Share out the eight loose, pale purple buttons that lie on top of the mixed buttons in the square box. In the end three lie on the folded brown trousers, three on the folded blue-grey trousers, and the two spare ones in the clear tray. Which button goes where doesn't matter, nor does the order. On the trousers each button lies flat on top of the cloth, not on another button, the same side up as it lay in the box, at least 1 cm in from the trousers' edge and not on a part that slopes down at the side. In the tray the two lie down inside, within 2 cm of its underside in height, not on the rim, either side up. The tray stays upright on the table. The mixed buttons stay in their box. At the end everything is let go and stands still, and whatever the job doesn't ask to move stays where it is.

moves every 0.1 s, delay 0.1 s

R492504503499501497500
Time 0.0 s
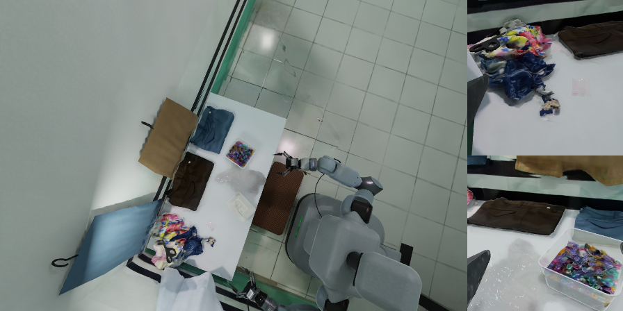C582 R557782278403524505504497600102e708794244 L503782126420525555558504581102e645796063

R484509507499502495500
R476510509499503493500e484492543
R473513510497503491500e482486553
R473514509498503489500
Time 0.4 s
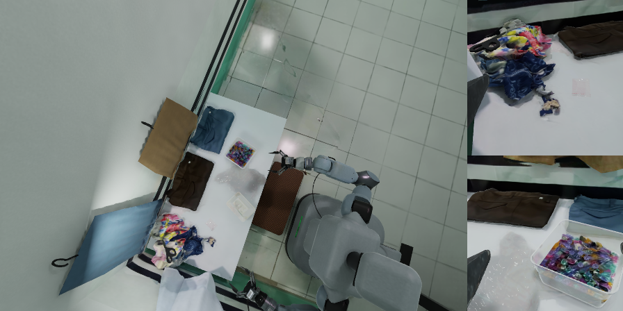C582 R549787281407535508509500600102e703790258 L503782126420525555558504581102e645796063

R473514511498504489500
R474515510498504487500e473444571
R474516511498505486500e464444565
R474514512499505486500
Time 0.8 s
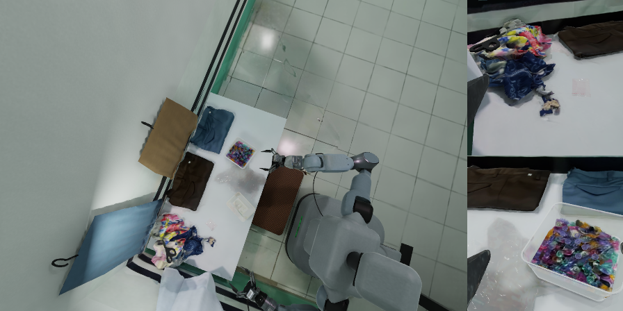C582 R540792285414549512515502599102e693776281 L503782126420525555558504581102e645796063

R473514513498505487500
R472511514498505487500e448462535
R472511515498505487500e446461529
R472511517498505487500
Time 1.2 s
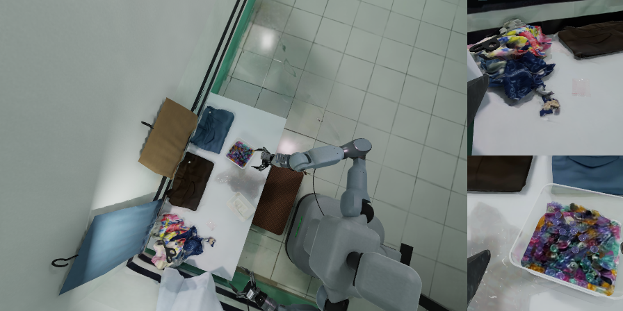C582 R530799288426565515522503597102e673760297 L503782126420525555558504581102e645796063

R470512518498506486500e441459519
R470511520499506486500e441458515
R471509520500506488500e444460510
R476505520501505490500e455466506
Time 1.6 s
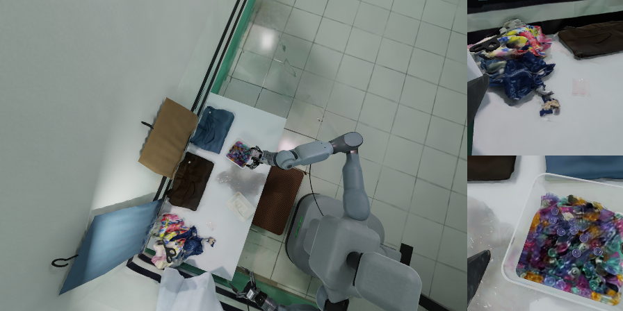C582 R520805291438577515528503596102e655749303 L503782126420525555558504581102e645796063

R483502517501503494500
R488503511500502496500
R490504506500502497500
R492503505500501498500
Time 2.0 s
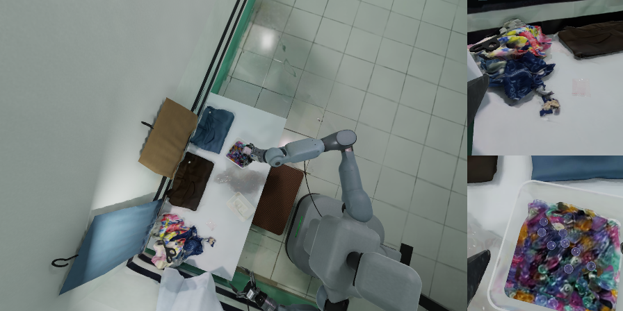C582 R513807296447583518533500595102e642740304 L503782126420525555558504581102e645796063

R495502503
R495502504500501498500
R494502502e488487499
R493502504500501498500
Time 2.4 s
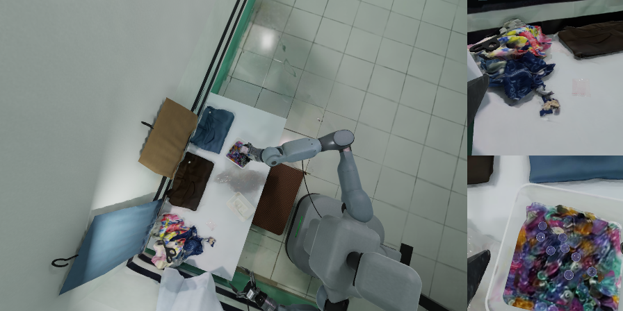C582 R511808296449584518533500594102e639738304 L503782126420525555558504581102e645796063

R495501505
R496500502
R499500501e498494500
Re498494500
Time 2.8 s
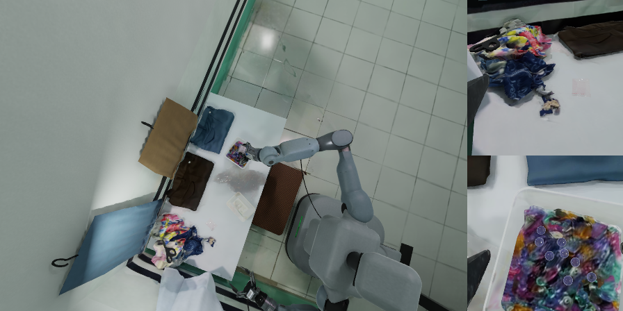C582 R510809297450585518534500594102e636735303 L503782126420525555558504581102e645796063

hold
hold
hold
R504507500500501502460
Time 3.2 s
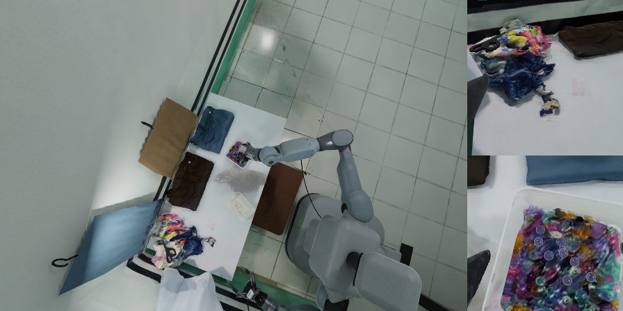C582 R510808298450585519534499594102e637734303 L503782126420525555558504581102e645796063

R509514501501501503460
R517523500501501503460
R516523499501501504460
R515519498501500503460e515499501
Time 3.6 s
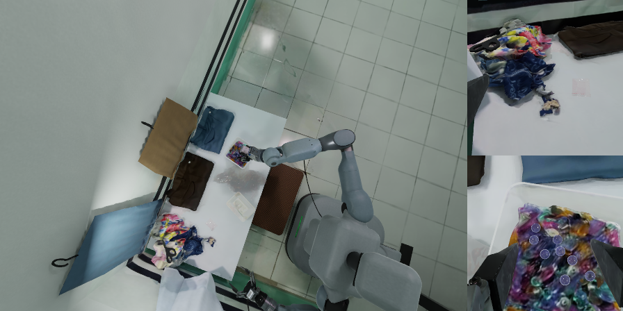C582 R512813299445581521536500593055e640736304 L503782126420525555558504581102e645796063

R512516498501500502471e511497501
R509511500502500502487
R508509500501500502500
R508510499500500501500
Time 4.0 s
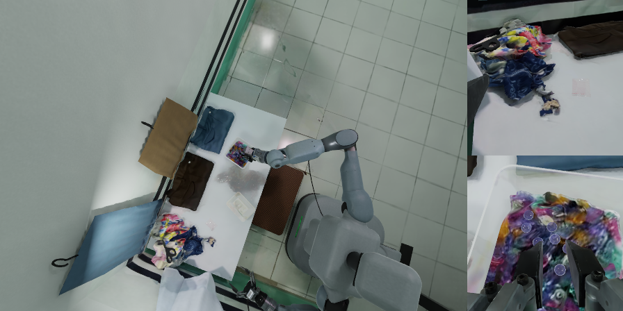C582 R516818299442578523536500593020e645736304 L503782126420525555558504581102e645796063

R506507499
R505506499501500501500
R506507500
R508510499
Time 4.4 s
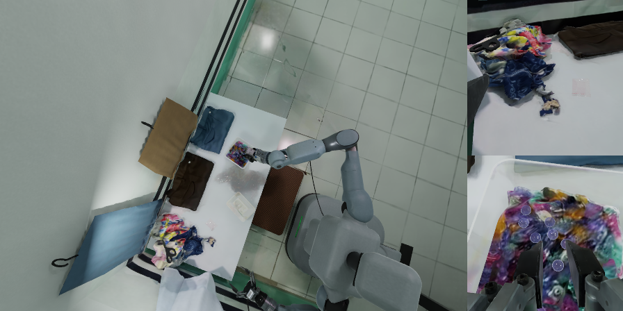C582 R518821299440577524537500593020e646736304 L503782126420525555558504581102e645796063

R506507500
R503504500
R502502500
R502501500
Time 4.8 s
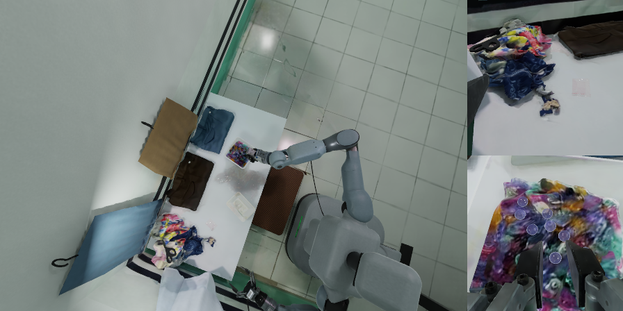C582 R519822299440577523536500593020e647737304 L503782126420525555558504581102e645796063

R502502500
R502502499
R502501500
R502502500
R502502500
R502501500
R502502500
R502502500
R502502500
R502502500
R502502500
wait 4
R500503500500501501500
R500506500
R501507500
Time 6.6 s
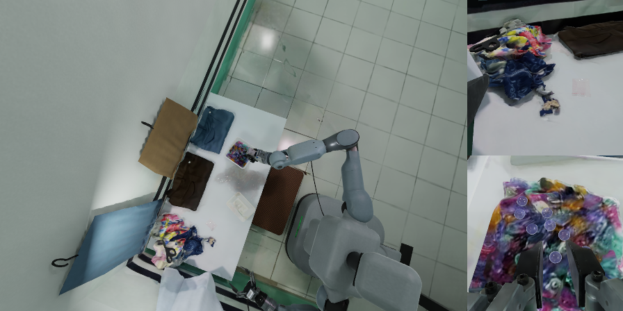C582 R519823299440576524537500593020e647737304 L503782126420525555558504581102e645796063

R500506500
R499506500
R499506500
R499507500
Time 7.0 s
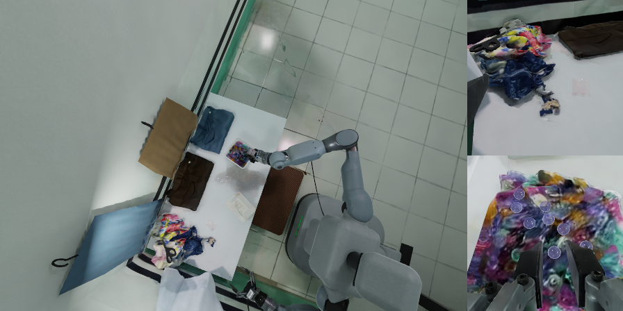C582 R520825299440576524537500593020e647738304 L503782126420525555558504581102e645796063

R499507501
R500507500
R499506500
R499507500
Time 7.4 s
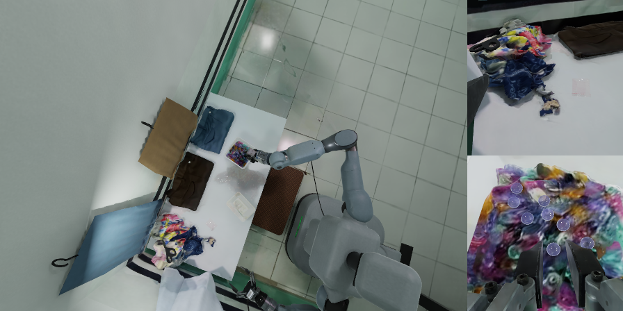C582 R520828299440576524537500593020e647738304 L503782126420525555558504581102e645796063

R499506501
R499507500
R498507500
R499506500
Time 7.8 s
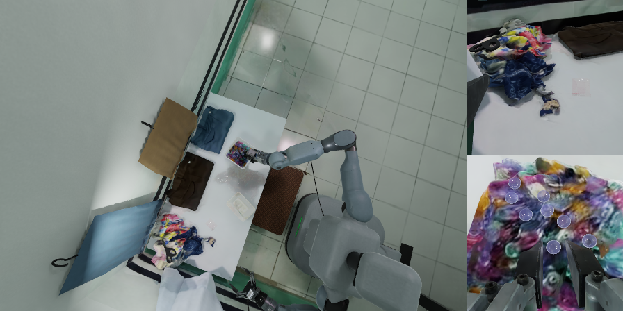C582 R520830299440576524537500593020e646739304 L503782126420525555558504581102e645796063

R499503501
hold
hold
hold
R498500499500500500487
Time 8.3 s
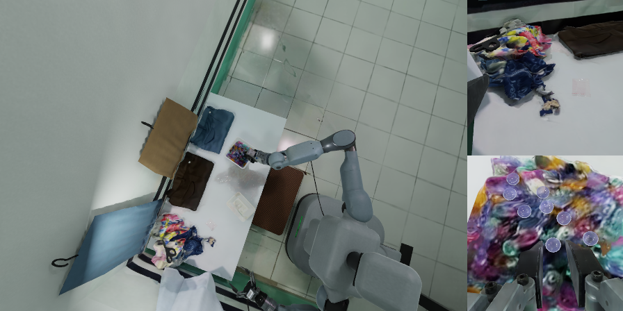C582 R520832299440576524537500593020e646739304 L503782126420525555558504581102e645796063

R499500500500500500487
R499500500500500500492
hold
hold
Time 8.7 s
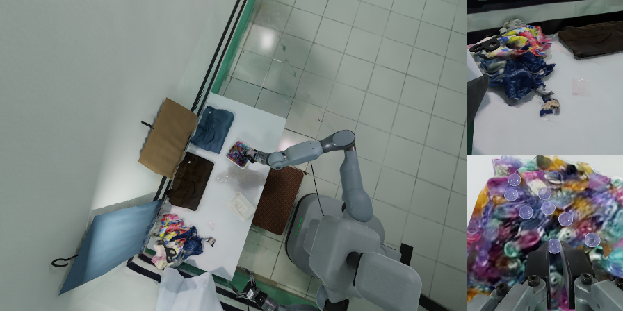C582 R519832299440576524537500593010e645739304 L503782126420525555558504581102e645796063

hold
R500490500
R500479500
R493468498
R488463496500499502500
R480468492500498502500
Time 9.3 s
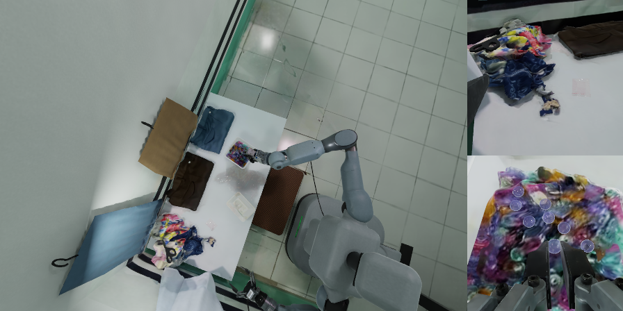C582 R519824298441577524537500593010e645738304 L503782126420525555558504581102e645796063

R473475490501498502500
R468486488
R467494489500499501500
R467499488500498501500
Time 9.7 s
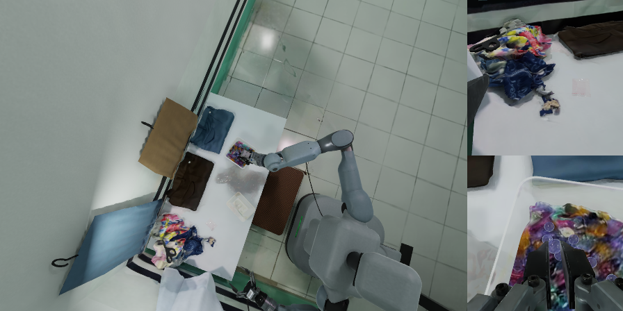C582 R508817294439576523535500594010e638737303 L503782126420525555558504581102e645796063

R468502489
R468504489500498501500
R468504489
R469504490501499501500
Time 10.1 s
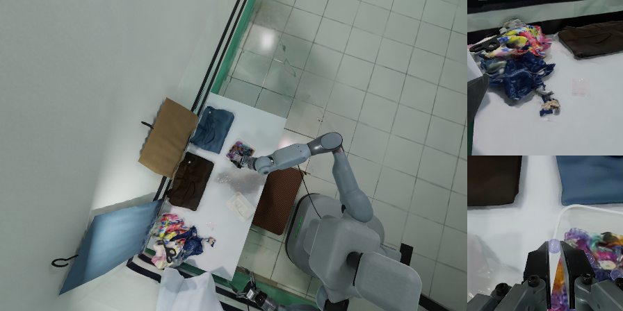C582 R494819287438575521532500595010e624738300 L503782126420525555558504581102e645796063

R468504488500498502500
R468505489
R468504491501499501500
R468504489
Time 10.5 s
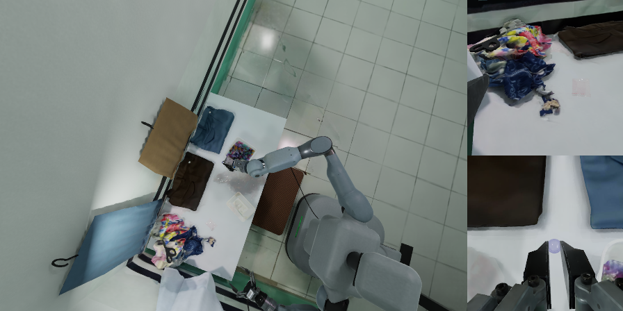C582 R482821282436574519529500596010e614740296 L503782126420525555558504581102e645796063

R468504489500499501500
R468504489500498501500
R469504491
R469505490500499501500
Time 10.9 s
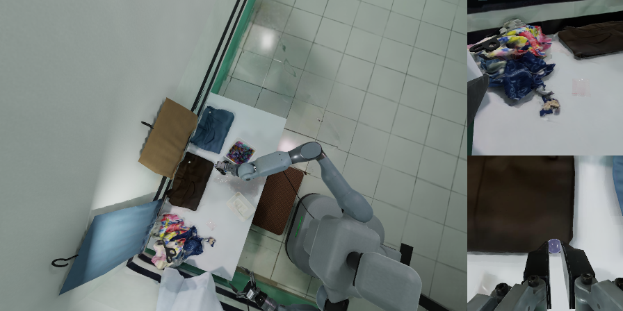C582 R469823277435573518527500596010e602742289 L503782126420525555558504581102e645796063

R468505490
R469505491500499501500
R468503490501499501500
R469505491501499501500
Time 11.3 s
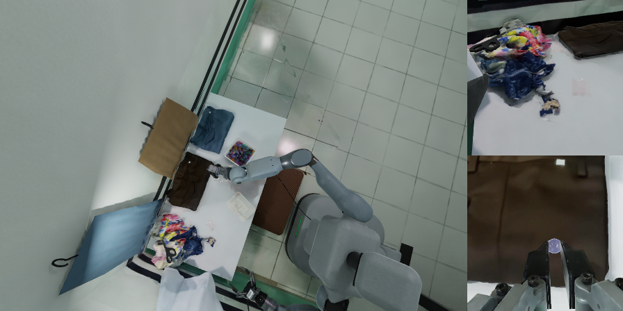C582 R456825271433573516524500597010e591744280 L503782126420525555558504581102e645796063

R469506490
R473511494
R477511496500500500500
R483510498
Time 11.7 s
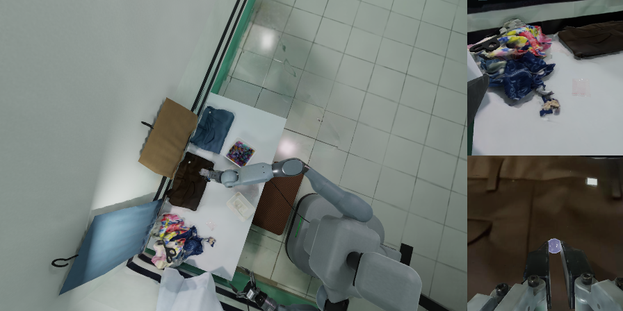C582 R443828264432572515522501598010e581748268 L503782126420525555558504581102e645796063

R489510502
R492511501
R495511501501500500500
R496508501
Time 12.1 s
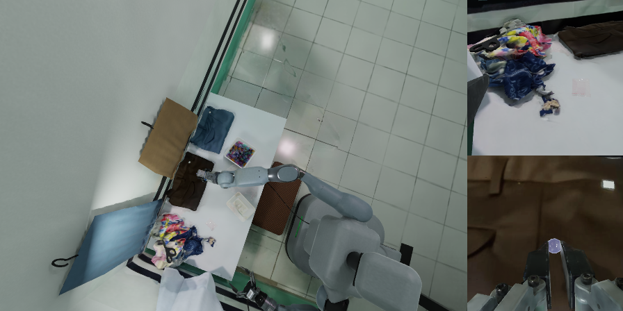C582 R439832264432572515522500598010e577750262 L503782126420525555558504581102e645796063

R497505500
R498505500
R499507500
R499508500
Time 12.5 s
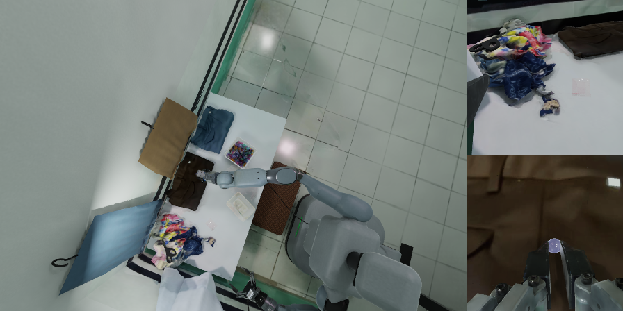C582 R438835264432572515522500597010e576752259 L503782126420525555558504581102e645796063

R499507500
R499504501
hold
hold
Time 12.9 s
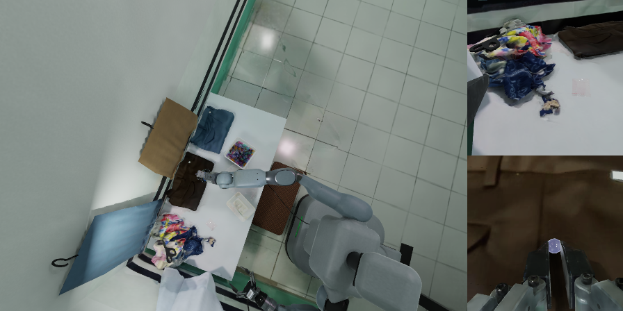C582 R438837264432572516522500597010e575753258 L503782126420525555558504581102e645796063

hold
hold
R500499500500500500511
R500498500500500500511
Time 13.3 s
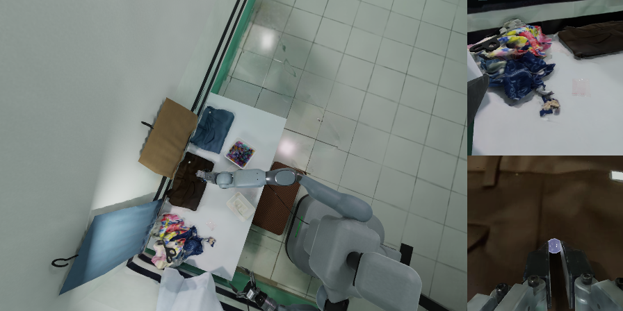C582 R438837264432572516522500597011e575753258 L503782126420525555558504581102e645796063

R502488501500500500508
R503478501
R508469505
R513468506
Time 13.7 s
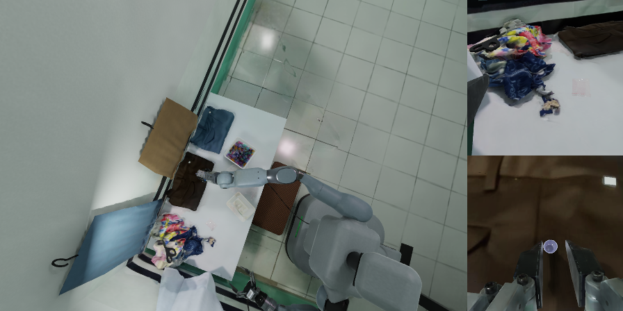C582 R440832265432572516523499597020e577750262 L503782126420525555558504581102e645796063

R521475509
R525480508499498500500
R528487510
R529490511
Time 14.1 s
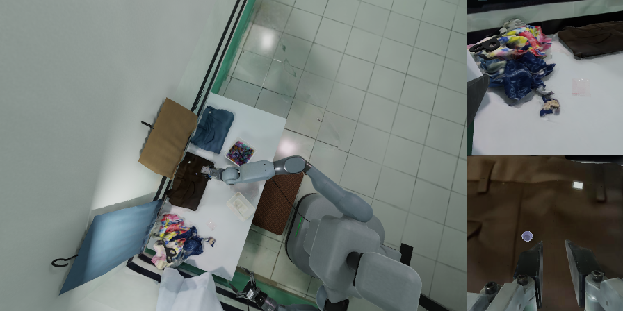C582 R450823271433572516522499598020e587744276 L503782126420525555558504581102e645796063

R530493511499499499500
R530493511
R530492512
R531494512
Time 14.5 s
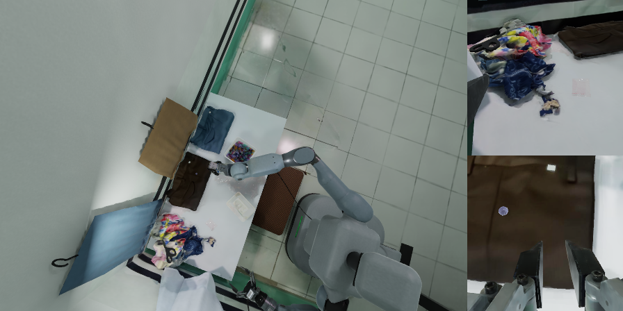C582 R461822276433573515522500598020e596741285 L503782126420525555558504581102e645796063

R531495512500499499500
R530494513e526488517
R530493514500500499500e527487516
R531494514
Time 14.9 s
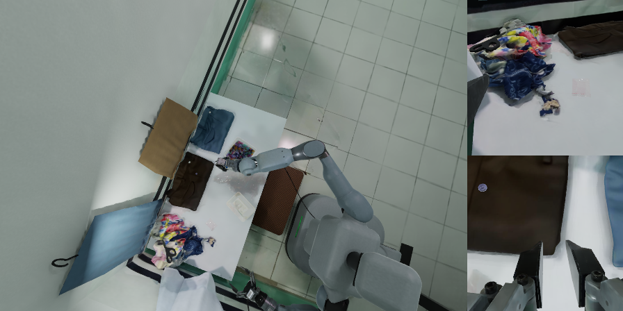C582 R473820283434574515521500598020e608738293 L503782126420525555558504581102e645796063

R531494513499499499500
R531495513
R530493514
R531494513500500499500
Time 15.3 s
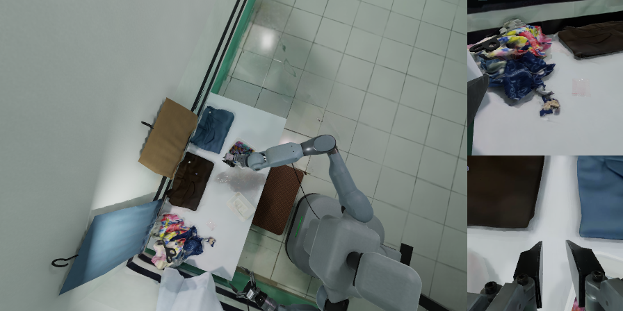C582 R487819290435575514521500598020e621735299 L503782126420525555558504581102e645796063

R531494513
R530494513
R531495514500499499500
R531495513
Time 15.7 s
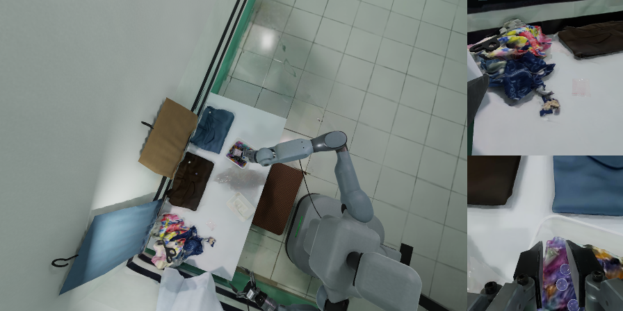C582 R498817295436576514521500598020e632734302 L503782126420525555558504581102e645796063

R528496513
R524500510
R519501508e518493501
R515503506e512493501
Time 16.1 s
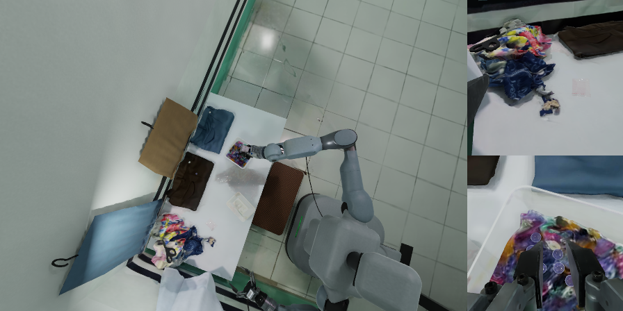C582 R510818301436576513520500598020e643733304 L503782126420525555558504581102e645796063

R511504505
R509505504
R507503502
R506503502
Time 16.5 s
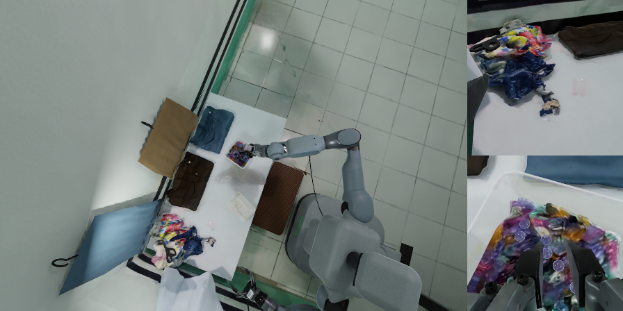C582 R513819303436576514520500598020e646732304 L503782126420525555558504581102e645796063

R504505500
R503507500
R503508500e498496500
R503507501499500499500e497495500
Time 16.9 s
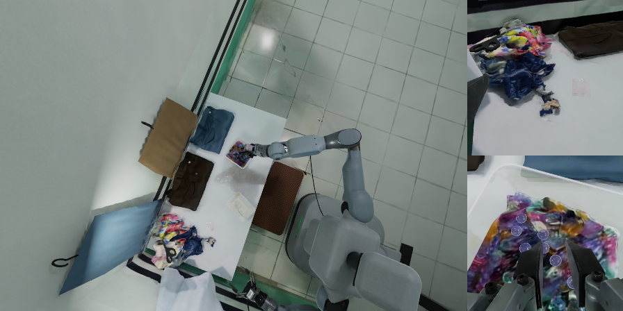C582 R515822303436576513520500598020e647732304 L503782126420525555558504581102e645796063

R501502501
R499498501
hold
hold
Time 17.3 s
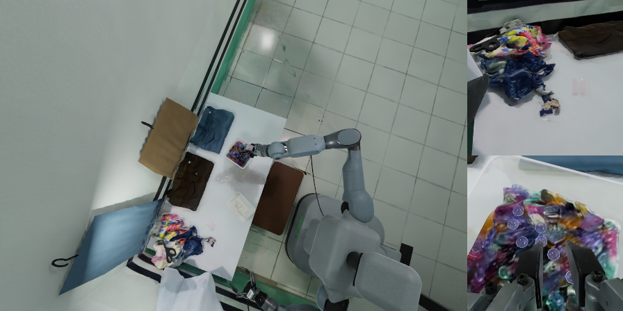C582 R515823304437576513520500598020e646731304 L503782126420525555558504581102e645796063

hold
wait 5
R500507500
R500513500
R501514500
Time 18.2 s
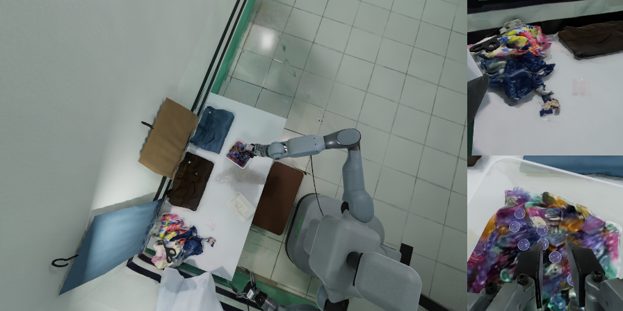C582 R514824303436576513520500598020e646731304 L503782126420525555558504581102e645796063

R502513501
R500511501
R501511501
R501509501
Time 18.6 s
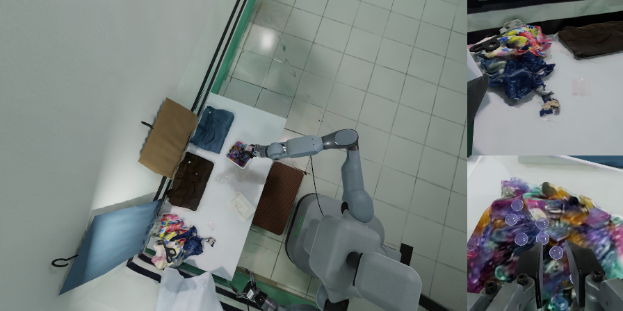C582 R514828303436576513520500598020e644732304 L503782126420525555558504581102e645796063

R501508501
R501509501
R501510501
R502507501
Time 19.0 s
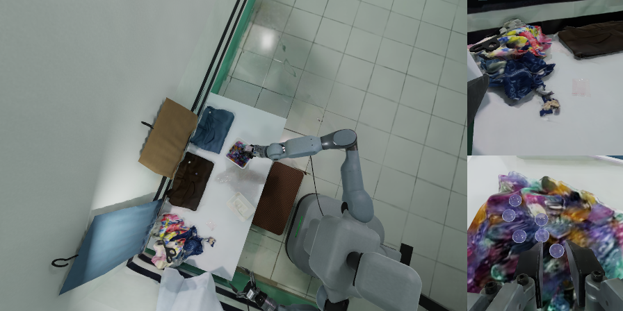C582 R514831303436576513520500598020e643733304 L503782126420525555558504581102e645796063

R502504501
hold
hold
hold
hold
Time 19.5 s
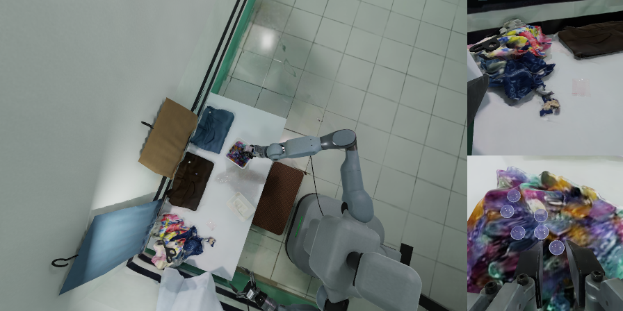C582 R515831303437576513520500598020e643733304 L503782126420525555558504581102e645796063

hold
hold
R500501500500500500487
R500501500500500500487
R501501500500500500492
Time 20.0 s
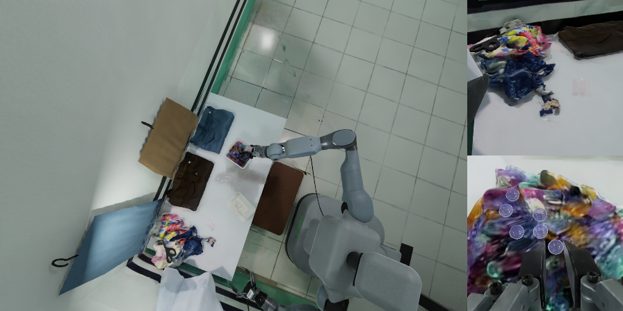C582 R515832303437576513520500598010e643733304 L503782126420525555558504581102e645796063

hold
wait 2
R500490500
R500479500
R493468498
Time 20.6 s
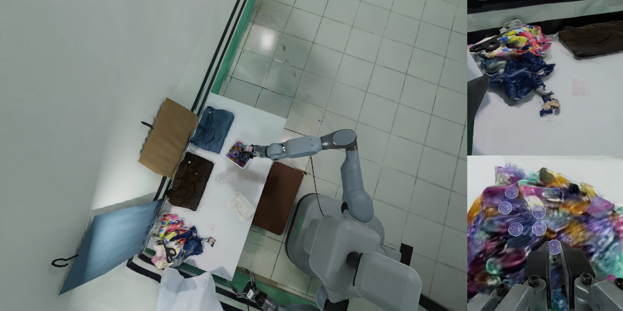C582 R516830304438577513520500598010e643732304 L503782126420525555558504581102e645796063

R487462495
R479468491
R472474487
R468485485
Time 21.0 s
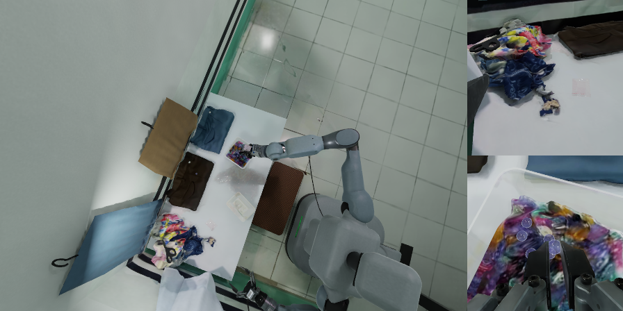C582 R509819300437577513520501598010e640730304 L503782126420525555558504581102e645796063

R466492488501501501500
R466499488
R467503486
R468503487
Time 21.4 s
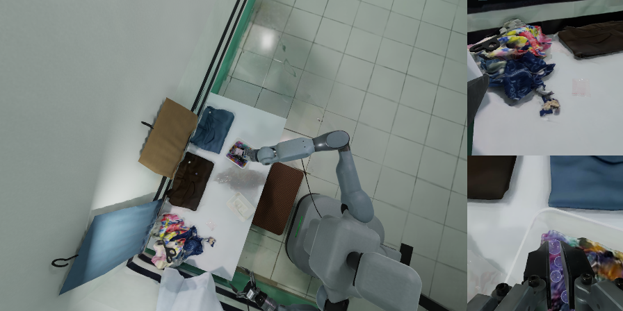C582 R497818295437576514521500598010e629729302 L503782126420525555558504581102e645796063

R468503487
R467503487500502500500
R467503488
R467502487
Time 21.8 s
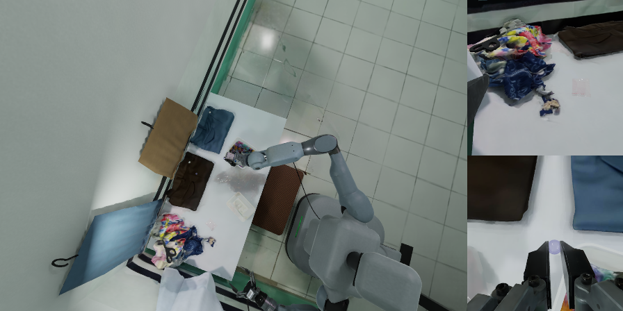C582 R485820289437577514522500598010e616731297 L503782126420525555558504581102e645796063

R468503488
R468503487
R468503487
R467503487500501500500
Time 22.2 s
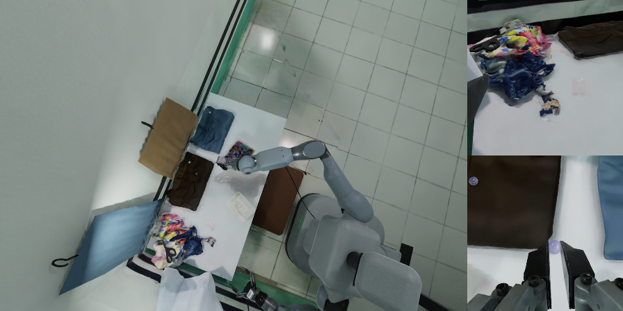C582 R470821282437577515522500598010e601733289 L503782126420525555558504581102e645796063

R467503488
R467503487500502501500
R468503488
R469506487
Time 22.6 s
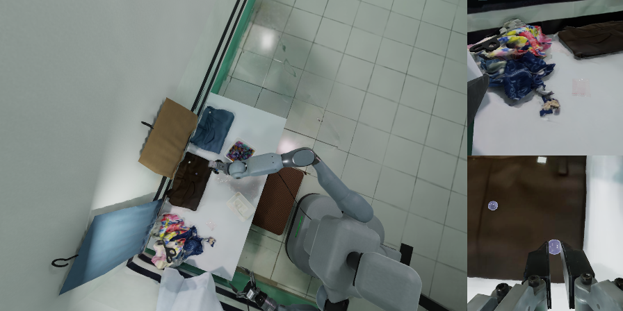C582 R459823277437576516523499597010e591736281 L503782126420525555558504581102e645796063

R469506489
R472511491
R477512494
R484512496
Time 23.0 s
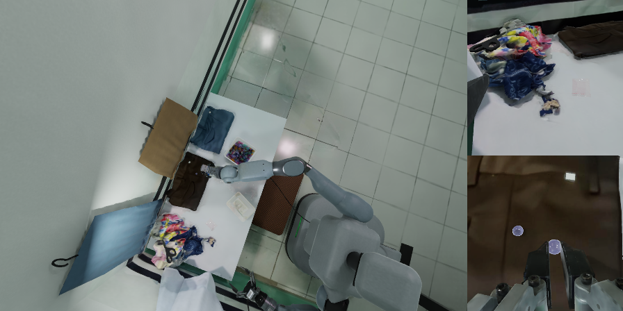C582 R446827271437576515523500597010e580741269 L503782126420525555558504581102e645796063

R490512499
R494512500
R496512500
R496508499
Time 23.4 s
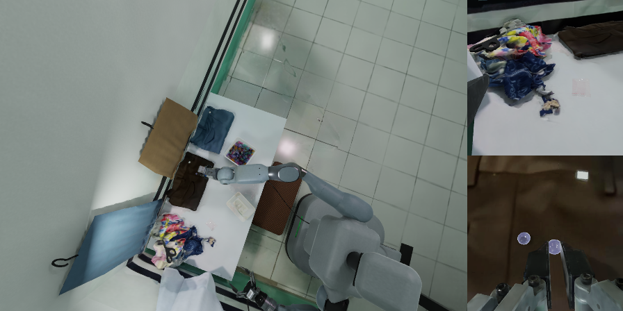C582 R443832270437576516524500597010e577745263 L503782126420525555558504581102e645796063

R497505499
R498505500
R499506500
R499508499e496501493
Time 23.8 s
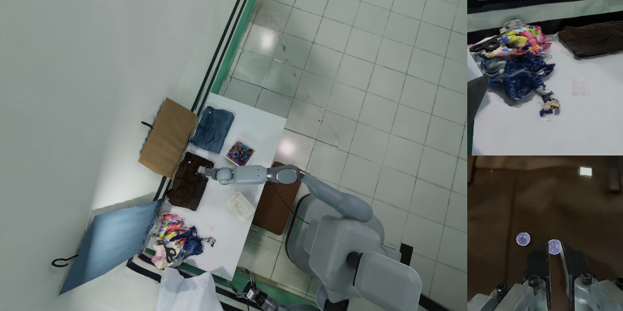C582 R443835270437576516524500597010e576747261 L503782126420525555558504581102e645796063

R499507499e496501493
R499502500
hold
hold
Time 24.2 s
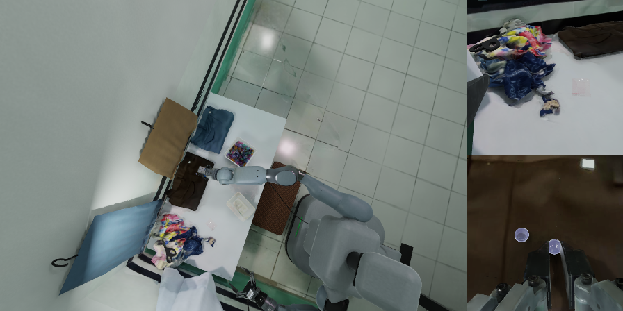C582 R443837270437576516524500597010e575747259 L503782126420525555558504581102e645796063

hold
R499499499500501500511
R499498499500501500511
R501488500499500500508
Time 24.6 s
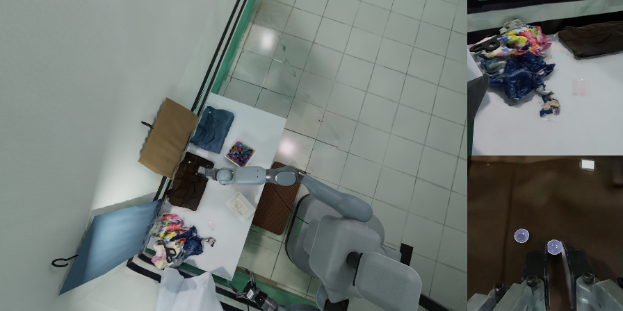C582 R442837270437576517525499597018e575746260 L503782126420525555558504581102e645796063

R503478501
R508469505
R514468505
R522475506500501500500
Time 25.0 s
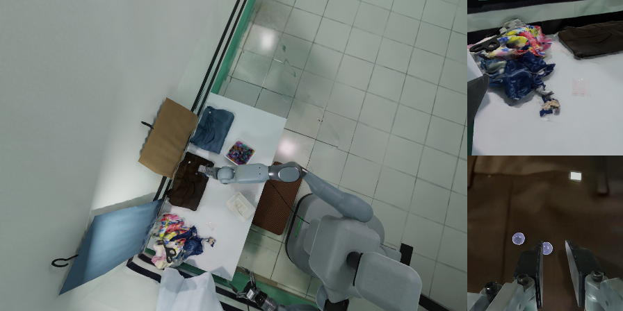C582 R445829272438576517525499597020e578742265 L503782126420525555558504581102e645796063

R526481507
R529489507
R530492509499500501500
R531494509499501500500
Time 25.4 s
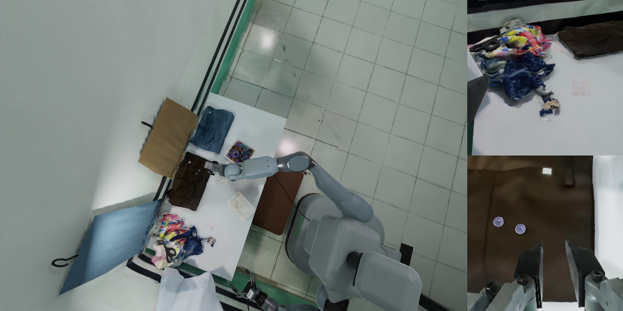C582 R456823277438576518527499596020e588735278 L503782126420525555558504581102e645796063

R532495508
R531494509500501500500
R532494512
R532495510499501500500
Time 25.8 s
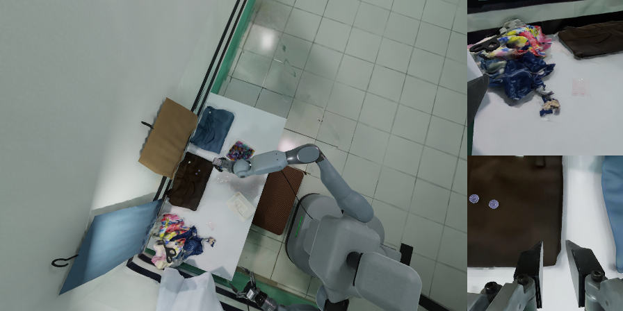C582 R469821283439576519529499596020e599732287 L503782126420525555558504581102e645796063

R531494511
R531495511500501500500
R531494512
R532495511500501500500
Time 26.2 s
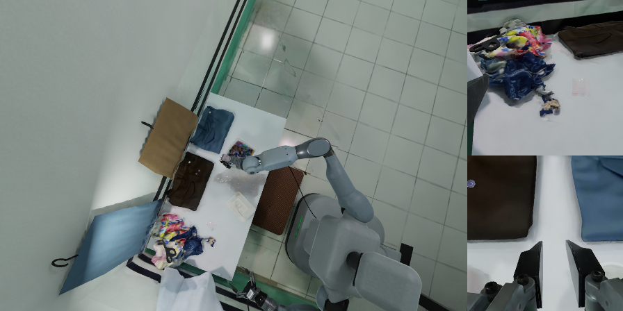C582 R482820289439577520531500595020e610730294 L503782126420525555558504581102e645796063

R532494511
R531495511500501501500
R531495512500502501500
R532495511
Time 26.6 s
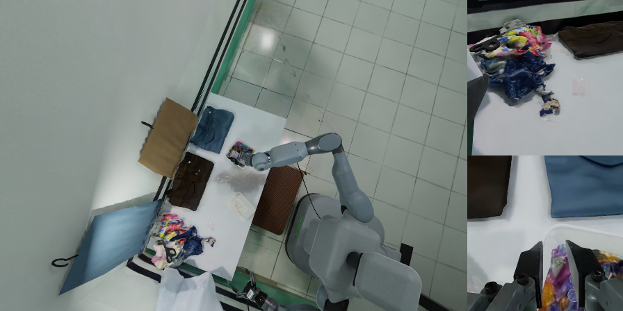C582 R496818295439576522534500594020e625729300 L503782126420525555558504581102e645796063

R531494511499501500500
R531495512e535505507
R531495512500501500500e536506506
R529498510
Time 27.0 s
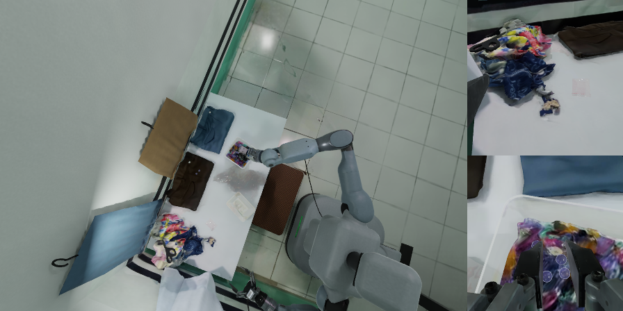C582 R508817301440576523535500594020e636729303 L503782126420525555558504581102e645796063

R525500507
R520500506
R515503504500501500500
R511505503
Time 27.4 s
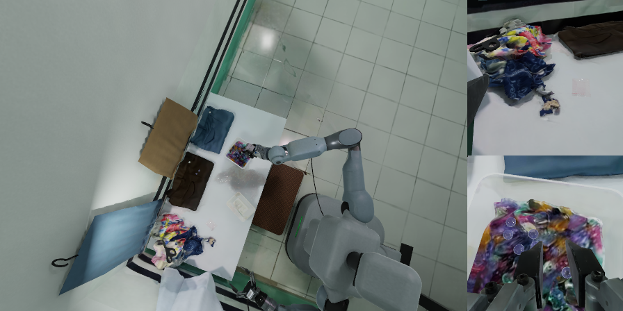C582 R518817305440576524537500593020e647731304 L503782126420525555558504581102e645796063

R509506502
R508506502
R506504501
R504505500
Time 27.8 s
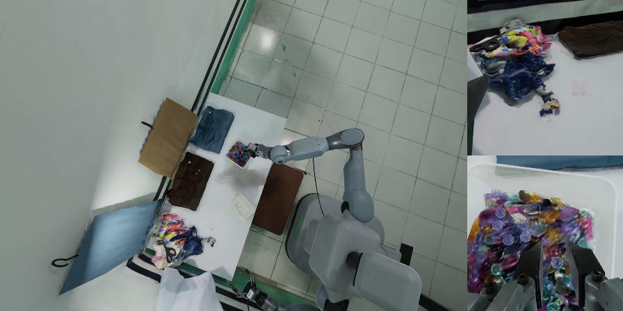C582 R520819306440576524537499593020e649731304 L503782126420525555558504581102e645796063

R503507500
R503508499
R503507500
R502504500
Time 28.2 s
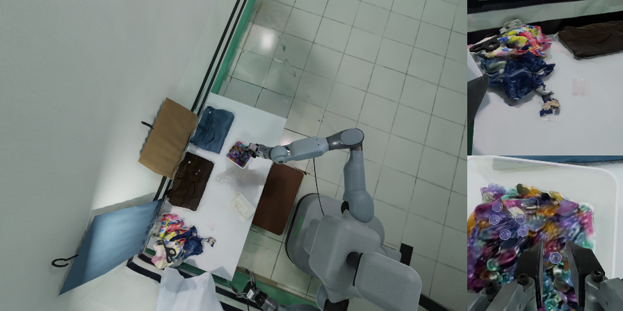C582 R521822306440576524537500593020e650731304 L503782126420525555558504581102e645796063

R501502501
hold
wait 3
R500508500
R500514501
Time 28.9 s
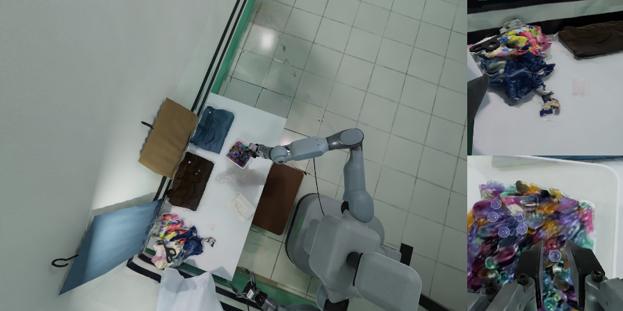C582 R521823307440576524537500593020e649732304 L503782126420525555558504581102e645796063

R501513500
R500510499
R499509499
R500509499
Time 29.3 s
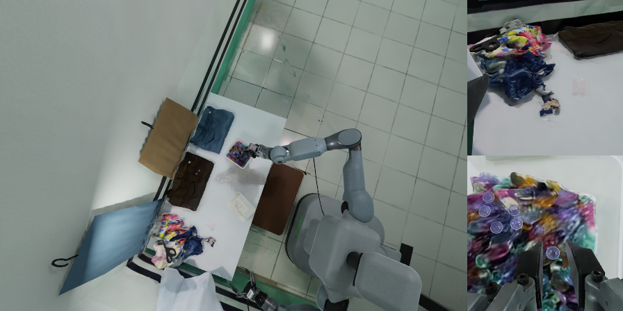C582 R521828307440576524537500593020e648733304 L503782126420525555558504581102e645796063

R500507500
R500506499
R500507499
R500508499
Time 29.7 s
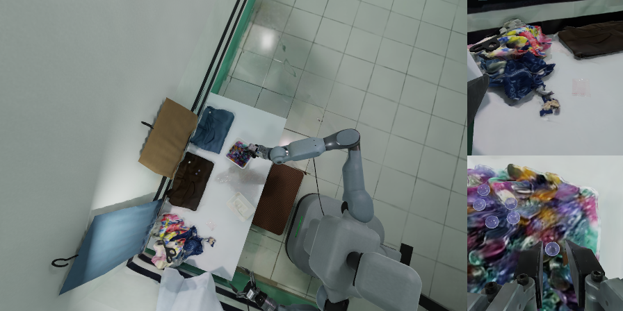C582 R522830307440576524537500593020e647733304 L503782126420525555558504581102e645796063

R499505499
R500502499
hold
hold
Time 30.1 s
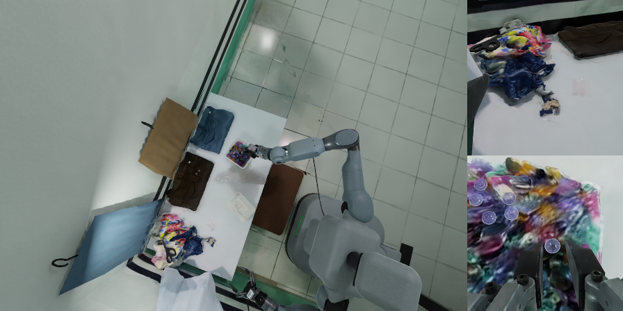C582 R522832307440576524537500593020e647734304 L503782126420525555558504581102e645796063

R499500499500500500487
R499500499500500500487
R499500499500500500492
hold
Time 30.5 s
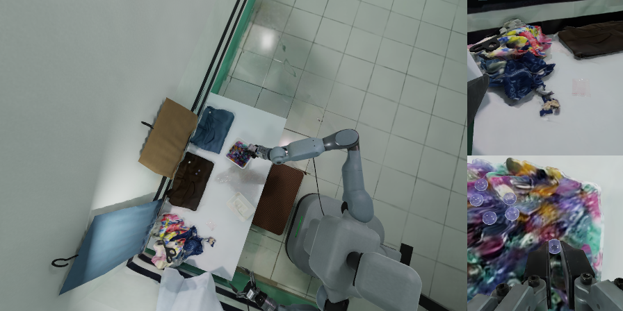C582 R521832307440576524537500593010e647733304 L503782126420525555558504581102e645796063

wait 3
R500489499
R499479499
R493468497
R489464495499499501500
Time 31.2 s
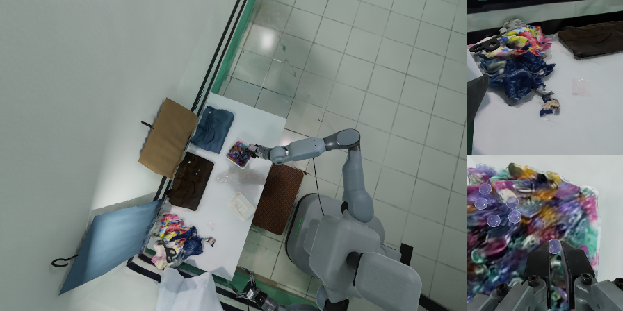C582 R521826306441577524537499593010e647732304 L503782126420525555558504581102e645796063

R481468490
R475474488500498501500
R470485484
R469492486501499500500
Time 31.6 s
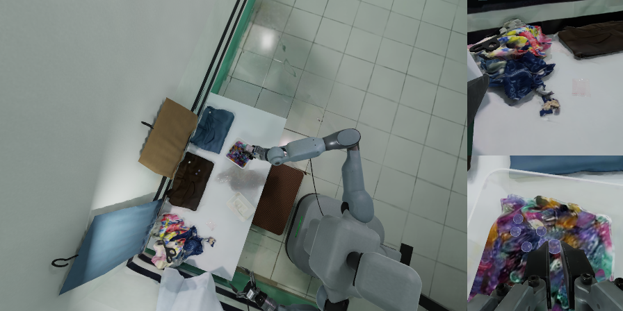C582 R513817301441577522535500594010e641730304 L503782126420525555558504581102e645796063

R469499484500498500500
R469503484e469505495
R470504485500499499500
R470504484500498499500
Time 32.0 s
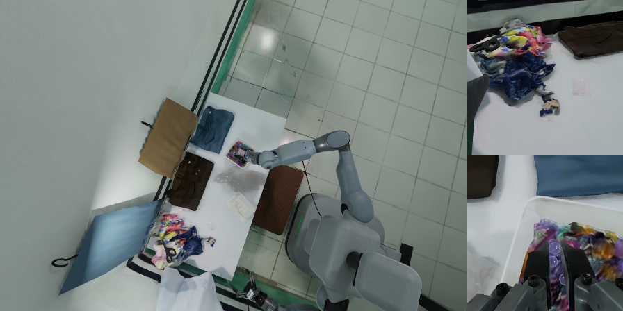C582 R502817295441578521533500594010e630730302 L503782126420525555558504581102e645796063

R470503485
R470504486500498499500
R470503484
R469502485499499500500
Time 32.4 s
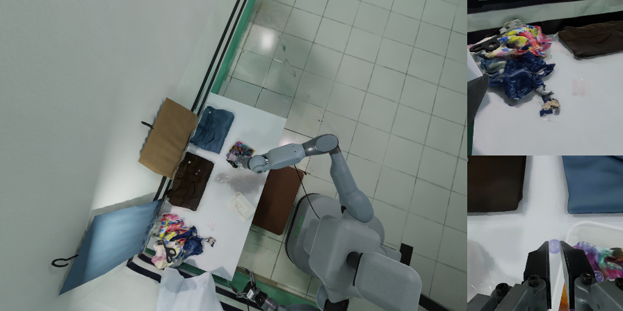C582 R490819287441578519530499595010e617731298 L503782126420525555558504581102e645796063

R470504485499498499500
R470504486
R470503486500499500500
R470503485500498500500
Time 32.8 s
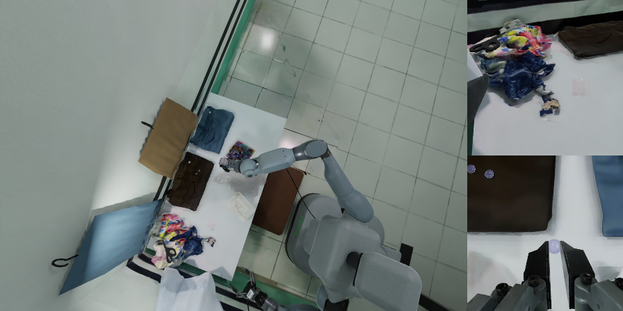C582 R476821279441579517527500596010e603733290 L503782126420525555558504581102e645796063

R470504486
R469504486500499499500
R470504485499498499500
R469502486
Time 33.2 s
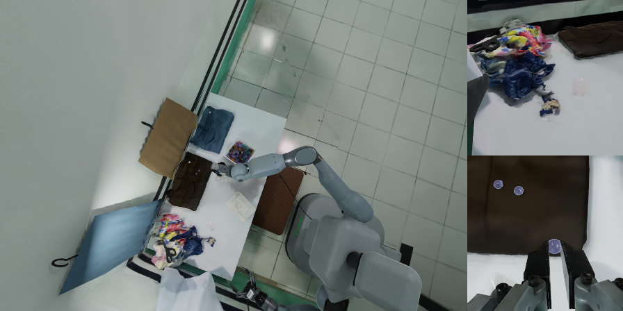C582 R464823272442580514524500597010e592735281 L503782126420525555558504581102e645796063

R470505488500499500500
R470507486e472503469
R475511490500500499500e475505470
R480512495
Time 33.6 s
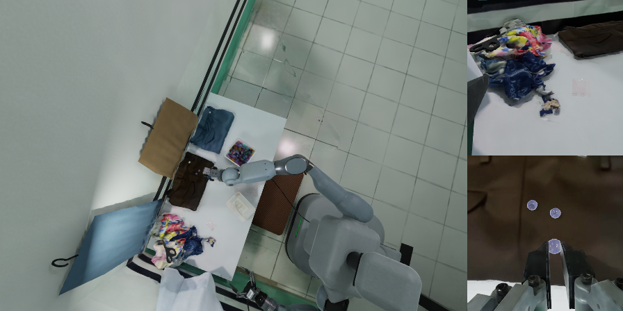C582 R453826265442580512523501597010e583737272 L503782126420525555558504581102e645796063

R485512499
R491514499501500500500
R495513500
R497511500
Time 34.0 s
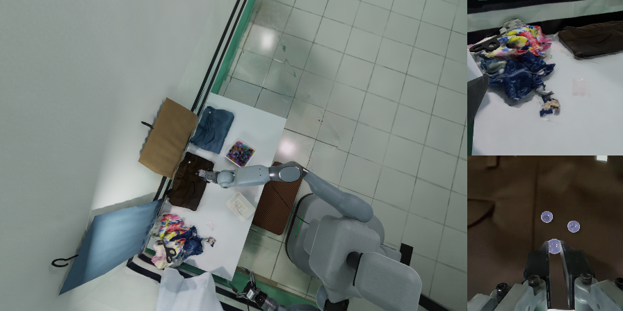C582 R447830263442580513523500597010e577741264 L503782126420525555558504581102e645796063

R497509500
R497506500
R499506501
R499506501e497499494
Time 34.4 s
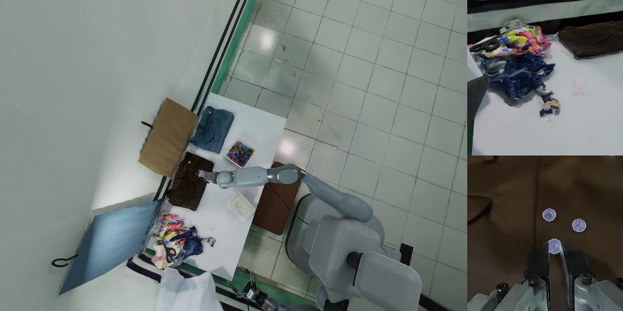C582 R446834263442580513523500597010e575743261 L503782126420525555558504581102e645796063

R500508500e496499494
R499505501
R499501502
hold
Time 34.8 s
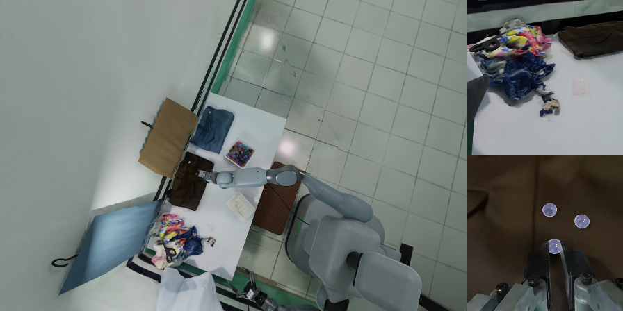C582 R446836263442580513523500597010e575743260 L503782126420525555558504581102e645796063

hold
hold
hold
R500499500500499499511
R500498500500499499511
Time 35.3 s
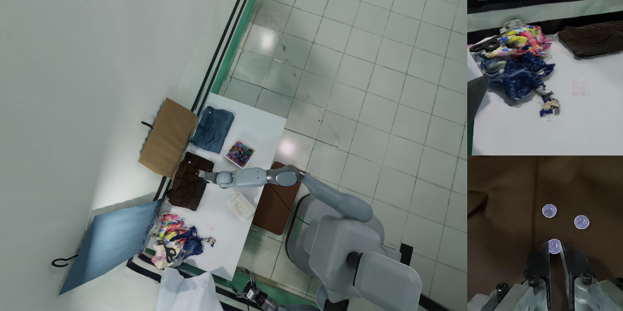C582 R446837263442581513522500597011e575743260 L503782126420525555558504581102e645796063

R501488503500500500508
R503478503
R510472507500503501500
R516472508500506501500
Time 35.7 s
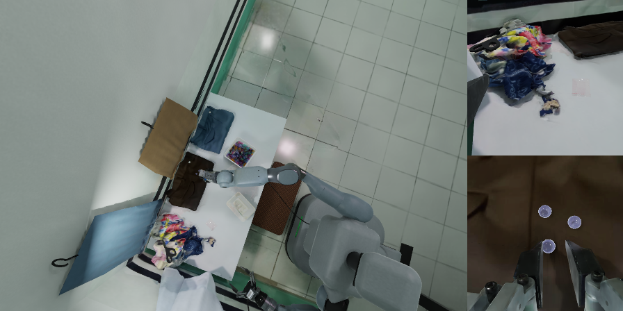C582 R449831265443581515524499597020e577740264 L503782126420525555558504581102e645796063

R522479507500507501500
R525483507500507501500
R528489509500507501500
R528490510500508501500
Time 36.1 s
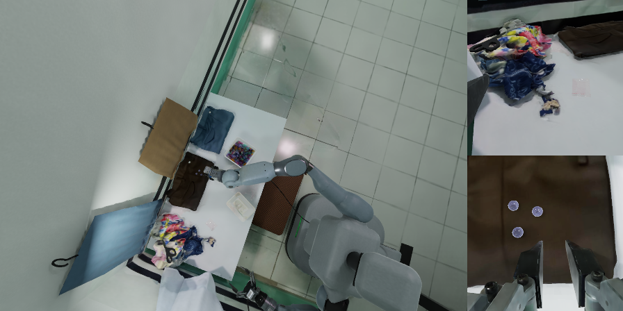C582 R458825270444580522535499594020e583734273 L503782126420525555558504581102e645796063

R529492510500509501500
R528491510500509501500
R528492510500510501500
R528491510500510501500
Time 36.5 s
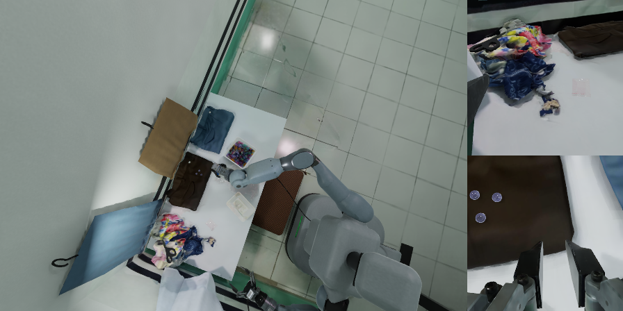C582 R471823278448579532550499586020e592732281 L503782126420525555558504581102e645796063

R528492510500510501500
R528492512500511502500e518504514
R528492512500511501500e518506514
R529494510500510501500
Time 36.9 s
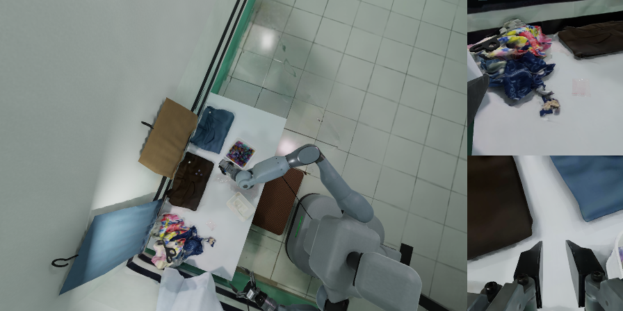C582 R483820284453578541564499577020e598732287 L503782126420525555558504581102e645796063

R528494510500510501500
R529495511500510501500
R528492513500509501500
R528492513500509501500
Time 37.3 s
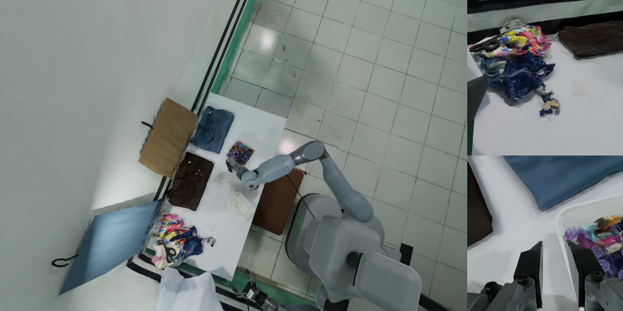C582 R496818290459577548575499566020e604732291 L503782126420525555558504581102e645796063

R526494512500508501500
R522497509500506501500
R518498508500504501500
R513502506500503501500
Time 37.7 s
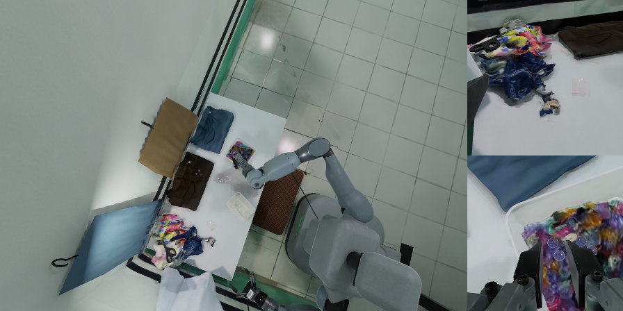C582 R504817294462577552581500559020e609732294 L503782126420525555558504581102e645796063

R511504505501503500500
R509506504
R508506503500501500500
R506504503
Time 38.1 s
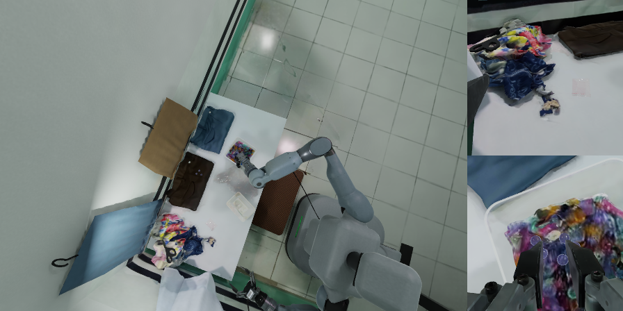C582 R508819296464576553583500556020e611732295 L503782126420525555558504581102e645796063

R503504501
R502506501e497496499
R502507501e497495498
R501504501
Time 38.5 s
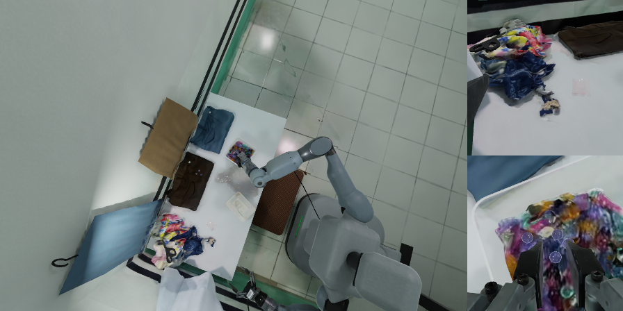C582 R510822297464577553583500555020e612732296 L503782126420525555558504581102e645796063

hold
hold
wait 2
R499506499500501500500
R499512499
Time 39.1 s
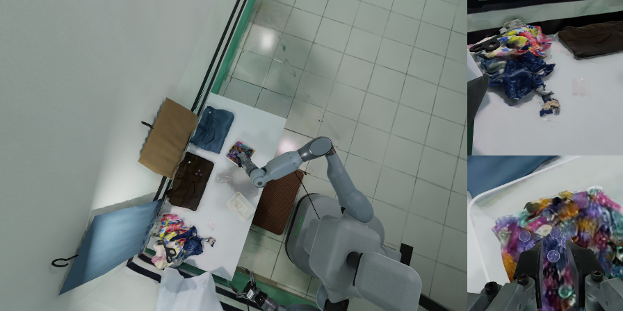C582 R509823297464576554583501555020e611732295 L503782126420525555558504581102e645796063

R501513500
R502512502
R500510501
R501510500
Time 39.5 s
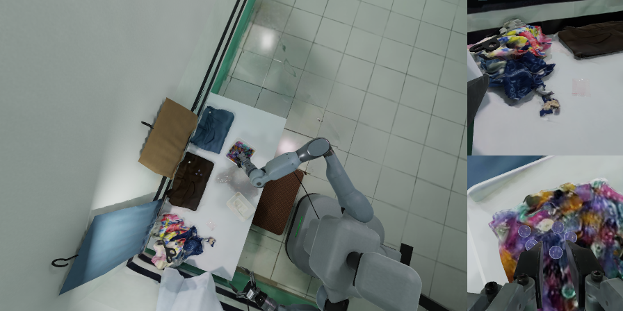C582 R509827297464577554584500555020e610734295 L503782126420525555558504581102e645796063

R501507501
R501507501
R500508501
R500509500
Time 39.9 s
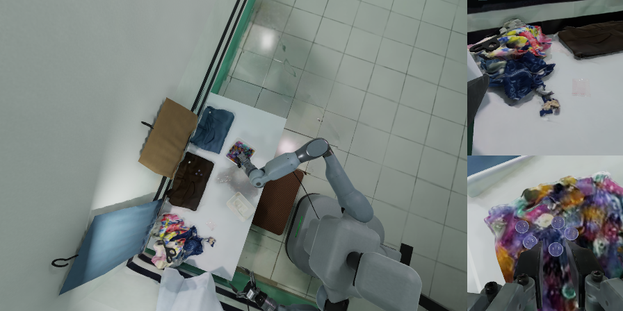C582 R509830297464576554584500555020e610735294 L503782126420525555558504581102e645796063

R501505501
R501502501
hold
hold
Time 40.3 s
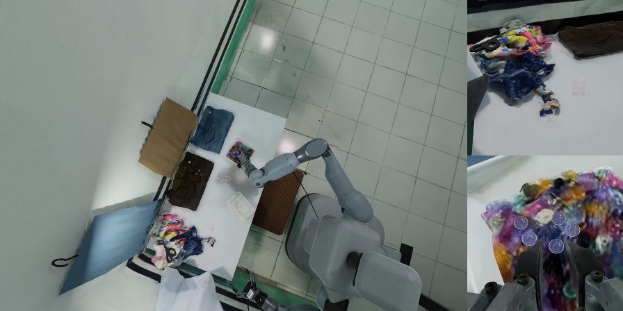C582 R509831296465577554584500555020e609736294 L503782126420525555558504581102e645796063

R501502501500500500487
R501502501500500500487
R501502501500500500492
hold
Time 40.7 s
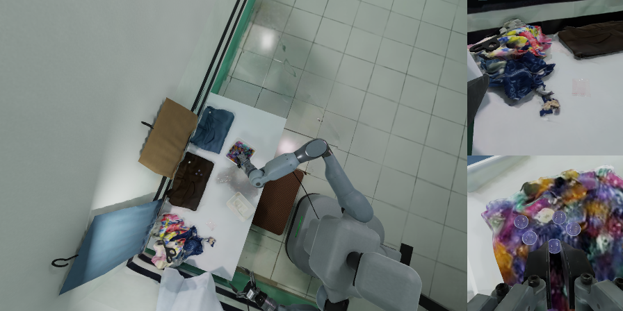C582 R509832296464576554583500555010e609736294 L503782126420525555558504581102e645796063

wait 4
R501490501
R500479501
R495469504500498500500
R491464506500497501500
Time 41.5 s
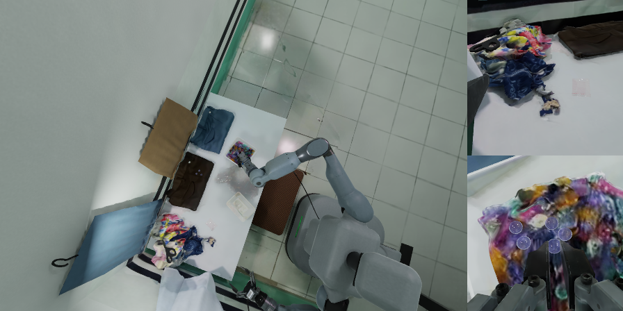C582 R510828298465577554583499555010e611734295 L503782126420525555558504581102e645796063

R488469515500497502500
R484476521500495501500
R482487528500495501500
R481493531500496501500
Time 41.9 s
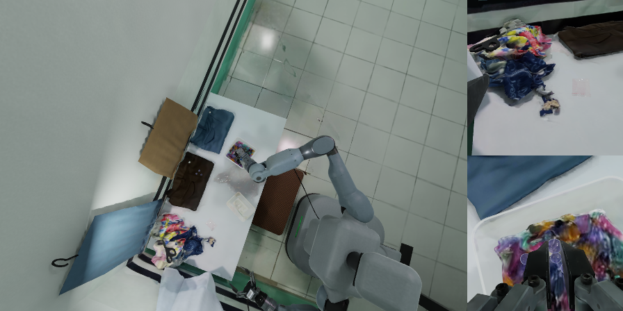C582 R504818305461577550579500562010e614730296 L503782126420525555558504581102e645796063

R482499532501496501500
R483502533501496501500e501511501
R484506531500495500500e499513500
R483506531499496500500
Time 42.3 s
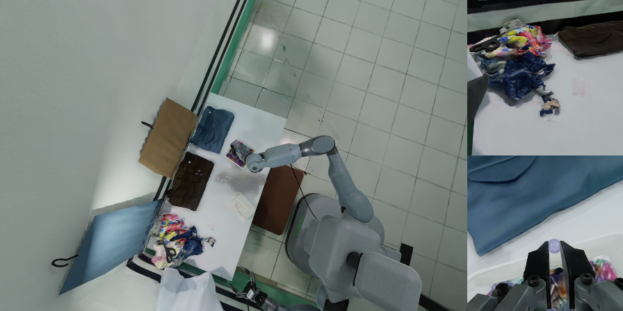C582 R498819315457576548574500567010e614732297 L503782126420525555558504581102e645796063

R483504532500496500500
R482503530501495501500
R483505531501495500500
R484506531500496500500
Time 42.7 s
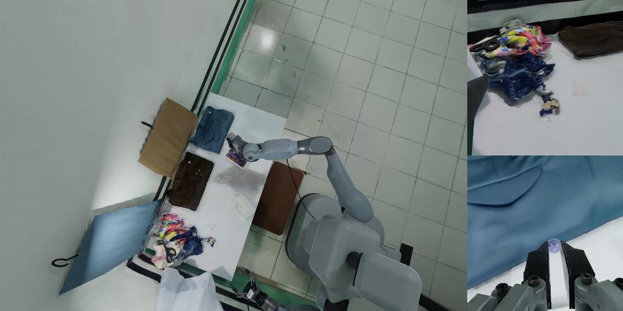C582 R490822329453577543567500574010e611735295 L503782126420525555558504581102e645796063

R483506531500496500500e486511493
R484508532501496500500e484513491
R486513527500497501500
R489514522500498500500
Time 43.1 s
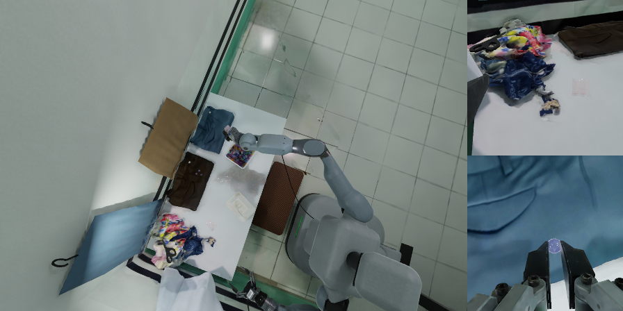C582 R484825339449576540563500578010e606738292 L503782126420525555558504581102e645796063

R493513517
R494511511501499500500
R496511507
R498511504
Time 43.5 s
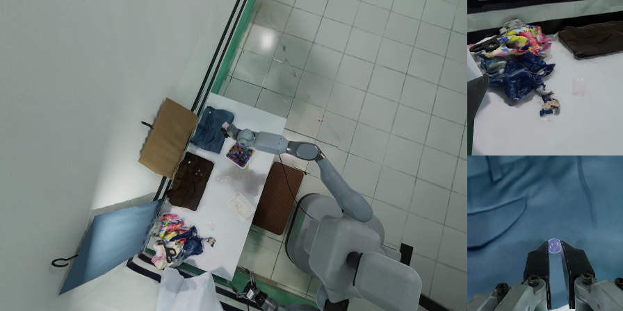C582 R481831344449576539561500579010e601742289 L503782126420525555558504581102e645796063

R497508502
R497504501
R498504501
R497505500
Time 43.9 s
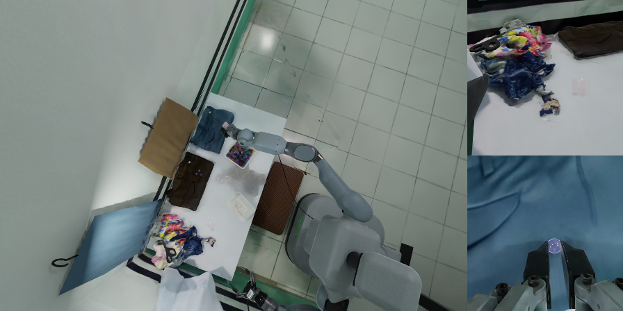C582 R481834346449576539561500579010e599745287 L503782126420525555558504581102e645796063

R497507499
R498506499
R499503499
R498500499
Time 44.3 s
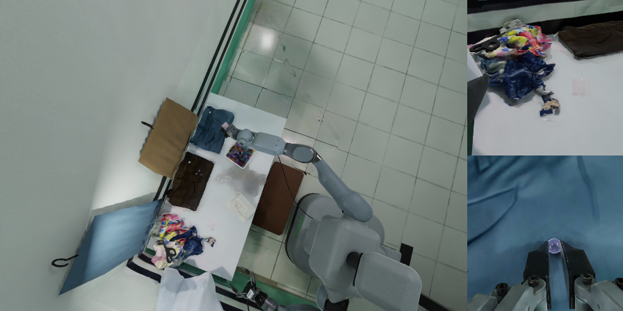C582 R481837346449576540561500579010e598746286 L503782126420525555558504581102e645796063

R497499498e496496498
R497499498
R497497499
R497497498
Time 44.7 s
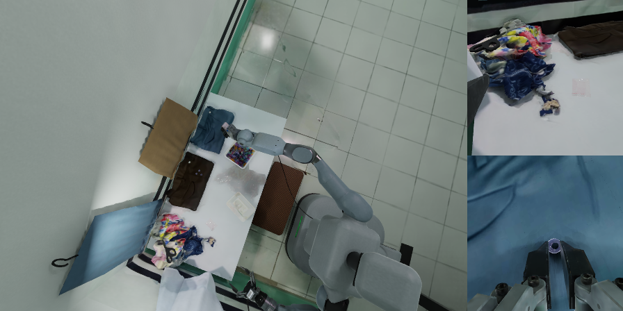C582 R481838346449576540561499579010e598746286 L503782126420525555558504581102e645796063

R497497498
R497497498
R497497499
R497497499
R497497498
R498497498
R498497498
R498498498
R498498499
R498498500
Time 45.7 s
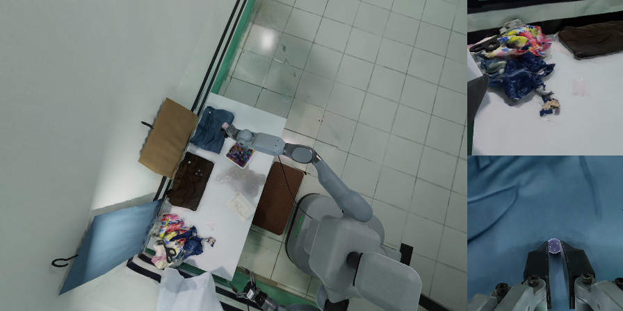C582 R480837346449576540561500579010e597746286 L503782126420525555558504581102e645796063

R498498500
R499498500
R498499498
R498499498
R498499498
R498499498
R498499498
R499499499
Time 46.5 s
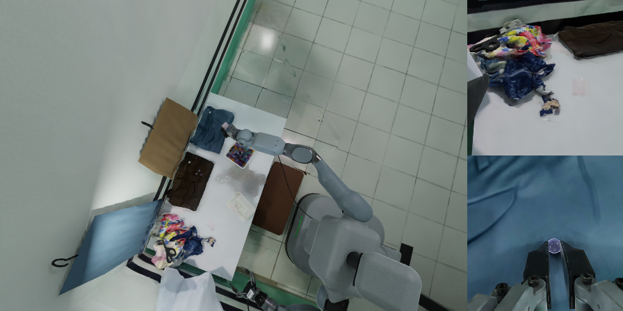C582 R480837346449576540561500579010e597746286 L503782126420525555558504581102e645796063

hold
hold
R499498500500500500511
R499497500500500500511
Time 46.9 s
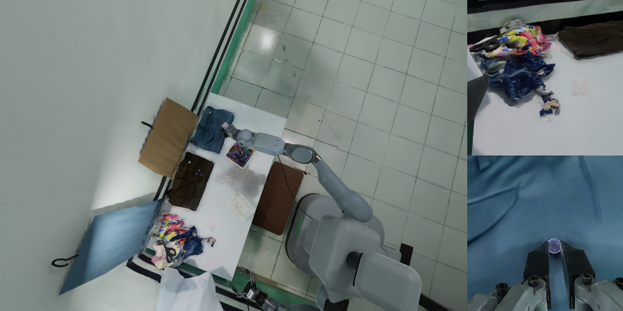C582 R480837346449576539561500579012e598745286 L503782126420525555558504581102e645796063

R500488498500500500508
R502479496
R504474489499498501500
R506475481499497501500
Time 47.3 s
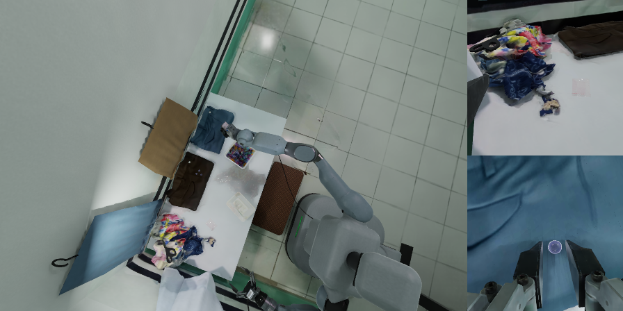C582 R481832345449576540561499580020e600742288 L503782126420525555558504581102e645796063

R509480474500496500500
R509484468500495500500
R510488467499494500500
R511491467499494501500
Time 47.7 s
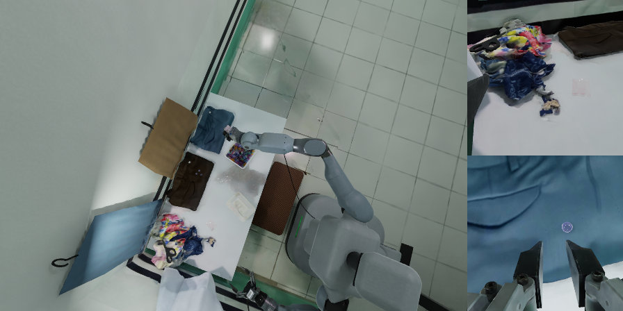C582 R486824334447577536556500583020e610735294 L503782126420525555558504581102e645796063

R512492469500495501500
R513494468500495500500
R513493467500494500500
R513493468500494500500
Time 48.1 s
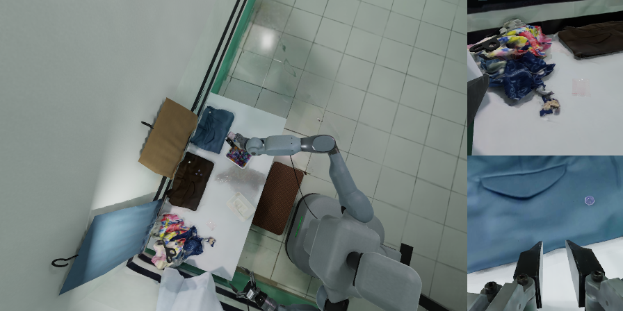C582 R490821323444576533551500586020e617732298 L503782126420525555558504581102e645796063

R513493469500494500500
R513493469500494500500
R514493469500495500500
R513493469500495500500
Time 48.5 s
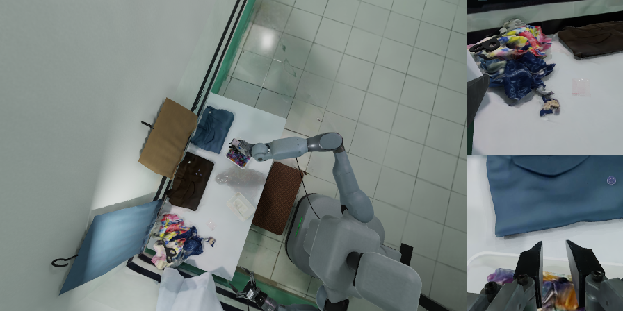C582 R497818310442576528544500590020e625730300 L503782126420525555558504581102e645796063

R512495470500496500500
R511498475500497500500
R509500480499497500500
R507503486
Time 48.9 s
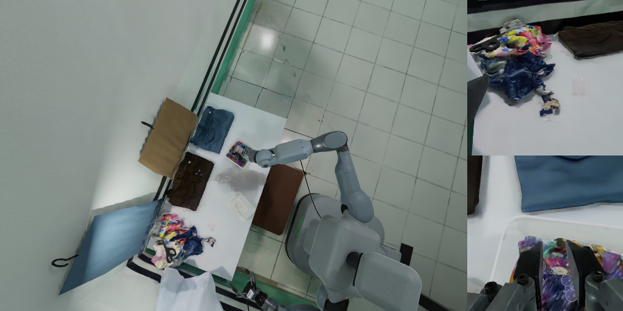C582 R501817300441577525539500592020e628729301 L503782126420525555558504581102e645796063

R505505490500499500500
R505506491
R505507493500499500500
R504505495
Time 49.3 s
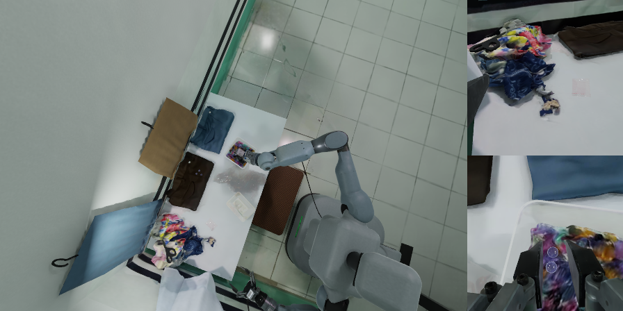C582 R502819296440576524538500593020e629729302 L503782126420525555558504581102e645796063

R504507498
R503508499
R503510499
R502508499
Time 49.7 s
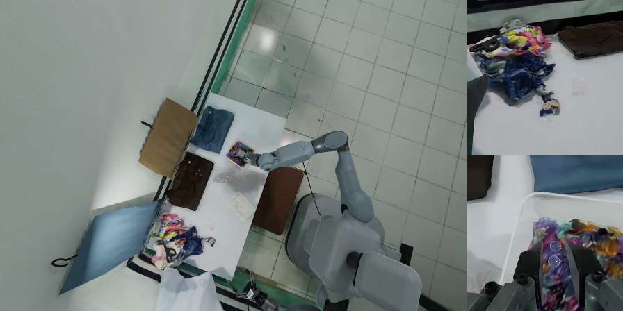C582 R503821296440576524538500593020e629730302 L503782126420525555558504581102e645796063

R501505499
R501503499
hold
hold
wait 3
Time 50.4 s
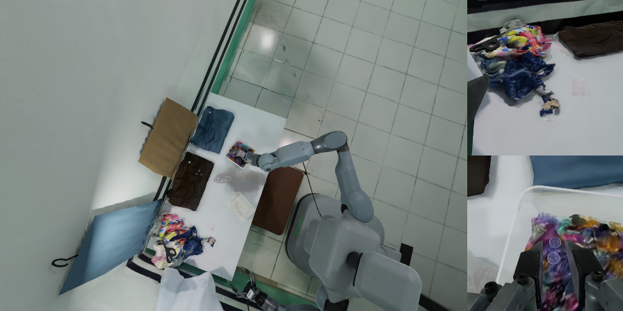C582 R503822295440576524538500593020e629730302 L503782126420525555558504581102e645796063

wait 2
R500507500
R500513499
R501513499500499499500
R501510501
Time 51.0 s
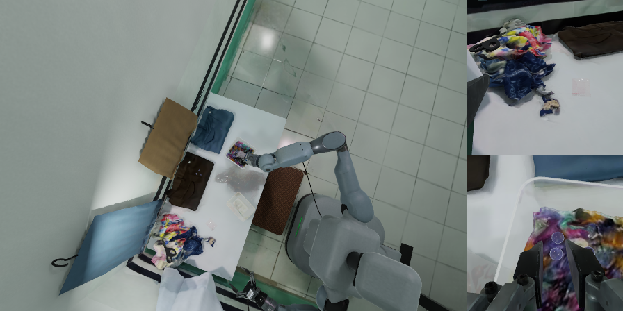C582 R504826294440577523537500593020e628732302 L503782126420525555558504581102e645796063

R500509502
R500509501
R500507501
R499506502
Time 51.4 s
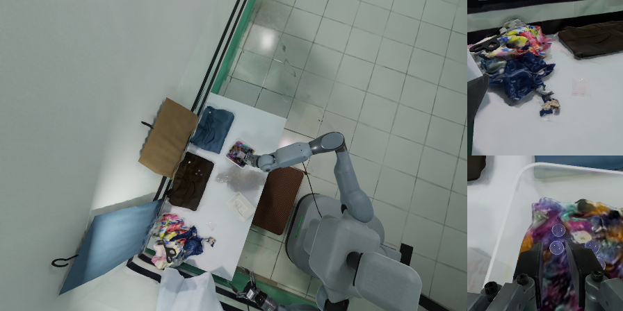C582 R504829294440577523536500593020e628733301 L503782126420525555558504581102e645796063

R499507502
R500508502
R500505501
R500502501
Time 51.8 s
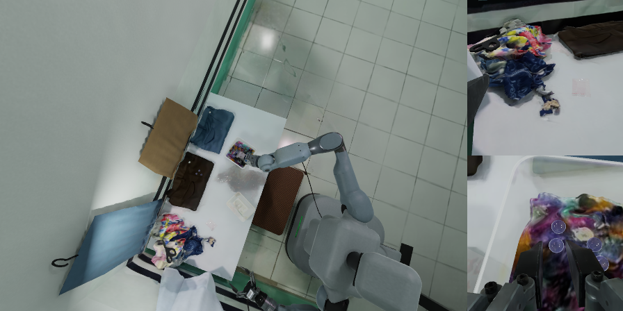C582 R504831294440577523536500593020e627733301 L503782126420525555558504581102e645796063

R499499501
R499499502
R499499502
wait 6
R499500500500500500487
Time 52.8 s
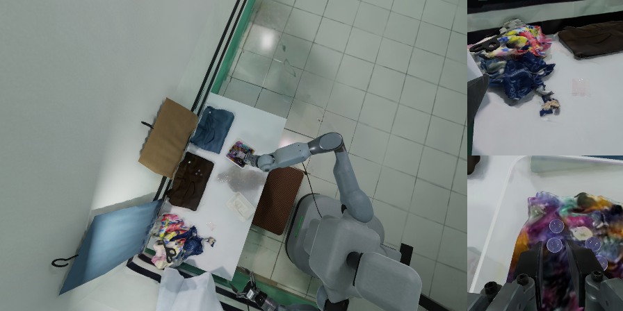C582 R504832295440577523537500593020e627734301 L503782126420525555558504581102e645796063

R499500500500500500487
R500500500500500500492
hold
hold
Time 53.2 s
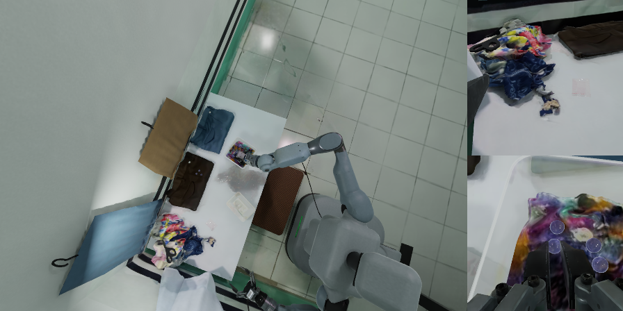C582 R504832295440577523537500593010e627733301 L503782126420525555558504581102e645796063

hold
R500489500
R500479501
R496468506501502501500
R495465510501503501500
R492472518500503502500
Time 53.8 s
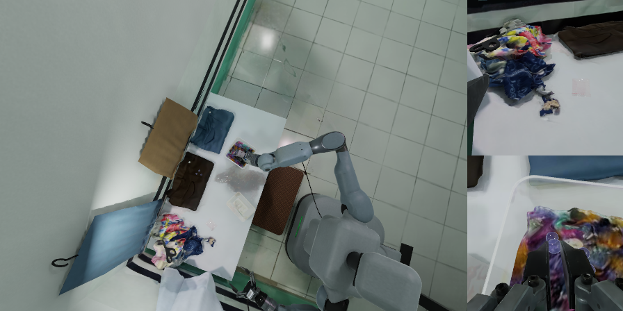C582 R503822297441577525538499592010e628731301 L503782126420525555558504581102e645796063

R490480527500504502500e502501501
R490492534500506501500e497506500
R489500536500506501500
R489508534500505500500
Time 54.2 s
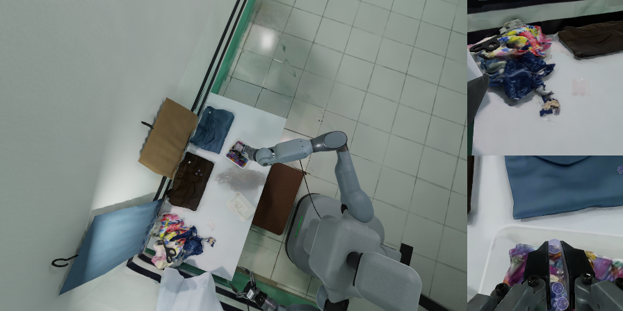C582 R499817308441576528544500590010e627731301 L503782126420525555558504581102e645796063

R489508535501505500500
R489508535501506500500
R490509535501506500500
R490509534500506500500
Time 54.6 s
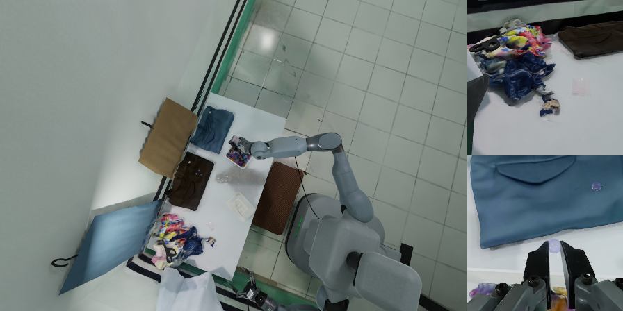C582 R493820321443575533550500587010e622733300 L503782126420525555558504581102e645796063

R490509535500506501500
R489509536501506501500
R490509536501506500500
R490509535500505500500
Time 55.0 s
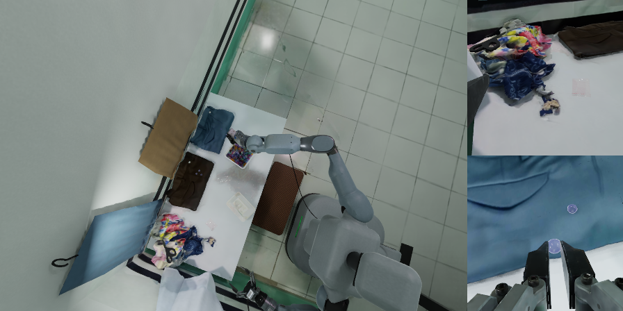C582 R489823333445575537556500583010e616735297 L503782126420525555558504581102e645796063

R491510536500505500500
R493513533501505500500
R494513527501504500500
R496512521500503500500
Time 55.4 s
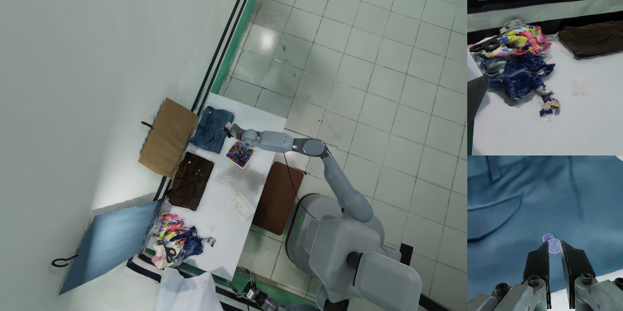C582 R485827345447574540560500580010e608739293 L503782126420525555558504581102e645796063

R498512517
R500513513501502500500
R501513509
R500510506
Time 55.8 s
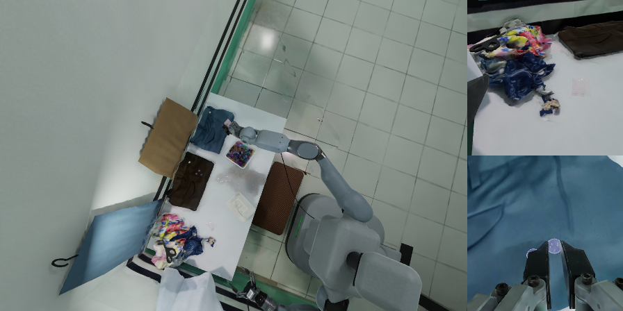C582 R483832350447574542562500578010e603743290 L503782126420525555558504581102e645796063

R500507505
R501507503
R501509502
R501509502
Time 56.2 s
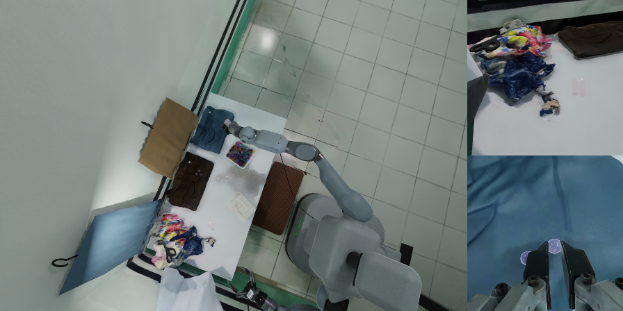C582 R483834352447574542562500578010e601745288 L503782126420525555558504581102e645796063

R501509502
R501506502
R501503501
hold
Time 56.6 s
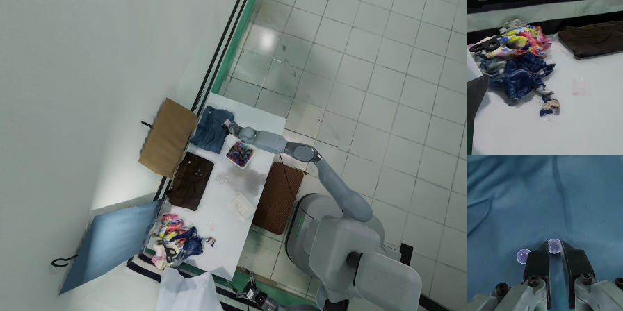C582 R483836352448574542562500578010e600747287 L503782126420525555558504581102e645796063

hold
R501500500500501500511
R501500500500501500511
R501490497500500500508
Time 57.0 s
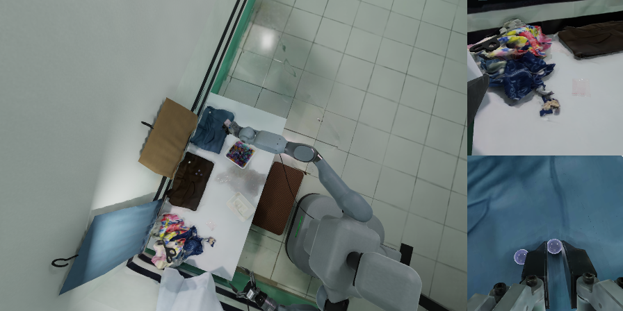C582 R483836352448574543563500578015e600746288 L503782126420525555558504581102e645796063

R501480495
R502473487499498501500
R503473479499497500500
R505479471499495500500
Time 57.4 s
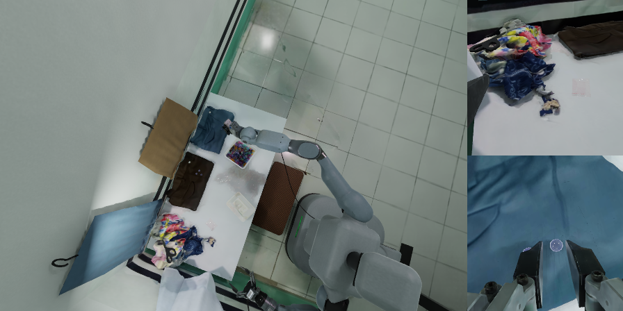C582 R485828349448574542562499578020e606741292 L503782126420525555558504581102e645796063

R504483466499494500500
R508489466499495500500
R507491465499494500500
R508492464499494500500
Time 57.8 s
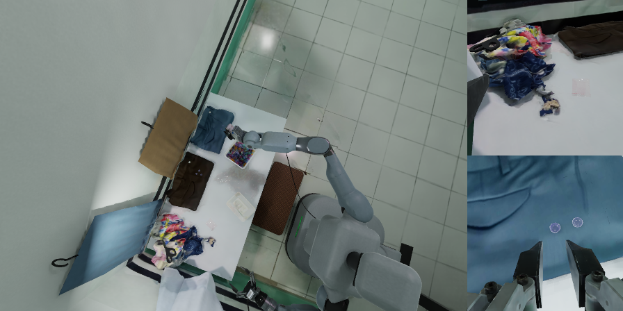C582 R488824338446575538557499582020e613736296 L503782126420525555558504581102e645796063

R508492465500494500500
R509492465500494500500
R509493466499494499500
R509493466499493499500
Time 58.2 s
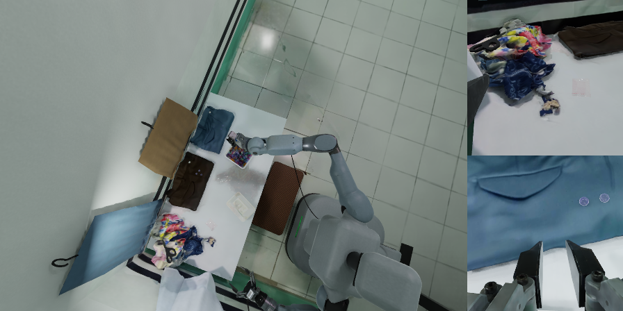C582 R492821323443576533549500587020e620733299 L503782126420525555558504581102e645796063

R509492467500494500500
R510493467500495500500
R510493465499494500500
R509495468499495500500
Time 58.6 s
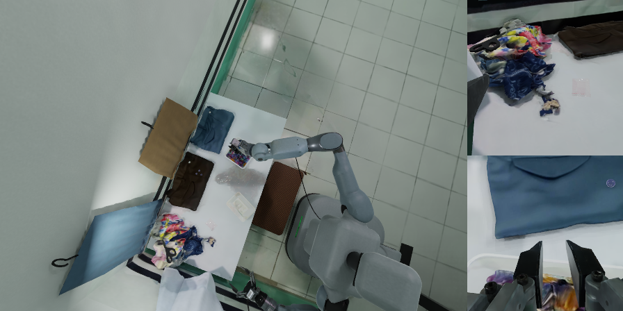C582 R496818310441576527542500591020e625731301 L503782126420525555558504581102e645796063

R508498474500496500500
R506499478500497500500
R506502484500498499500
R504505487
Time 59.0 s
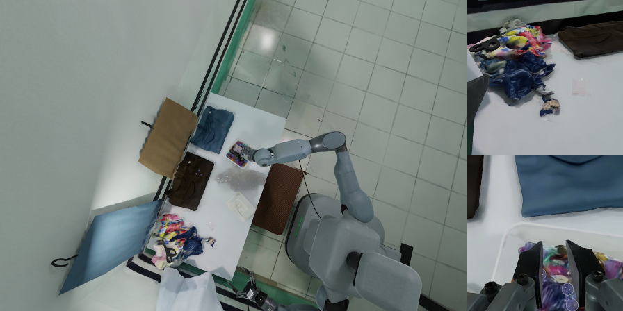C582 R498818301440576525538500592020e627731301 L503782126420525555558504581102e645796063

R504506490500499500500
R504506491
R504506494
R503506497
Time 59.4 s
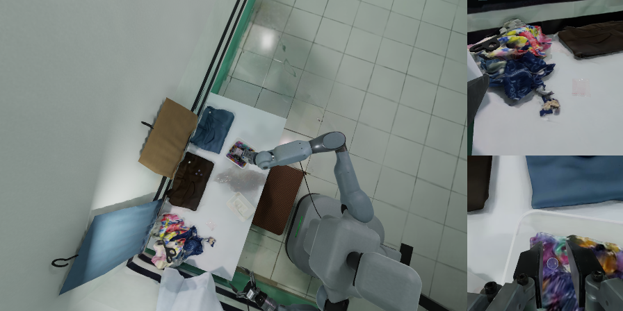C582 R499819298440576524537500593020e627731301 L503782126420525555558504581102e645796063

R502508498
R502509498
R502509498
R501505498
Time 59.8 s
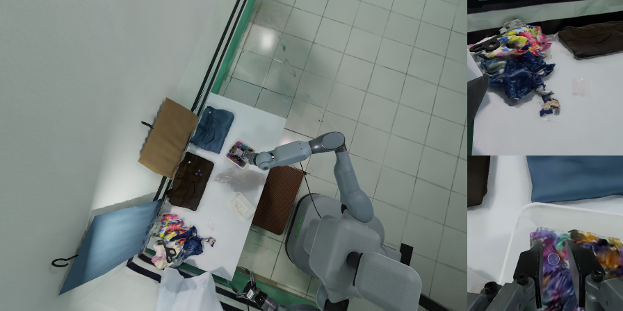C582 R500822297440576525538500593020e627732301 L503782126420525555558504581102e645796063

R501503499
hold
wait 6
R500507499500499500500
R500513499
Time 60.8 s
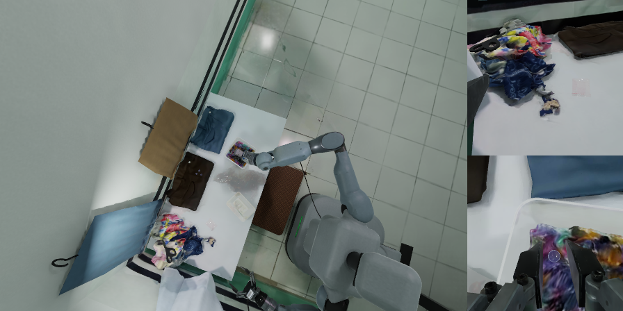C582 R500823297440576524537500593020e627732301 L503782126420525555558504581102e645796063

R502513501
R501511502
R499509501
R500509501
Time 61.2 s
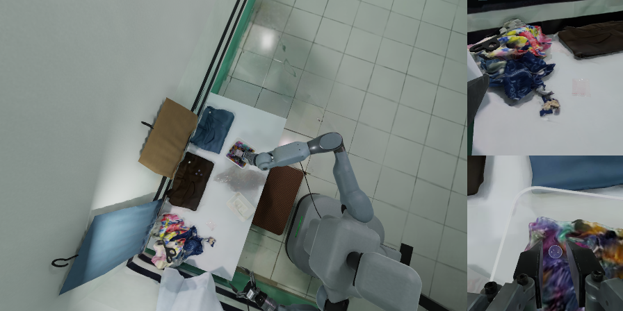C582 R500827297440576524537500593020e626734301 L503782126420525555558504581102e645796063

R500507501
R500506501
R500507500
R500507501
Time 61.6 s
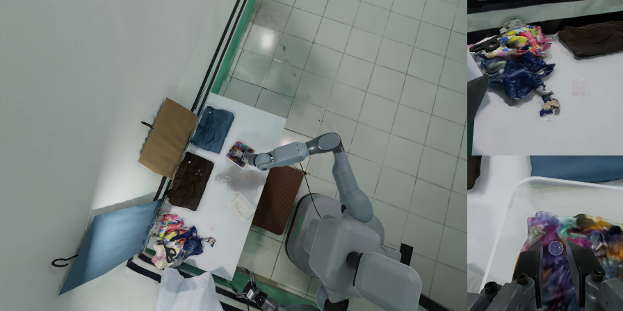C582 R500830297440576524537500593020e625735301 L503782126420525555558504581102e645796063

R501505501
R500502501
hold
hold
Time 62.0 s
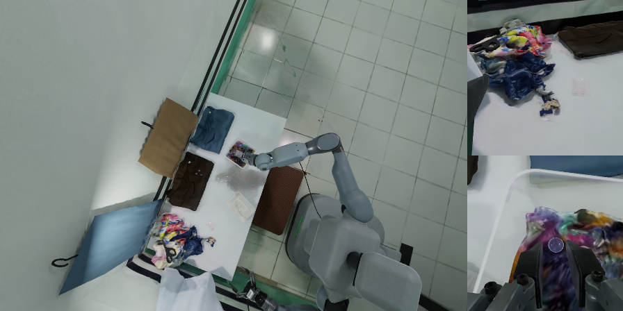C582 R500832297440576524537500593020e625735301 L503782126420525555558504581102e645796063

hold
R500499501500500500487
R500499501500500500487
R500499501500500500491
hold
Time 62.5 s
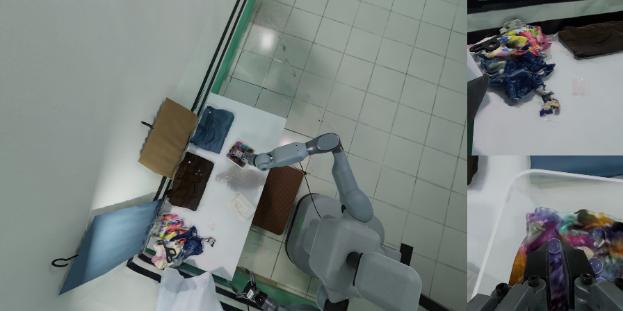C582 R500832297440576524537500593010e625735301 L503782126420525555558504581102e645796063

hold
hold
R500489501
R499478502
R497468506500502501500
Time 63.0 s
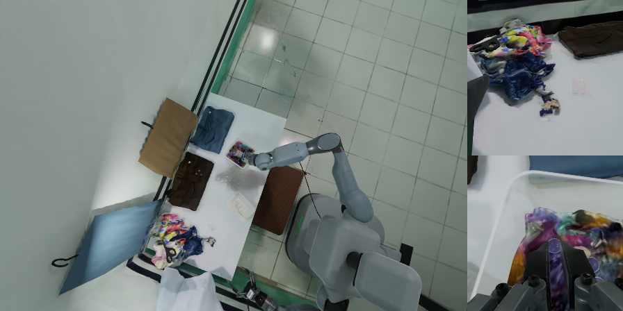C582 R500830297441577524537499593010e625734301 L503782126420525555558504581102e645796063

R496464509500503502500
R494471519500504502500
R492480527500504501500
R492492535501505501500
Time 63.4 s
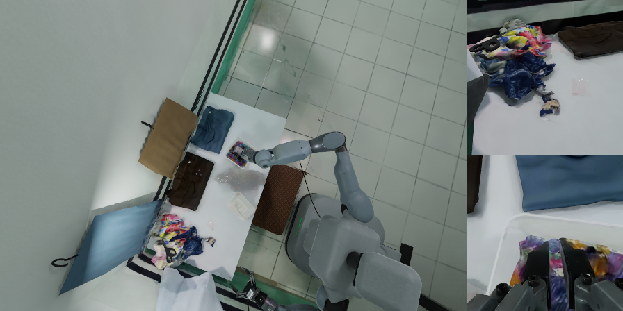C582 R499818305441576527541500591010e627732301 L503782126420525555558504581102e645796063

R491499536501506502500e495507499
R491505535501506501500e493510498
R492509534500506501500
R492508535500506501500
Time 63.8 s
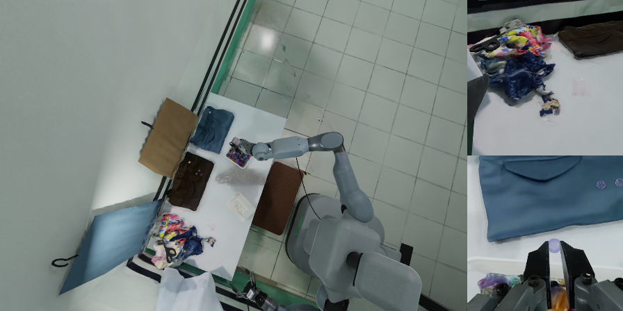C582 R495819319442575532548500588010e624733300 L503782126420525555558504581102e645796063

R493509536501506501500
R493508535501506501500
R493509535501506501500
R493509536501506501500
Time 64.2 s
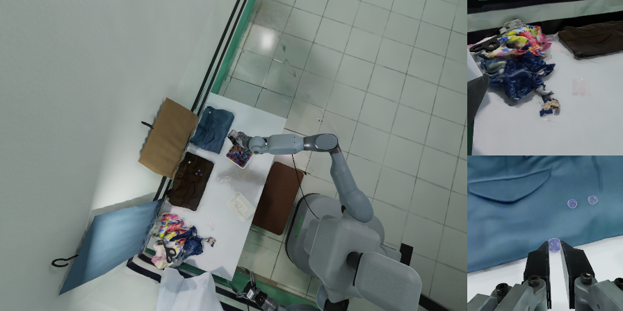C582 R492822331443574537554499584010e620736299 L503782126420525555558504581102e645796063

R493509536500506501500
R493509536500506501500
R494509536501506501500
R495513533501505501500
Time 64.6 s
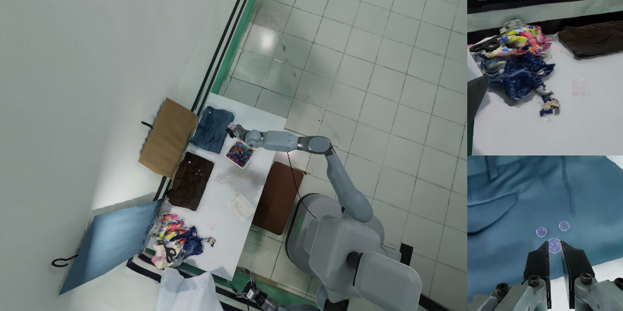C582 R488825347445572542561500579010e613739296 L503782126420525555558504581102e645796063

R496514528500504500500
R498512522500503500500
R499511516
R500513511501502500500
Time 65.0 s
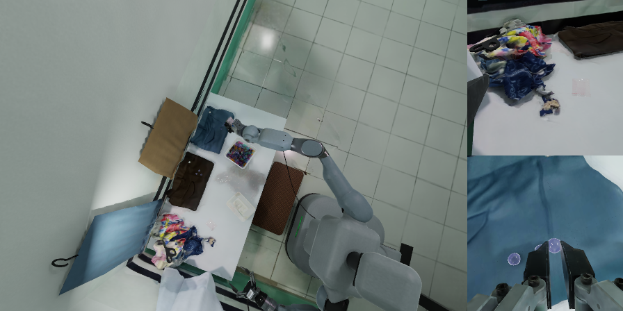C582 R486830355446572544564501577010e607743292 L503782126420525555558504581102e645796063

R500512507
R499510504
R500507505
R501508503
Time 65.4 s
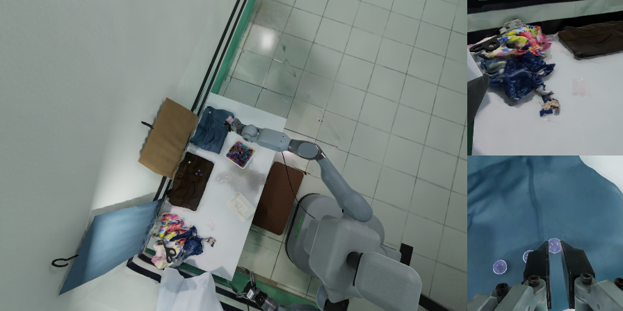C582 R486833357447572545565500576010e604746290 L503782126420525555558504581102e645796063

R500509501
R500509500
R500509501
R500506501
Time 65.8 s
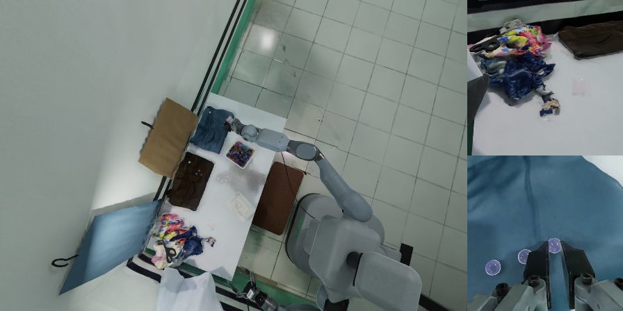C582 R486836358447572545565500576010e603748289 L503782126420525555558504581102e645796063

R500504500
R500501499
R500502499
R500502499
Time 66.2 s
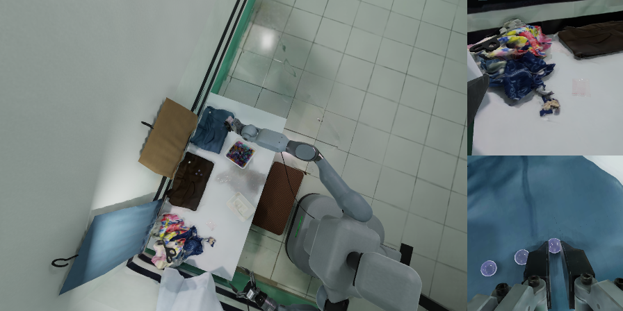C582 R486836359447572545565500576010e602748289 L503782126420525555558504581102e645796063

R500502499
hold
hold
R500501498
R500501498
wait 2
R500500500500500500511
R500499500500500500511
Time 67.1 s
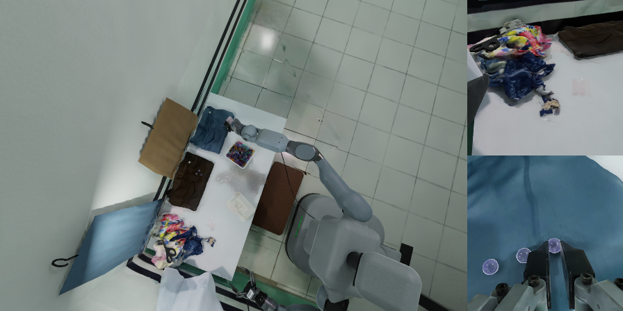C582 R486837358447572545565500576011e602748289 L503782126420525555558504581102e645796063

R501489499500500500508
R502480497
R502471492499499499500
R503471484498497498500
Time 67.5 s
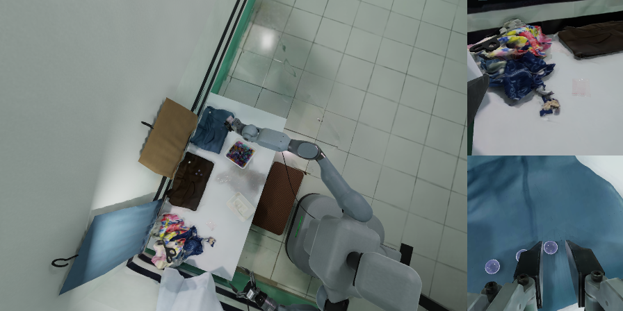C582 R488831357448573545565498576020e606744291 L503782126420525555558504581102e645796063

R504474476498496498500
R507480472497496498500
R508486467497494497500
R509489467497494497500
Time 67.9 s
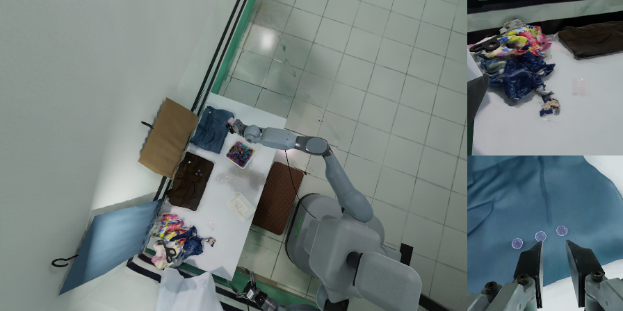C582 R491824349449576541561498579020e612738295 L503782126420525555558504581102e645796063

R510491467497494497500
R511493467497494496500
R511493468497494496500
R511493468497494496500
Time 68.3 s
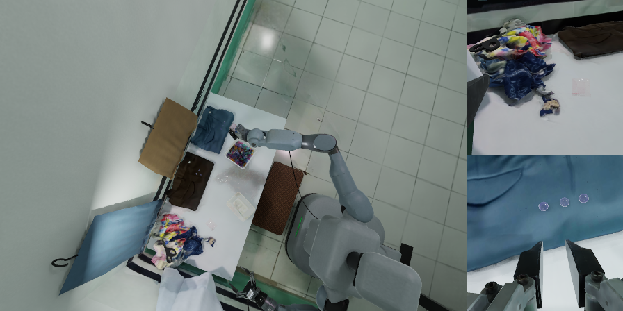C582 R496821335451581533553498584020e619733299 L503782126420525555558504581102e645796063

R512494469497494496500
R511493468497494496500
R512493468497495496500e508483502
R512493468497495496500e507482501
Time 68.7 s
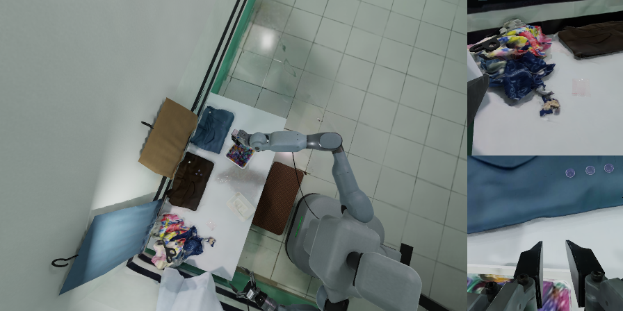C582 R501819324454585526548499588020e623731300 L503782126420525555558504581102e645796063

R513493471498494496500
R513494470498495497500
R512497471498496497500
R509500473498496497500e502486499
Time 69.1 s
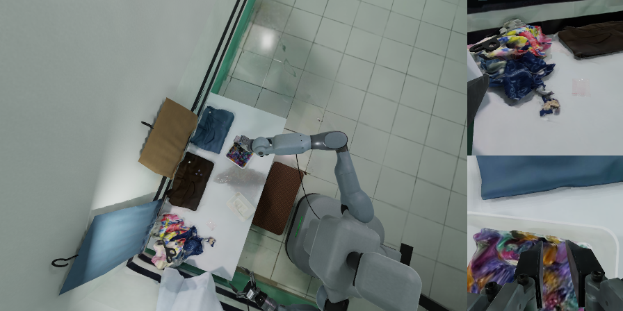C582 R506817312457588521541499591020e626726301 L503782126420525555558504581102e645796063

R507500480498497498500e500484498
R506502486
R504505489500498499500
R504506490
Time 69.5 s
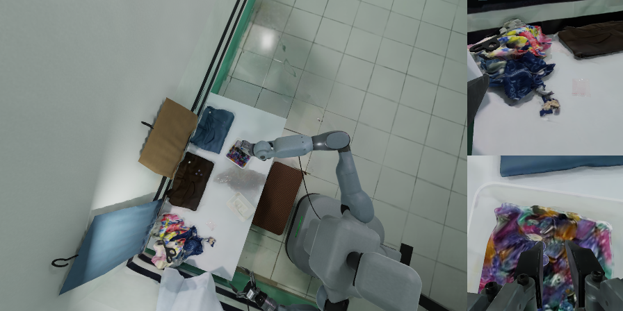C582 R509818305458589518538500592020e626722300 L503782126420525555558504581102e645796063

R503505493e497489497
R503505494499499499500e495486496
R502503497
R500504499
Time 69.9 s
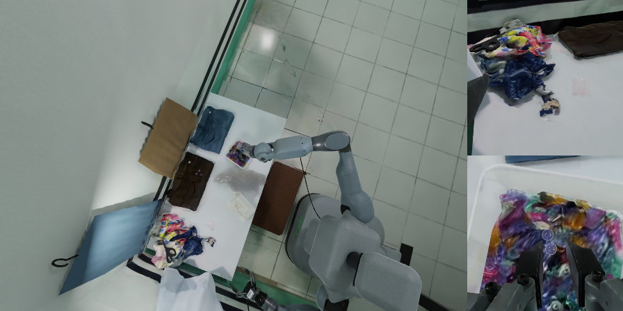C582 R511821302459590516537500593020e625719299 L503782126420525555558504581102e645796063

R500506498
R500507497e494491497
R501505498e495491497
hold
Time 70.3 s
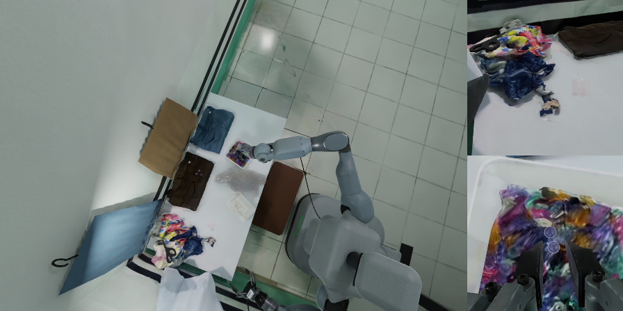C582 R511823301460590516537500593020e624718299 L503782126420525555558504581102e645796063

hold
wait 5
R500507500
R499513499
R501514499
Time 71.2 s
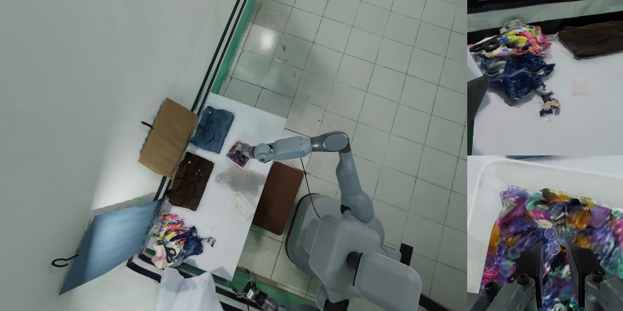C582 R510824301459590516537500593020e623717298 L503782126420525555558504581102e645796063

R501512501
R500510502e493495497
R501510501e492493496
R501506502
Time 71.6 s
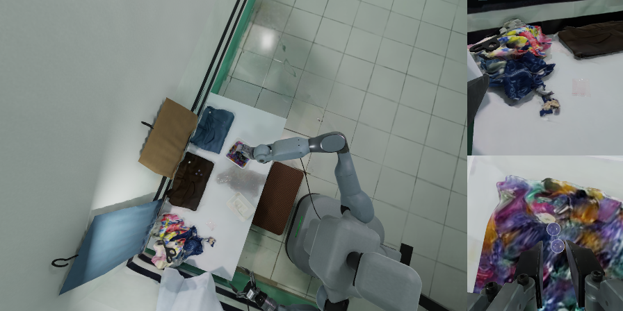C582 R511829301459590516537500593020e621718298 L503782126420525555558504581102e645796063

R500506502
R499507501
R501509501
R501506502e495496497
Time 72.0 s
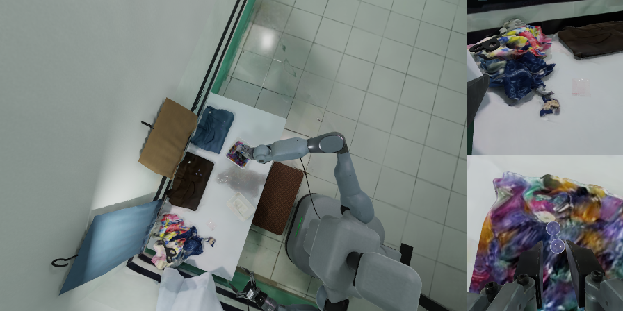C582 R511831301459590516537500593020e620717297 L503782126420525555558504581102e645796063

R500503501e496495497
R499499502
R499499502
R499500502
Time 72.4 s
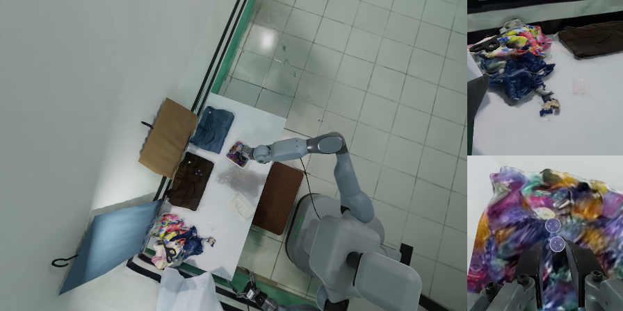C582 R511832301459590516537500593020e619716297 L503782126420525555558504581102e645796063

R499499502
hold
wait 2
R500500501500500500487
R500500501500500500487
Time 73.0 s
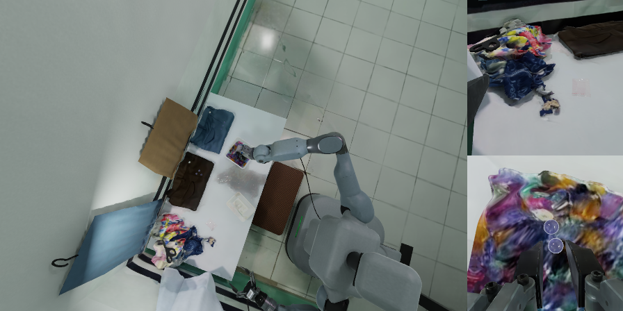C582 R511832301459590516537500593018e619716297 L503782126420525555558504581102e645796063

R500500500500500500492
hold
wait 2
R500489499
R500478498
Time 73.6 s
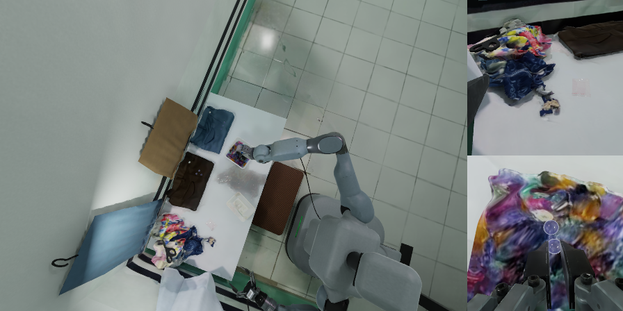C582 R511831301460590516537500593010e619715296 L503782126420525555558504581102e645796063

R499471490
R499469483500499501500
R498476472500497501500
R498483467
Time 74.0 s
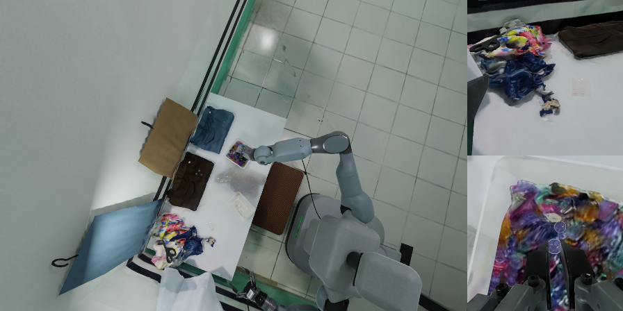C582 R511819296459590517536499593010e621711296 L503782126420525555558504581102e645796063

R500494462499497500500
R498498460499497500500e490490493
R499502461500497500500e487492493
R500502463501497500500
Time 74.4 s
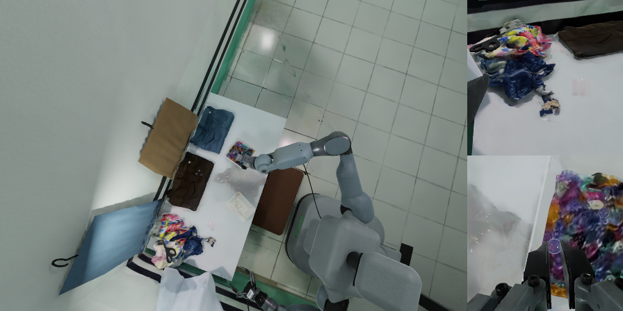C582 R510818283458590515534500594010e619708294 L503782126420525555558504581102e645796063

R502504462500497499500
R500504460499497500500
R500504460499497500500
R501505460500497499500
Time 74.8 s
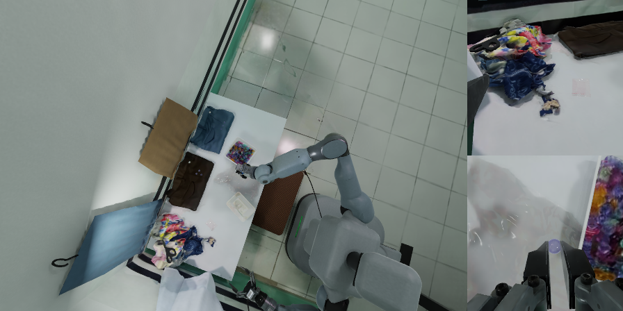C582 R510819269458589514531500595010e614707292 L503782126420525555558504581102e645796063

R501504460500497499500e487510497
R501504460499497500500e488514499
R501505459499497500500
R501504460499496499500
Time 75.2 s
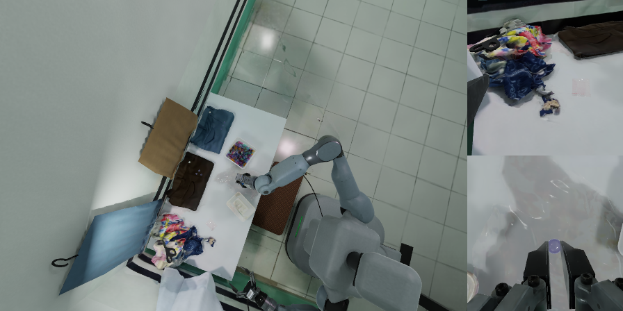C582 R510820252457589513528499596010e608710289 L503782126420525555558504581102e645796063

R501504460499496500500e484511494
R500504463e485516495
R501505459499497499500
R501504459499497499500
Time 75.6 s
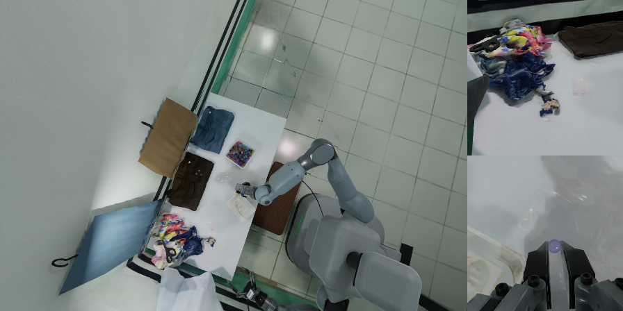C582 R510821240457589511525500597010e602713286 L503782126420525555558504581102e645796063

R500503461
R501504461500497500500e482520491
R501505464500497500500e484524494
R503507467
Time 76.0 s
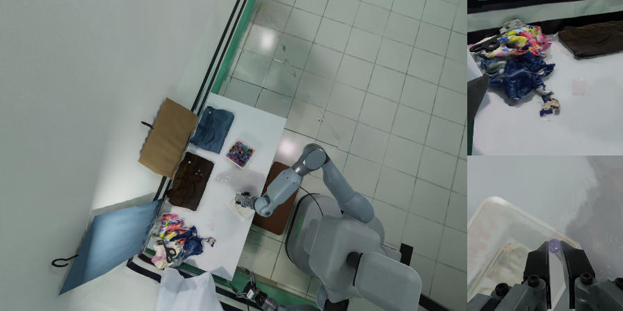C582 R510822224456589511522499598010e594717281 L503782126420525555558504581102e645796063

R501505473
R501505480499498500500
R501506485e494518498
R500506488e495521499
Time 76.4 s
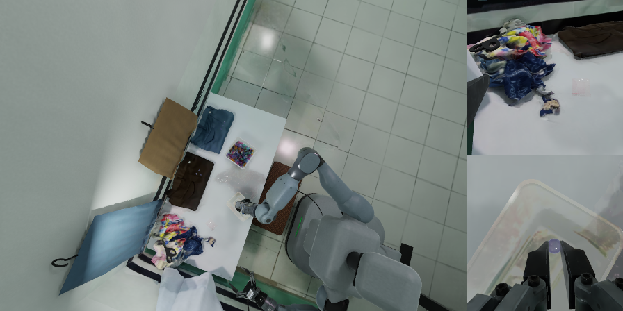C582 R510823215456589509520499598010e589721278 L503782126420525555558504581102e645796063

R501506488
R500504492
R500504495
R500506496
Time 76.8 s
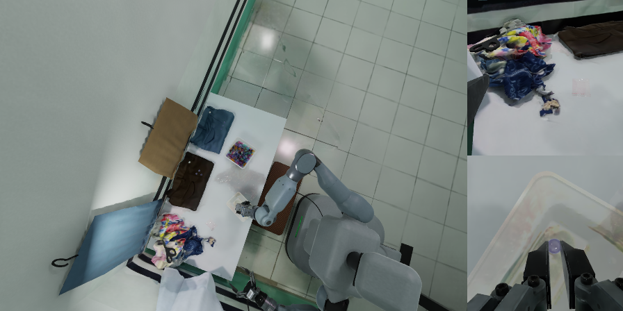C582 R510825212456590509520500598010e588726277 L503782126420525555558504581102e645796063

R500508496e498516500
R500508496e499518501
R501506497
hold
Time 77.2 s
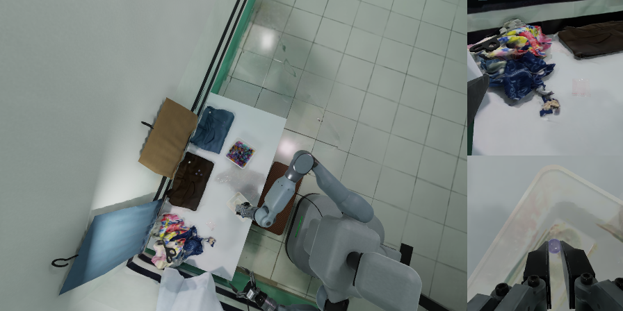C582 R510828210456590509519500598010e587730277 L503782126420525555558504581102e645796063

hold
hold
R499508502
R499515502
R501520502
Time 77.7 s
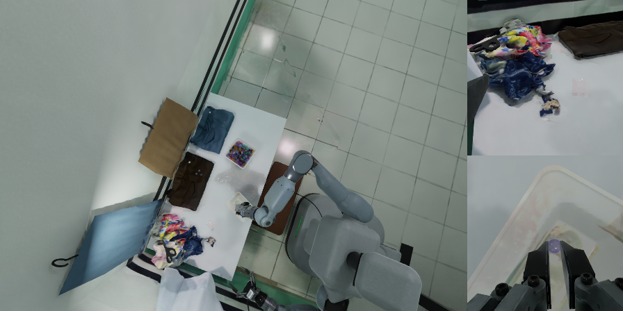C582 R509830211456589508520500598010e587731277 L503782126420525555558504581102e645796063

R501520502
R501517500
R501514500e499514499
R501512499e500513499
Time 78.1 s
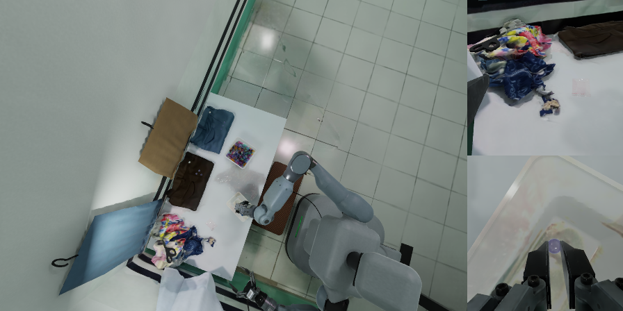C582 R509837212456589509519500598010e587735277 L503782126420525555558504581102e645796063

R501511499
R500508500
R500505500
R501506499
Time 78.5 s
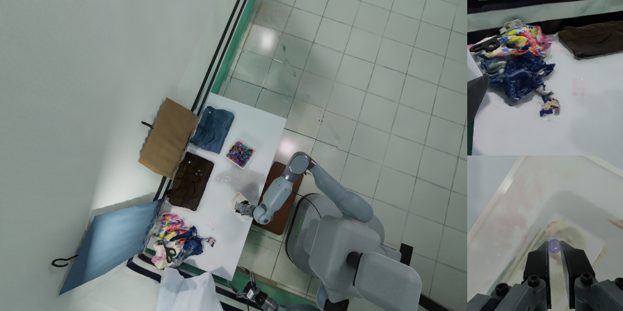C582 R509839212456590509520500598010e587738277 L503782126420525555558504581102e645796063

R501508499
R501508499
R501505499
R500502499
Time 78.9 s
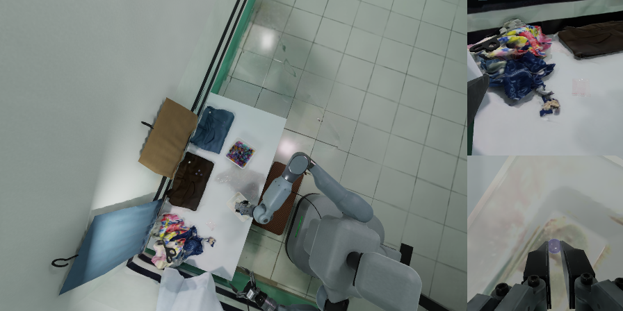C582 R509841212456590509520500598010e586739276 L503782126420525555558504581102e645796063

R501502499
R501502499
R501501499
hold
R501501498
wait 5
R501500500500500499511
R500499500500500499511
R499488502500500500508
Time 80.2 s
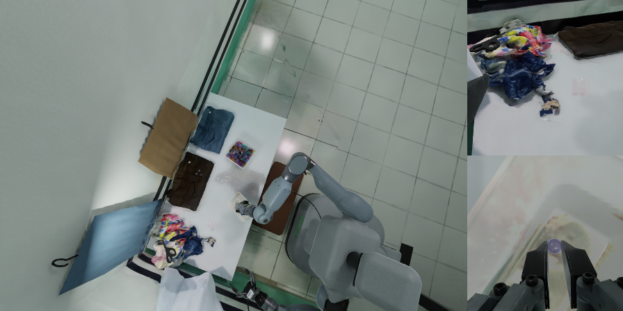C582 R510842211457590508520500598015e586739276 L503782126420525555558504581102e645796063

R498477503
R497468508
R497466512
R497470521500502501500e516492515
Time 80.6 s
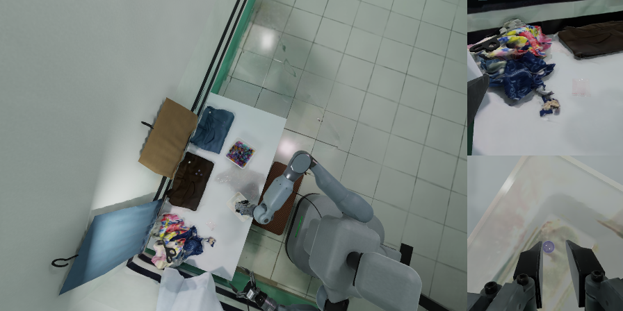C582 R510834213458590509520500598020e589735279 L503782126420525555558504581102e645796063

R497474525e519496517
R499483530500502501500
R499487532
R498490533500502501500
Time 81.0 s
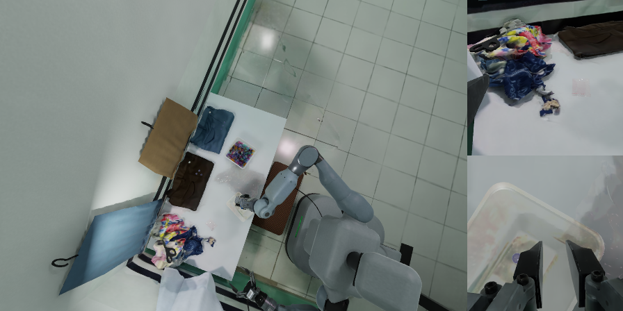C582 R510826226457590510522500598020e597732286 L503782126420525555558504581102e645796063

R498492535
R498494536500502500500
R498494537500503500500e520503513
R497493537500503501500e520504512
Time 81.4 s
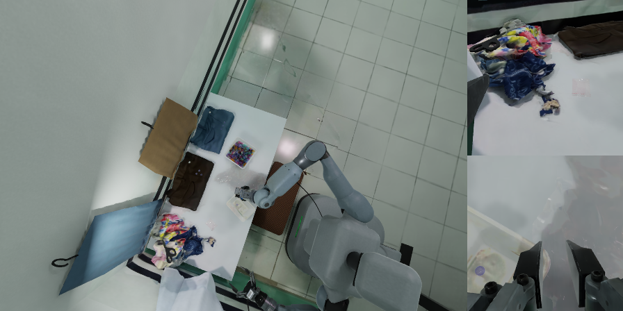C582 R509823239458590511524500597020e604731291 L503782126420525555558504581102e645796063

R498494535500503500500
R498494536500503500500
R497492536500503501500
R498493538500503501500
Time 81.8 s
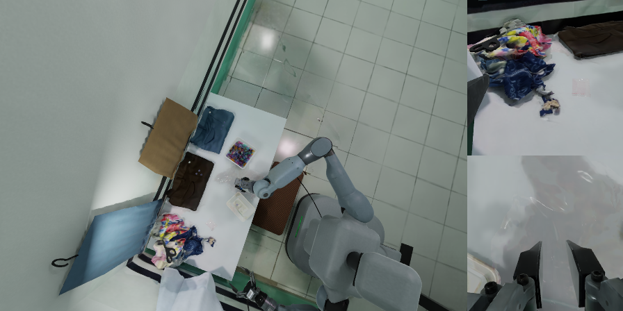C582 R509822253458590512527500596020e611731295 L503782126420525555558504581102e645796063

R498494537500503501500
R498494538501503500500
R498493537501503500500
R498492538500503501500
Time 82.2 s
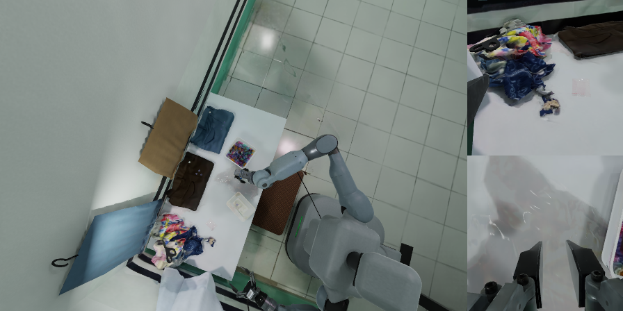C582 R508820265458590513530500596020e617730298 L503782126420525555558504581102e645796063

R498493538500503501500
R499494538500503500500e510490503
R499493537500503500500e508488502
R499492540501503500500
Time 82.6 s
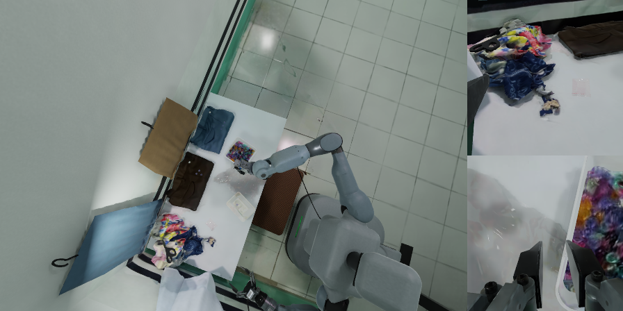C582 R508819278459590514532500595020e621729299 L503782126420525555558504581102e645796063

R498493540
R499496537500503501500
R499498532500503501500
R500500525e501488499
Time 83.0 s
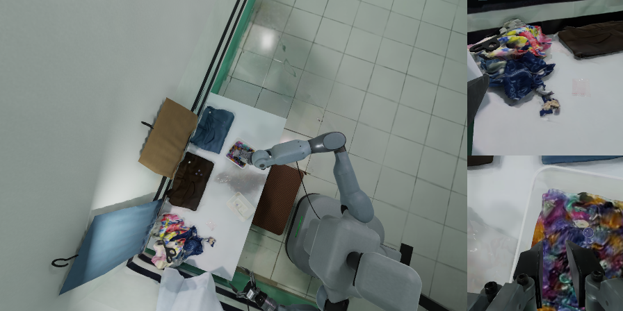C582 R507817292459590515535500594020e624727300 L503782126420525555558504581102e645796063

R500504519e498486498
R500504517
R500504512
R500504510501501500500
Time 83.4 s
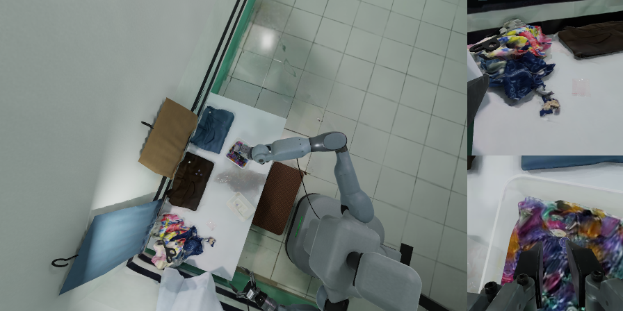C582 R507819300458590515535500594020e624723299 L503782126420525555558504581102e645796063

R501504507e495488497
R500505504e494485496
R499503505
R500504505
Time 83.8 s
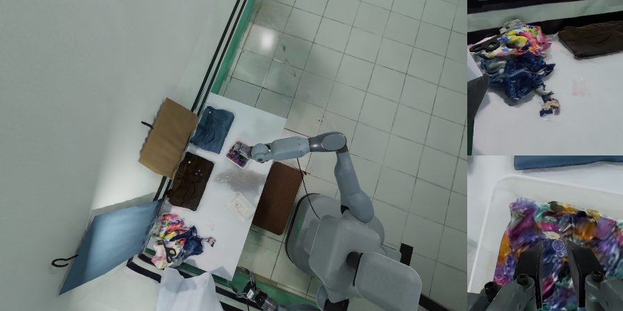C582 R507821301459590516536500593020e622721299 L503782126420525555558504581102e645796063

R500505503
R500504502e496493497
Re496492497
R499497502
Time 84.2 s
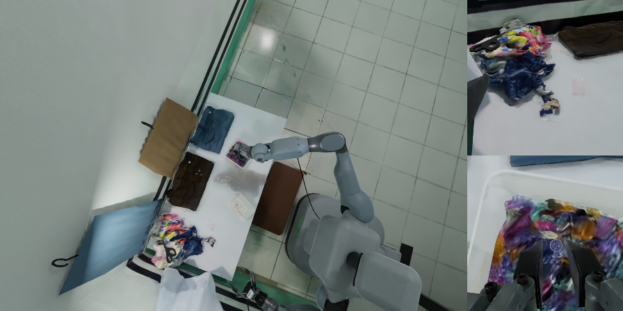C582 R507823301459590516536500593020e621720298 L503782126420525555558504581102e645796063

R499497501
R499498501
R499498501
R499498501
R499498501
R499498501
R499498501
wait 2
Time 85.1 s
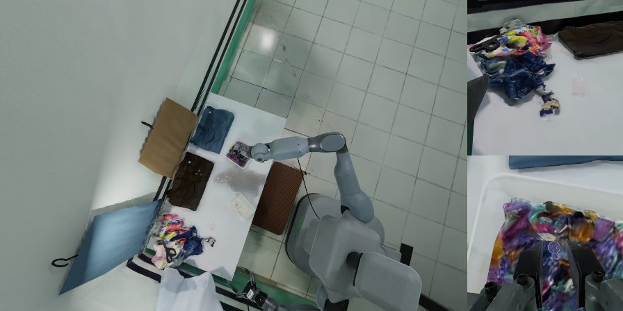C582 R507823302459590516536499593020e621720298 L503782126420525555558504581102e645796063

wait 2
R500507499
R501513500
R502514500
R503513500
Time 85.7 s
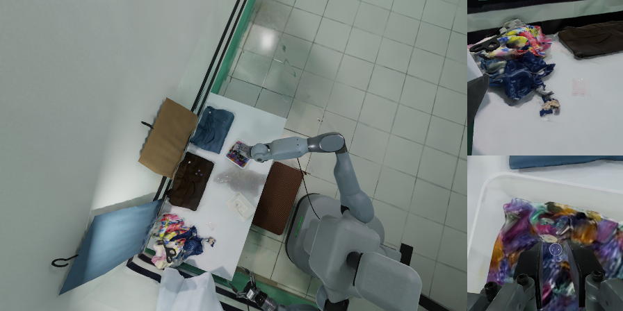C582 R507826302459590516536500593020e620720298 L503782126420525555558504581102e645796063

R501511500e492494496
R502511500e491492495
R501507502
R500506502
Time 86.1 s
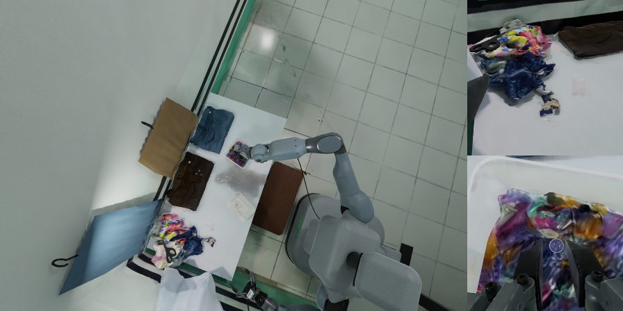C582 R507829302459590516536500593020e618719297 L503782126420525555558504581102e645796063

R500507500
R502510500
R502507500e495496497
R502504500e496495497
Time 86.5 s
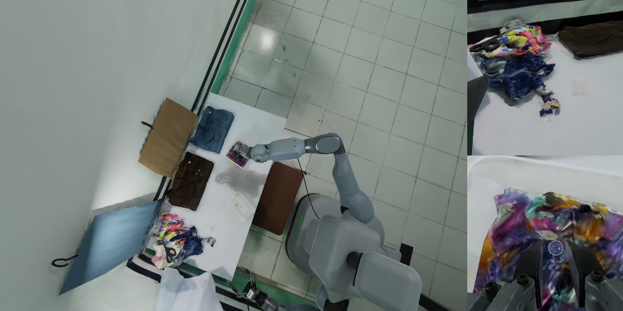C582 R507832302459590516536500593020e617719296 L503782126420525555558504581102e645796063

hold
hold
hold
hold
R500500500499501500487
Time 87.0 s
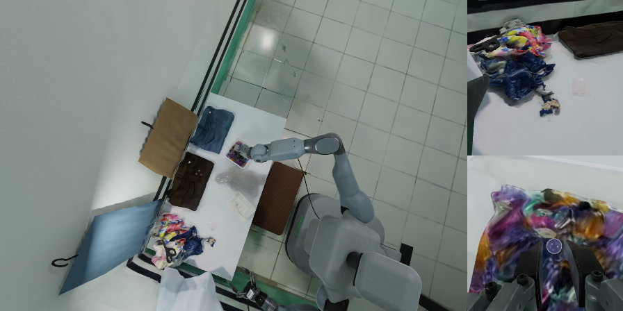C582 R507832302459590516536499593020e616718296 L503782126420525555558504581102e645796063

R500500500499501500487
R499500501500500500492
hold
hold
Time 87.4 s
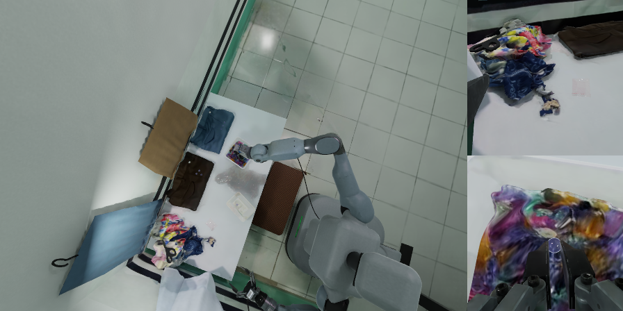C582 R507832302459590516537500593010e617717296 L503782126420525555558504581102e645796063

hold
R500490499
R501479497
R499470490
R499469485
R500476475500498501500
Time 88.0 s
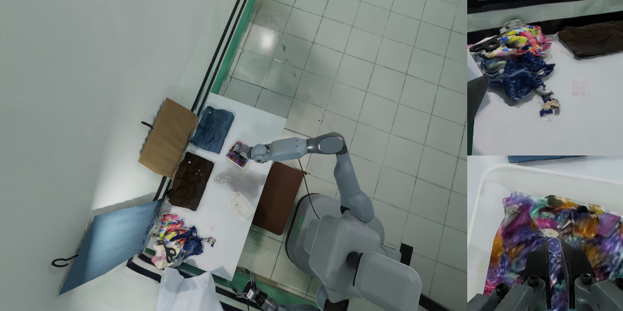C582 R507822299460590516537500593011e618714296 L503782126420525555558504581102e645796063

R501483469
R503493464499498500500e496486494
R502498463499497500500e493488493
R503502464500497500500
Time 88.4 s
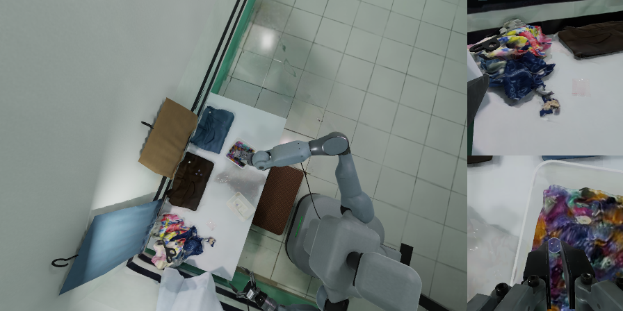C582 R507818286458590515535500594011e618710294 L503782126420525555558504581102e645796063

R504504464500498499500
R504504463500497499500
R502503462500497500500
R504504463
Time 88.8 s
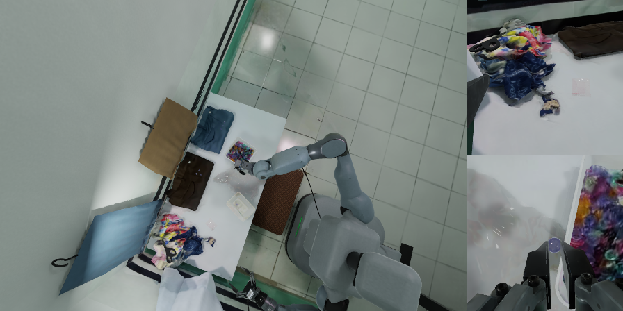C582 R509819273458590515532500595011e614708292 L503782126420525555558504581102e645796063

R504504461499497500500
R504505462500496500500e491509499
R504505463500497499500e490512499
R504505460
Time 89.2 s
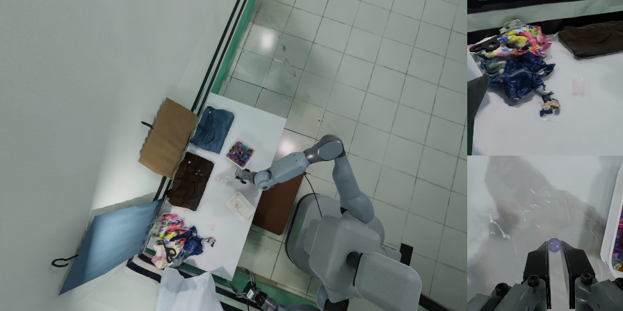C582 R510820259458590514529499596011e610709290 L503782126420525555558504581102e645796063

R503504461499497500500
R504504462499497500500
R504505464500497500500e487512496
R503504463500497500500e486516496
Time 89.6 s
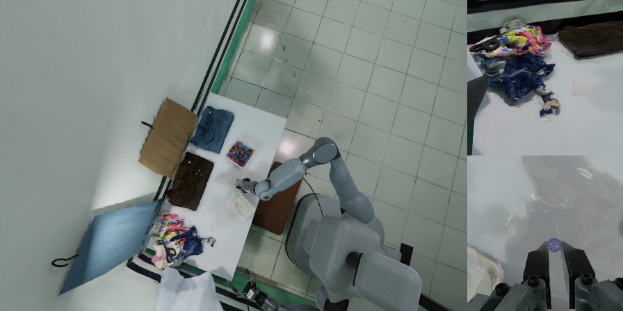C582 R511821245457589513526499596011e604711287 L503782126420525555558504581102e645796063

R504505461
R504504461499498499500
R504504462499497499500
R504504464e485518493
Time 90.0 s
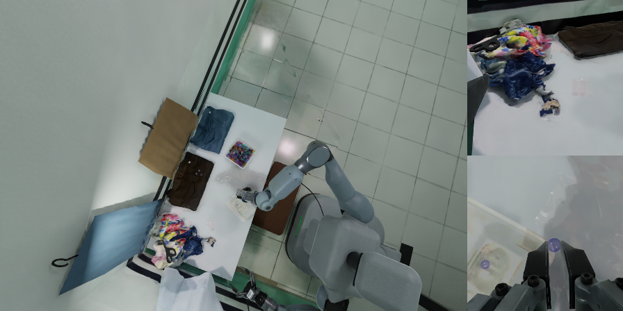C582 R511823230457590511524500597011e597716284 L503782126420525555558504581102e645796063

R504504464500498500500e485522493
R504505463
R503504468499498500500
R503504477
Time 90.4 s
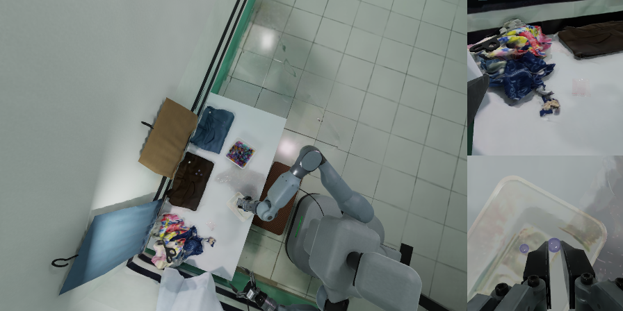C582 R512824219456589510522500597011e592721280 L503782126420525555558504581102e645796063

R503504482500499499500e493517496
R503504484e495520498
R502504485
R501502490
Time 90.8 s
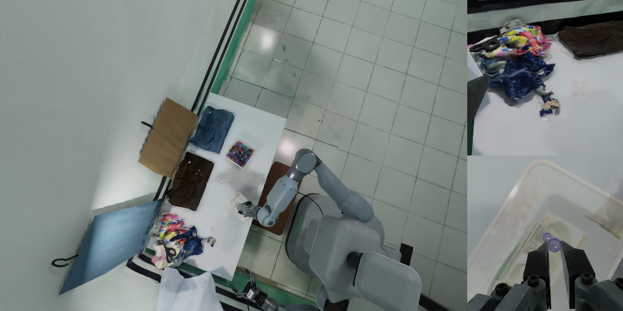C582 R514826211457590509521500598011e588726278 L503782126420525555558504581102e645796063

R500501494
R500503495e499512500
R501505494e499514500
R502506493
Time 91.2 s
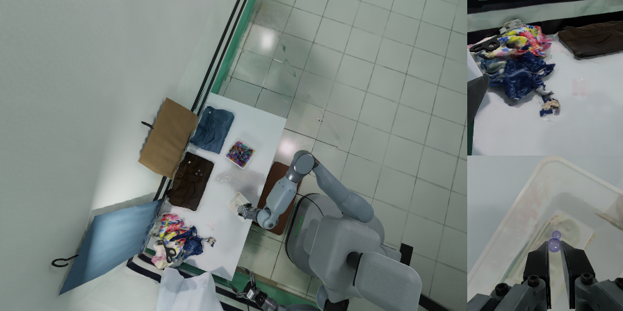C582 R514827209457590510521500598011e587728277 L503782126420525555558504581102e645796063

R500504494
R500502497
hold
hold
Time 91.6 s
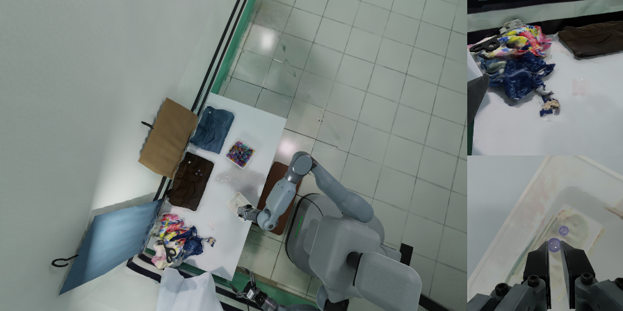C582 R514828207457590509521500598011e586730276 L503782126420525555558504581102e645796063

hold
R500508500
R500515499
R501521499
R502520500
R502517501e501515501
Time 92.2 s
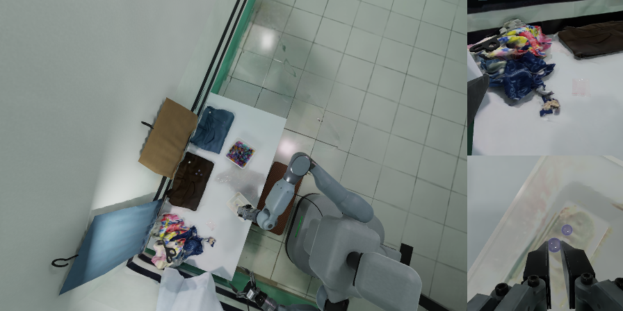C582 R514833207457590509521500598011e585733275 L503782126420525555558504581102e645796063

R501514501e502514501
R501512500
R500509501
R500508501
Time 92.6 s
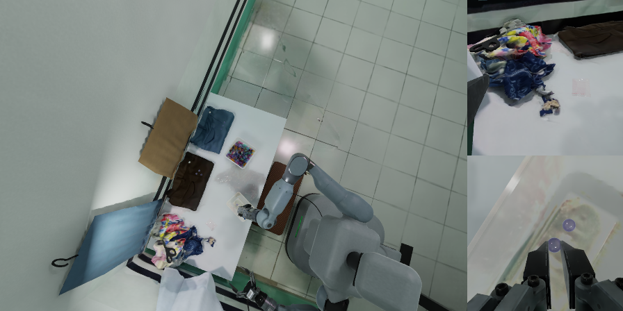C582 R514838207457590509521500598011e585738275 L503782126420525555558504581102e645796063

R501506500
R500506500
R500507500
R501508501
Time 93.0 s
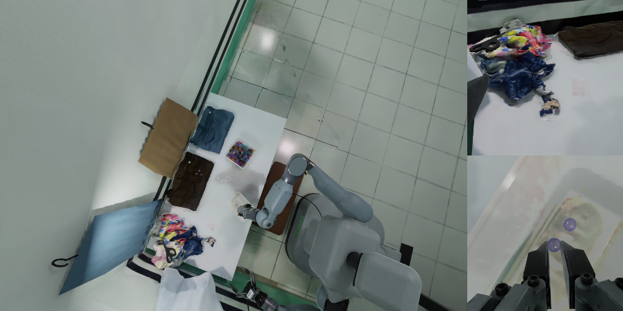C582 R514840207457590509521500598011e585739275 L503782126420525555558504581102e645796063

R501505500
R501502500
hold
hold
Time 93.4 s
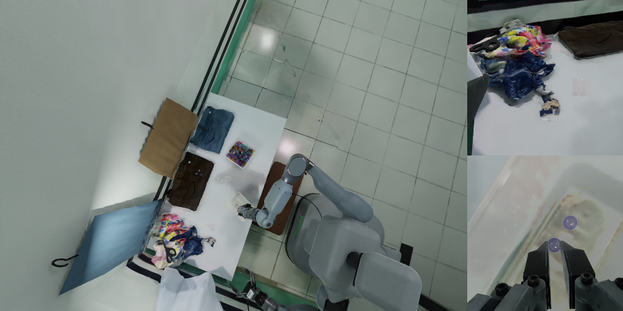C582 R514841207457590509521500598011e585739274 L503782126420525555558504581102e645796063

R500500500500499500530
R500500500500499500530
R501489501500500500523
R501479501500500500507
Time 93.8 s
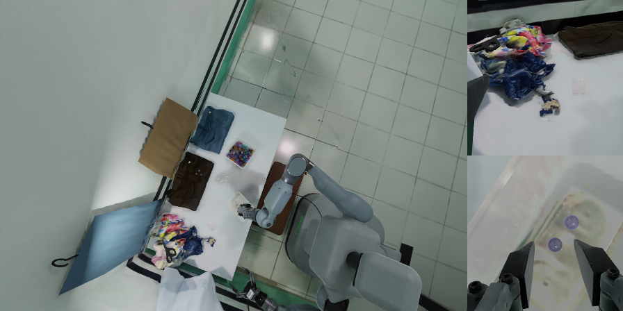C582 R514841207457590509520500598037e585739275 L503782126420525555558504581102e645796063

R501468499
R502464499500500502500
R503463498500499504500
R506464498500499504500e508488508
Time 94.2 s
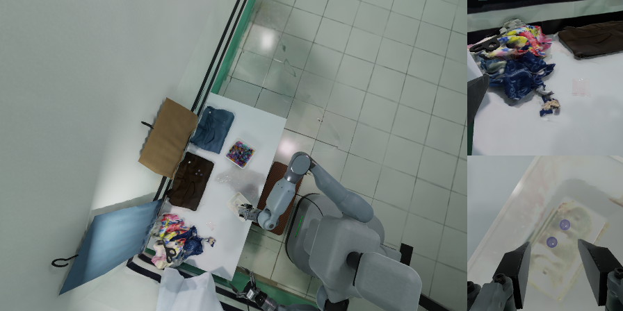C582 R515830207456589509521500598040e586733277 L503782126420525555558504581102e645796063

R508464498e507488507
R508464496500500502500
R506467497501500503500
R506472497
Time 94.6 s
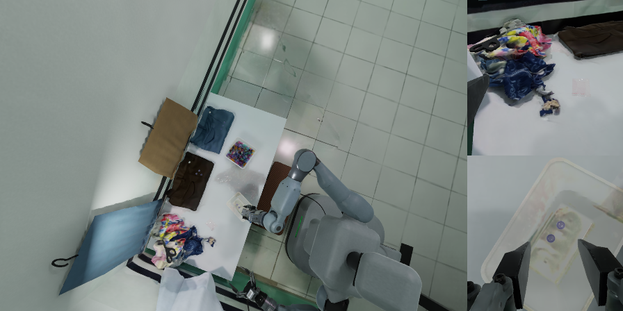C582 R519815206453588510521500598040e589728279 L503782126420525555558504581102e645796063

R505479499500500502500
R503482499
R503490500
R500495500e501492500
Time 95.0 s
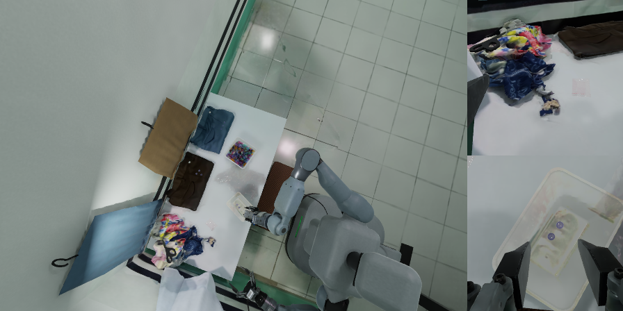C582 R520808205451587510521500598040e590724280 L503782126420525555558504581102e645796063

Re501494500
hold
hold
hold
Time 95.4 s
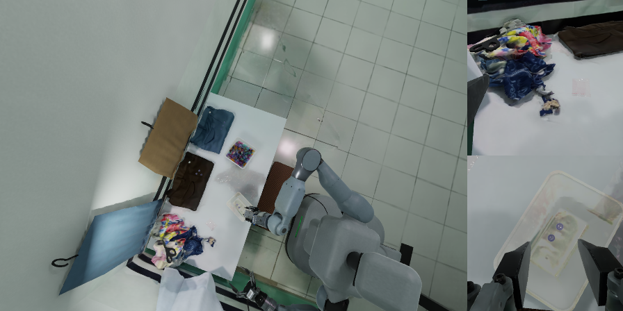C582 R520808206451587510521500598040e591723280 L503782126420525555558504581102e645796063

hold
hold
hold
hold
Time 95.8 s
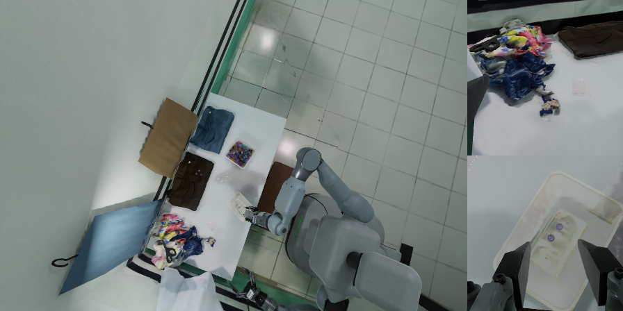C582 R520808206451587510521500598040e591723280 L503782126420525555558504581102e645796063

hold
hold
hold
hold
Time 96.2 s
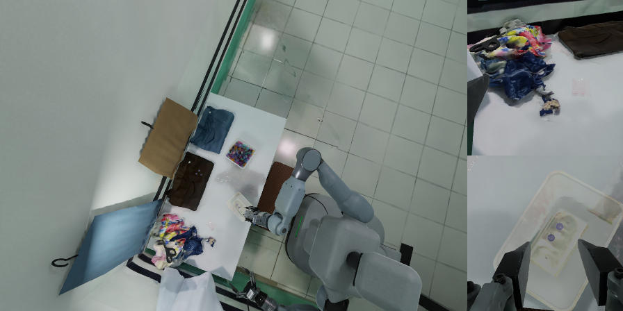C582 R520808206451587510521500598040e591723280 L503782126420525555558504581102e645796063

hold
hold
hold
hold
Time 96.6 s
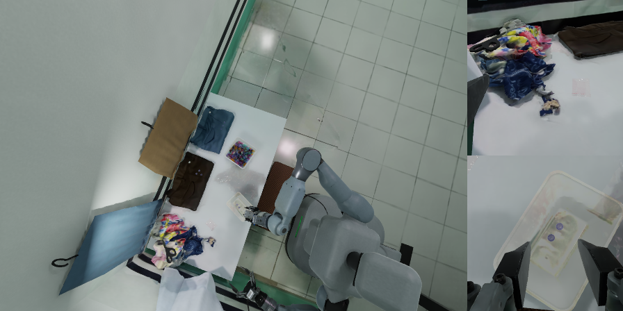C582 R520808206451587510521500598040e591723280 L503782126420525555558504581102e645796063

done
